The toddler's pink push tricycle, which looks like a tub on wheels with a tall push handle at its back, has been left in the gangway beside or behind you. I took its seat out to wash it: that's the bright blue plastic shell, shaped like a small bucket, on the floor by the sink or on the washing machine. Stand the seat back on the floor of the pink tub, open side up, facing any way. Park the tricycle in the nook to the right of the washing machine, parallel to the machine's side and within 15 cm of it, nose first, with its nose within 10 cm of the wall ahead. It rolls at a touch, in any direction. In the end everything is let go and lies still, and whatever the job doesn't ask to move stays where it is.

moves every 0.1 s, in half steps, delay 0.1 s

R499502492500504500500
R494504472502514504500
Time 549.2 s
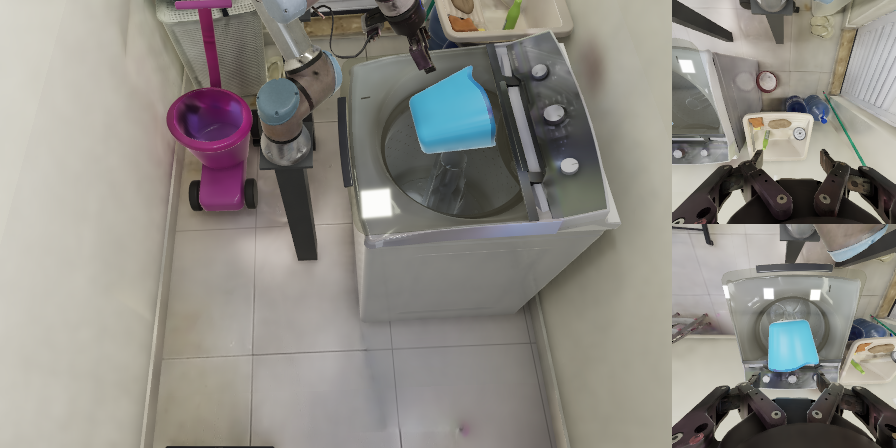C565 R551718452548588502497499600088 L548718633546588504495499600088

R488508441504528506500
R475514402509548509500
R460520361513568513500
R437524324517588517500
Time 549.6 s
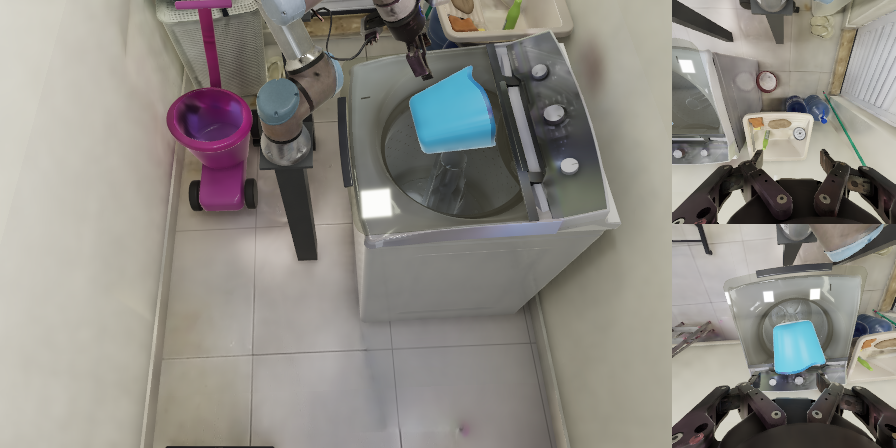C565 R549719446546589499507497600088 L548718633546588504495499600088

R411530294521606519500
R379534272524622520500
R397526321519598517500
R368528315521610517500
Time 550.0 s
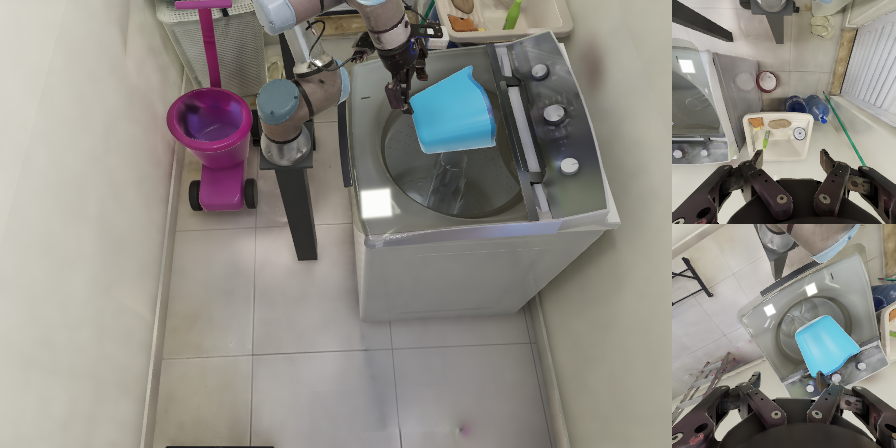C565 R540722423536592489547492588088 L548718633546588504495499600088

R336528313521622517500
R361522354517598513500
R324526346519614515500
R287528349521628517500
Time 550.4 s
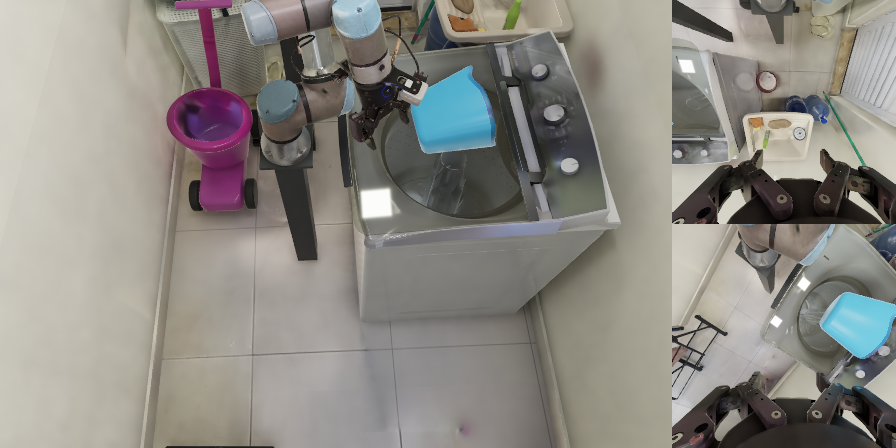C565 R524726401524596483582490557088 L548718633546588504495499600088

R323522382519604513500
R285524385521620515500
R254524402521632515500
R298518426517606511500
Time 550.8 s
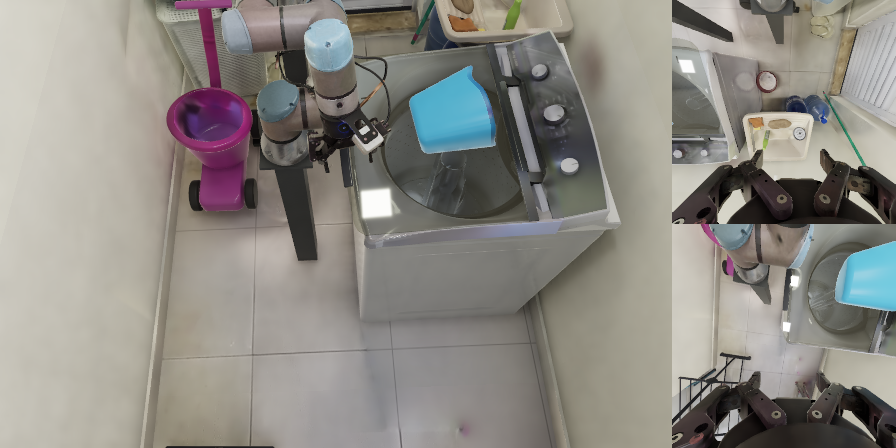C565 R500729385509598483599492512088 L548718633546588504495499600088

R267520441517620513500
R245520462519628513500
R294516477515602511500
R273516494517614513500
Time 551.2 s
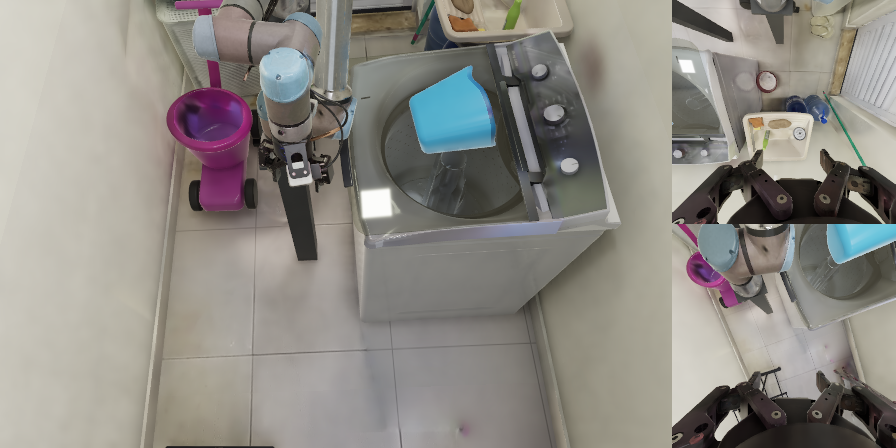C565 R473731377497599490592499462088 L548718633546588504495499600088

R265516517517618513500
R248516538519626515500
R302512538515600511500
R307510554515598511500
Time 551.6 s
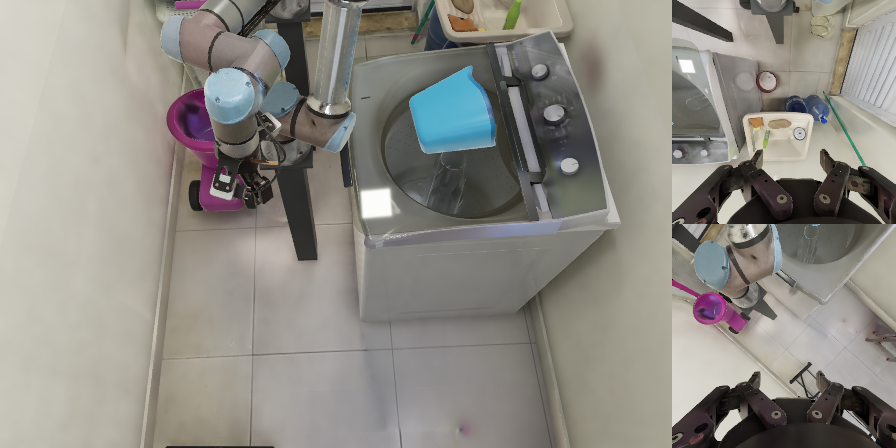C565 R445734378489599500564507423088 L548718633546588504495499600088

R322508565515594511500
R329508573515592511500
R345506575513586511500
R371504570511572509500
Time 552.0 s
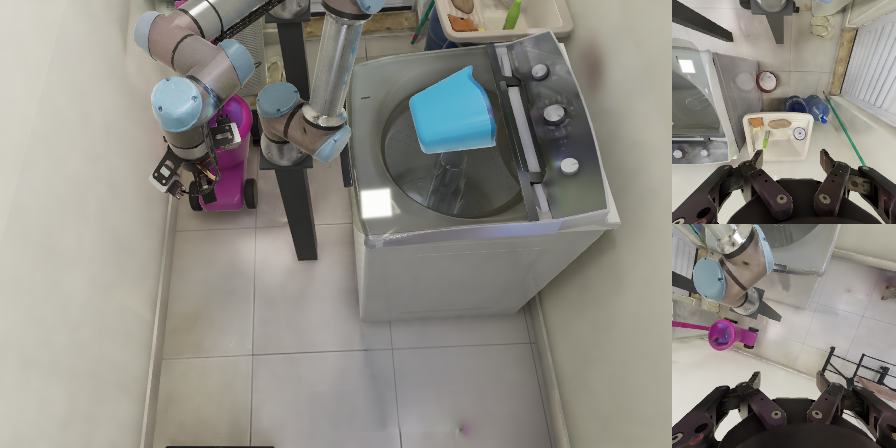C565 R423735385487599511528515405088 L548718633546588504495499600088

R406502555509554507500
R440502536506534504500
R466500523504520502500
R483500511502510502500
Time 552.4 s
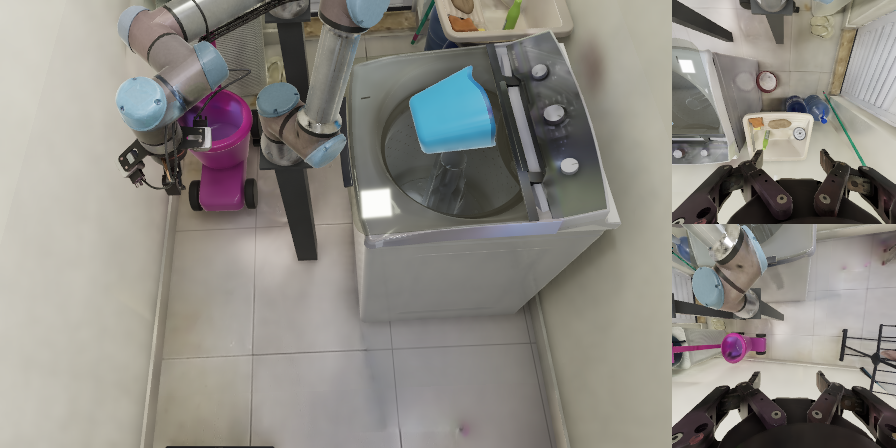C565 R410735391488598518504519402088 L548718633546588504495499600088

R490498505
R494498502
hold
hold
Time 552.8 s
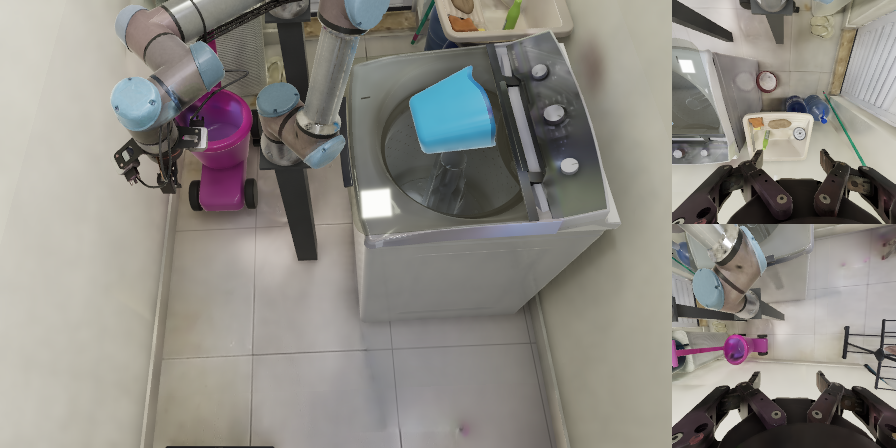C565 R408735393488597519501520402088 L548718633546588504495499600088

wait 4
R508498495
R529492482498498500500
R560482464496494500500
R600468445492490501500
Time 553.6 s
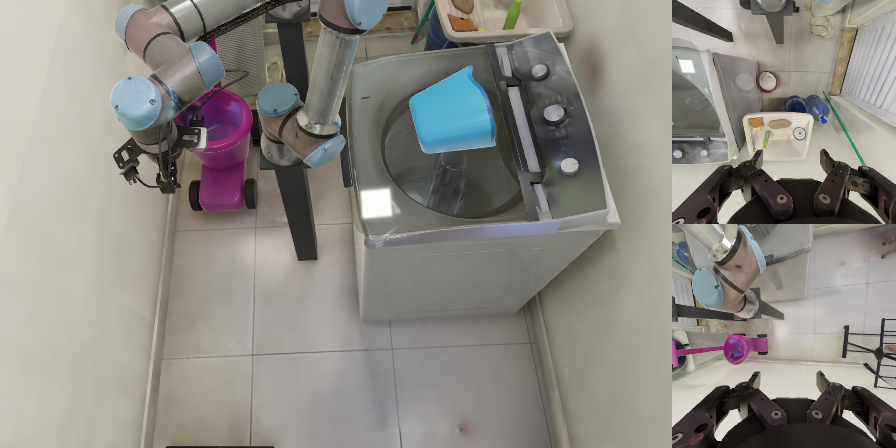C565 R409735392487597519500519402088 L548718633546588504495499600088

R643456429490486501500
R685442422486482499500
R725432428486480497500
R687444448488484497500
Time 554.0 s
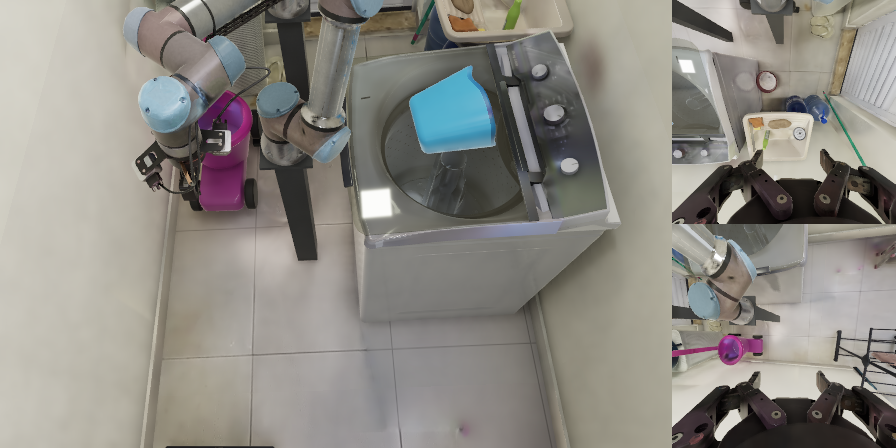C565 R424730384486598514505515401088 L548718633546588504495499600088

R710438463488482497500
R733434483488480495500
R765424505487478493500
R715438512489482493500
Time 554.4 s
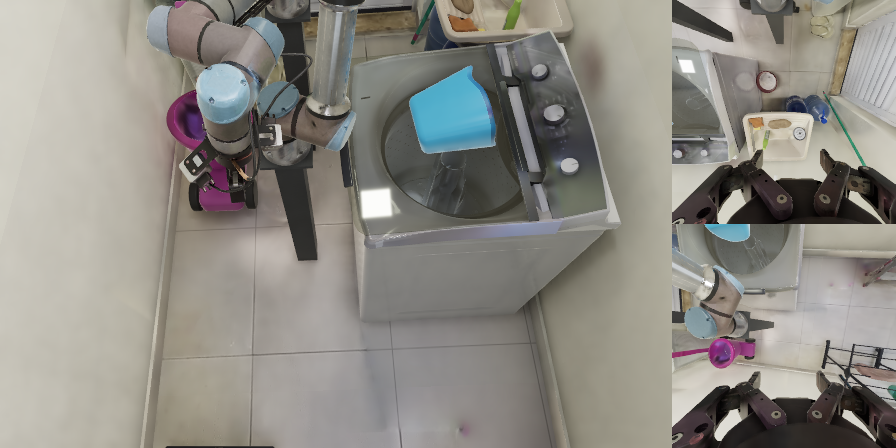C565 R450722378486599508513510401088 L548718633546588504495499600088

R725434538489482493500
R727434564491480491500
R737428589491480489500
R684444579493484490500
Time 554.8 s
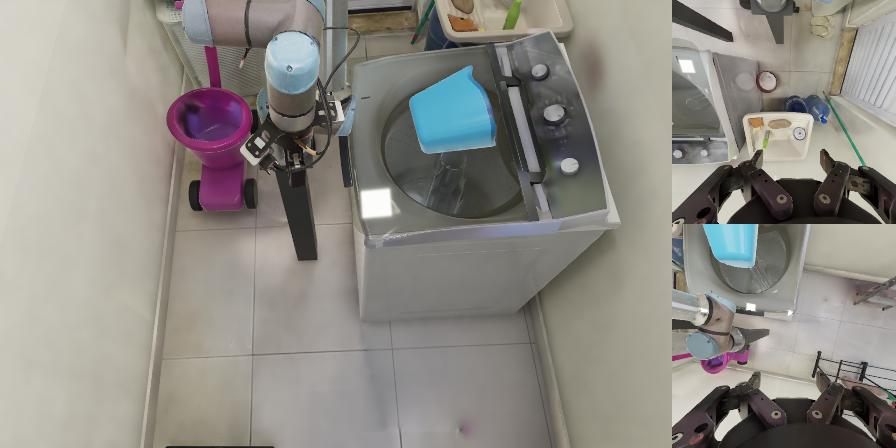C565 R478714381489599502521505402088 L548718633546588504495499600088

R675444596495484490500
R658448603497484490500
R644450610497484492500
R624454603499486492500
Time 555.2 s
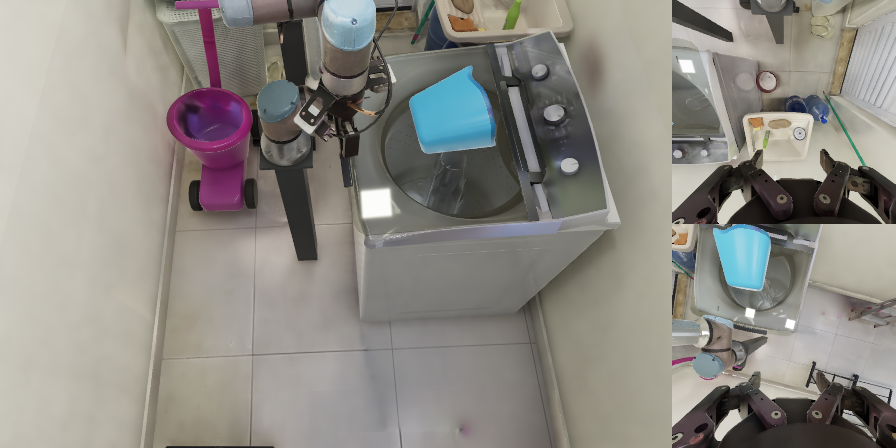C565 R500707391493600499528501404088 L548718633546588504495499600088

R592466586500490494500
R560476560500494496500
R535488536
R518494521
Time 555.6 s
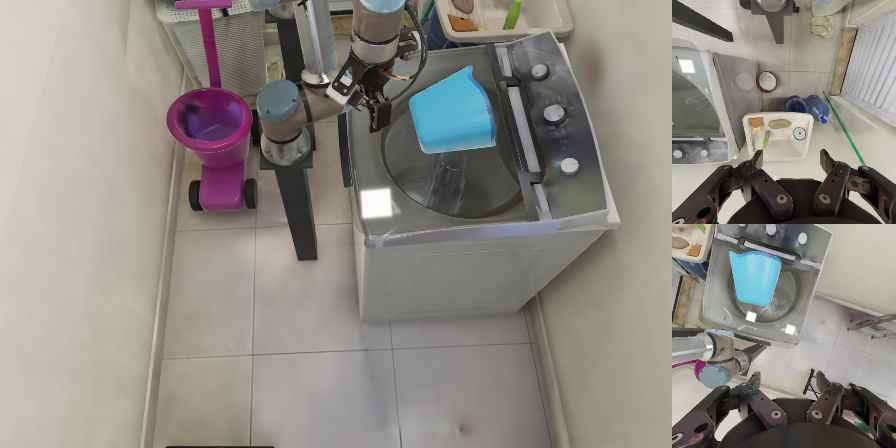C565 R512703402495600498533500405088 L548718633546588504495499600088

R509498511
R504498506
R502500504
hold
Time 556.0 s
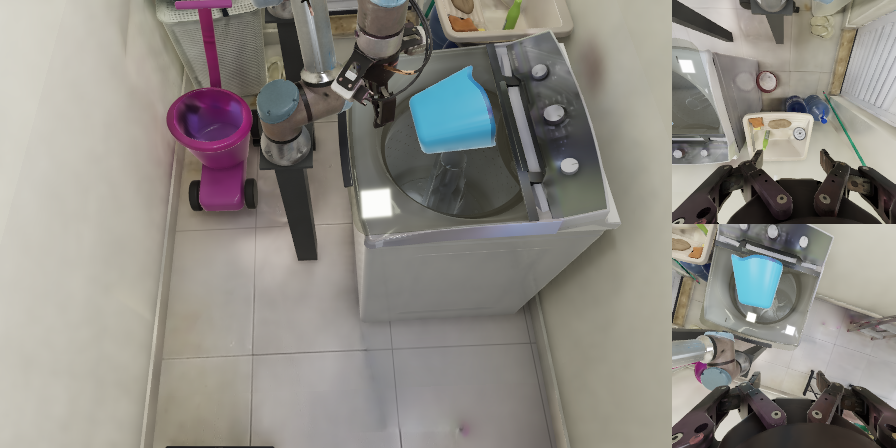C565 R514702403496600498533500406088 L548718633546588504495499600088

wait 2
R502500502502498502500
R512504499506492506500
R528508498511482513500
R548516497518472523500
R570524499523458534500
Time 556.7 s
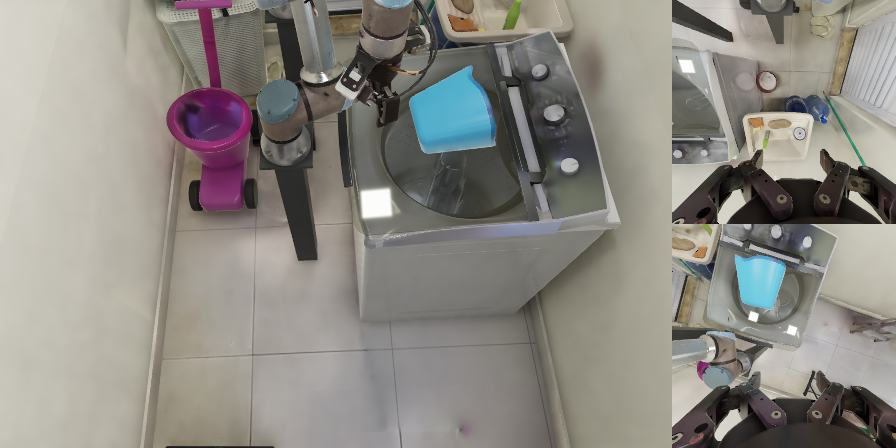C565 R516702404494600500536503407088 L548718633546588504495499600088

R596532503525446544500
R623542511528434556500
R650554523529424564500
R677566539527414572500
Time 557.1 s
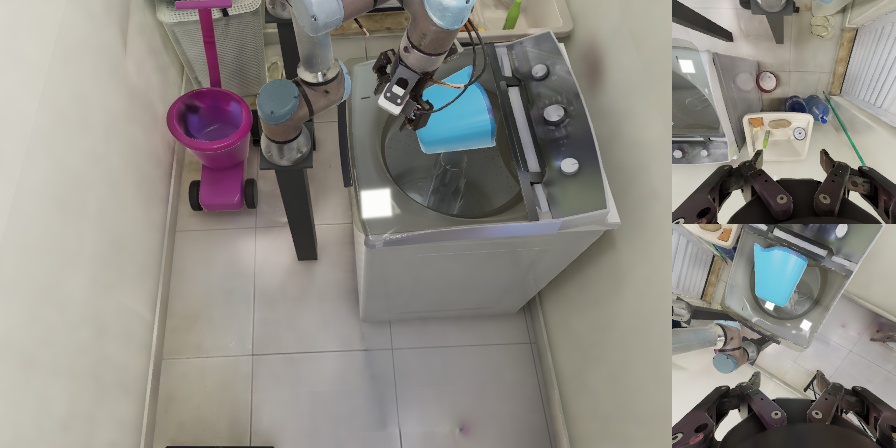C565 R526706404476597508552520417088 L548718633546588504495499600088

R699580560524406578500
R719594586518398585500
R672576574511420565500
R680586597507416566500
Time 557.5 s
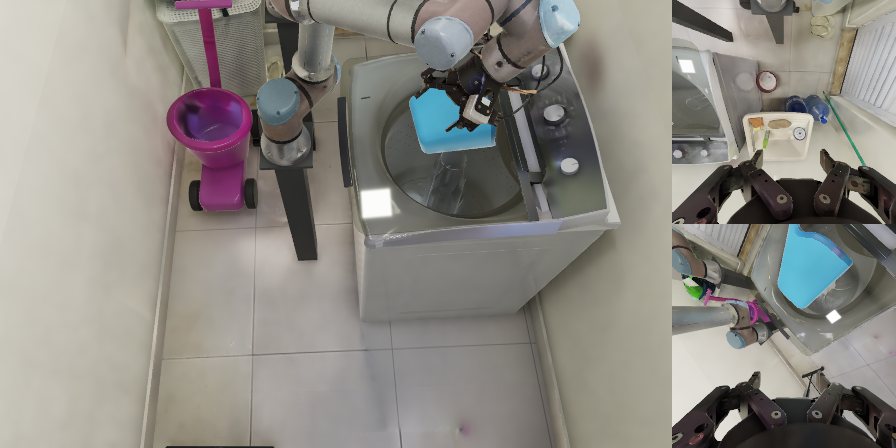C565 R548714410445584503568547444088 L548718633546588504495499600088

R685598623503412568500
R648580604502430552500
R658596633498424556500
R658608659494418559500
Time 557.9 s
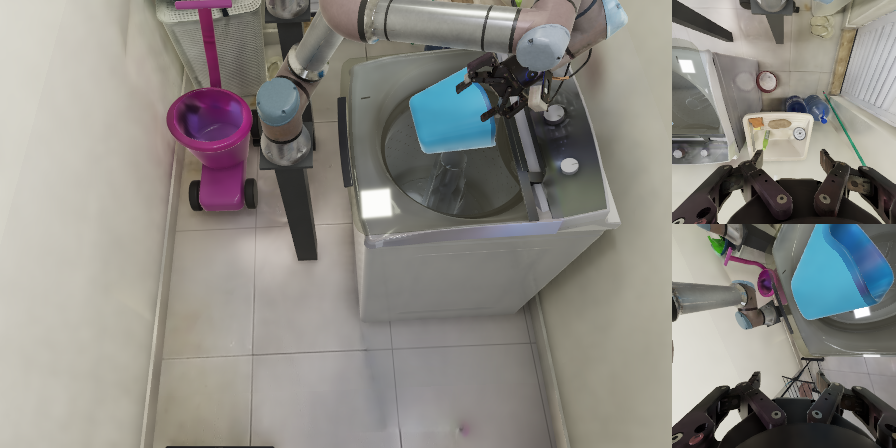C565 R569724423427567482568566469088 L548718633546588504495499600088

R624588631495434546500
R626600655492430549500
R618606668492428549500
R613614682490426549500
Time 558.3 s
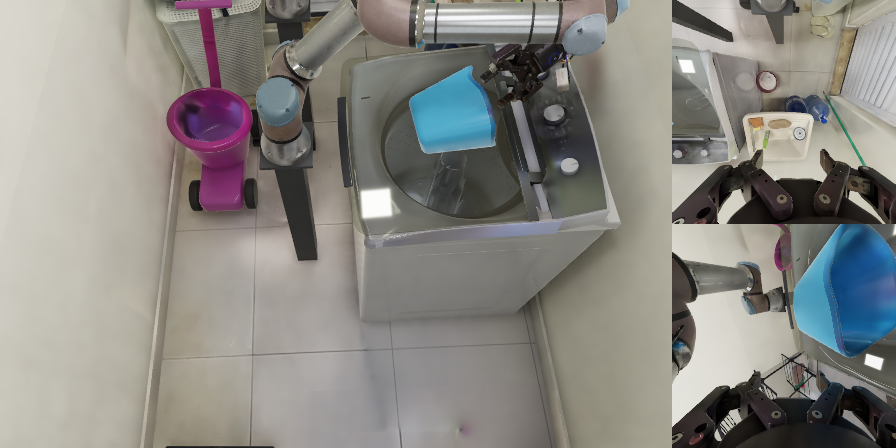C565 R586736440424550458559579487088 L548718633546588504495499600088

R599612681489430545500
R580600661491440539500
R557578624492454529500
R536552582493470519500
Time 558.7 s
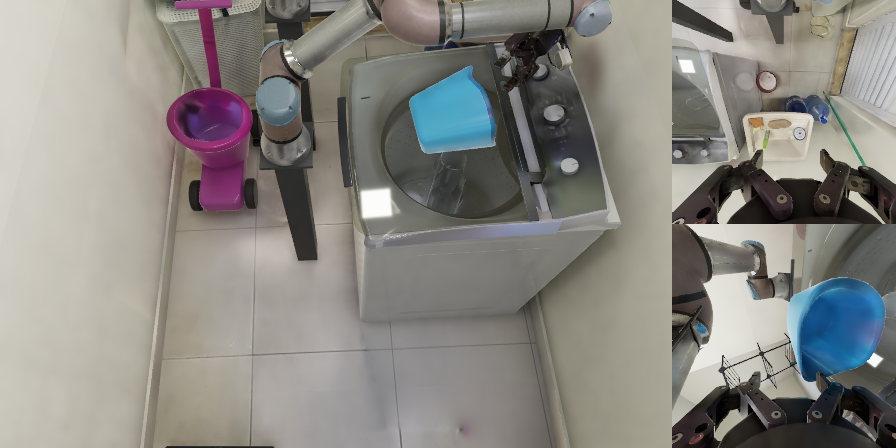C565 R598748461431534436545589499088 L548718633546588504495499600088

R519532547497482510500
R510518523498492506500
R505510510
R504506504
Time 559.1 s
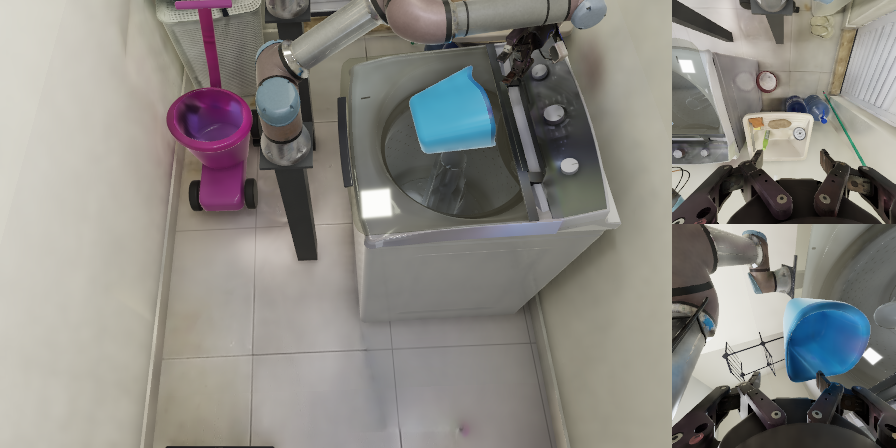C565 R601753469436529429540592501088 L548718633546588504495499600088

R502504502
R502504500
hold
hold
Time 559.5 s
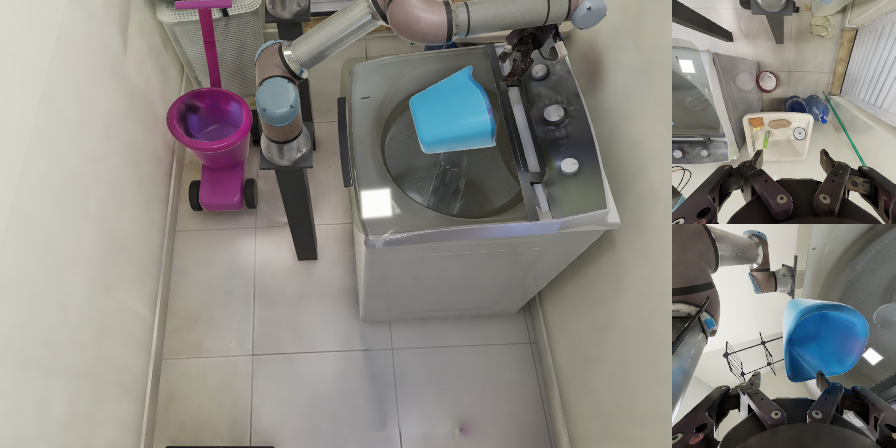C565 R601753469436528429539592501088 L548718633546588504495499600088

hold
hold
hold
R491502491498498502478
R483504483498498502478
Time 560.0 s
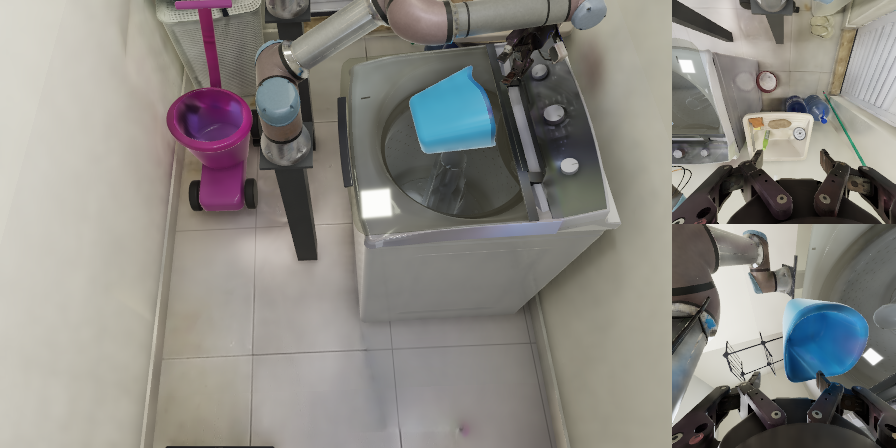C565 R601754469436528429539592501088 L548718633546588504495499600088

R474506476498498504478
R470504470498498504490
R465506466498498506492
R465506466498498506500
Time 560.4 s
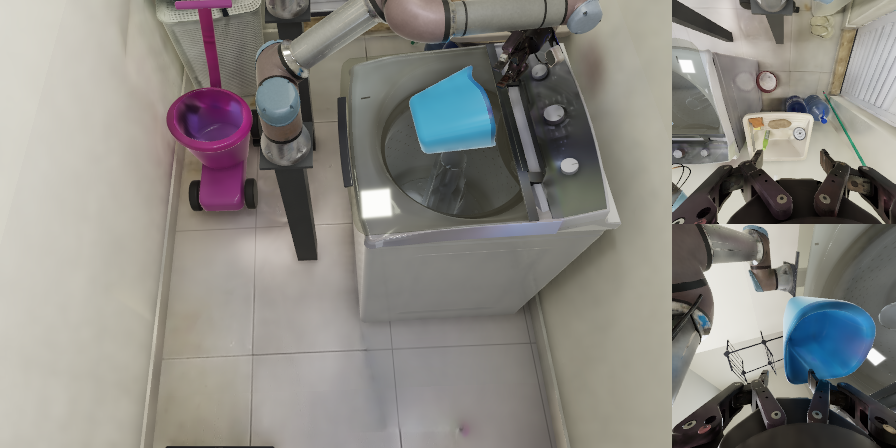C565 R599755467436527428538593501066 L548718633546588504495499600088

R463506465498496506500
R472504474498498506500
R472506472
R472506472
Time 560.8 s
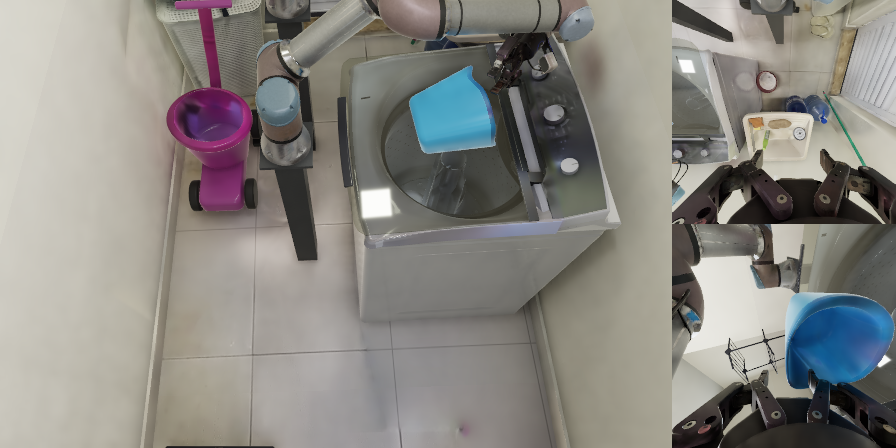C565 R595756463436524427535594501066 L548718633546588504495499600088

R472508468
R469508466
R467508464
R467508464
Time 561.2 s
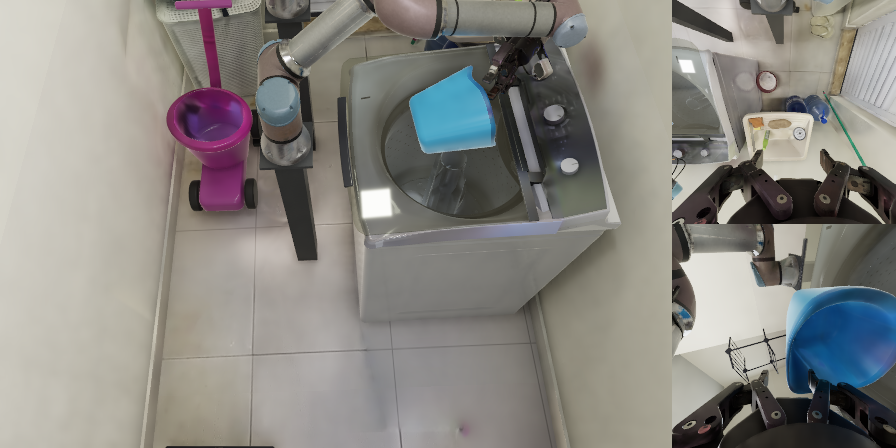C565 R592757459436524427534594500066 L548718633546588504495499600088

R467508462
R474506472
R480504477500500498460
R485502483500500498460
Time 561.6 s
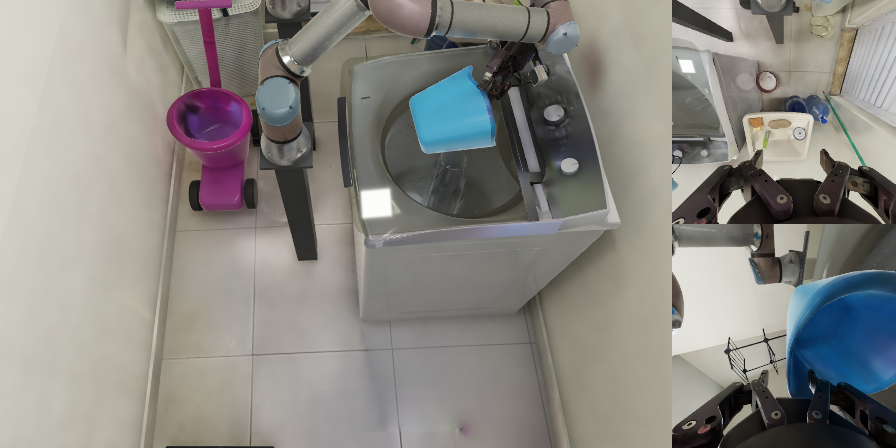C565 R588758455436523427534594500066 L548718633546588504495499600088

R489500489500500498460
R493500492
R496498496500500500460
R498498498500500500463
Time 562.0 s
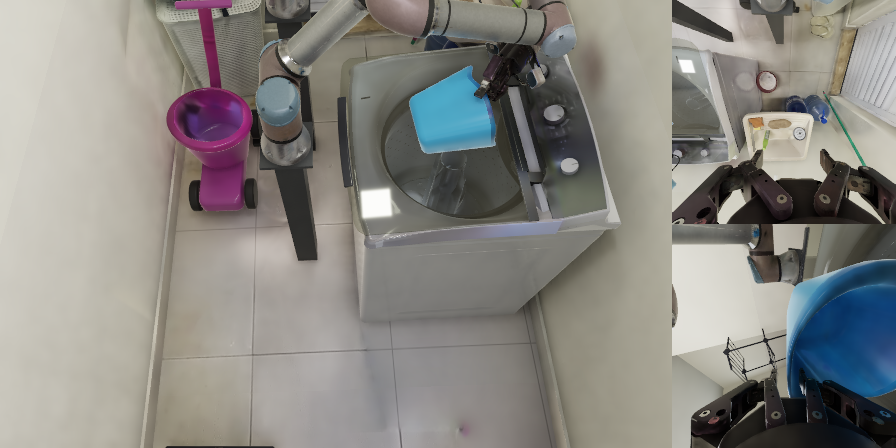C565 R587759454436524427535594500031 L548718633546588504495499600088

R498498500500500500475
R498498500500500500475
R498498500500500500487
R498498500500500500495
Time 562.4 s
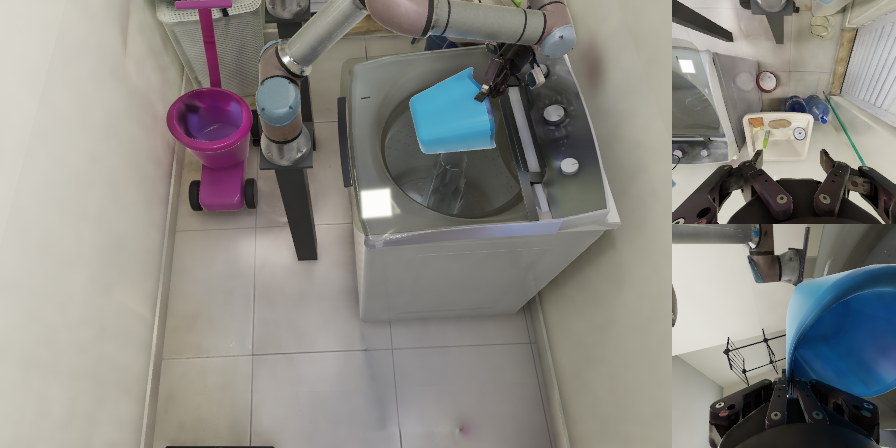C565 R587759453436524427535594500005 L548718633546588504495499600088

R494452496500500500495
R489406491500500500495
R477364482
R466338470
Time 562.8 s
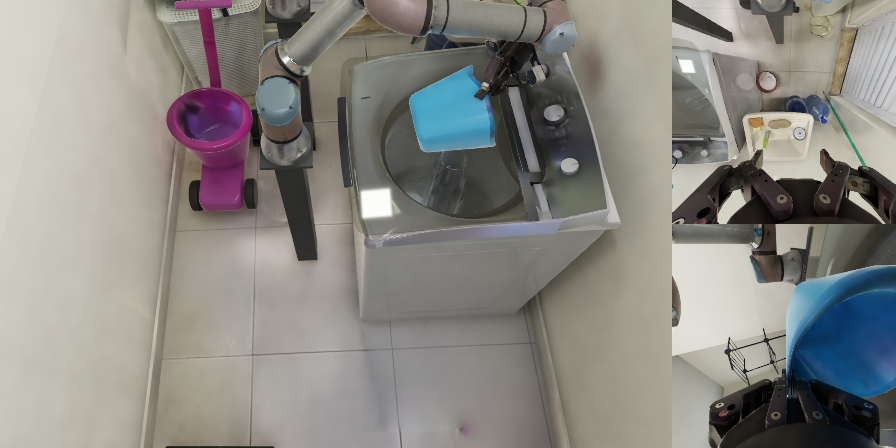C565 R586754453436524427535594500005 L548718633546588504495499600088

R449330458
R455368465
R447370458
R460408469
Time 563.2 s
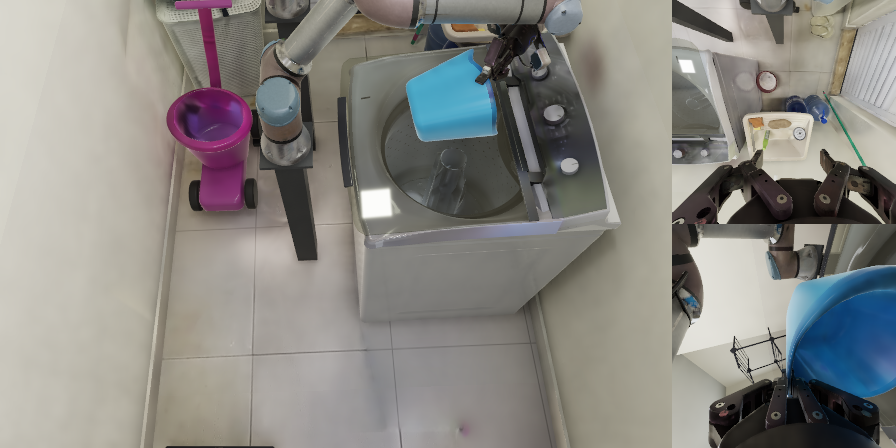C565 R581736449436524427535594500005 L548718633546588504495499600088

R470436476
R483464485
R491482493
R496492496
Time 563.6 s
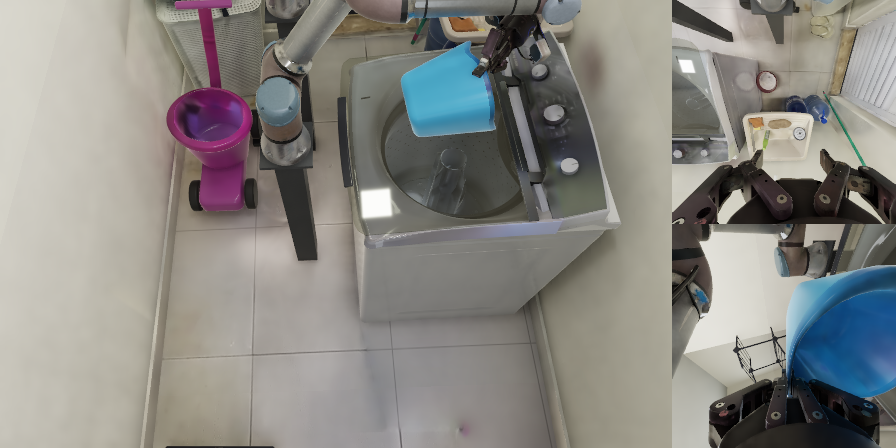C565 R577727446436524427535594500005 L548718633546588504495499600088

R498496498
hold
hold
hold
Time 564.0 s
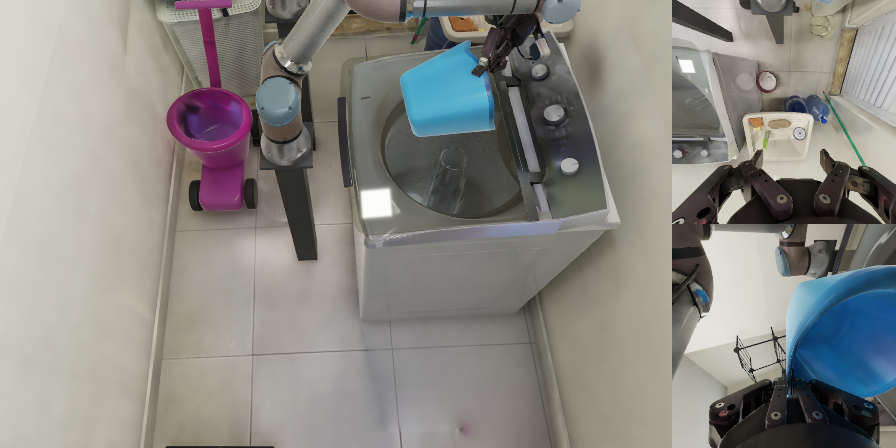C565 R577726445436524427535594500005 L548718633546588504495499600088

hold
R498500494
R490500477500506498495
R474496448500514494495
R453494411499524490495
R427492377499534486495
R399492347499544482495
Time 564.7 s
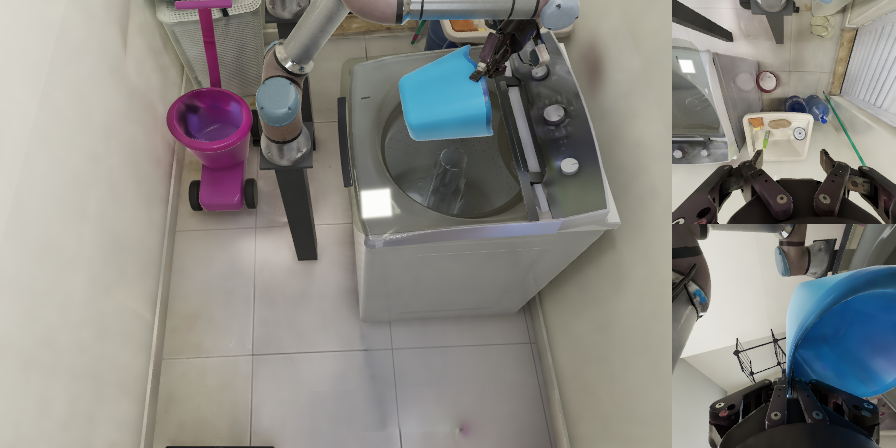C565 R574725440433525430536593499005 L548718633546588504495499600088

R367492323499554480495
R336494309498562476495
R363496352499550480495
R339498351496556478495
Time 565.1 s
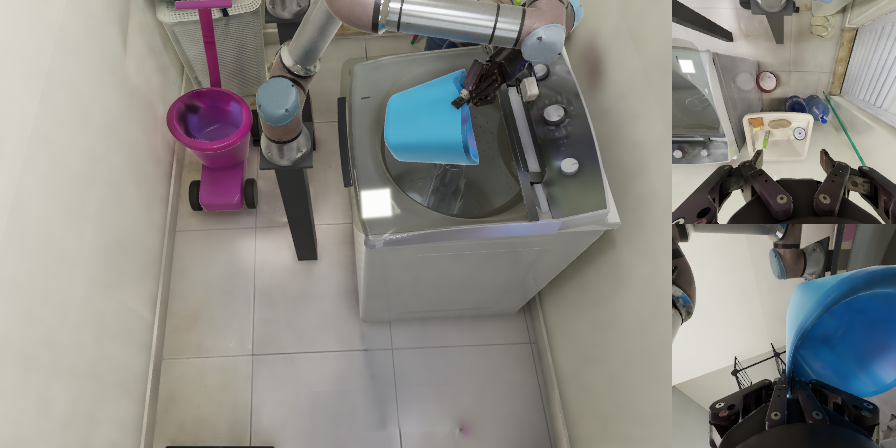C565 R560724419422530445542590490005 L548718633546588504495499600088

R311502355492562476495
R269508352490572475495
R309508385490558479495
R284514399488564479495
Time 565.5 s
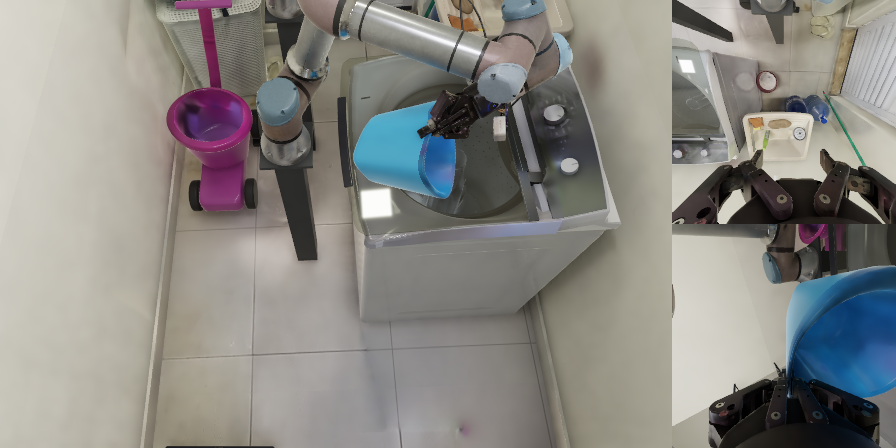C565 R538724401414537465547585477005 L548718633546588504495499600088

R261520417486570477495
R307518440489556481495
R280526456484564479495
R264534475480570479495
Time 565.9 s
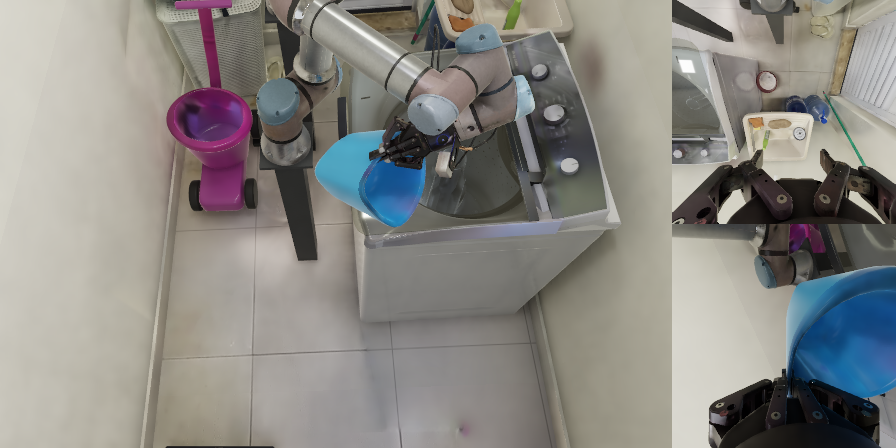C565 R512726390411544486545580460005 L548718633546588504495499600087

R239544497476580480495
R292536507481564483495
R288544529479568483495
R293550551477570486495
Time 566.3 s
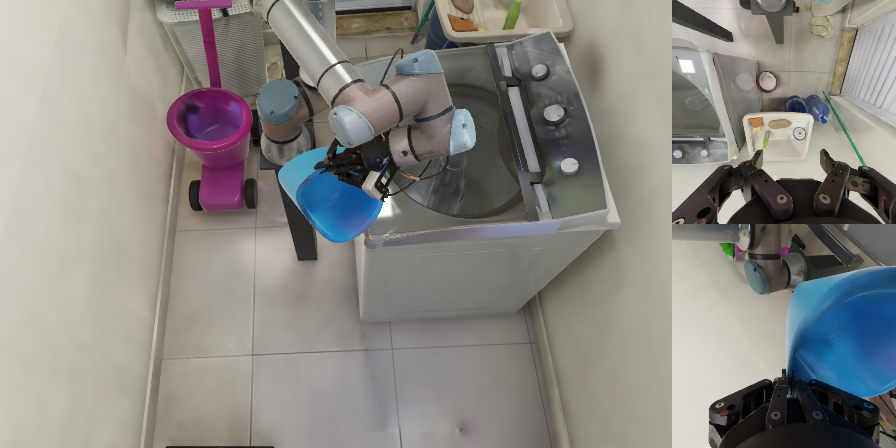C565 R484730388414551508537572442005 L548718633546588504495499600087

R287560572473576486495
R290568591471580488495
R307574606469580490495
R330578615469578492495
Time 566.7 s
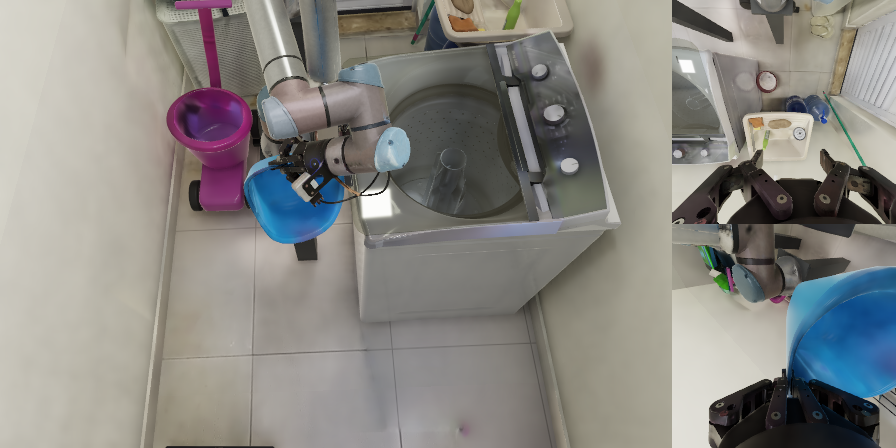C565 R458736395423557527521564426005 L548718633546588504495499600087

R358576617471572494495
R384574613474566496495
R407568603478558498495
R428558589480548499495
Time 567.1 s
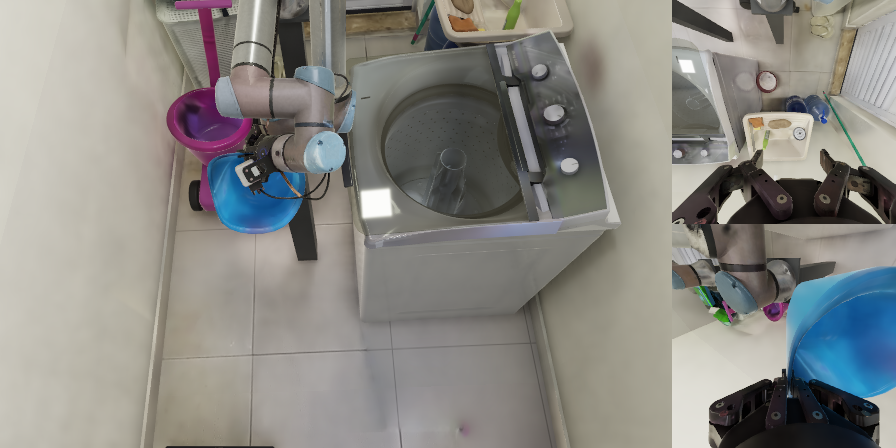C565 R439745409435563542498554416005 L548718633546588504495499600087

R447548572484538501495
R466536551488528501495
R480524532492518501495
R489514517496510500495
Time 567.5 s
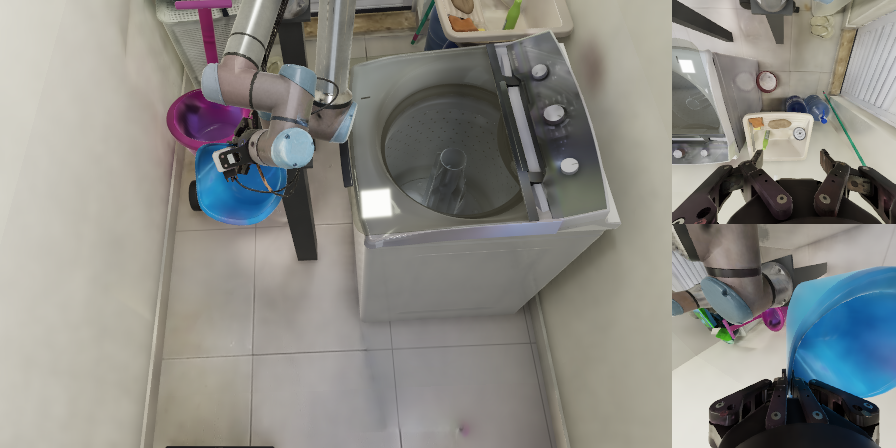C565 R432751418443567548483548414005 L548718633546588504495499600087

R495508508
R498504504
hold
hold
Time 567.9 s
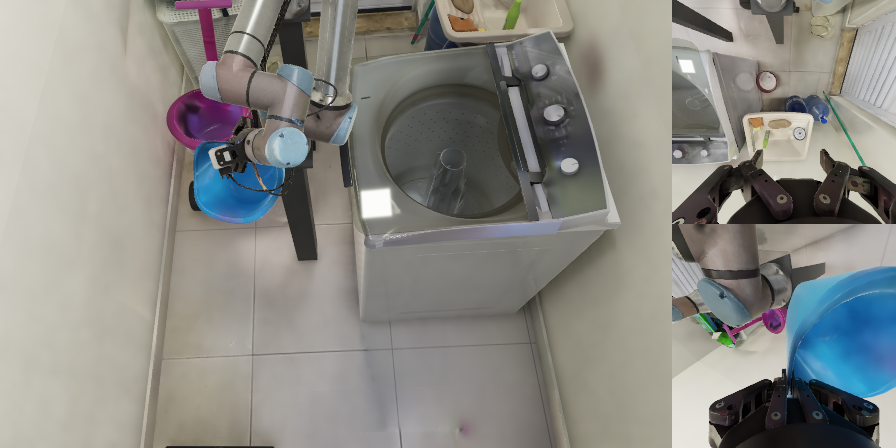C565 R431753420445567549480547414005 L548718633546588504495499600087

hold
R498500496
R490502495500504500495
R475508492498512502495
R455514491498520502495
R435520491496530502495
R411528494496540504495
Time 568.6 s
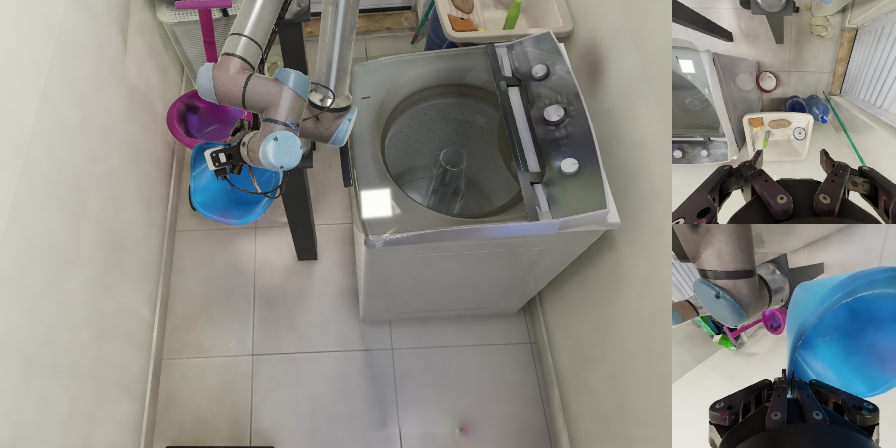C565 R429754419447567551476546414005 L548718633546588504495499600087

R392536502496548504495
R370544511496556504495
R352550527494562506495
R335558548494570506495
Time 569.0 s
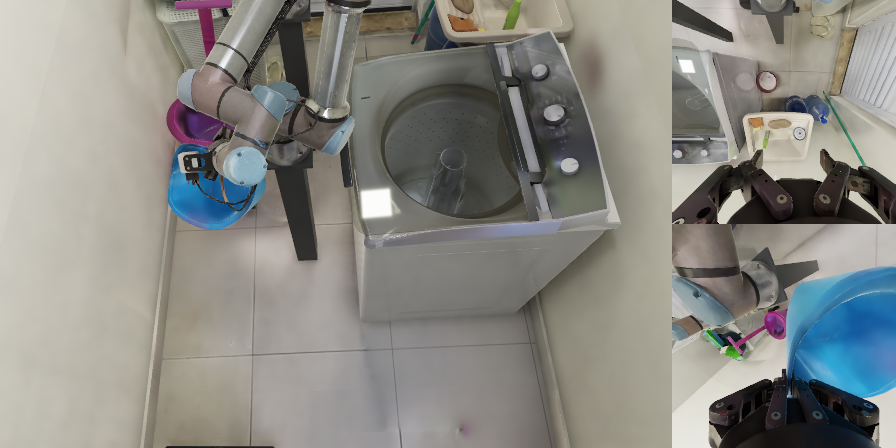C565 R416758419456568559459544420005 L548718633546588504495499600087

R323564573495574508495
R315572602495580508495
R313578632497584510495
R319584663497588510495
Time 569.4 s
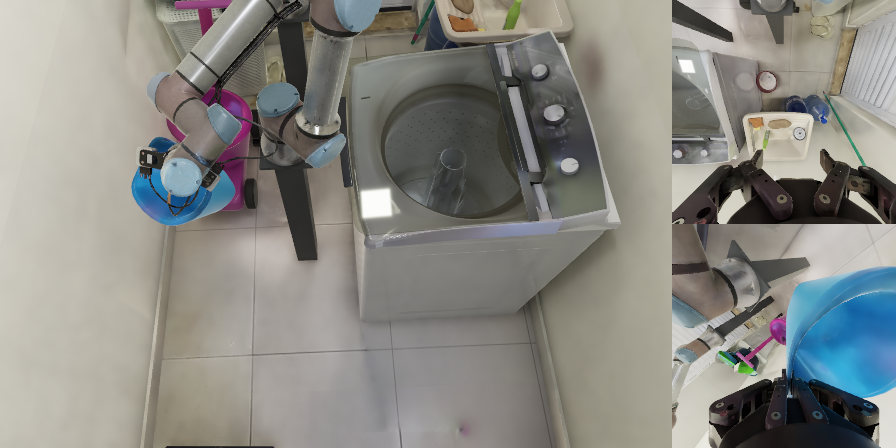C565 R396765426474568568435540435005 L548718633546588504495499600087

R365566636499568508495
R375568661499568508495
R389574686501570508495
R396582722501578510495
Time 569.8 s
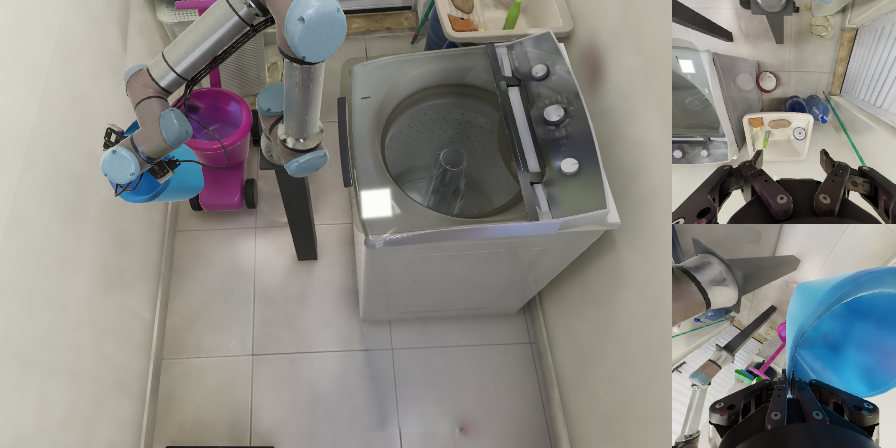C565 R377774444494569573416536459005 L548718633546588504495499600087

R423566684501562508495
R439572705501566508495
R460576723503568508495
R478584750503574508495
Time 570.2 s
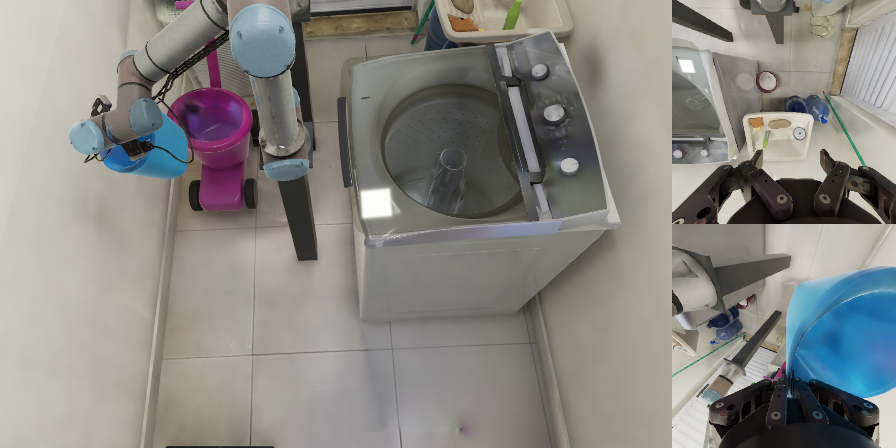C565 R366783468513569571407533485005 L548718633546588504495499600087

R491568703502560506495
R511570712505562508495
R532572714505562508495
R553576727505566508495
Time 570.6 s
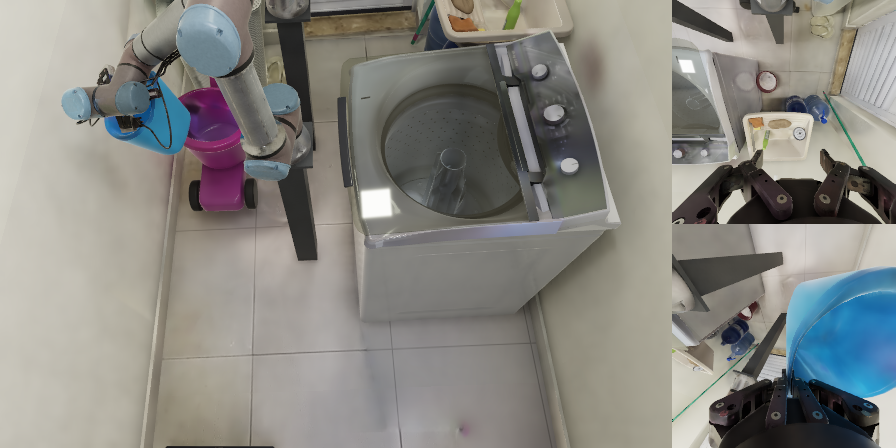C565 R364792495530569566405530512005 L548718633546588504495499600087

R571578729504566506495
R588576718506564506495
R597572698506558504495
R597564671506552504495
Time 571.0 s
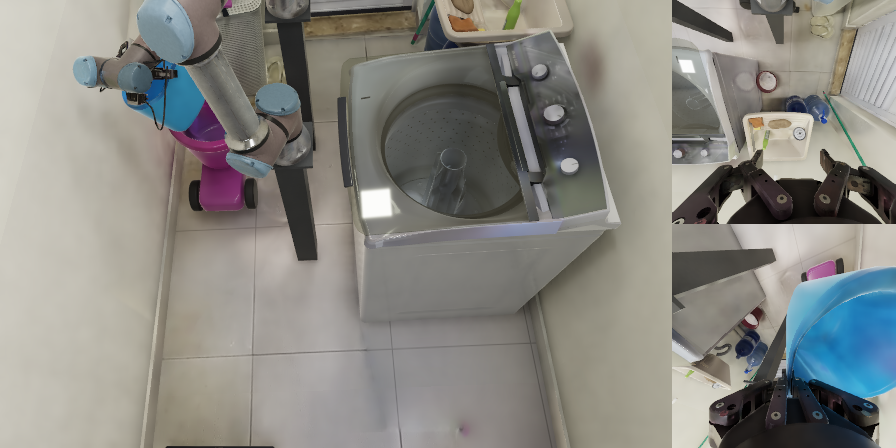C565 R371801522545569557411526538005 L548718633546588504495499600087

R590554642504544504495
R578544611504536502495
R560532578502526502495
R540520549502516500495
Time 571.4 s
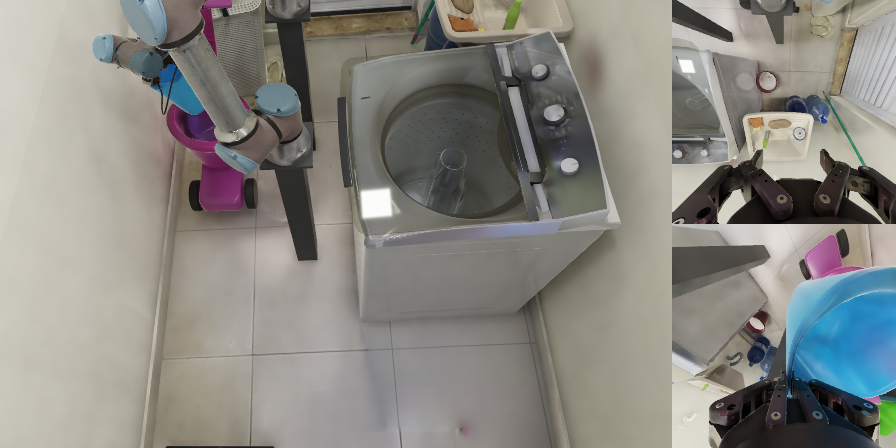C565 R382808540554568549420524555005 L548718633546588504495499600087

R522512528500508500495
R511506515
R505504508
R502502504
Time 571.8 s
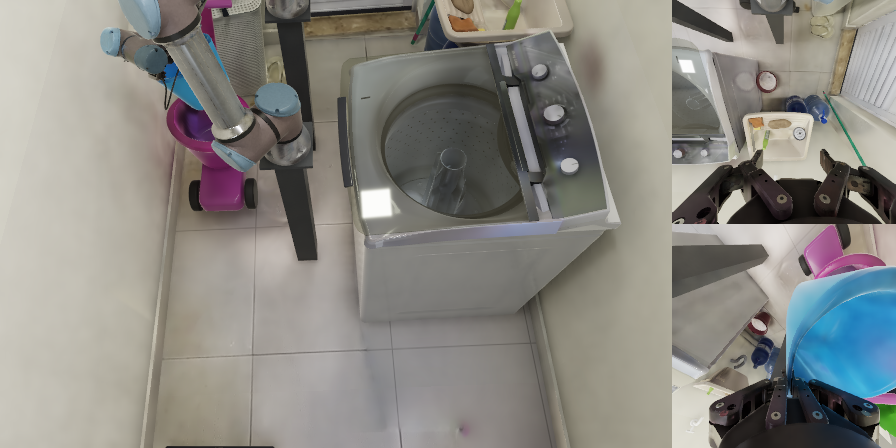C565 R386810544556568546423524559005 L548718633546588504495499600087

hold
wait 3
R496504502
R485520515500502502495
R470546534500502506495
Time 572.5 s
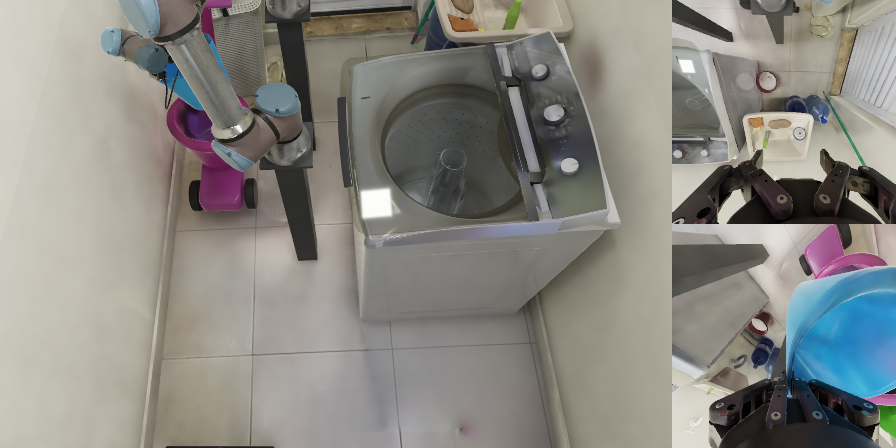C565 R386810545556568546423524559005 L548718633546588504495499600087

R452576558503502510495
R436612581503500514495
R427648600503500518495
R422682612503500520495
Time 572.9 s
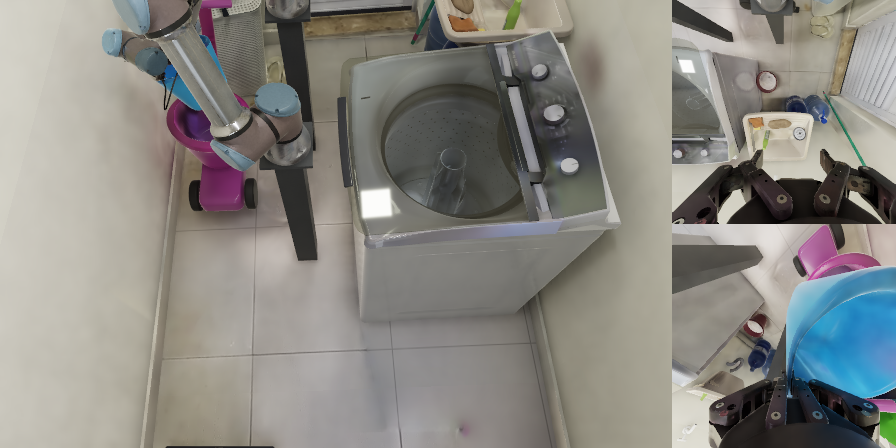C565 R381818551554570546422521559005 L548718633546588504495499600087

R424714618504500524495
R445672592503500518495
R454690590505498520495
R464708585505498520495
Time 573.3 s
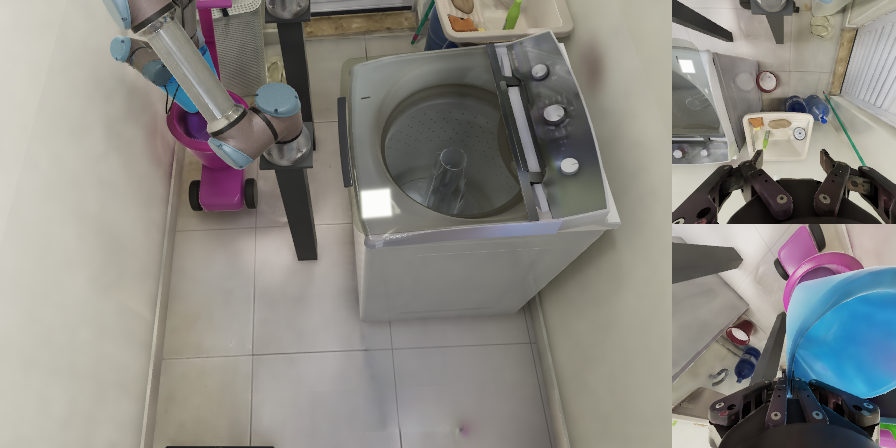C565 R372841564548574547421514559005 L548718633546588504495499600087

R474736584508496522495
R483690565507498518495
R496700556507498518495
R507702546507498518495
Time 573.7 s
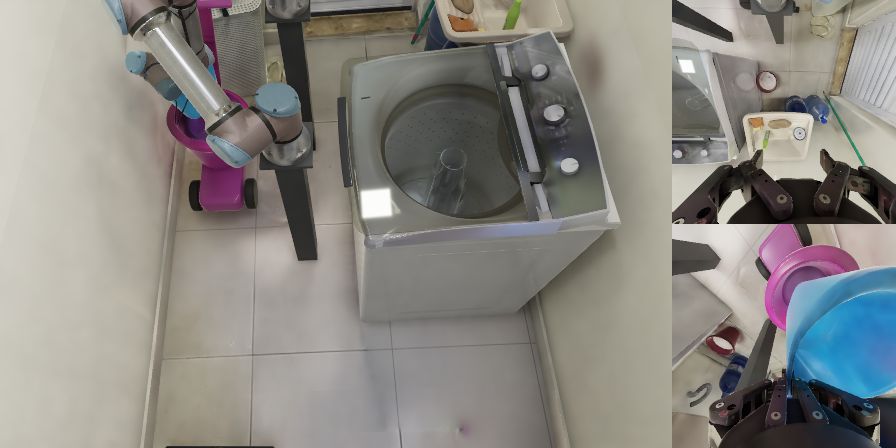C565 R369866573542576550419506559005 L548718633546588504495499600087

R517710535509496517495
R526708526509496515495
R531690514509496515495
R530658506507496512495
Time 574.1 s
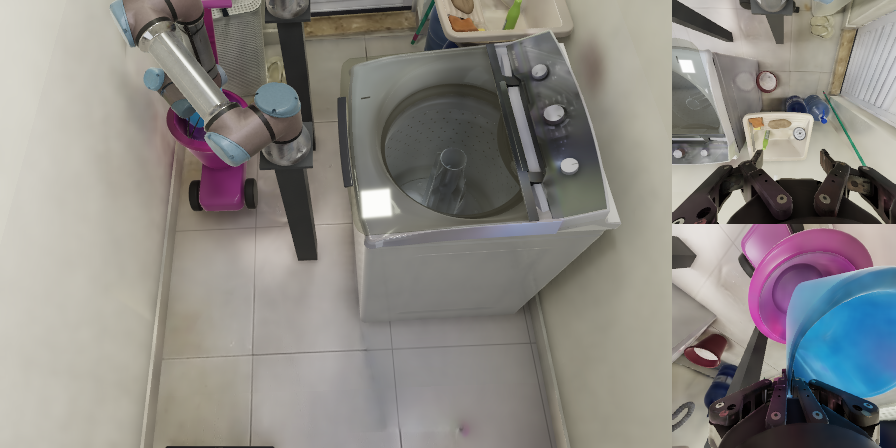C565 R370890578536577553418499558005 L548718633546588504495499600087

R526616500507498510495
R518574499504498506495
R510542499
R504520500
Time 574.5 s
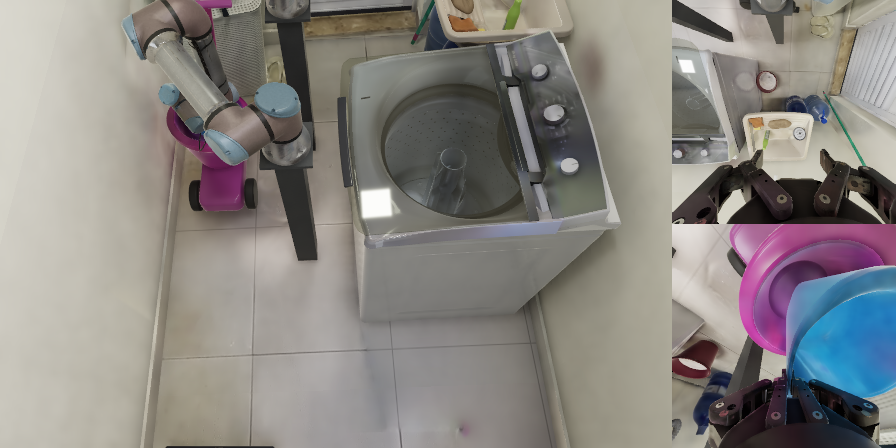C565 R374906578532577555418494557005 L548718633546588504495499600087

R500510500
R498504502
hold
hold
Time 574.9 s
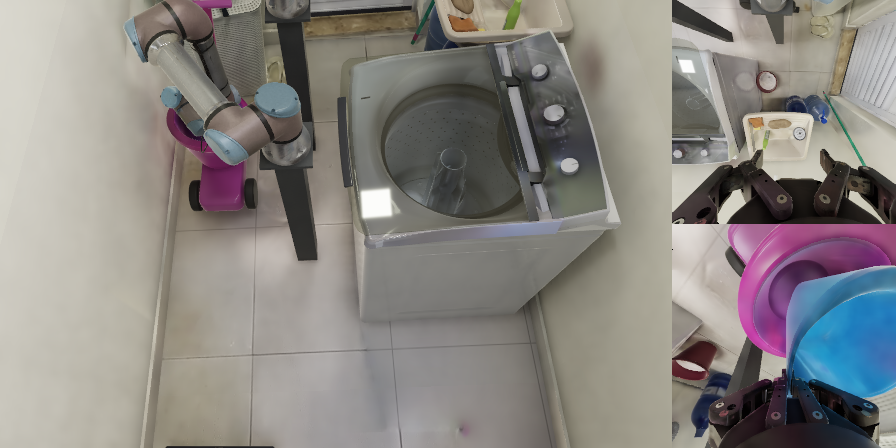C565 R374908578532577556418493556005 L548718633546588504495499600087

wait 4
R500510500
R500522500
R498534500500498500495
R500544498
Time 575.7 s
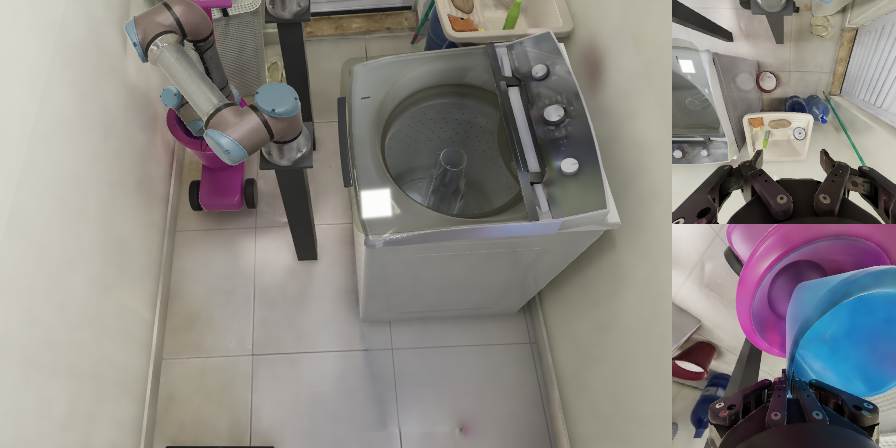C565 R374909579532577556418493556005 L548718633546588504495499600087

R498548498
R498550498500496500495
R498540498
R498540498
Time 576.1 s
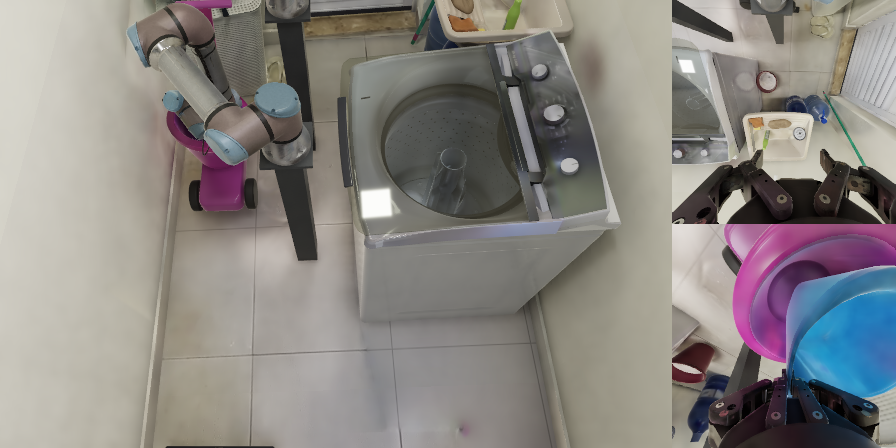C565 R374914579531577556417493556005 L548718633546588504495499600087

R500540500
R500544500
R500548500
R500550498500498500495
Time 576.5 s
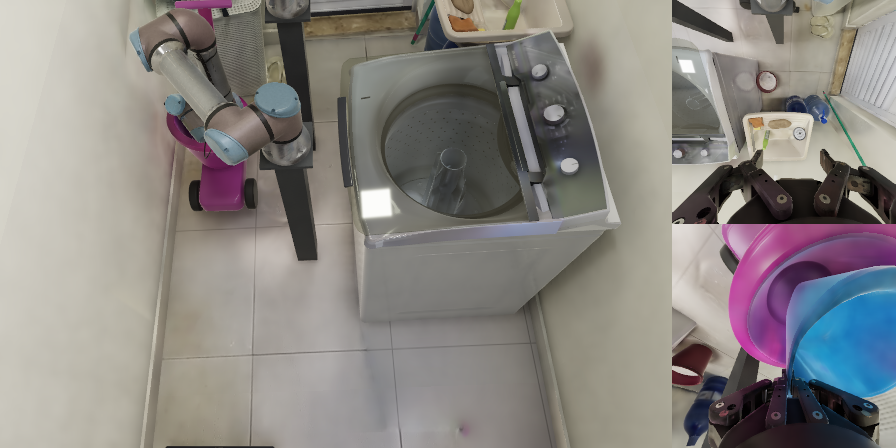C565 R373919579531577556417493555005 L548718633546588504495499600087

R500550498
R500540498
R500540498
R500540500
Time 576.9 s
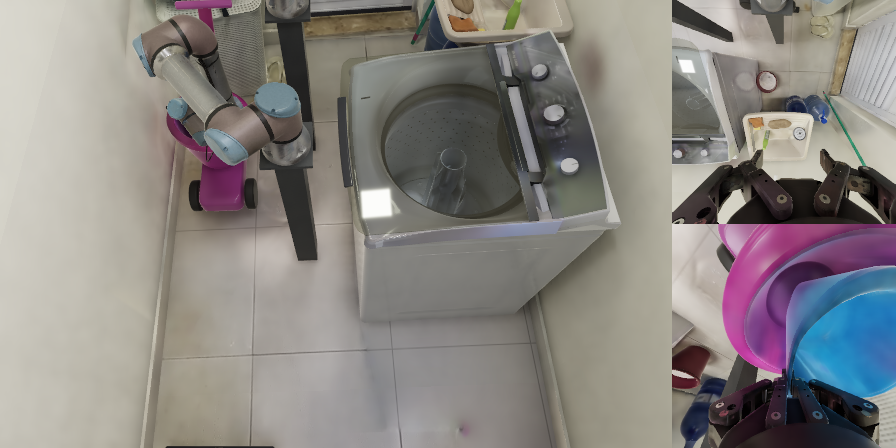C565 R373924579530577556416493554005 L548718633546588504495499600087

R500544500
R500548500
R502550498
R502552498
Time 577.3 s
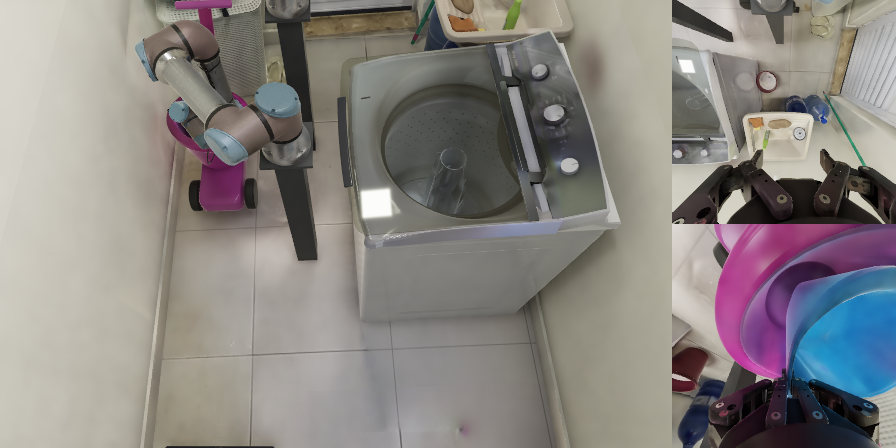C565 R373929579530577556416493554005 L548718633546588504495499600087

R502540498
R502540498
R502542498
R502546498
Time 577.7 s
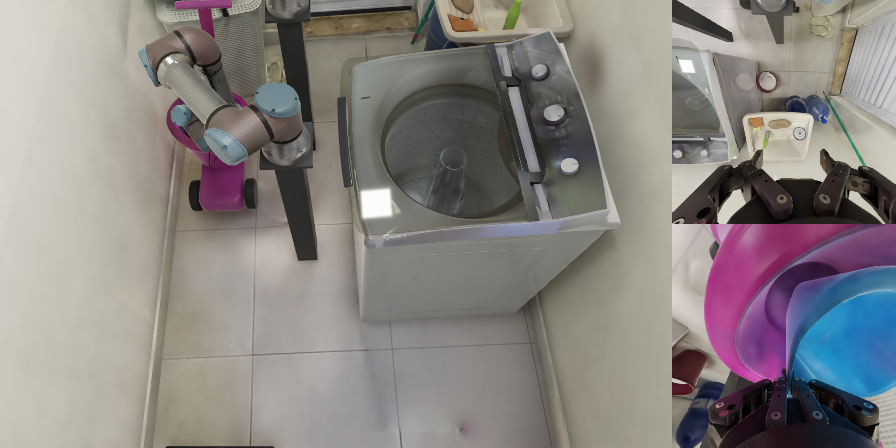C565 R373934579530577557416493554005 L548718633546588504495499600087

R502548498
R502550498
R502550498
R502540498
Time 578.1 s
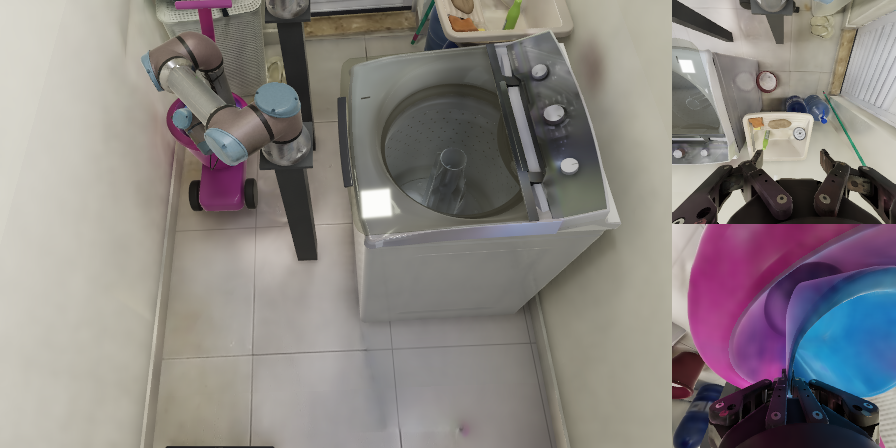C565 R373940579530577557416493554005 L548718633546588504495499600087

R502532498498500500523
R502524498498500500523
R502516498500500500523
R502510498500500500523
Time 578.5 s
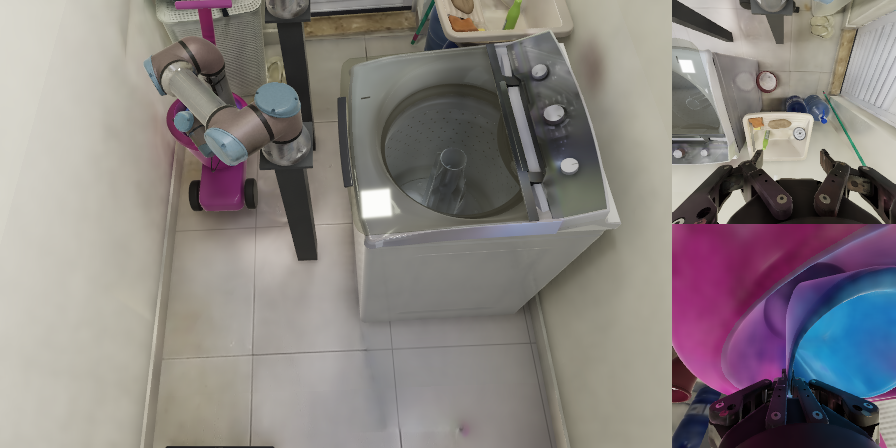C565 R373944579530577556416493554011 L548718633546588504495499600087

R502508498500500500511
R502504498
R497474488
R492442478
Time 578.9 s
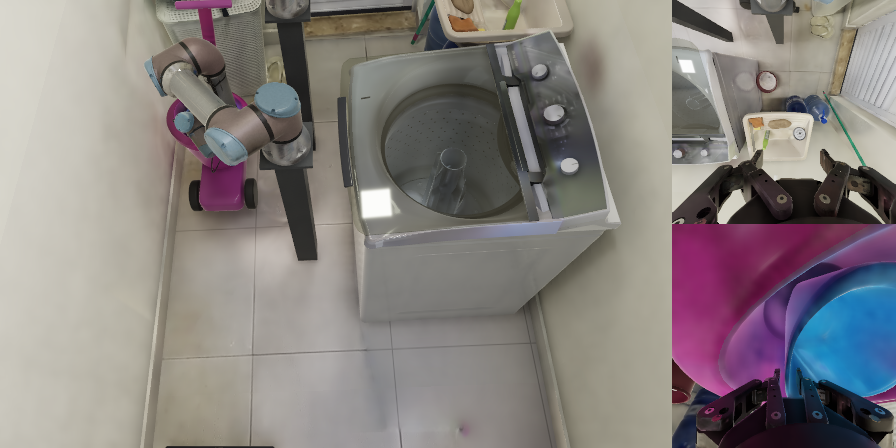C565 R373944579530577556416493554028 L548718633546588504495499600087

R491402481
R489370487
R493390490
R496420494
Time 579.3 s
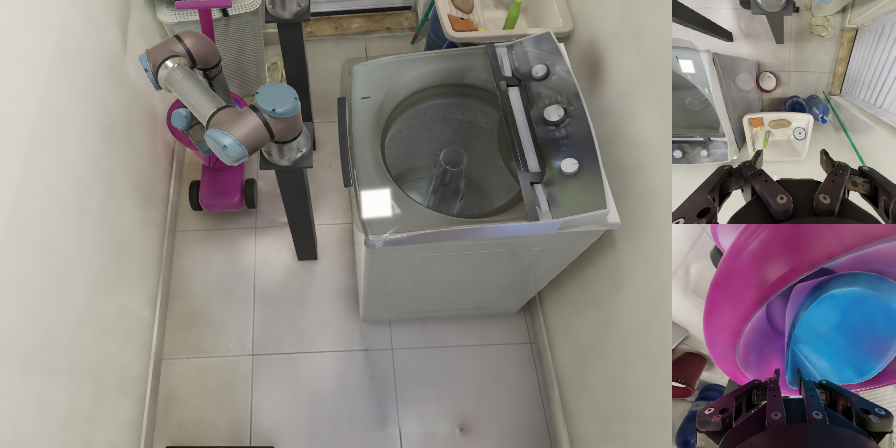C565 R372935577530577556416493554028 L548718633546588504495499600087

R498452496
R498474498
R498486500
R498492500
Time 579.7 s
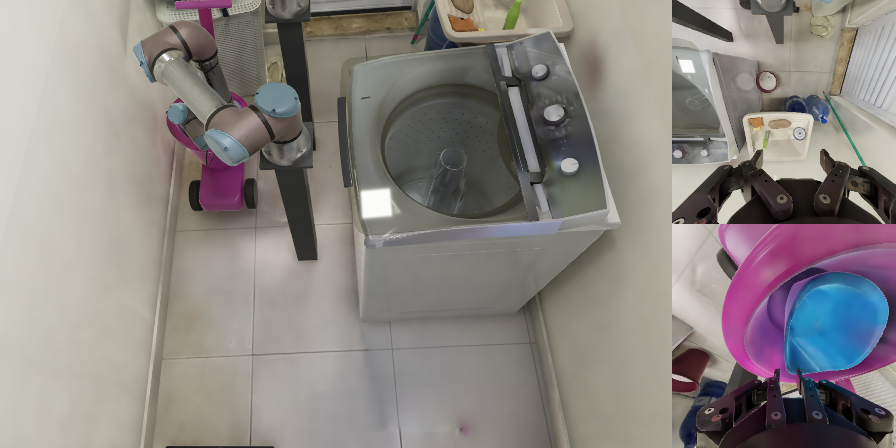C565 R372928576530577556416493554028 L548718633546588504495499600087

R498494500
hold
hold
hold
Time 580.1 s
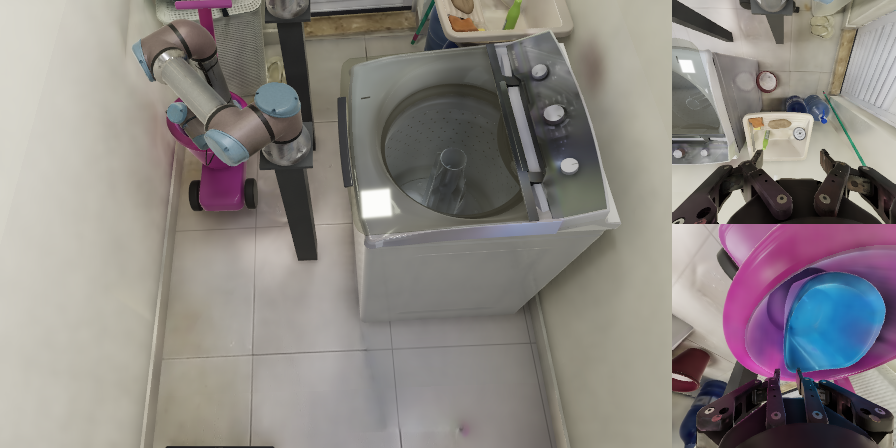C565 R372927576530577556416493554028 L548718633546588504495499600087

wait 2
R485464517496504504500
R472424534495510510500
R463386547491514515500
R460358555489518517500
R462342555489520517500
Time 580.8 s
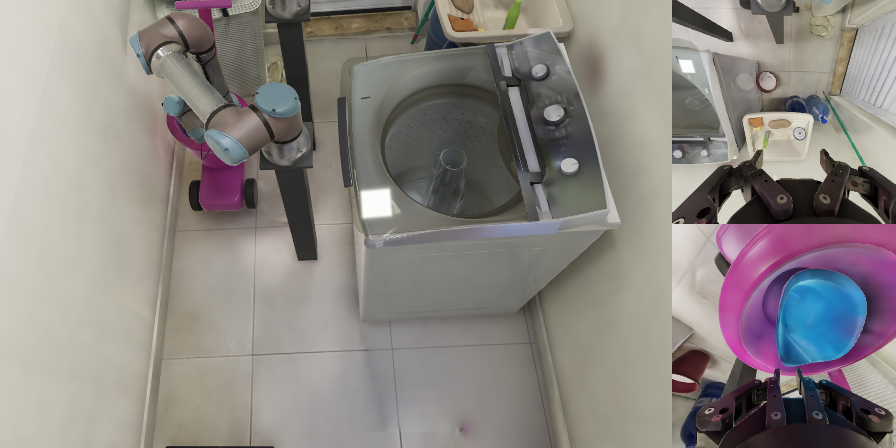C565 R369920579529579554418491557028 L548718633546588504495499600087

R466334555487522517500
R472328550487522517525
R477324546487524517525
R486366533489518513525
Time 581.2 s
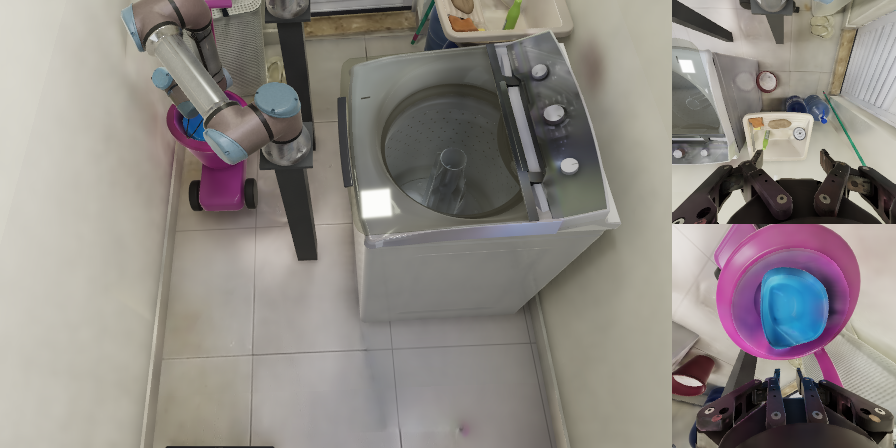C565 R364900586528583548424488564028 L548718633546588504495499600087

R490364529489520515525
R494360525489522515511
R496346524487526517500
R498334524485530519500
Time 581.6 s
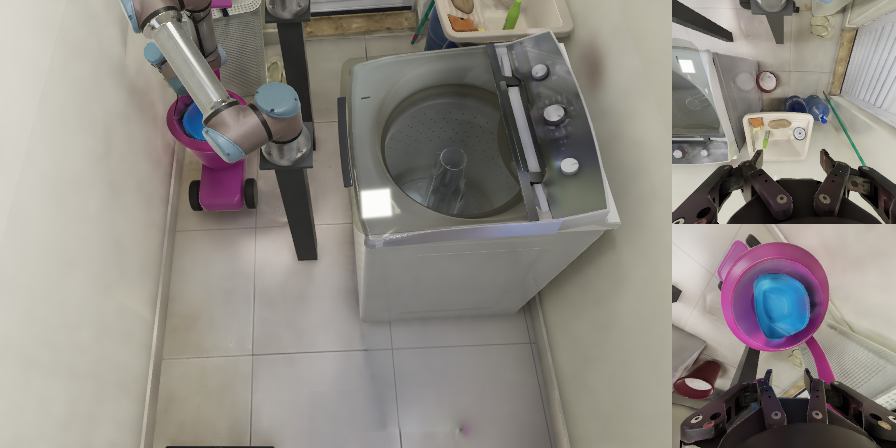C565 R362883590526587542431487571053 L548718633546588504495499600087

R500330524483532519500
R502330524483534519500
R502336524483536519500
R502342526483536519500
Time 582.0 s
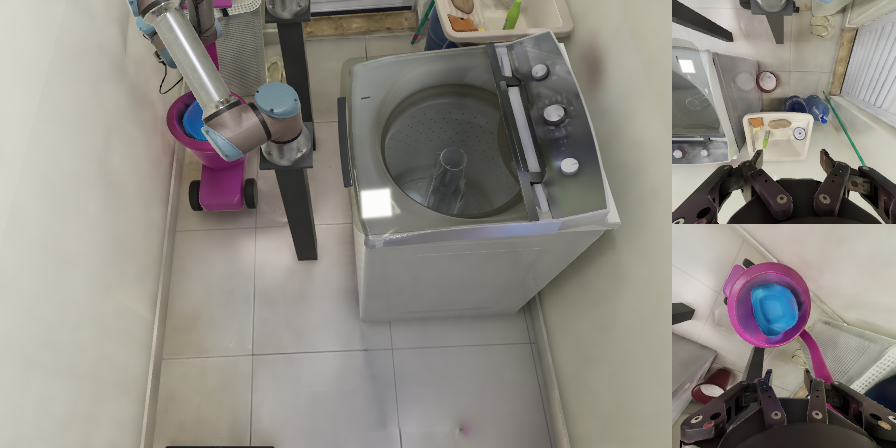C565 R362863593524591533442487580053 L548718633546588504495499600087

R500350530483538519500
R496356534483538519500
R495362540483538519535
R493368547483538517535
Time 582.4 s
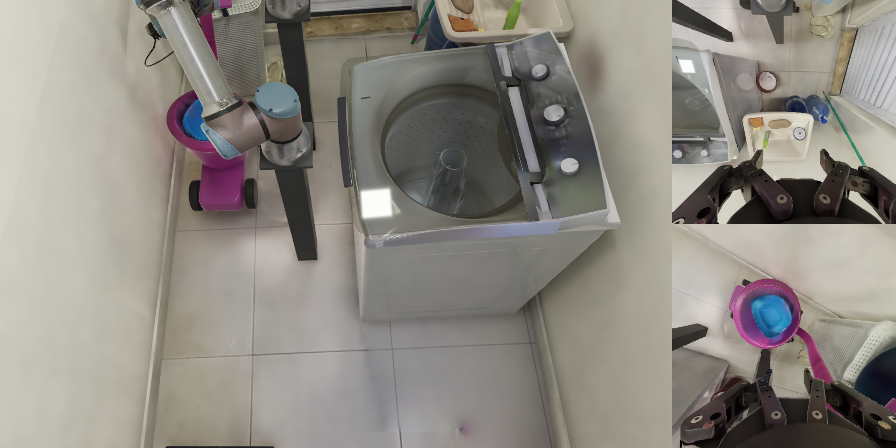C565 R362844597521595523456488589053 L548718633546588504495499600087

R490374555483540517535
R488378561483540517534
R485386571483540515521
R484390579485540515507
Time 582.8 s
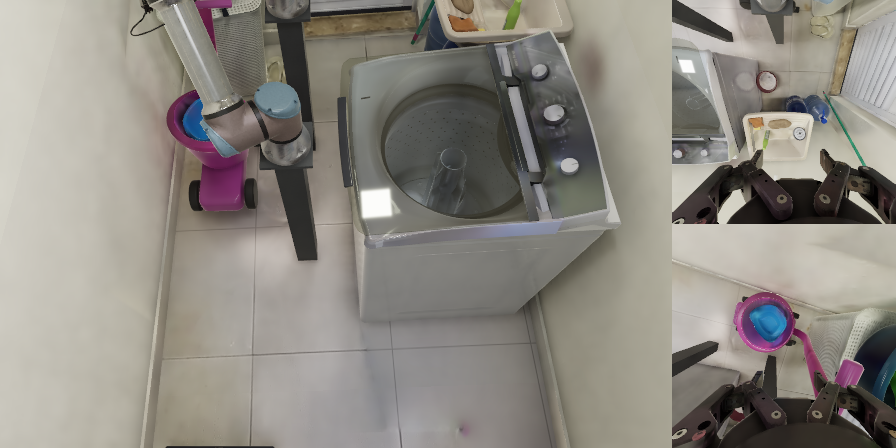C565 R360829603516598513471492596084 L548718633546588504495499600087

R487418565489532511500
R491444547493522509500
R496470526494512504500
R499490512496506502500
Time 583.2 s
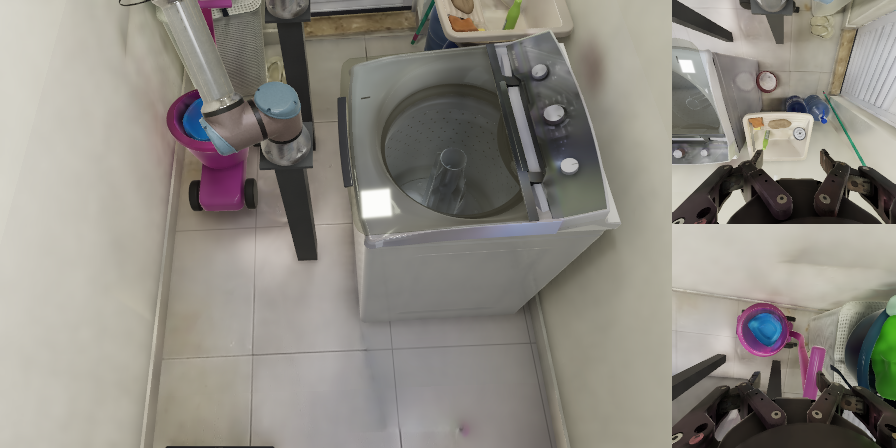C565 R358818611513599506485496599088 L548718633546588504495499600087

R500496506
hold
hold
hold
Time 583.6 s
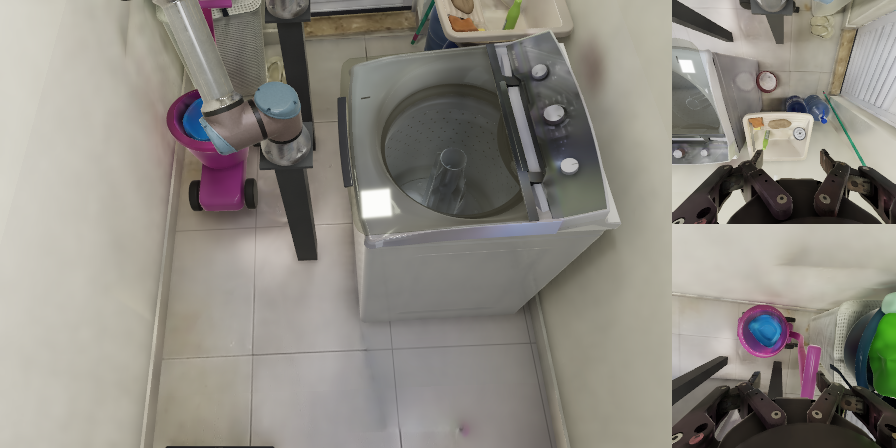C565 R358817612512599505487497599088 L548718633546588504495499600087

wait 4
R501508510500502502500
R501512520498504506500
R502518530497508508500
R501520538497510510500
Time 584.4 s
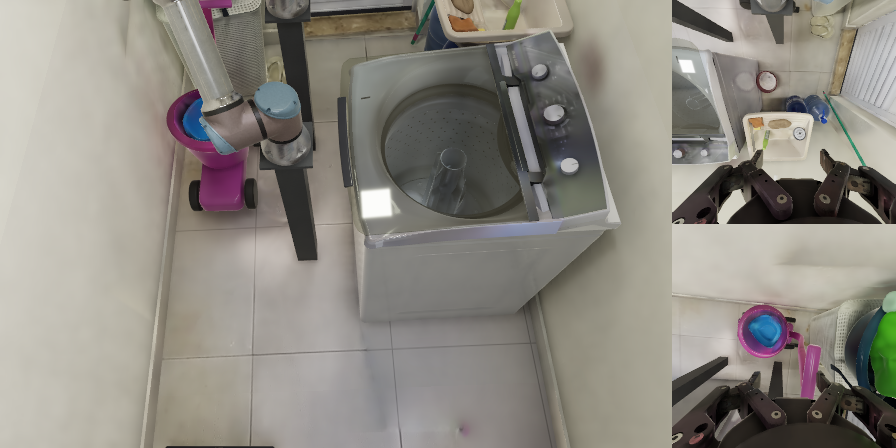C565 R359818613511599504488497599088 L548718633546588504495499600087

R501520542497510510500
R501518538497508510500
R501520536497508510500
R501522536497508510500
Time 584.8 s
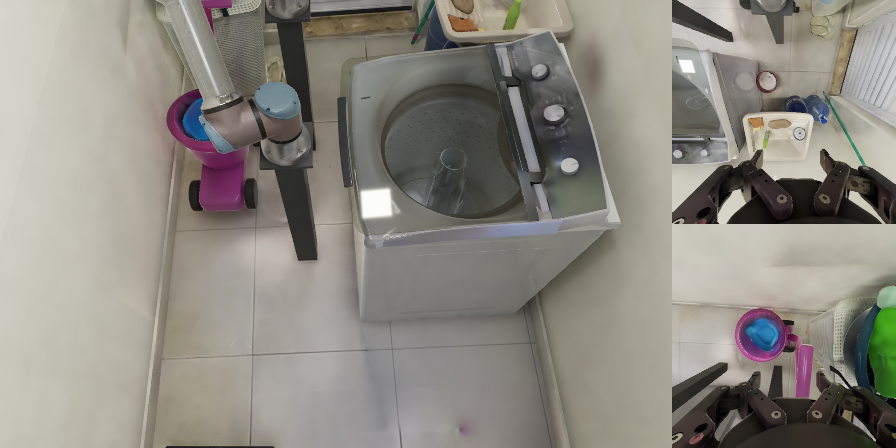C565 R359821617507600503492498600088 L548718633546588504495499600087

R501524538497508510500
R501524538497508510500
R501524536497508508500
R500522534499508508500
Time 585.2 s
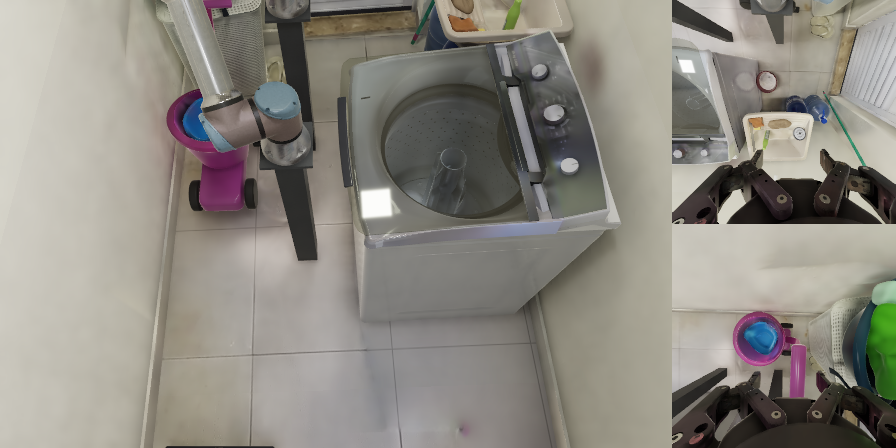C565 R359824622503600501495499600088 L548718633546588504495499600087

R502516524498506506500
R501516516498504504500
R501518510
R500520506
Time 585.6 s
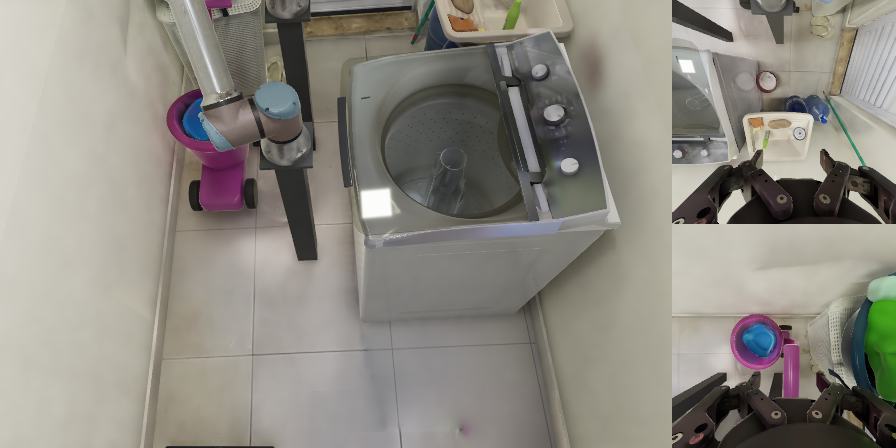C565 R359826625501600500497500600088 L548718633546588504495499600087

R498522504
R498520502
R498520502
R500518502
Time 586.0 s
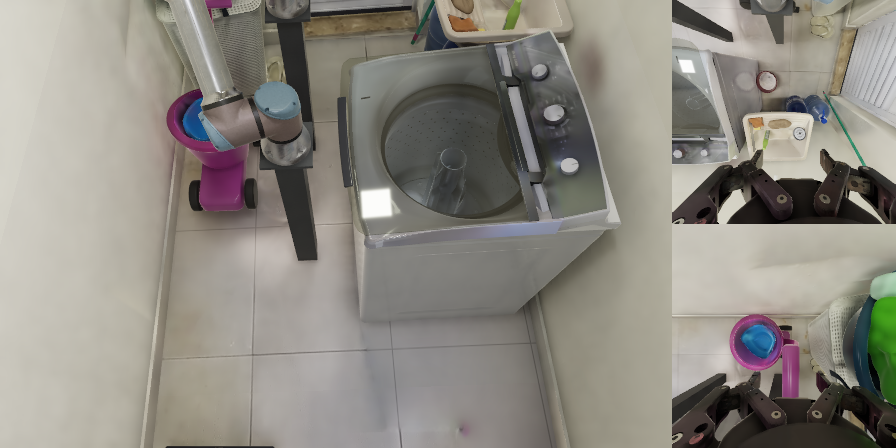C565 R359829625500600500497501600088 L548718633546588504495499600087

R500516500
R500516500
R500514500
R500514500
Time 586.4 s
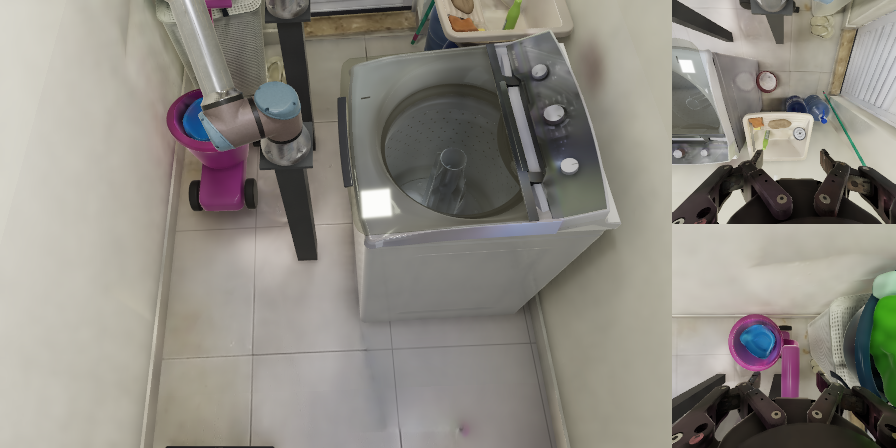C565 R359831625500600500498500600088 L548718633546588504495499600087

R500512500
R500510500
R500510500
R500510498
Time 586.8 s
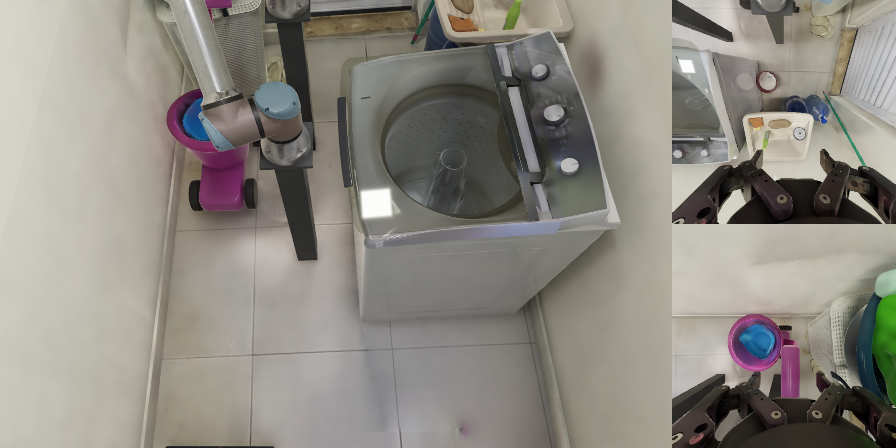C565 R359832625500600500498500600088 L548718633546588504495499600087

R500510498
R500510498
R500510498
R500510500
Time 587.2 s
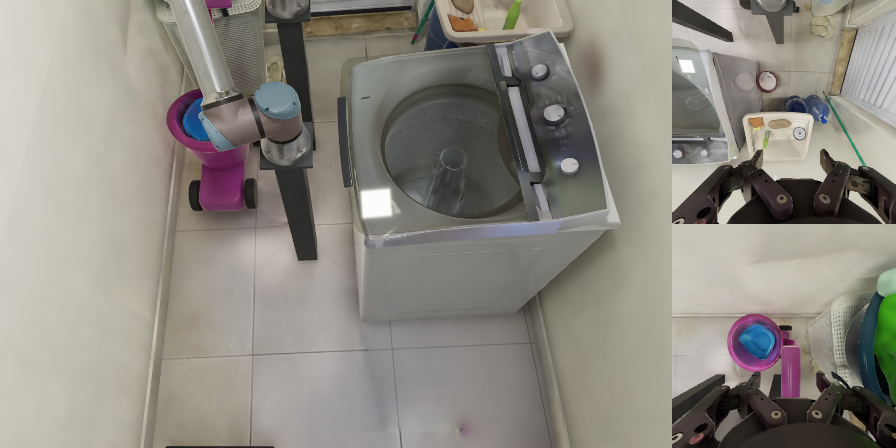C565 R359833625500600500498500600088 L548718633546588504495499600087

R500506500
R500506500500500500460
R500506500500500500460
R500508500500500500460
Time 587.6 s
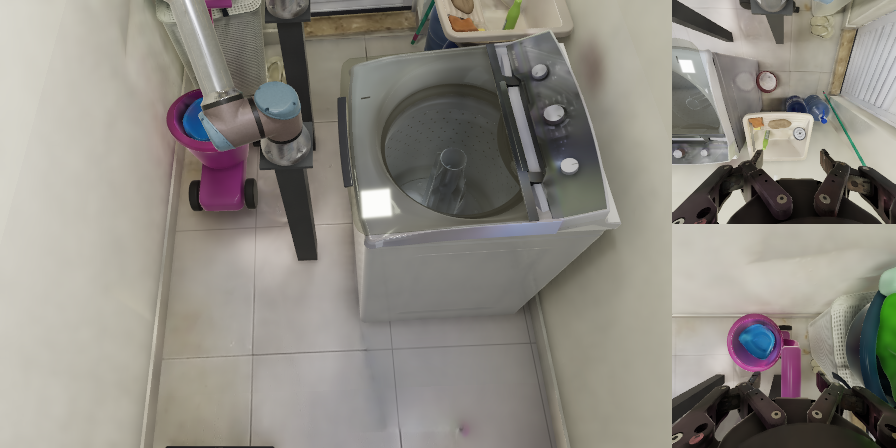C565 R359834625500600500498500600088 L548718633546588504495499600087

R500506500
R500506498500500500460
R500504498500500500460
R500502498500500500460
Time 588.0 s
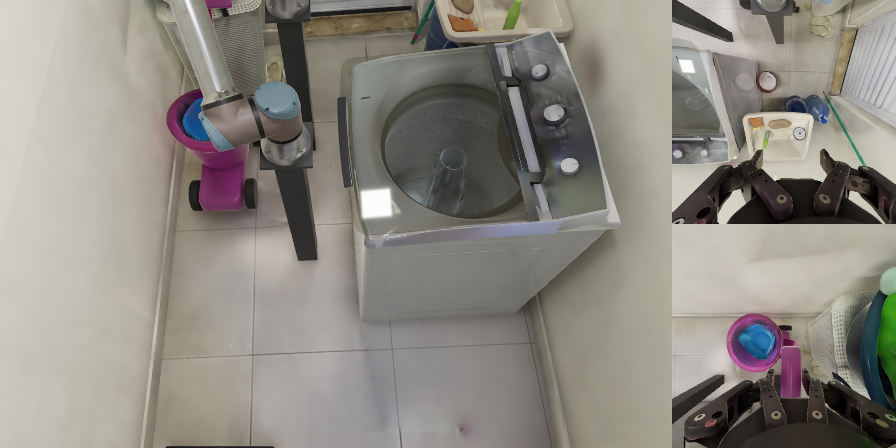C565 R359835625500600500498500600047 L548718633546588504495499600087

R500500498500500500460
R500500498500500500465
R500500498500500500470
R500500498500500500470
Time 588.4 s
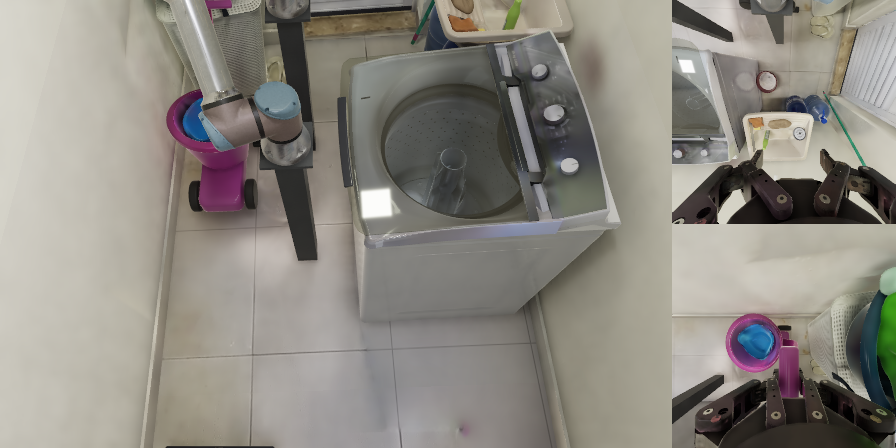C565 R359835626500600500498500600031 L548718633546588504495499600087

R500500498500500500470
R501500486
R502500474
R503500462
R503498454500498500490
R502498450
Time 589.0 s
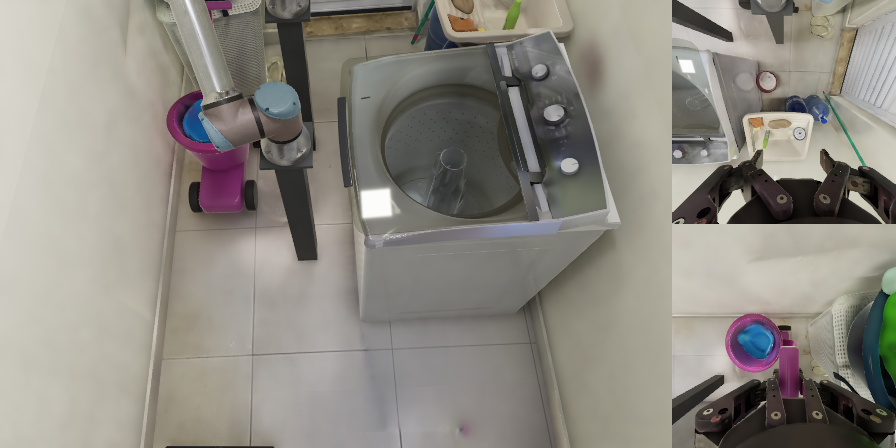C565 R359835624500600500498500600031 L548718633546588504495499600087

R502498448500496500490
R502498448
R502498450500496500490
R502498450
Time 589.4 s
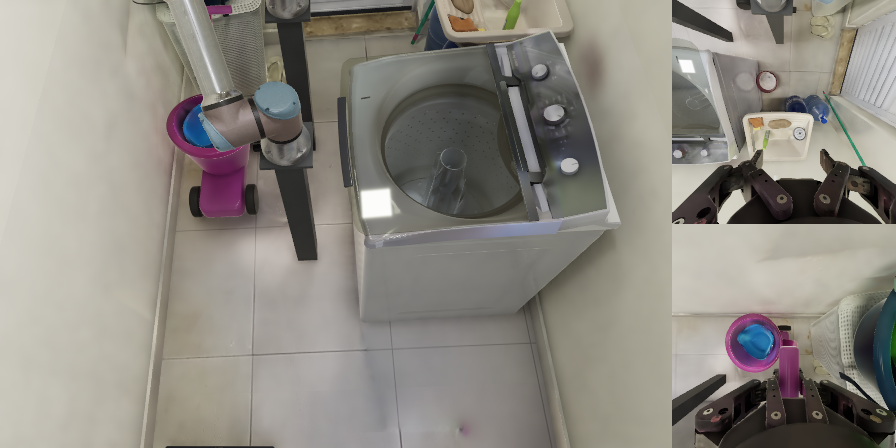C565 R360835618500600500497500600031 L548718633546588504495499600087

R502498450500496500490
R500498450
R500496448500496500490
R500498448500496500490
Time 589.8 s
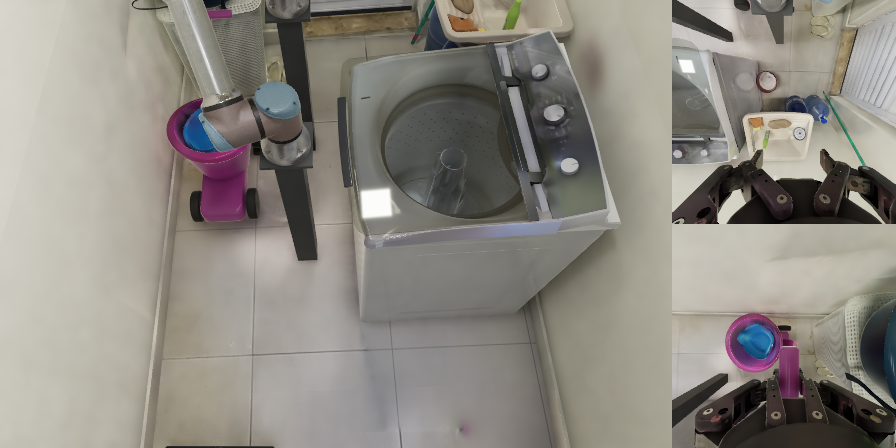C565 R360835612500600500495500600031 L548718633546588504495499600087

R502498448500496500490
R502498448500496500490
R502498450500496500490
R502500450
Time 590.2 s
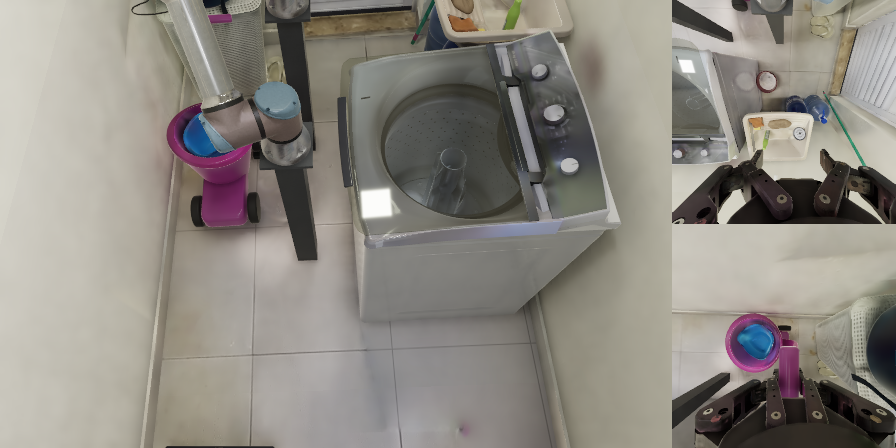C565 R361835606500600500494500600031 L548718633546588504495499600087

R502500450500496500490
R502500450500496500490
R502500450500496500490
R502500448498496498490
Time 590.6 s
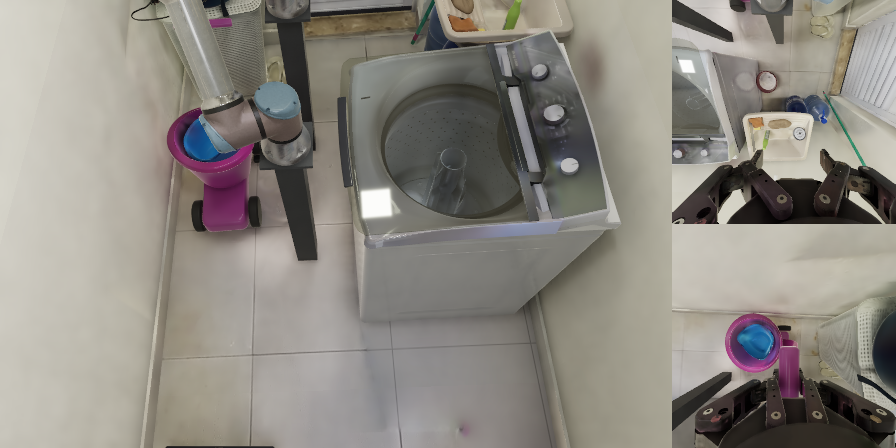C565 R361835600500600500493500600031 L548718633546588504495499600087

R502500448498496498490
R502500448498496498490
R502498450500496500490
R502498450
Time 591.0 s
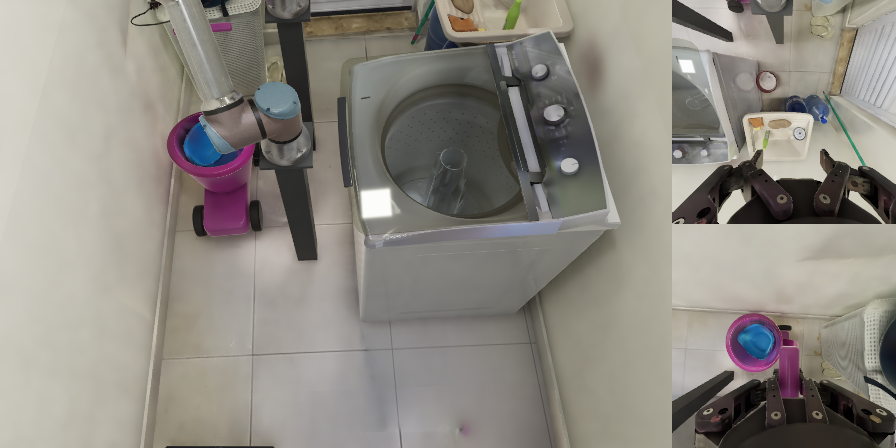C565 R361835594500600500491500600031 L548718633546588504495499600087

R502498450500496500490
R502500448
R502498448500496500490
R502498448
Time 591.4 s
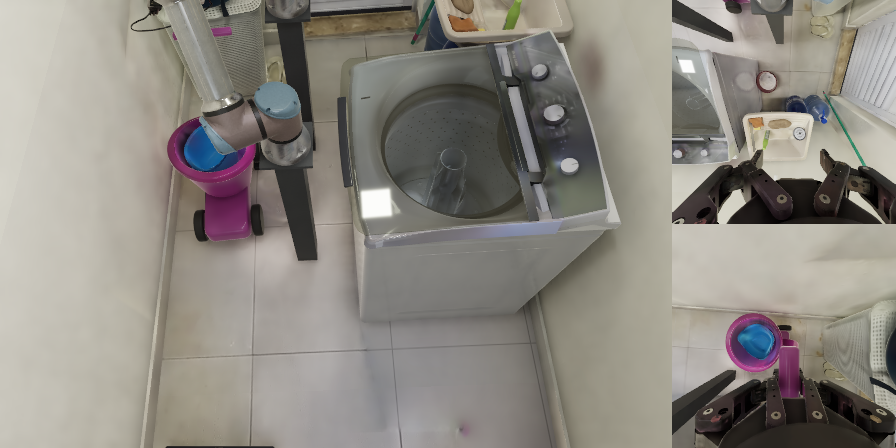C565 R362835588500600500490500599031 L548718633546588504495499600087

R502498448500496500490
R502498448
R502498450500496500490
R502498450
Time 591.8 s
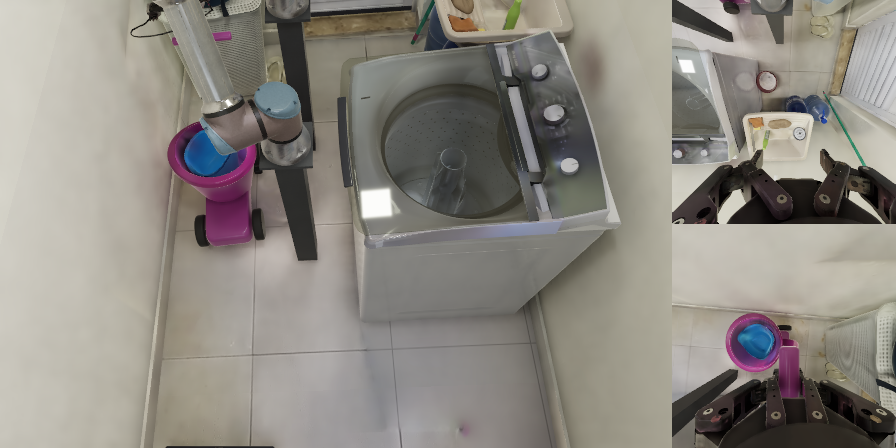C565 R362835582500600500488500599031 L548718633546588504495499600087

R502498450500496500490
R502498450
R502500450500494500490
R502500450
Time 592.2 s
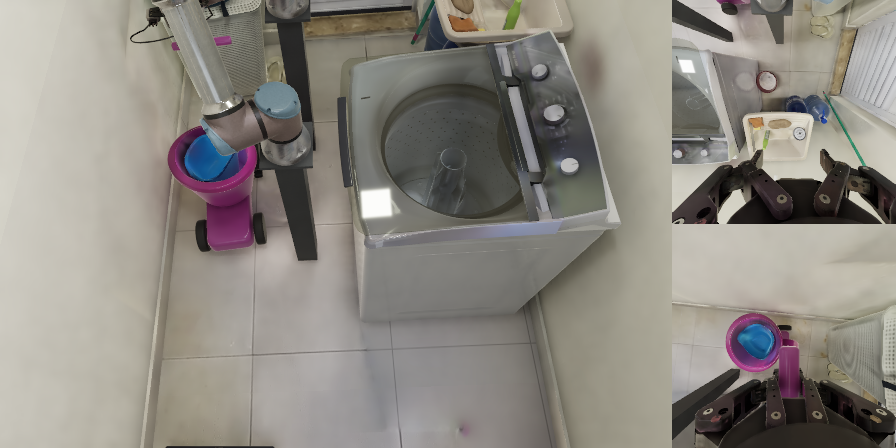C565 R363835576500600500487500599031 L548718633546588504495499600087

R502498450
R502498448
R502498450500496500490
R502498450
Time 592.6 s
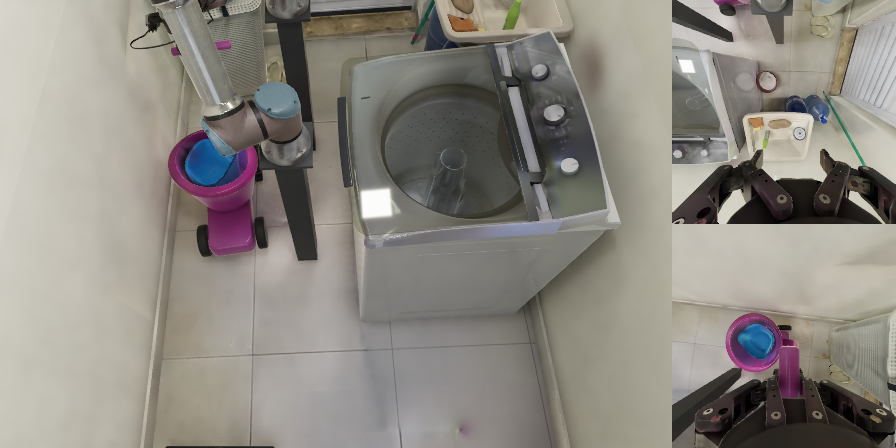C565 R363835571500600500485500599031 L548718633546588504495499600087

R502498450
R502498450500496500490
R502498450
R502500450500496500490
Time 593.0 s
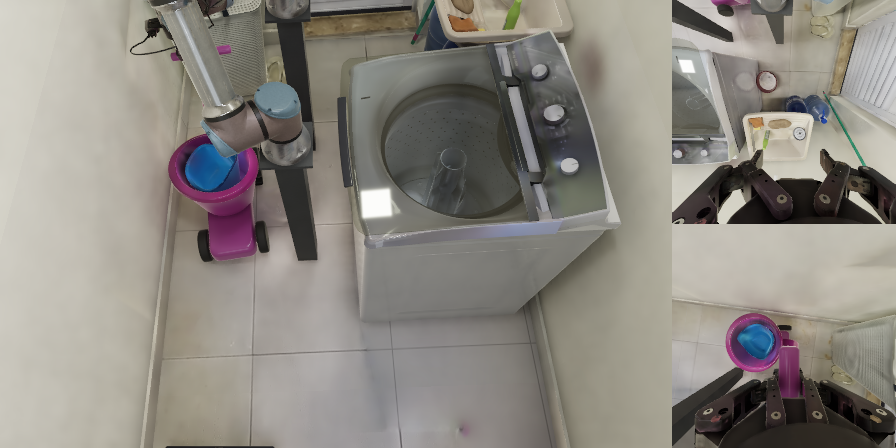C565 R364835565500600500484500599030 L548718633546588504495499600087

R502500448
R502500448500496500490
R502498450
R504498450500496500490
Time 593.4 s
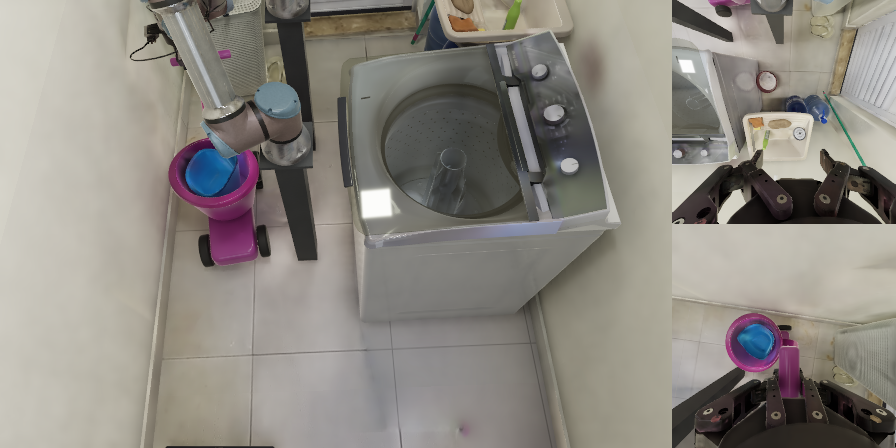C565 R364835559500600500482500598030 L548718633546588504495499600087

R504498450
R504498450500496500490
R502498448
R502496448500494500490
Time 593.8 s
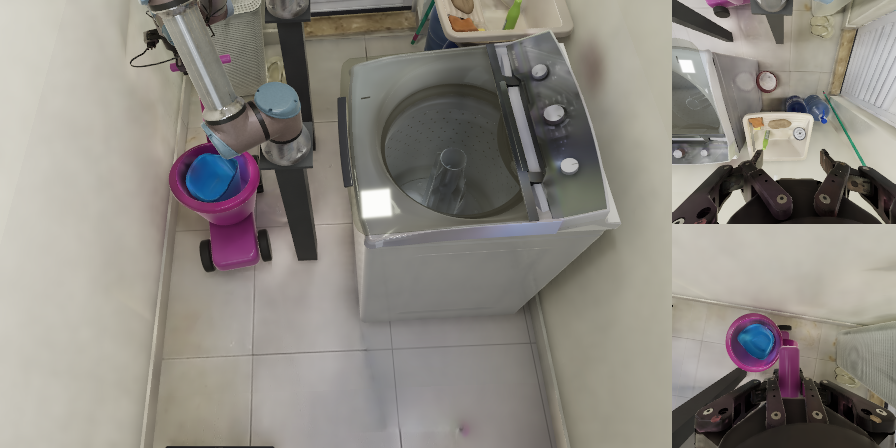C565 R365835553500600500481500598030 L548718633546588504495499600087

R502498448
R502498450
R503498452
R503498452500496500490
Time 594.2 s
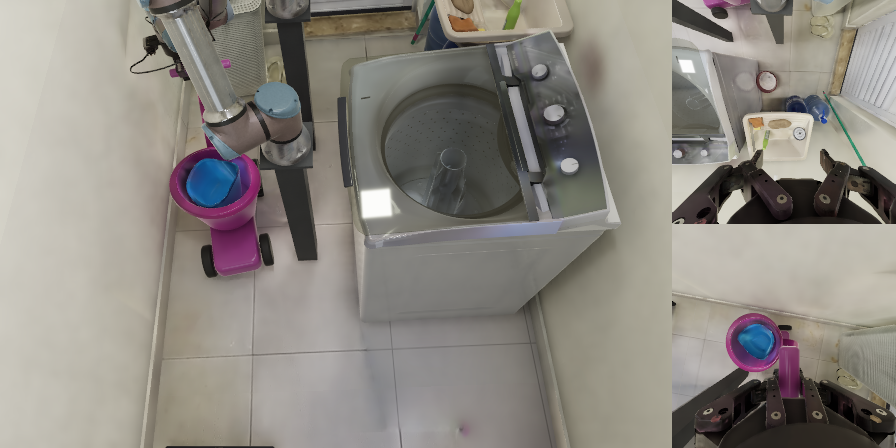C565 R365835547500600500479500598030 L548718633546588504495499600087

R503500452
R502500450
R502500450500496500490
R502500448
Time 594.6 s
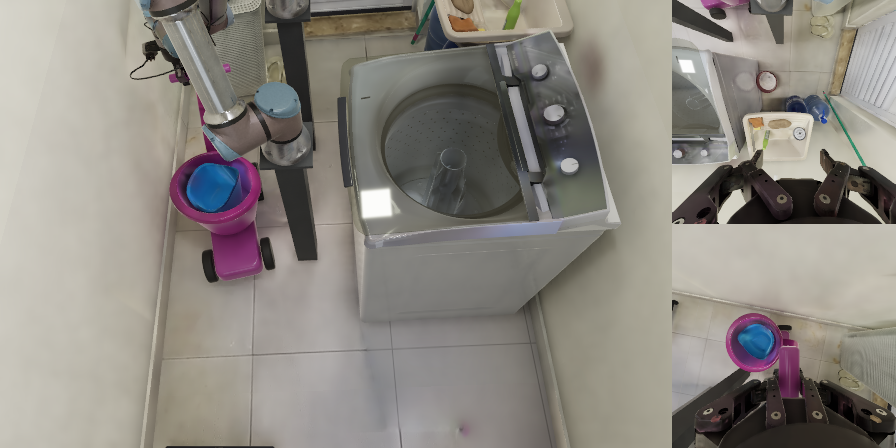C565 R365835541500600500478500598030 L548718633546588504495499600087

R502500448500494500490
R502498448
R502498450
R502498450
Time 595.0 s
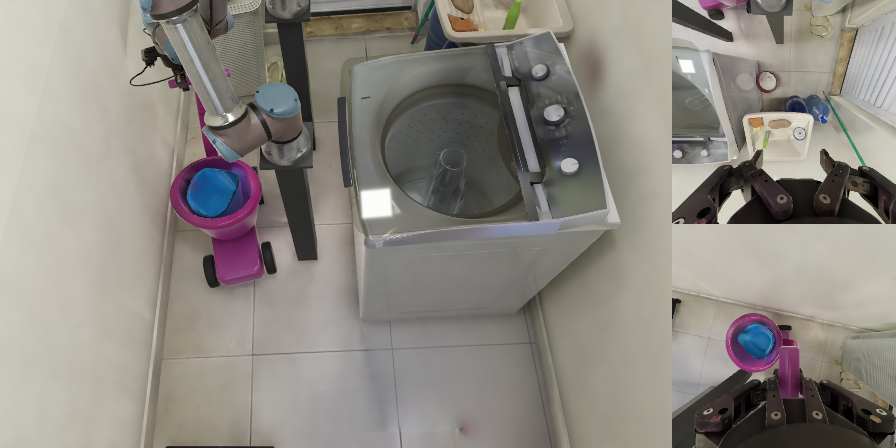C565 R366835535500600500476500597030 L548718633546588504495499600087

R502498450500496500490
R502496450
R502496450500496500490
R502498450
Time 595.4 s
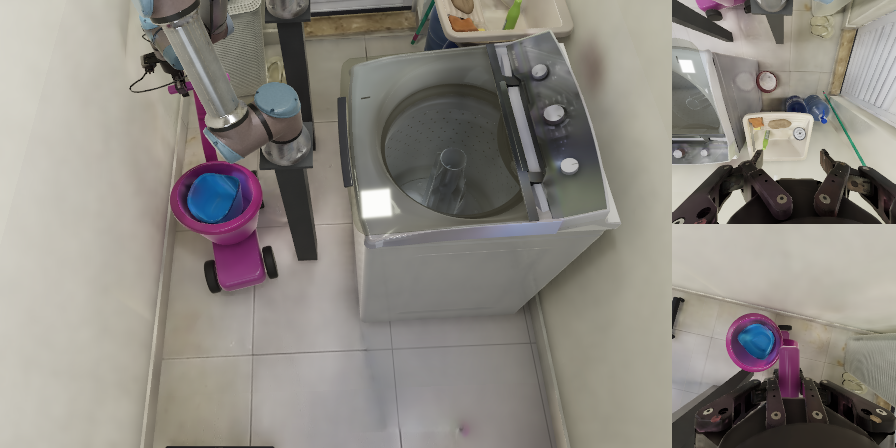C565 R366835529500600500475500597030 L548718633546588504495499600087

R500500450500496500490
R500500450500496500490
R501500452502494500490
R502500450
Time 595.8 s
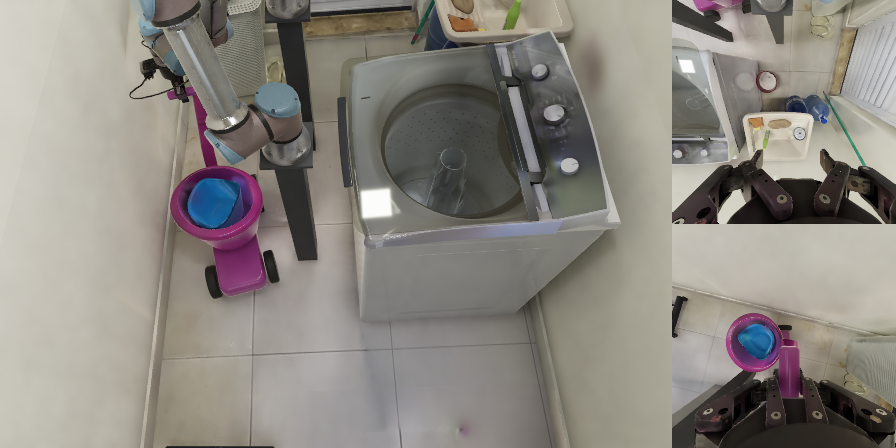C565 R366835523500600500473500596030 L548718633546588504495499600087

R502500450
R502500450500496500490
R502500450
R502500448500496500490
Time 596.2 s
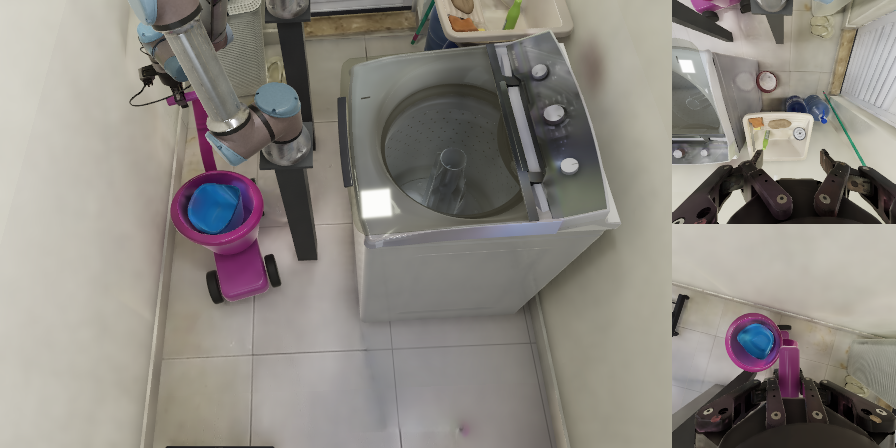C565 R366835518500600500472500596030 L548718633546588504495499600087

R502498448
R502498448500494500490
R502498450
R502498450
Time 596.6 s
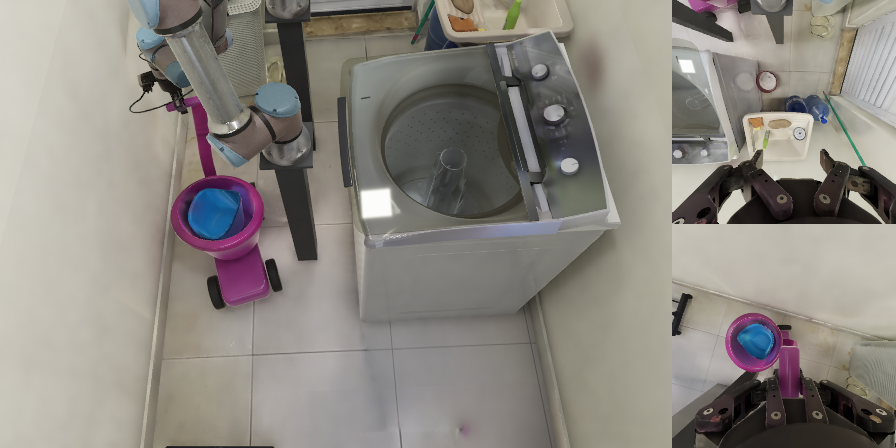C565 R367835511500600500470500595030 L548718633546588504495499600087

R503498452500496500490
R502498450
R502498450500496500490
R502498450
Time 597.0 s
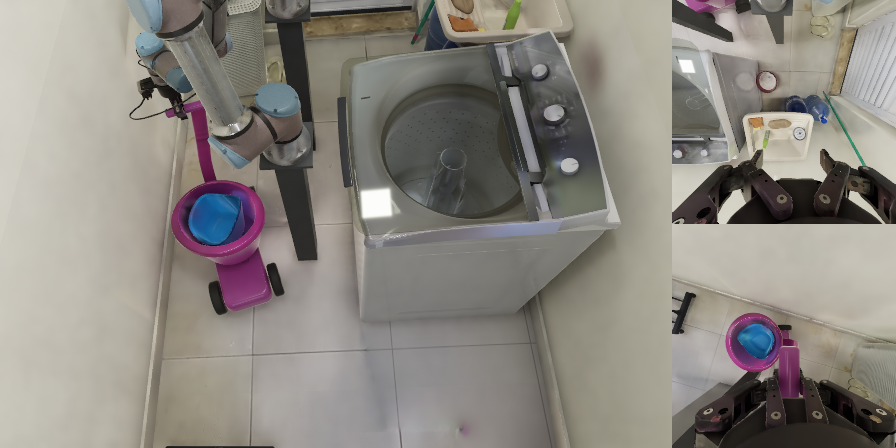C565 R367835506501600500469500595030 L548718633546588504495499600087

R500496450500494500490
R500498450
R501498452
R501500452500494502490
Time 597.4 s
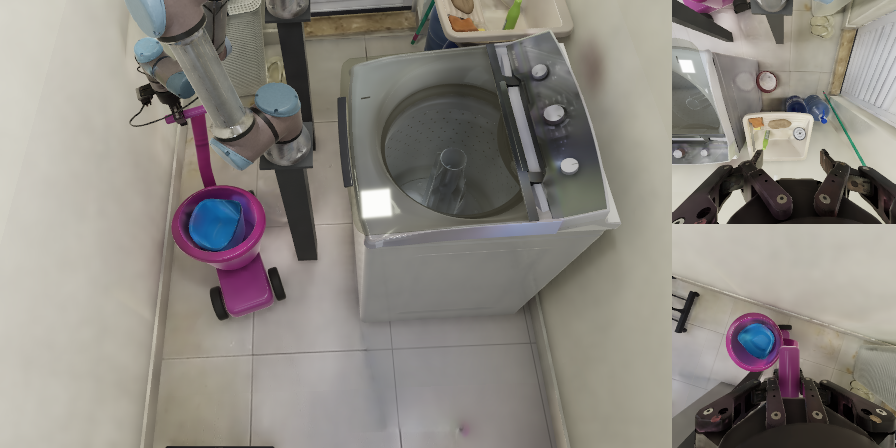C565 R368835500501600500467500594030 L548718633546588504495499600087

R501500452
R503502452
R502502450500496500490
R502502448500496500490
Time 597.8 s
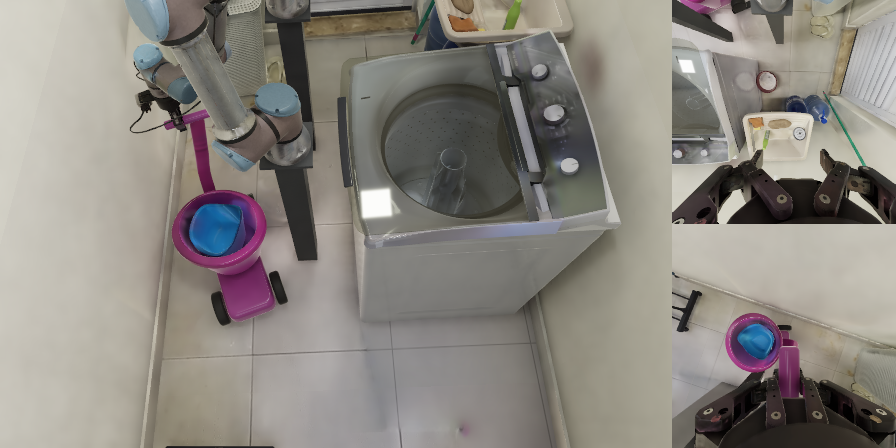C565 R368835494500600500465500594030 L548718633546588504495499600087

R504500448
R504500448500494500490
R504498450
R504498450
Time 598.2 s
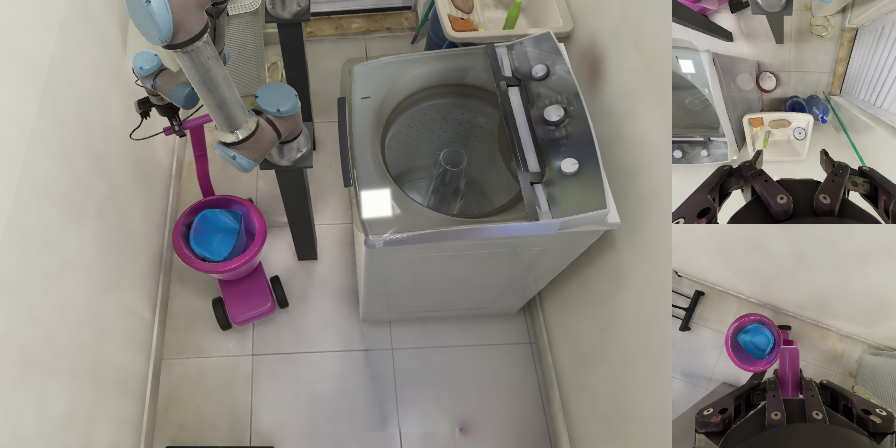C565 R368836488500600500463500593030 L548718633546588504495499600087

R504500450500494500490
R504500450
R504500450
R504500450500494500490
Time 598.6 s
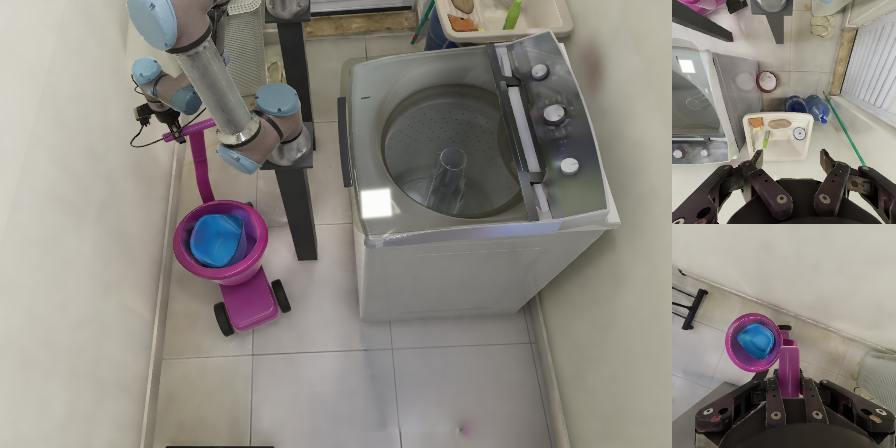C565 R368836482500600500462500592030 L548718633546588504495499600087

R504502450
R504502448
R504500450500494500490
R506500449
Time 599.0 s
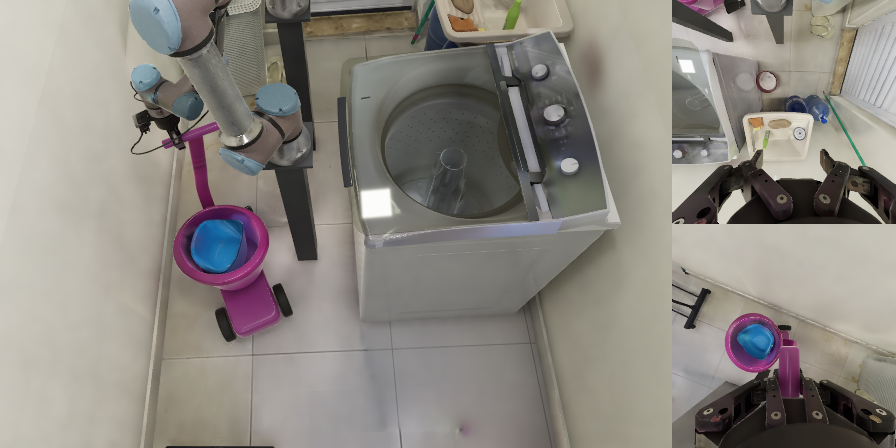C565 R369836476500600500460500592030 L548718633546588504495499600087

R508500449
R508498443500494500490
R509500431500492500490
R507500433500492500490
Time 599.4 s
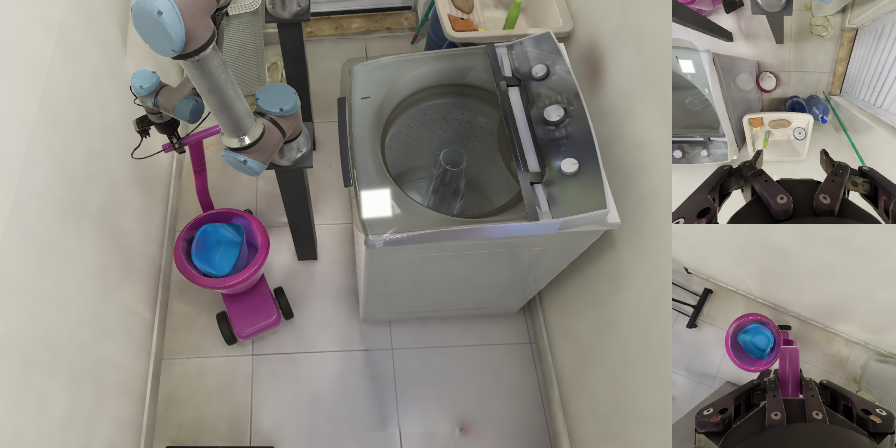C565 R369836472500600500459500591030 L548718633546588504495499600087

R508500441500492500490
R506500445500494500490
R506498449
R508498449500494500490
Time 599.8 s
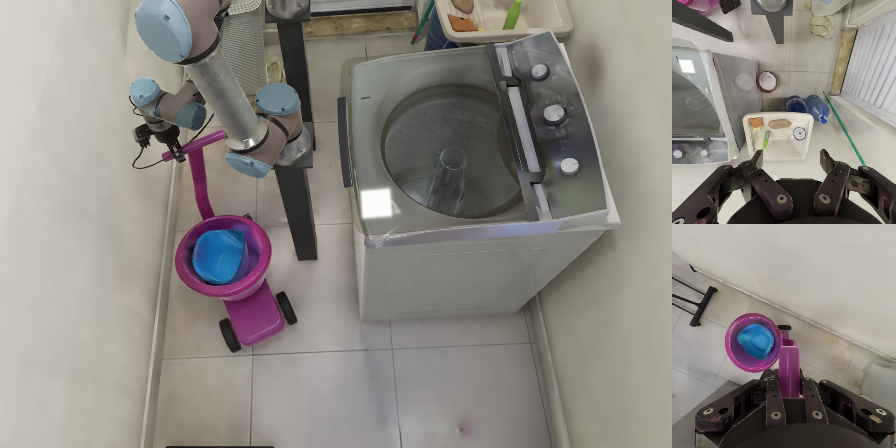C565 R370836465500600500456500590030 L548718633546588504495499600087

R508498449
R508498449500494500490
R508498449
R508498449500494500490
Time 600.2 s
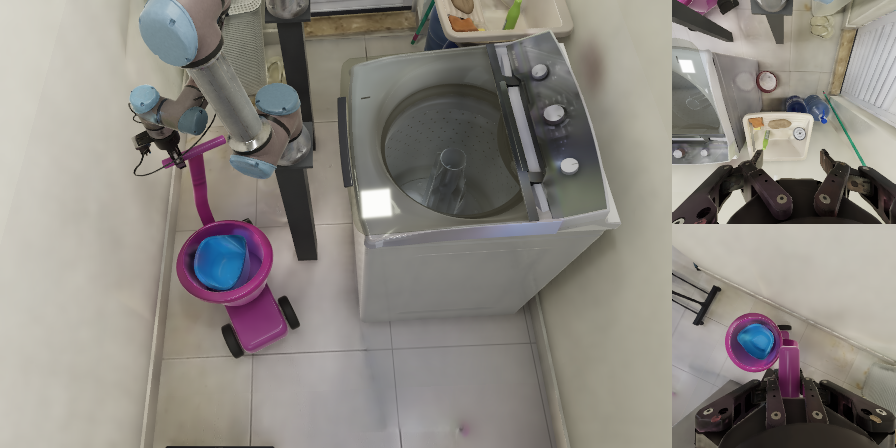C565 R371836459500600500454500589030 L548718633546588504495499600087

R508498451500494500490
R508498451500494500490
R507500451500494500490
R508500451500494500490
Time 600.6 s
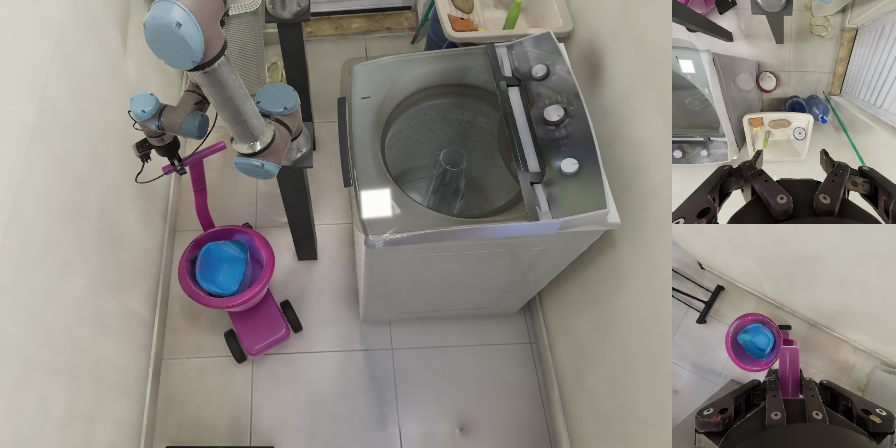C565 R372836453500600500452500588030 L548718633546588504495499600087

R510500451500494500490
R510500451500494500490
R512502451500494500490
R512502451500494500490
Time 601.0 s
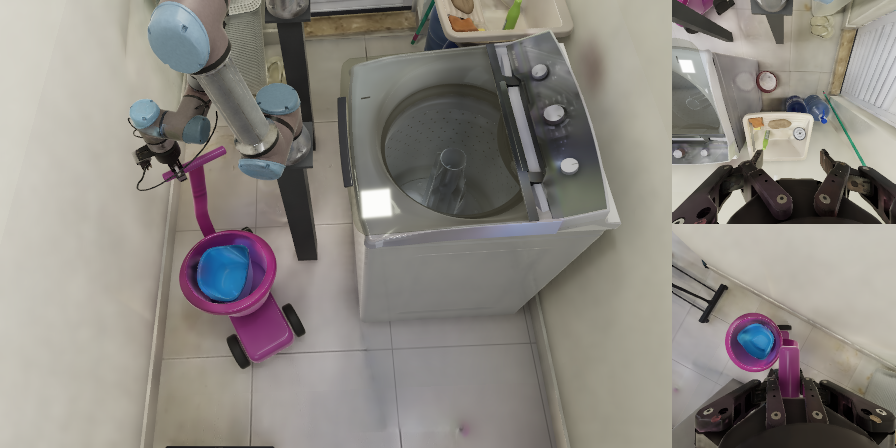C565 R373836447500600500450500586030 L548718633546588504495499600087

R514502451500494500490
R514502451500494500490
R515502453500494500490
R517502453500492500490
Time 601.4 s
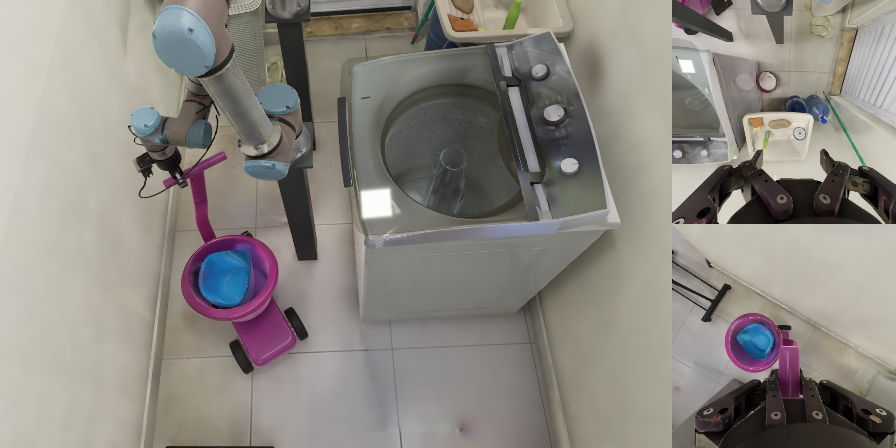C565 R374836441500600500448500585030 L548718633546588504495499600087

R519500453500492500490
R521500452500492498490
R523498452500492498490
R522498450500492498490
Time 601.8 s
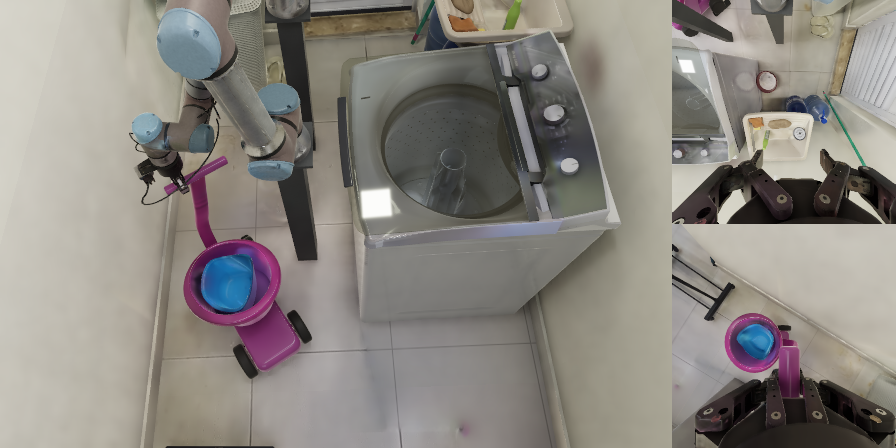C565 R376836437500600500446500584030 L548718633546588504495499600087

R526500440500492500490
R524500440500492500490
R520500448500492500490
R521500452500492500490
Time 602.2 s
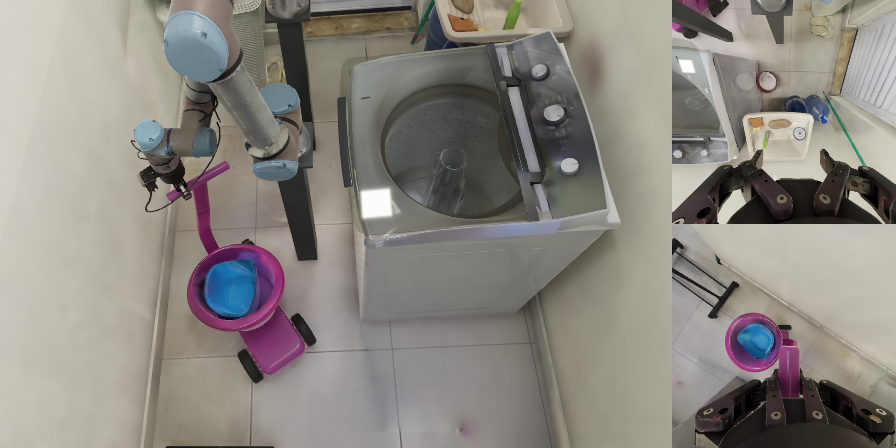C565 R379836431500600500443500582030 L548718633546588504495499600087

R523500454500492500490
R523502454500492500490
R525502454500492500490
R525502454500492500490
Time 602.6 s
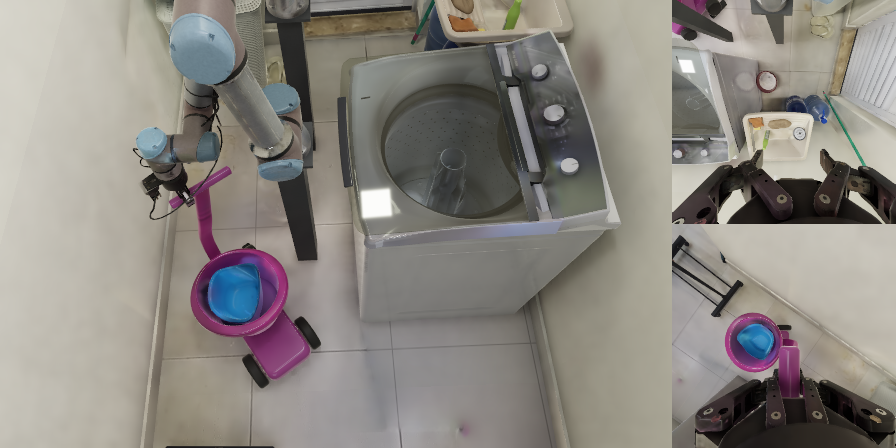C565 R381836425500600500440500580030 L548718633546588504495499600087

R527502456500492500490
R527502456500492500490
R527500458500494500490
R527500458500494498490
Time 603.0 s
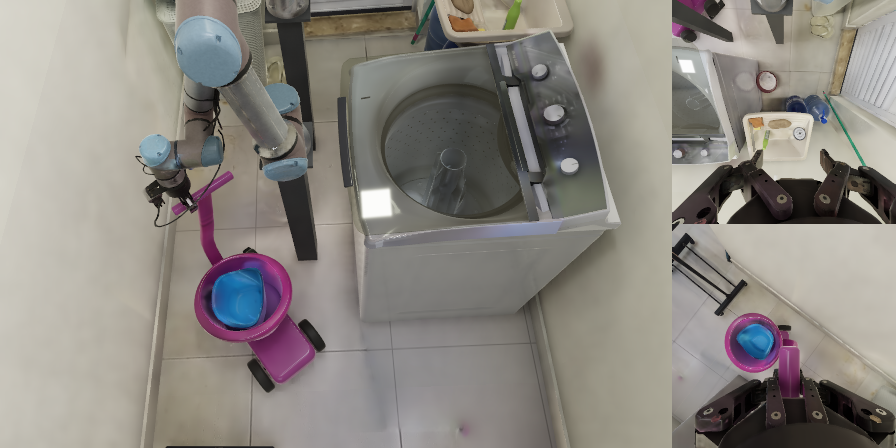C565 R384836420500600500438500578030 L548718633546588504495499600087

R529498458500494498490
R529500458500492498490
R529498458500492500490
R529498458500492500490
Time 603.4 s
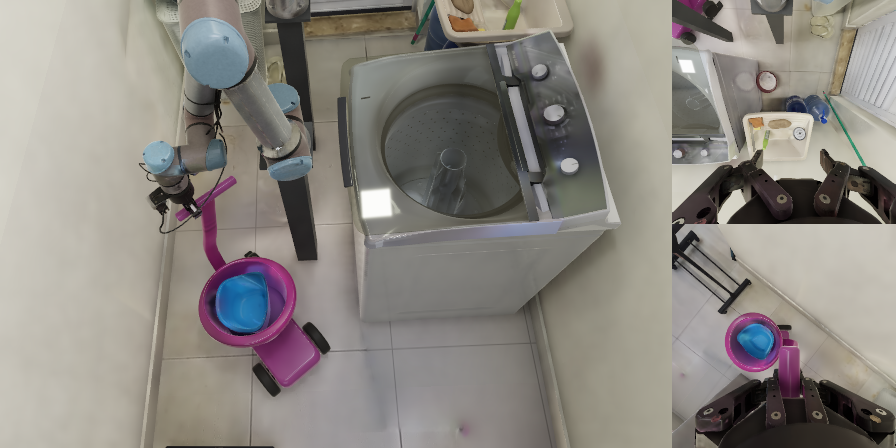C565 R387836415500600500436500577030 L548718633546588504495499600087

R529498458500492500490
R529496458500492500490
R527496460500492500490
R527498460500492500490
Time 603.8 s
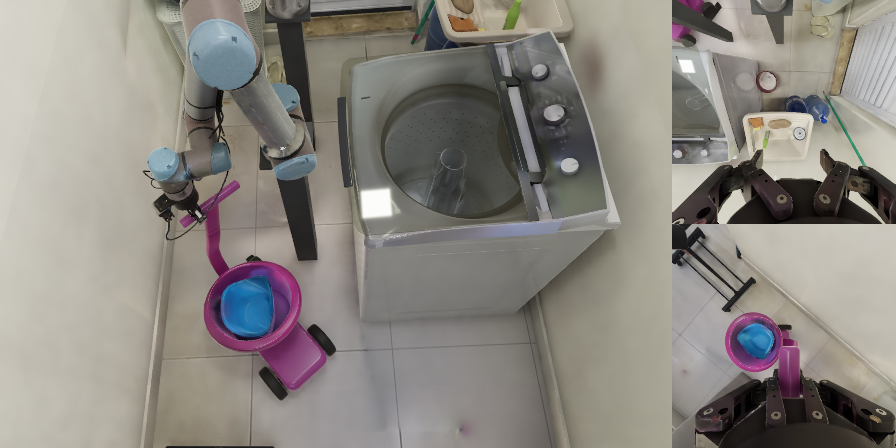C565 R391836410501600500433500574030 L548718633546588504495499600087

R527500460500492502490
R527500460498492502490
R527502460498492502490
R529504460500492500490
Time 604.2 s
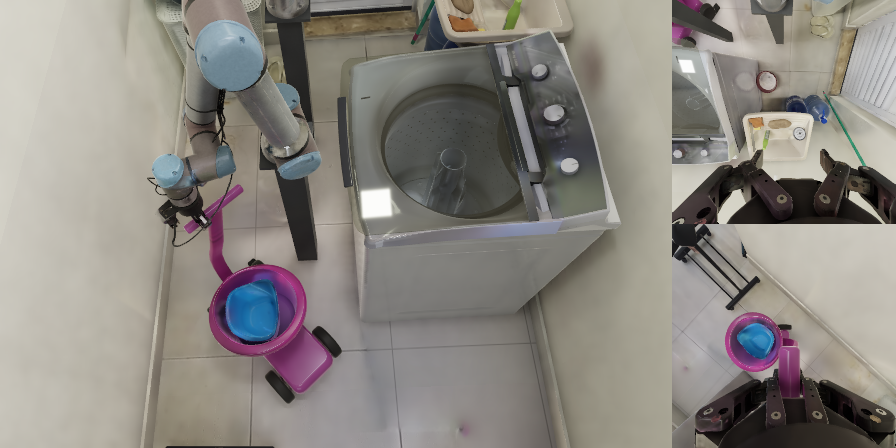C565 R394836405500600500431500572030 L548718633546588504495499600087

R531504460500492500490
R533504461500492500490
R533504463500492500490
R537502459500490500490
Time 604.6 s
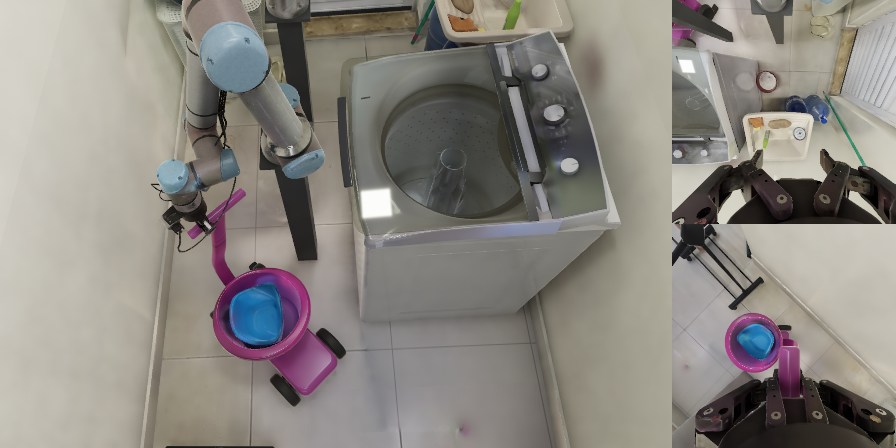C565 R397836401500600500429500570030 L548718633546588504495499600087

R537502459500490500490
R537500459500490498490
R543498453500488498490
R543498453500490498490
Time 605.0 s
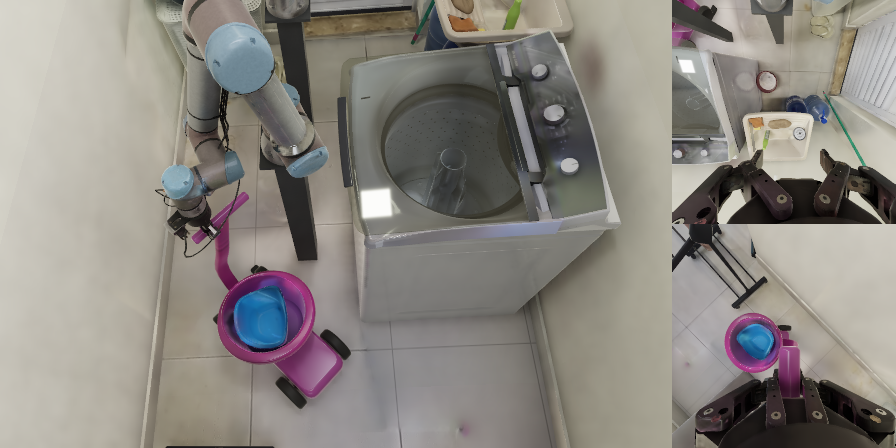C565 R401837397500600500427500568030 L548718633546588504495499600087

R539500457500490500490
R537500459500492500490
R533500461500492500490
R533502461500492500490
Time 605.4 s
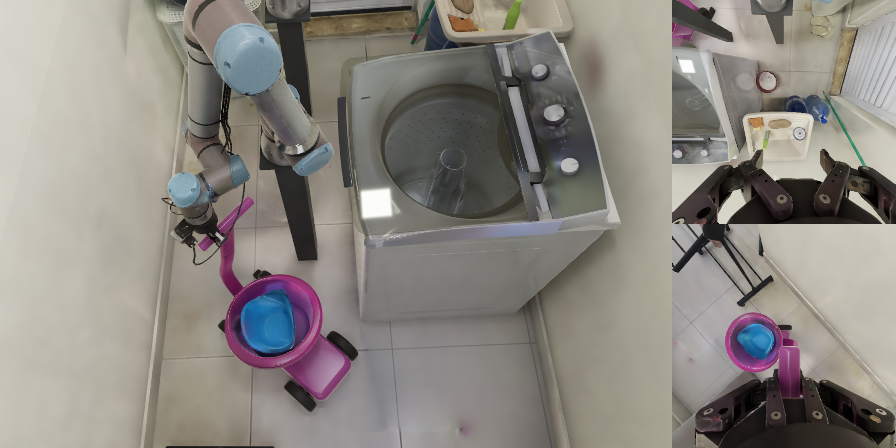C565 R406837392500600500424500565030 L548718633546588504495499600087

R533500463500492500490
R535502463500492500490
R535504463500492500490
R535504463500492500490
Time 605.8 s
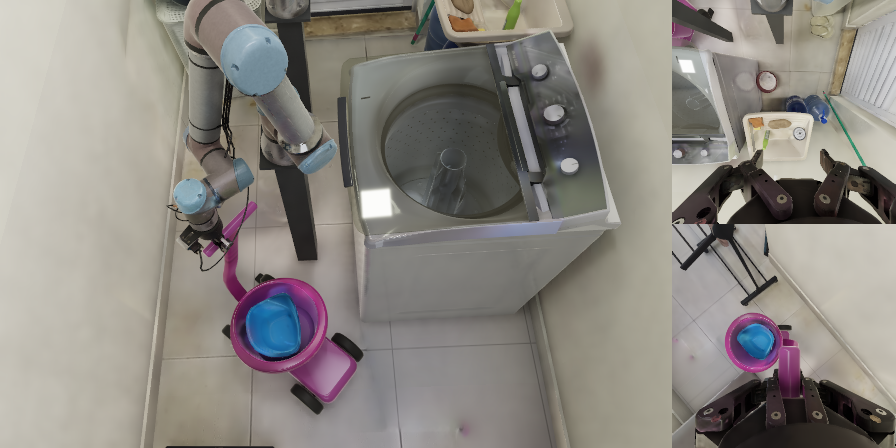C565 R409837388500600500422500562030 L548718633546588504495499600087

R539502459500490500490
R547502451500488500490
R545502453500488500490
R541502459500490500490
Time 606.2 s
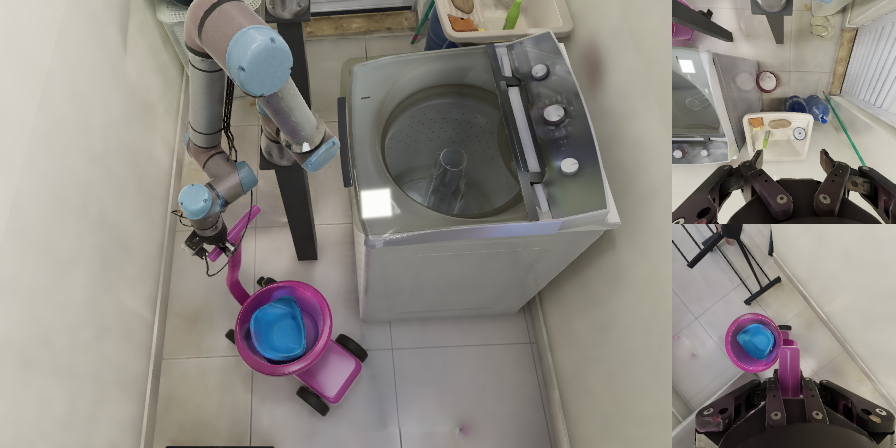C565 R413837384500600500420500560030 L548718633546588504495499600087

R541500459500490500490
R549500450500488500490
R549502450500488500490
R543502457500490500490
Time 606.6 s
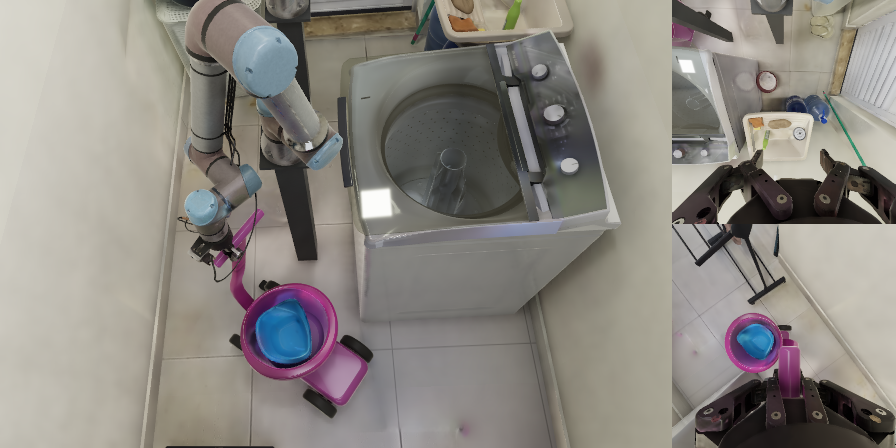C565 R417837380500600500418500557030 L548718633546588504495499600087

R539500459500490500490
R537500463500492500490
R537500463502492500490
R547500454500490500490
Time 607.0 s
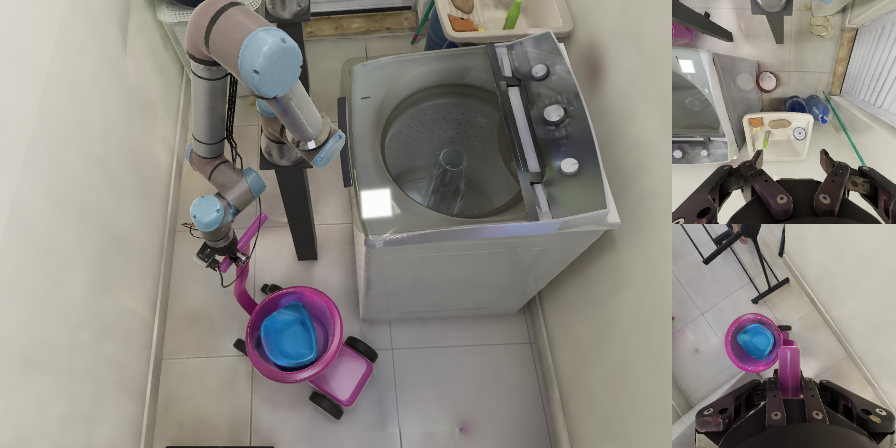C565 R421837376500600500416500555030 L548718633546588504495499600087

R545500455500490500490
R541500457500490500490
R539500461500490500490
R537500461500490500490
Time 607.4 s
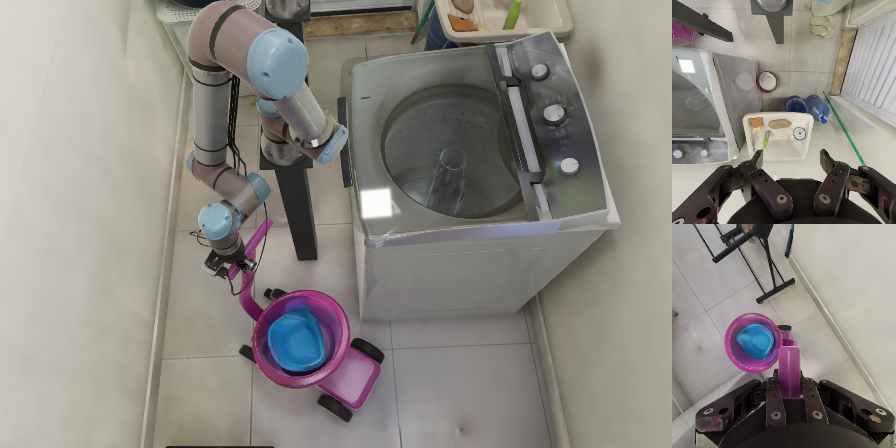C565 R426837371500600500414500551030 L548718633546588504495499600087

R537500463500490500490
R537498463500492500490
R536500465500492500490
R536500465500492500490
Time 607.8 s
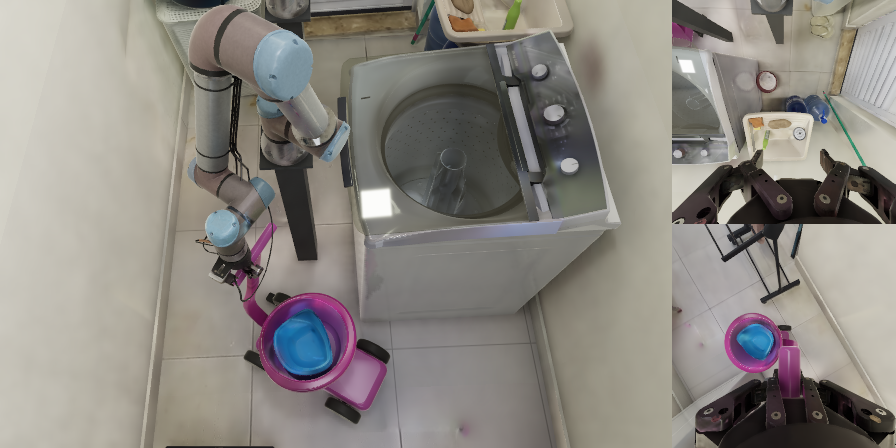C565 R430837367500600500412500548030 L548718633546588504495499600087

R536500465500492500490
R535502463500490500490
R537502463500490498490
R538500465500490498490
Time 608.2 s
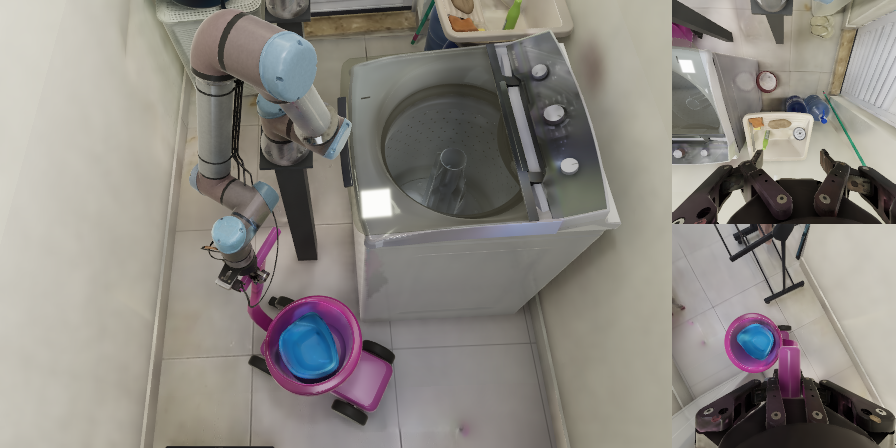C565 R434837362500600500411500545030 L548718633546588504495499600087

R538500465502490498490
R540500465502492500490
R538500467500492500490
R538500467500492500490
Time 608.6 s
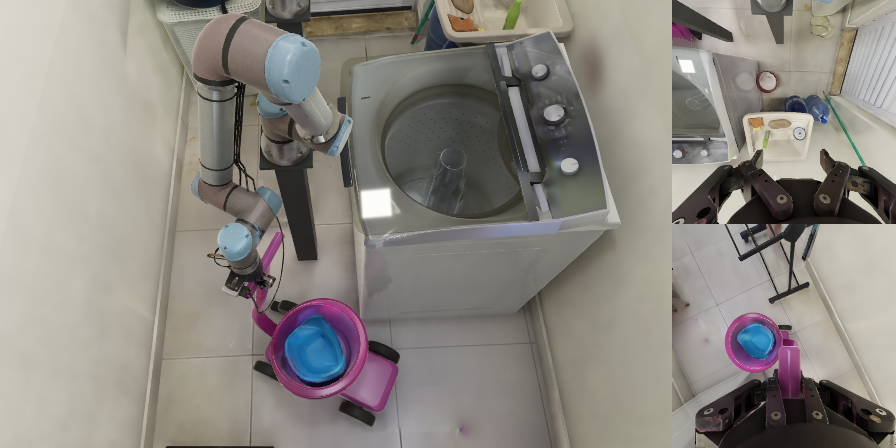C565 R439837358500600500409500541030 L548718633546588504495499600087

R536500467500492500490
R538500467500490500490
R538500465500490500490
R540500465500490500490
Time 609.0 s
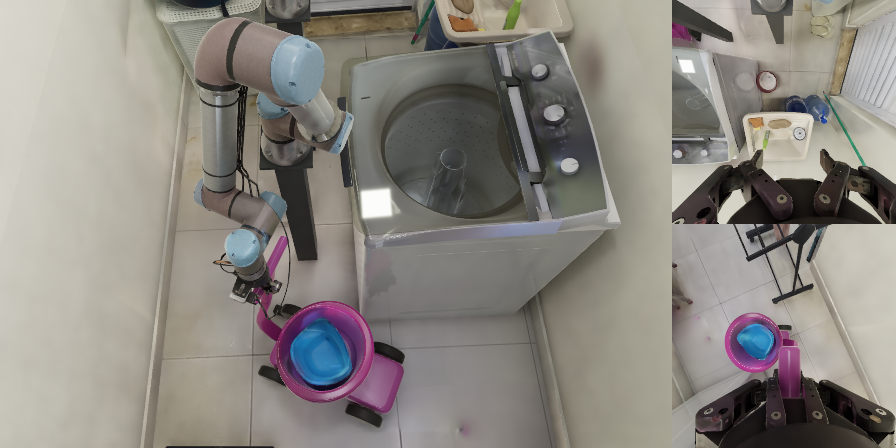C565 R443837354500600500408500538030 L548718633546588504495499600087

R540500465500490500490
R540500467500490500490
R538498467500490500490
R538498469500490500490
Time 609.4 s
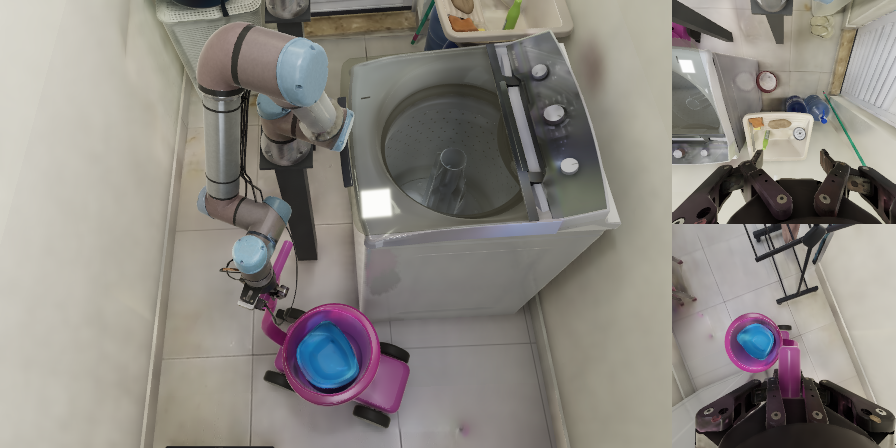C565 R447837350500600500406500534030 L548718633546588504495499600087

R538498469500490500490
R540498469500490500490
R540500467500490500490
R540502467500490500490
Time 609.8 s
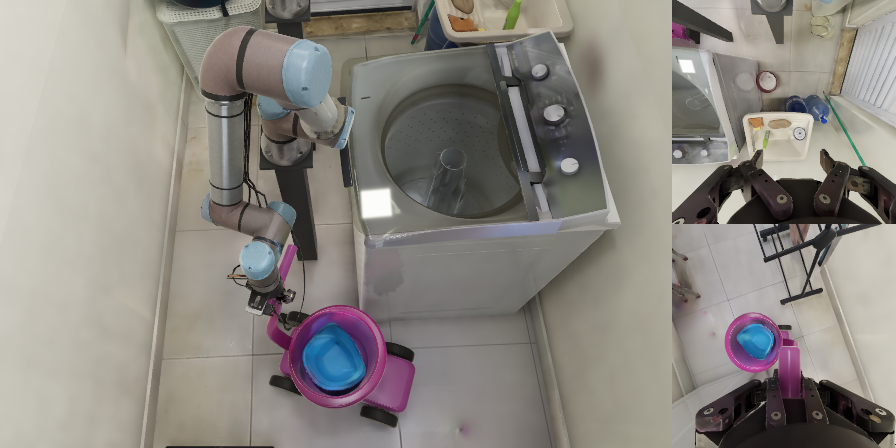C565 R452837347500600500405500530030 L548718633546588504495499600087

R540502467500490500490
R540504467500490500490
R540504469500490500490
R542502471500490500490
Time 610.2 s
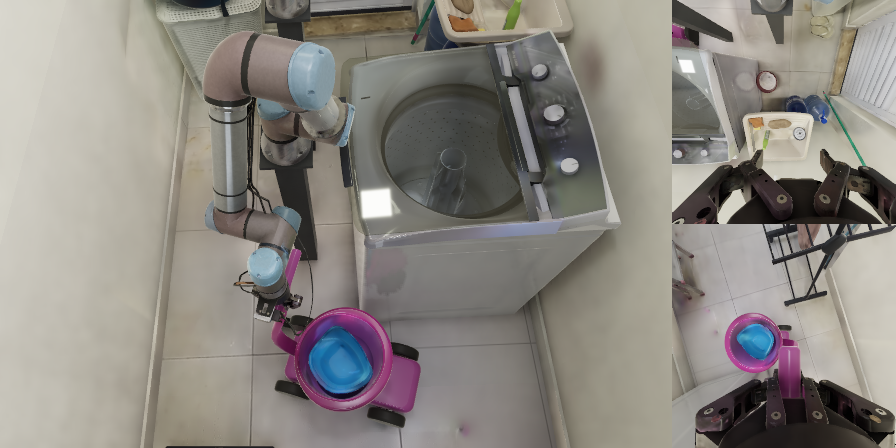C565 R456837343500600500404500526030 L548718633546588504495499600087

R542502473502490500490
R544500475502490500490
R544500475502490500490
R544500475500490500490
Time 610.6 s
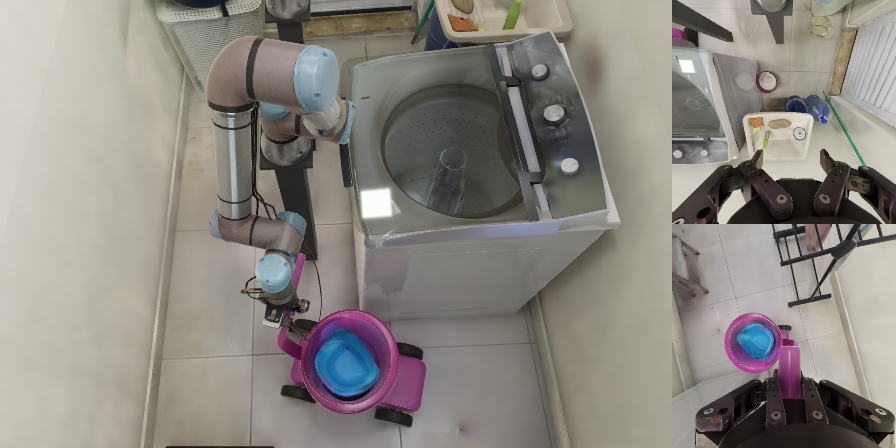C565 R461837339500600500403500523030 L548718633546588504495499600087

R544498475500490500490
R544498473500490500490
R542498473500490500490
R542500475500490500490
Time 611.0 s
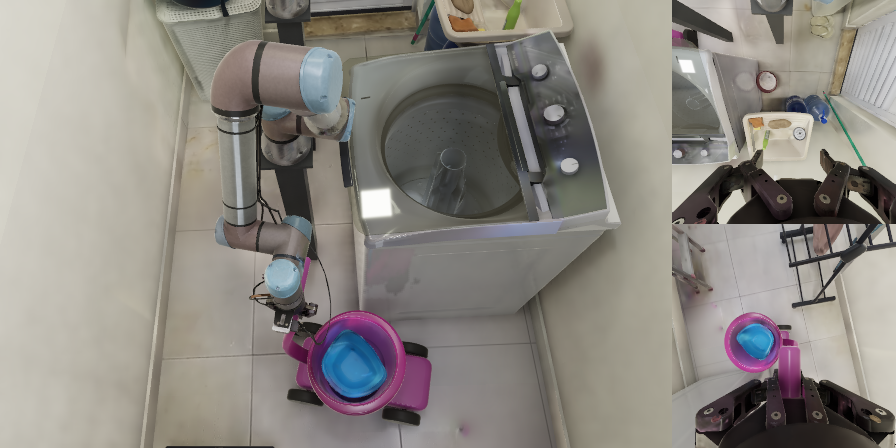C565 R466837336500600500402500518030 L548718633546588504495499600087

R544500475500490500490
R544500475500490500490
R546502477500490500490
R546502477500490500490
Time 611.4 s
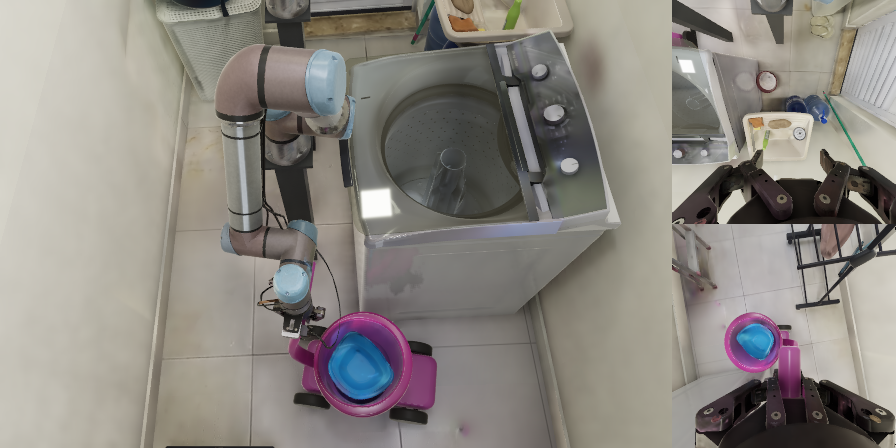C565 R471837333500600500401500514030 L548718633546588504495499600087

R547504479500490500490
R547502479500490500490
R547502481500490500490
R547502483502490500490
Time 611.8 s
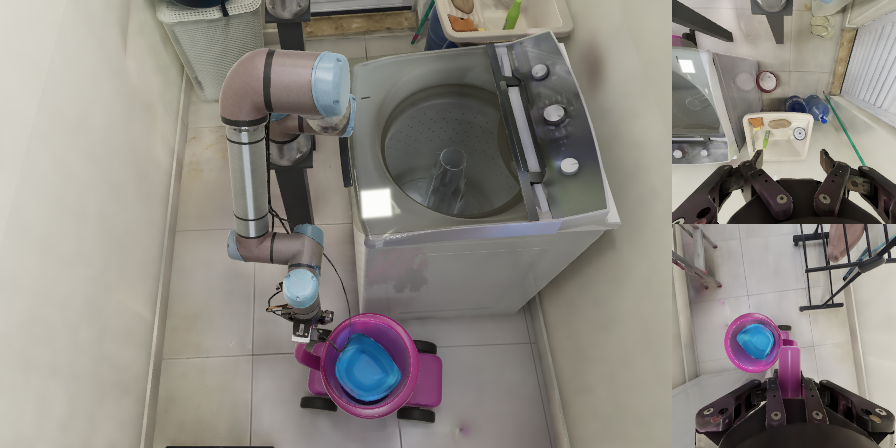C565 R476837331500600500401500511030 L548718633546588504495499600087

R555502480502488500490
R557502480502490500490
R553502482500490500490
R551500484500492500490
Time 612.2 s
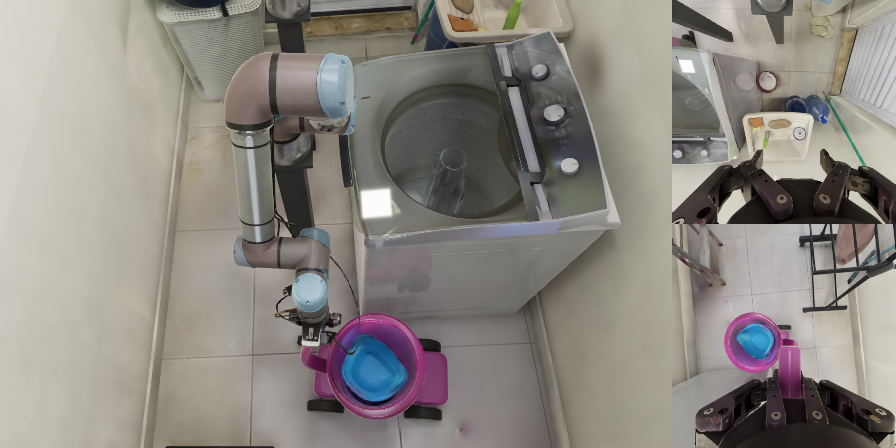C565 R482837328500600500400500507030 L548718633546588504495499600087

R551500486500492500490
R553500484500492500490
R561498482500490500490
R561498484500490500490
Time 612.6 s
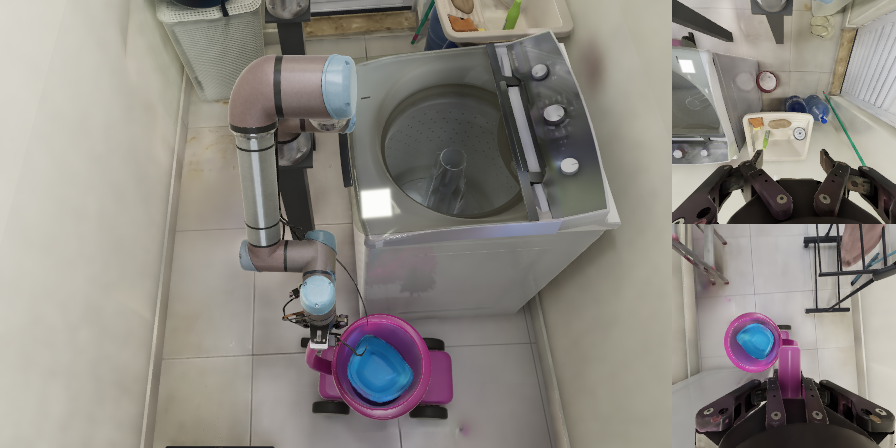C565 R486838327500600500400500504030 L548718633546588504495499600087

R555498486500492500490
R553500488500492500490
R551500488500494500490
R551500488500494500490
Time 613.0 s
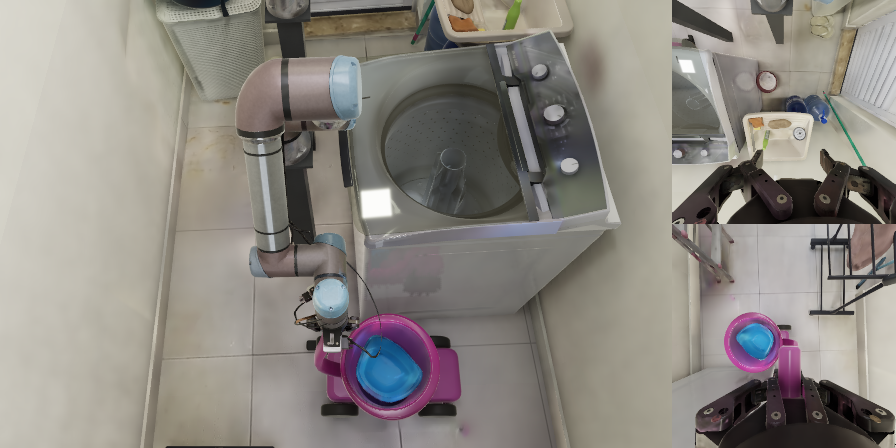C565 R493838325500600500400500500030 L548718633546588504495499600087

R551502488500494500490
R551504490500494500490
R549504490500494500490
R550504492
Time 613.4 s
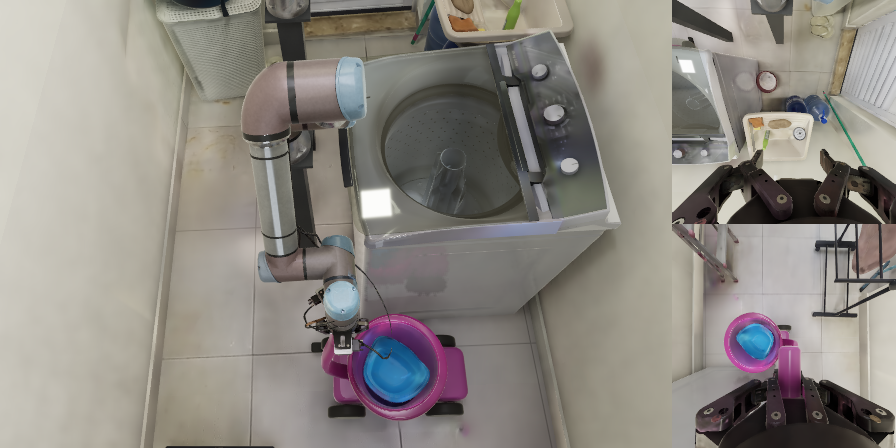C565 R499838324500600500400500498030 L548718633546588504495499600087

R550502494
R552502496502496500490
R554500496
R566500495502496500490
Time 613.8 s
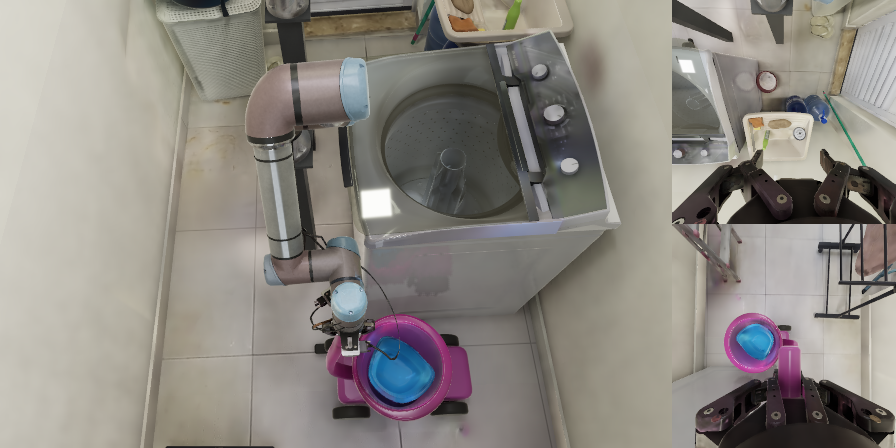C565 R503838323500600500400500497030 L548718633546588504495499600087

R566500495
R560500496500496500490
R554500496
R552500496
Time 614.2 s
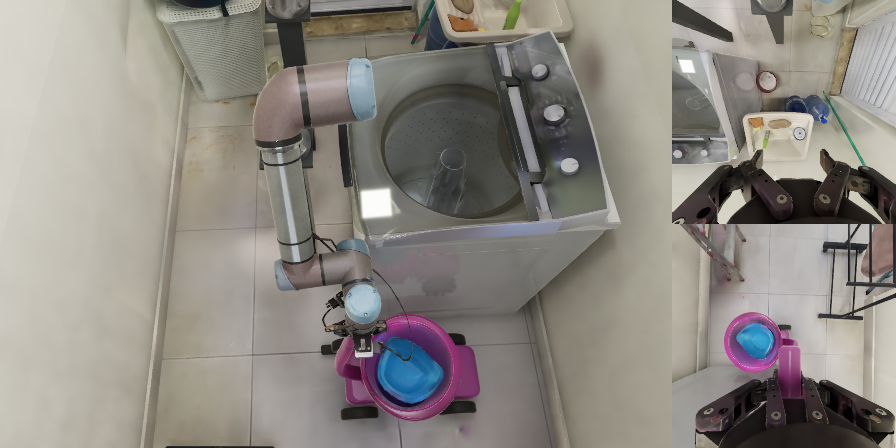C565 R510838322500600500400500495030 L548718633546588504495499600087

R552502496500496500490
R552502498
R552502498
R552500500
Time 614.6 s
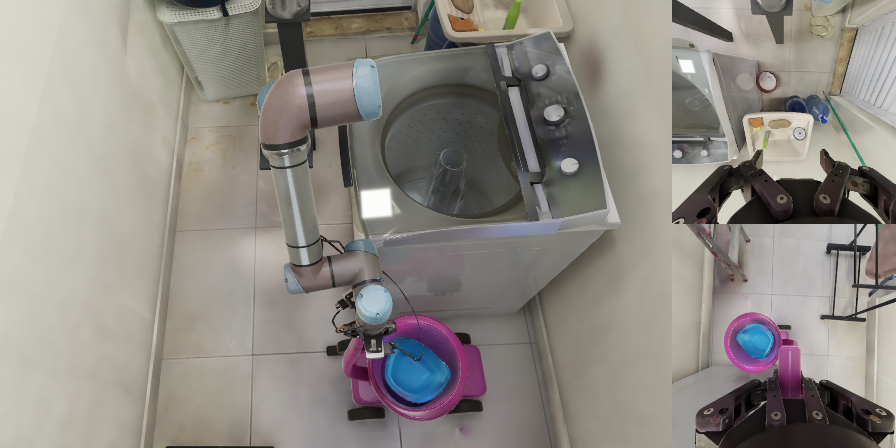C565 R516838321500600500400500494029 L548718633546588504495499600087

R552502500
R552502500
R550504500500498500490
R550502500
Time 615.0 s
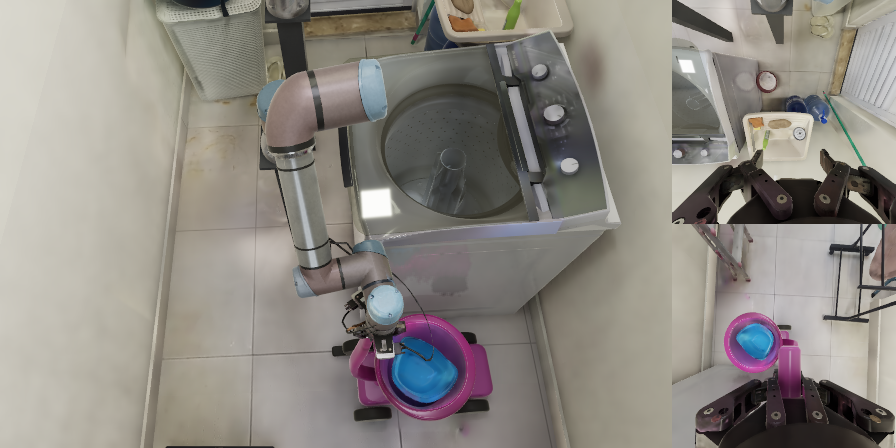C565 R522838321500600500400500493029 L548718633546588504495499600087

R550502500
R552500502
R558502502
R570502501
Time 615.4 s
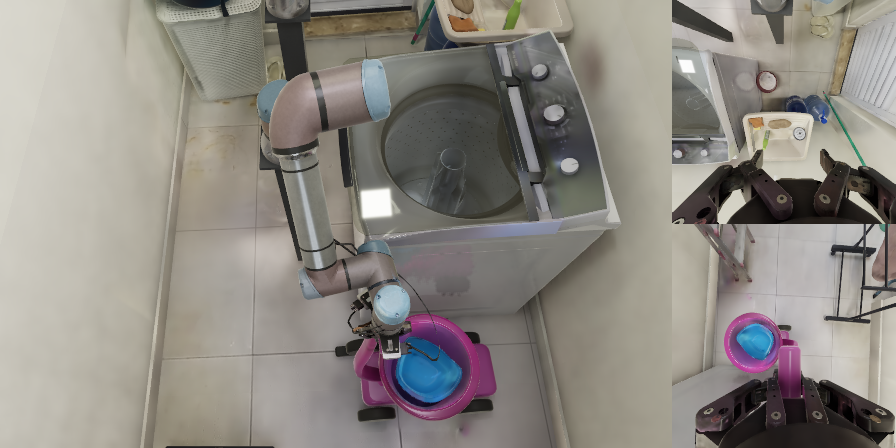C565 R526838321500600500400500493029 L548718633546588504495499600087

R570500501
R562502502502498500490
R554502502
R560502502
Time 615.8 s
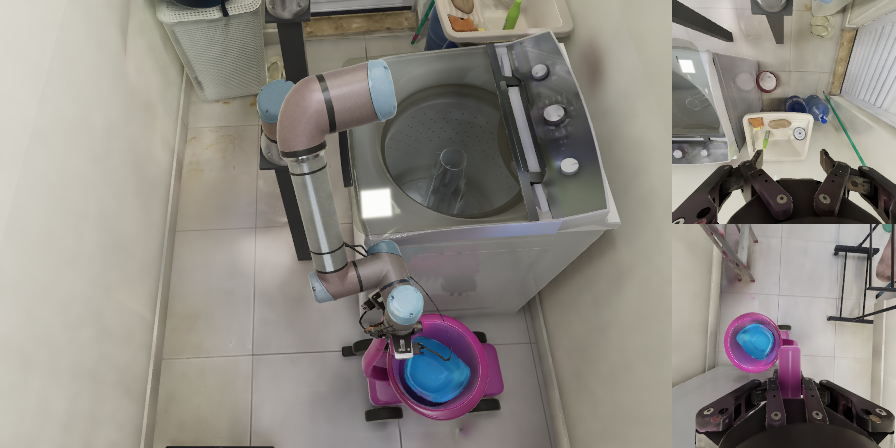C565 R533838321500600500400500492029 L548718633546588504495499600087

R560500504
R556500504
R554500504
R554500504
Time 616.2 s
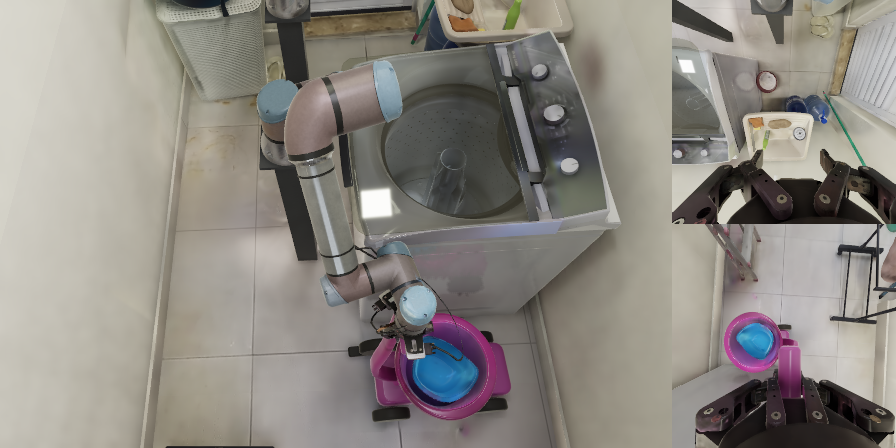C565 R540838321500600500400500492030 L548718633546588504495499600087

R554500502
R552500502
R550500502
R550498502
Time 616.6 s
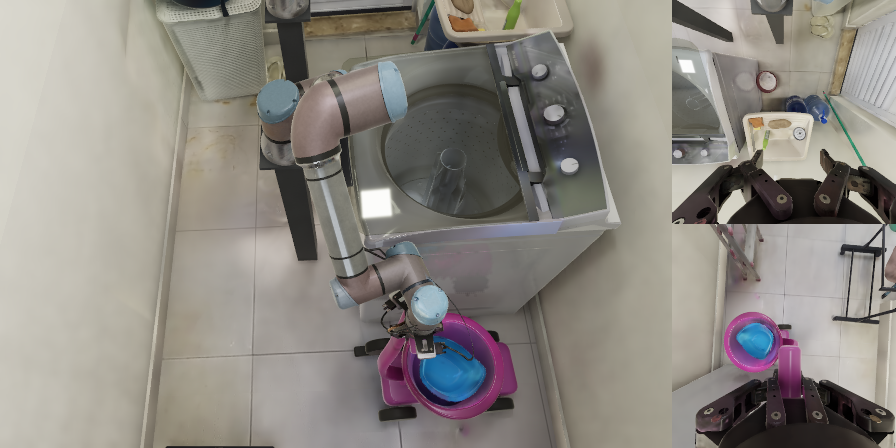C565 R546838322500600501400500492029 L548718633546588504495499600087

R550498504
R552498504
R552498504
R552498502
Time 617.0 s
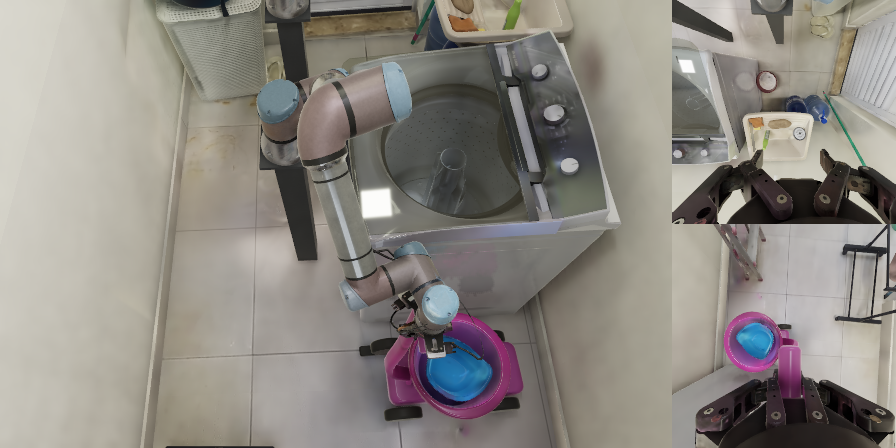C565 R552838322500600501400500492029 L548718633546588504495499600087

R552498502
R552498502
R550498502
R540500501
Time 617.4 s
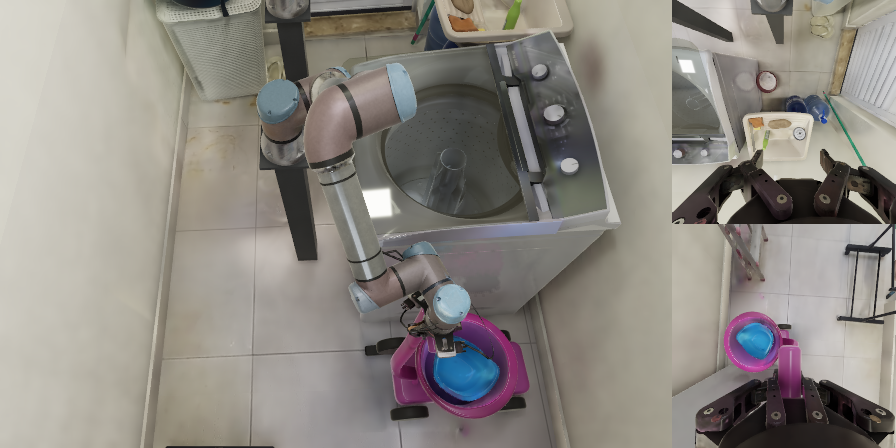C565 R558838322499600501400500492029 L548718633546588504495499600087

R538502501
R534502502
R534502504
R534502504
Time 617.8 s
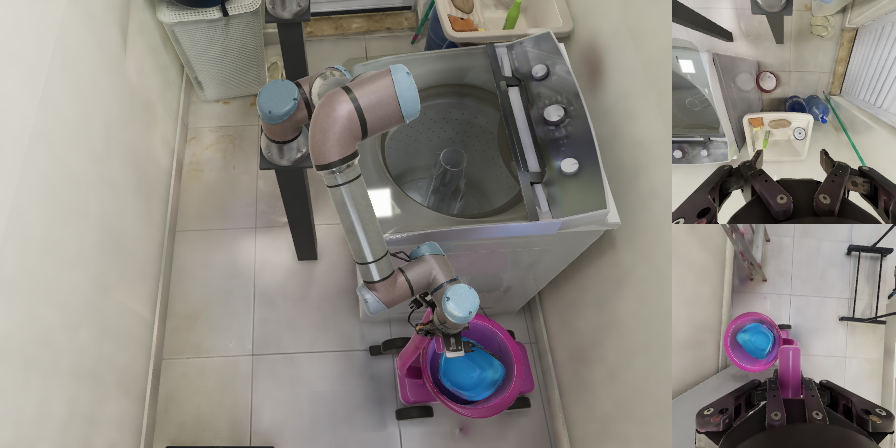C565 R562838322500600501400500492029 L548718633546588504495499600087

R532502504
R530502504
R528502504
R524500504
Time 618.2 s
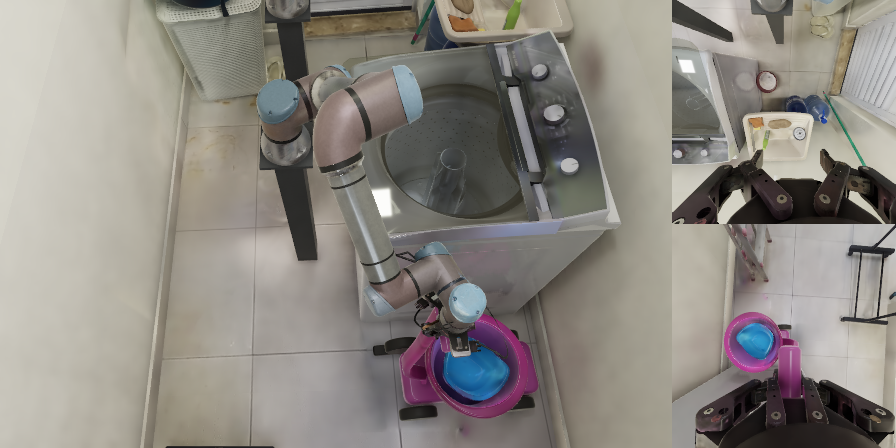C565 R566838322500600500400500492029 L548718633546588504495499600087

R522500504
R520500505
R518500503
R518500503
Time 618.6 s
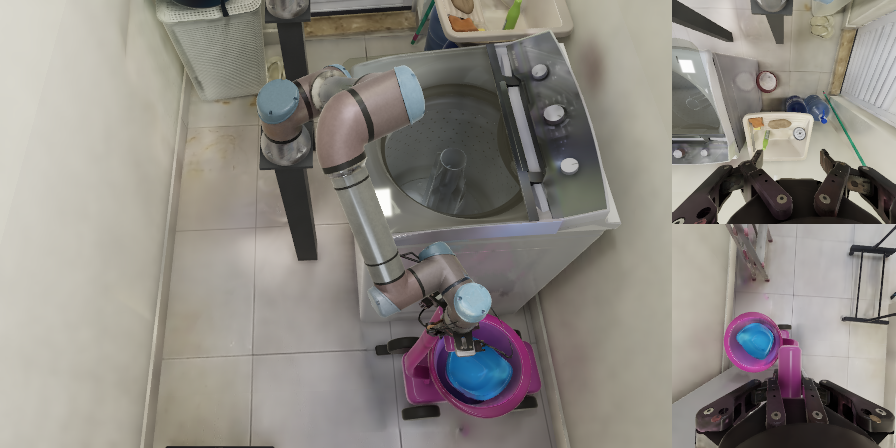C565 R568838323500600500400500492029 L548718633546588504495499600087

R516500503
R514500503
R514500503
R512500501
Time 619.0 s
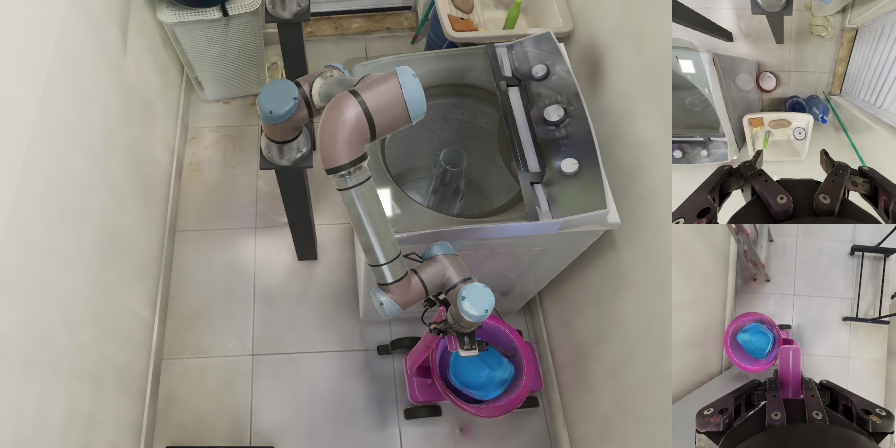C565 R570838323500600501400500492029 L548718633546588504495499600087

R512500501
R512500501
R512500501
R510500501
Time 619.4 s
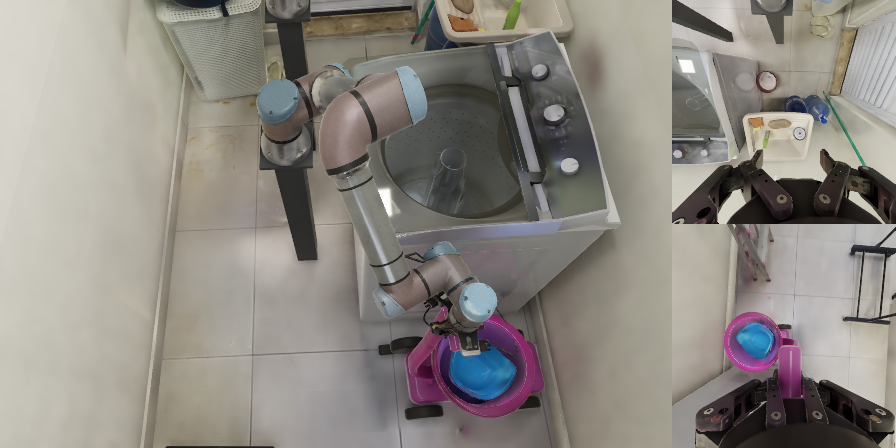C565 R571838323500600501400500492029 L548718633546588504495499600087

R510500501
R510498503
R510498503
R512498503
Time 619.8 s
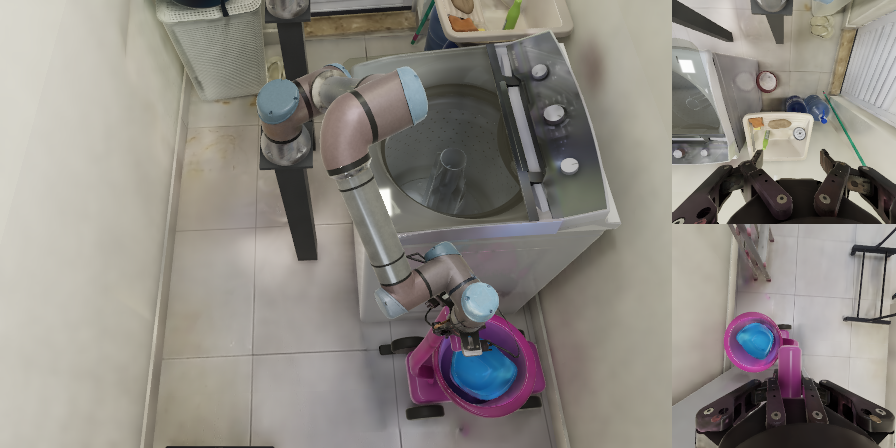C565 R572838323500600501400500492029 L548718633546588504495499600087

R510500501
R510500501
R506500500
R506500500
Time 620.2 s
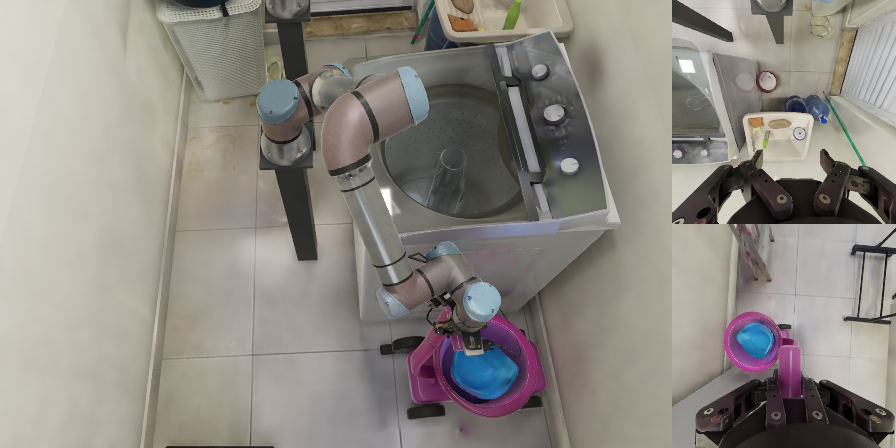C565 R573838323500600501400500492029 L548718633546588504495499600087

hold
R500500500
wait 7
R500498500500500500540
R500496500500500500540
R500496500500500500540
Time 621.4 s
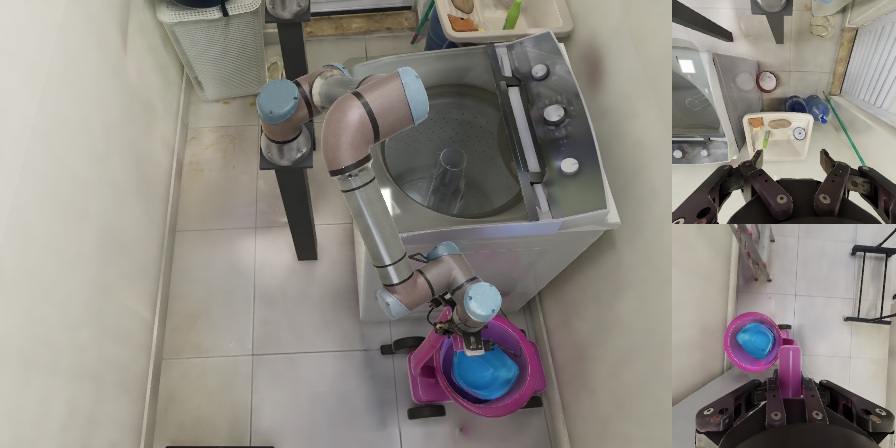C565 R573838323500600501400500492029 L548718633546588504495499600087

R500498500500500500540
R500452500500500500540
R500406500500500500527
R500360500500500500512
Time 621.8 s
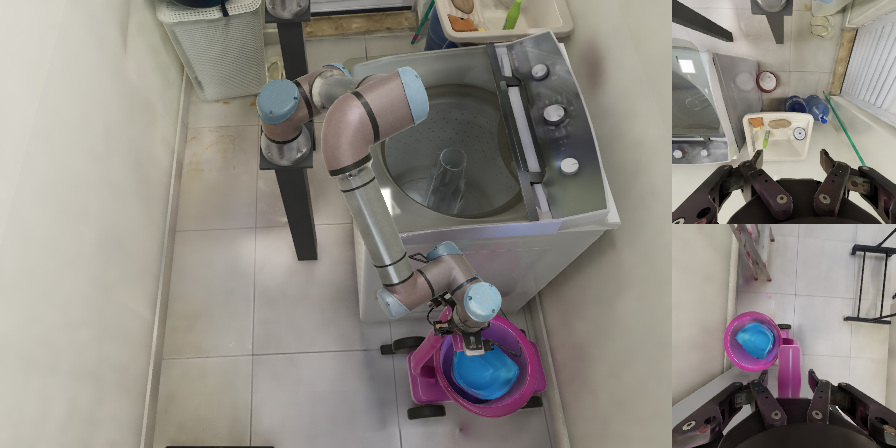C565 R573837323499600501400499492068 L548718633546588504495499600087

R502330498500500500509
R502314498
R502354498
R502350498
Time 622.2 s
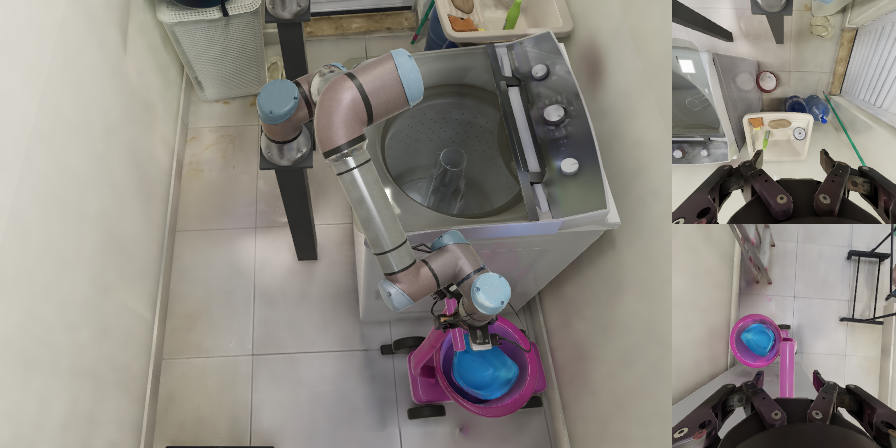C565 R573819323499600501400499492079 L548718633546588504495499600087

R502392498
R502422498
R500452498
R500472500
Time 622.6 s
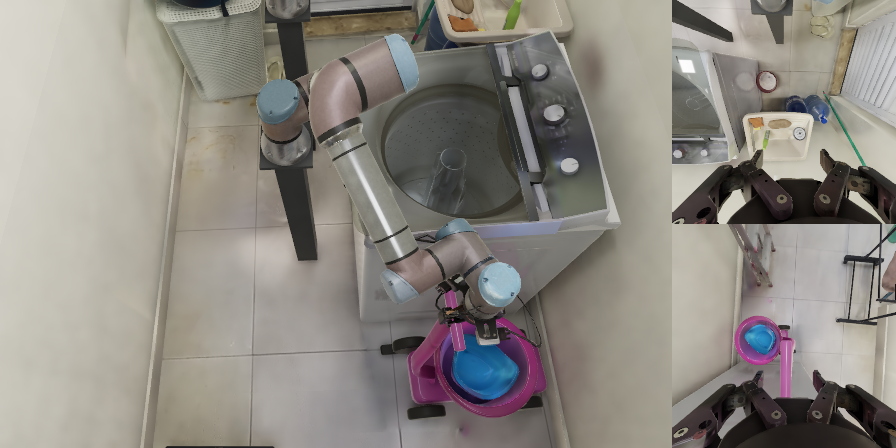C565 R573806323499600501400499492079 L548718633546588504495499600087

R500486500
hold
R500504500
R500508500
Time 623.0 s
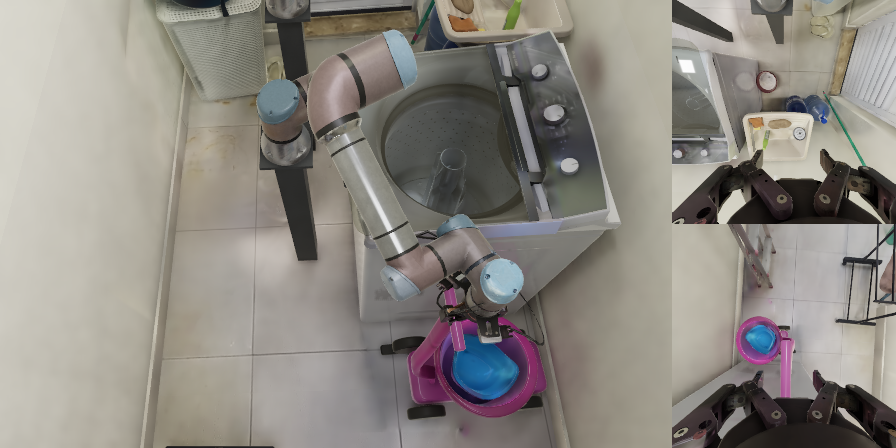C565 R573802323499600501400499492079 L548718633546588504495499600087

R500508500
R500510500
R500510500
R500508500
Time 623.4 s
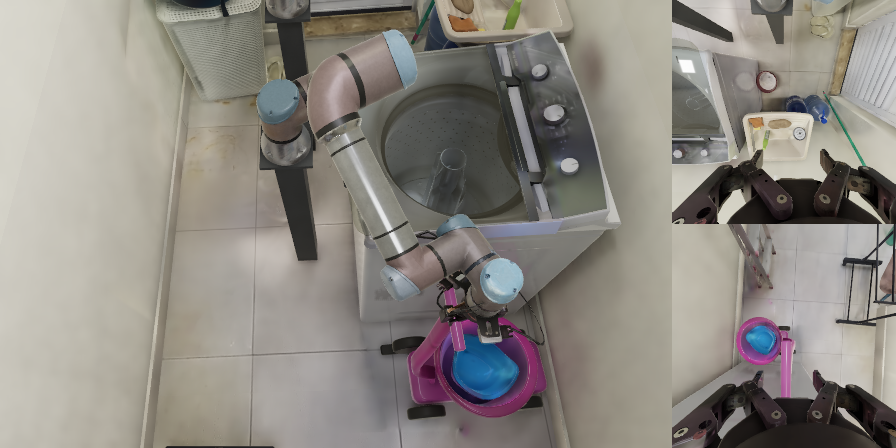C565 R573802323500600501400500492079 L548718633546588504495499600087

R500506500
hold
hold
hold
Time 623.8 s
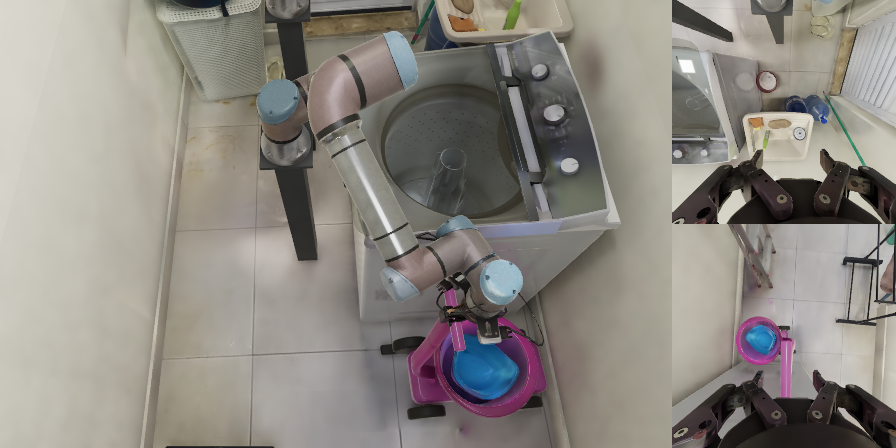C565 R573804323499600501400499492079 L548718633546588504495499600087

hold
hold
hold
hold
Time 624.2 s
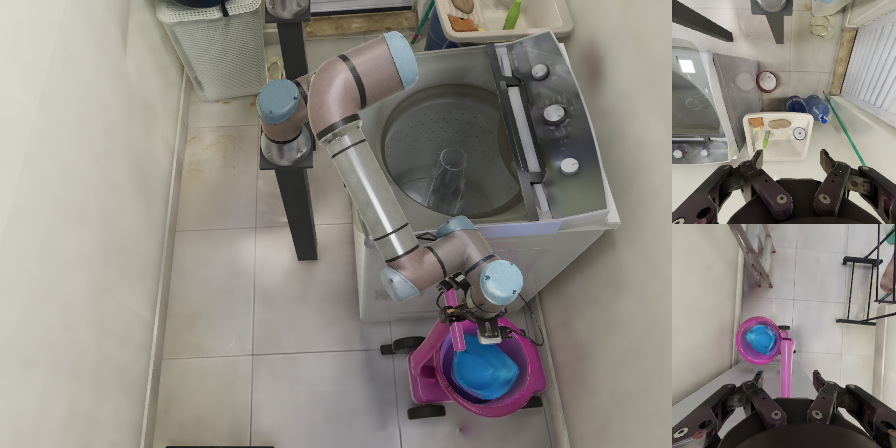C565 R573803323499600501400499492079 L548718633546588504495499600087

hold
hold
hold
hold
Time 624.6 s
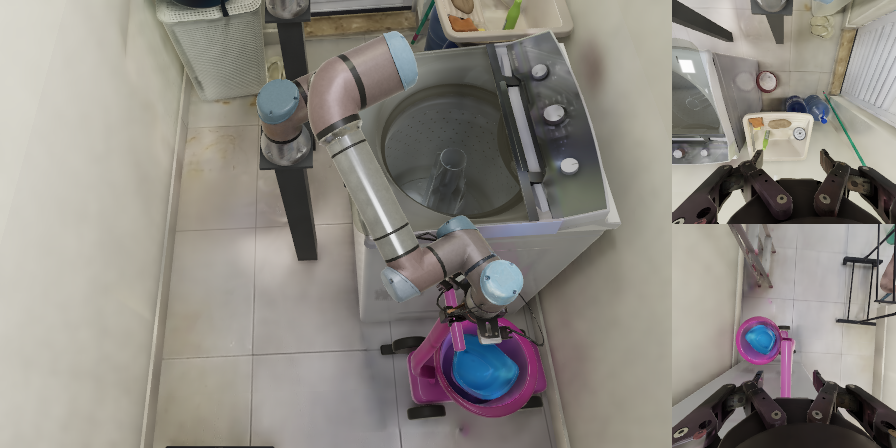C565 R573803323499600501400499492079 L548718633546588504495499600087

hold
hold
hold
hold
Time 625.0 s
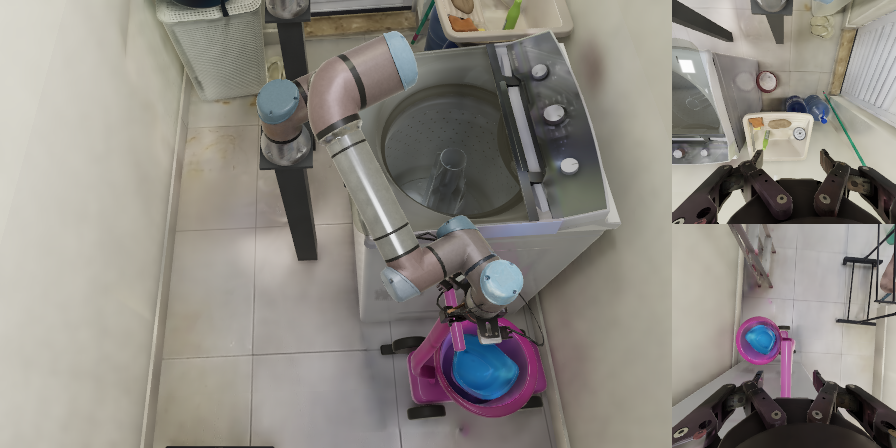C565 R573803323499600501400499492079 L548718633546588504495499600087

done
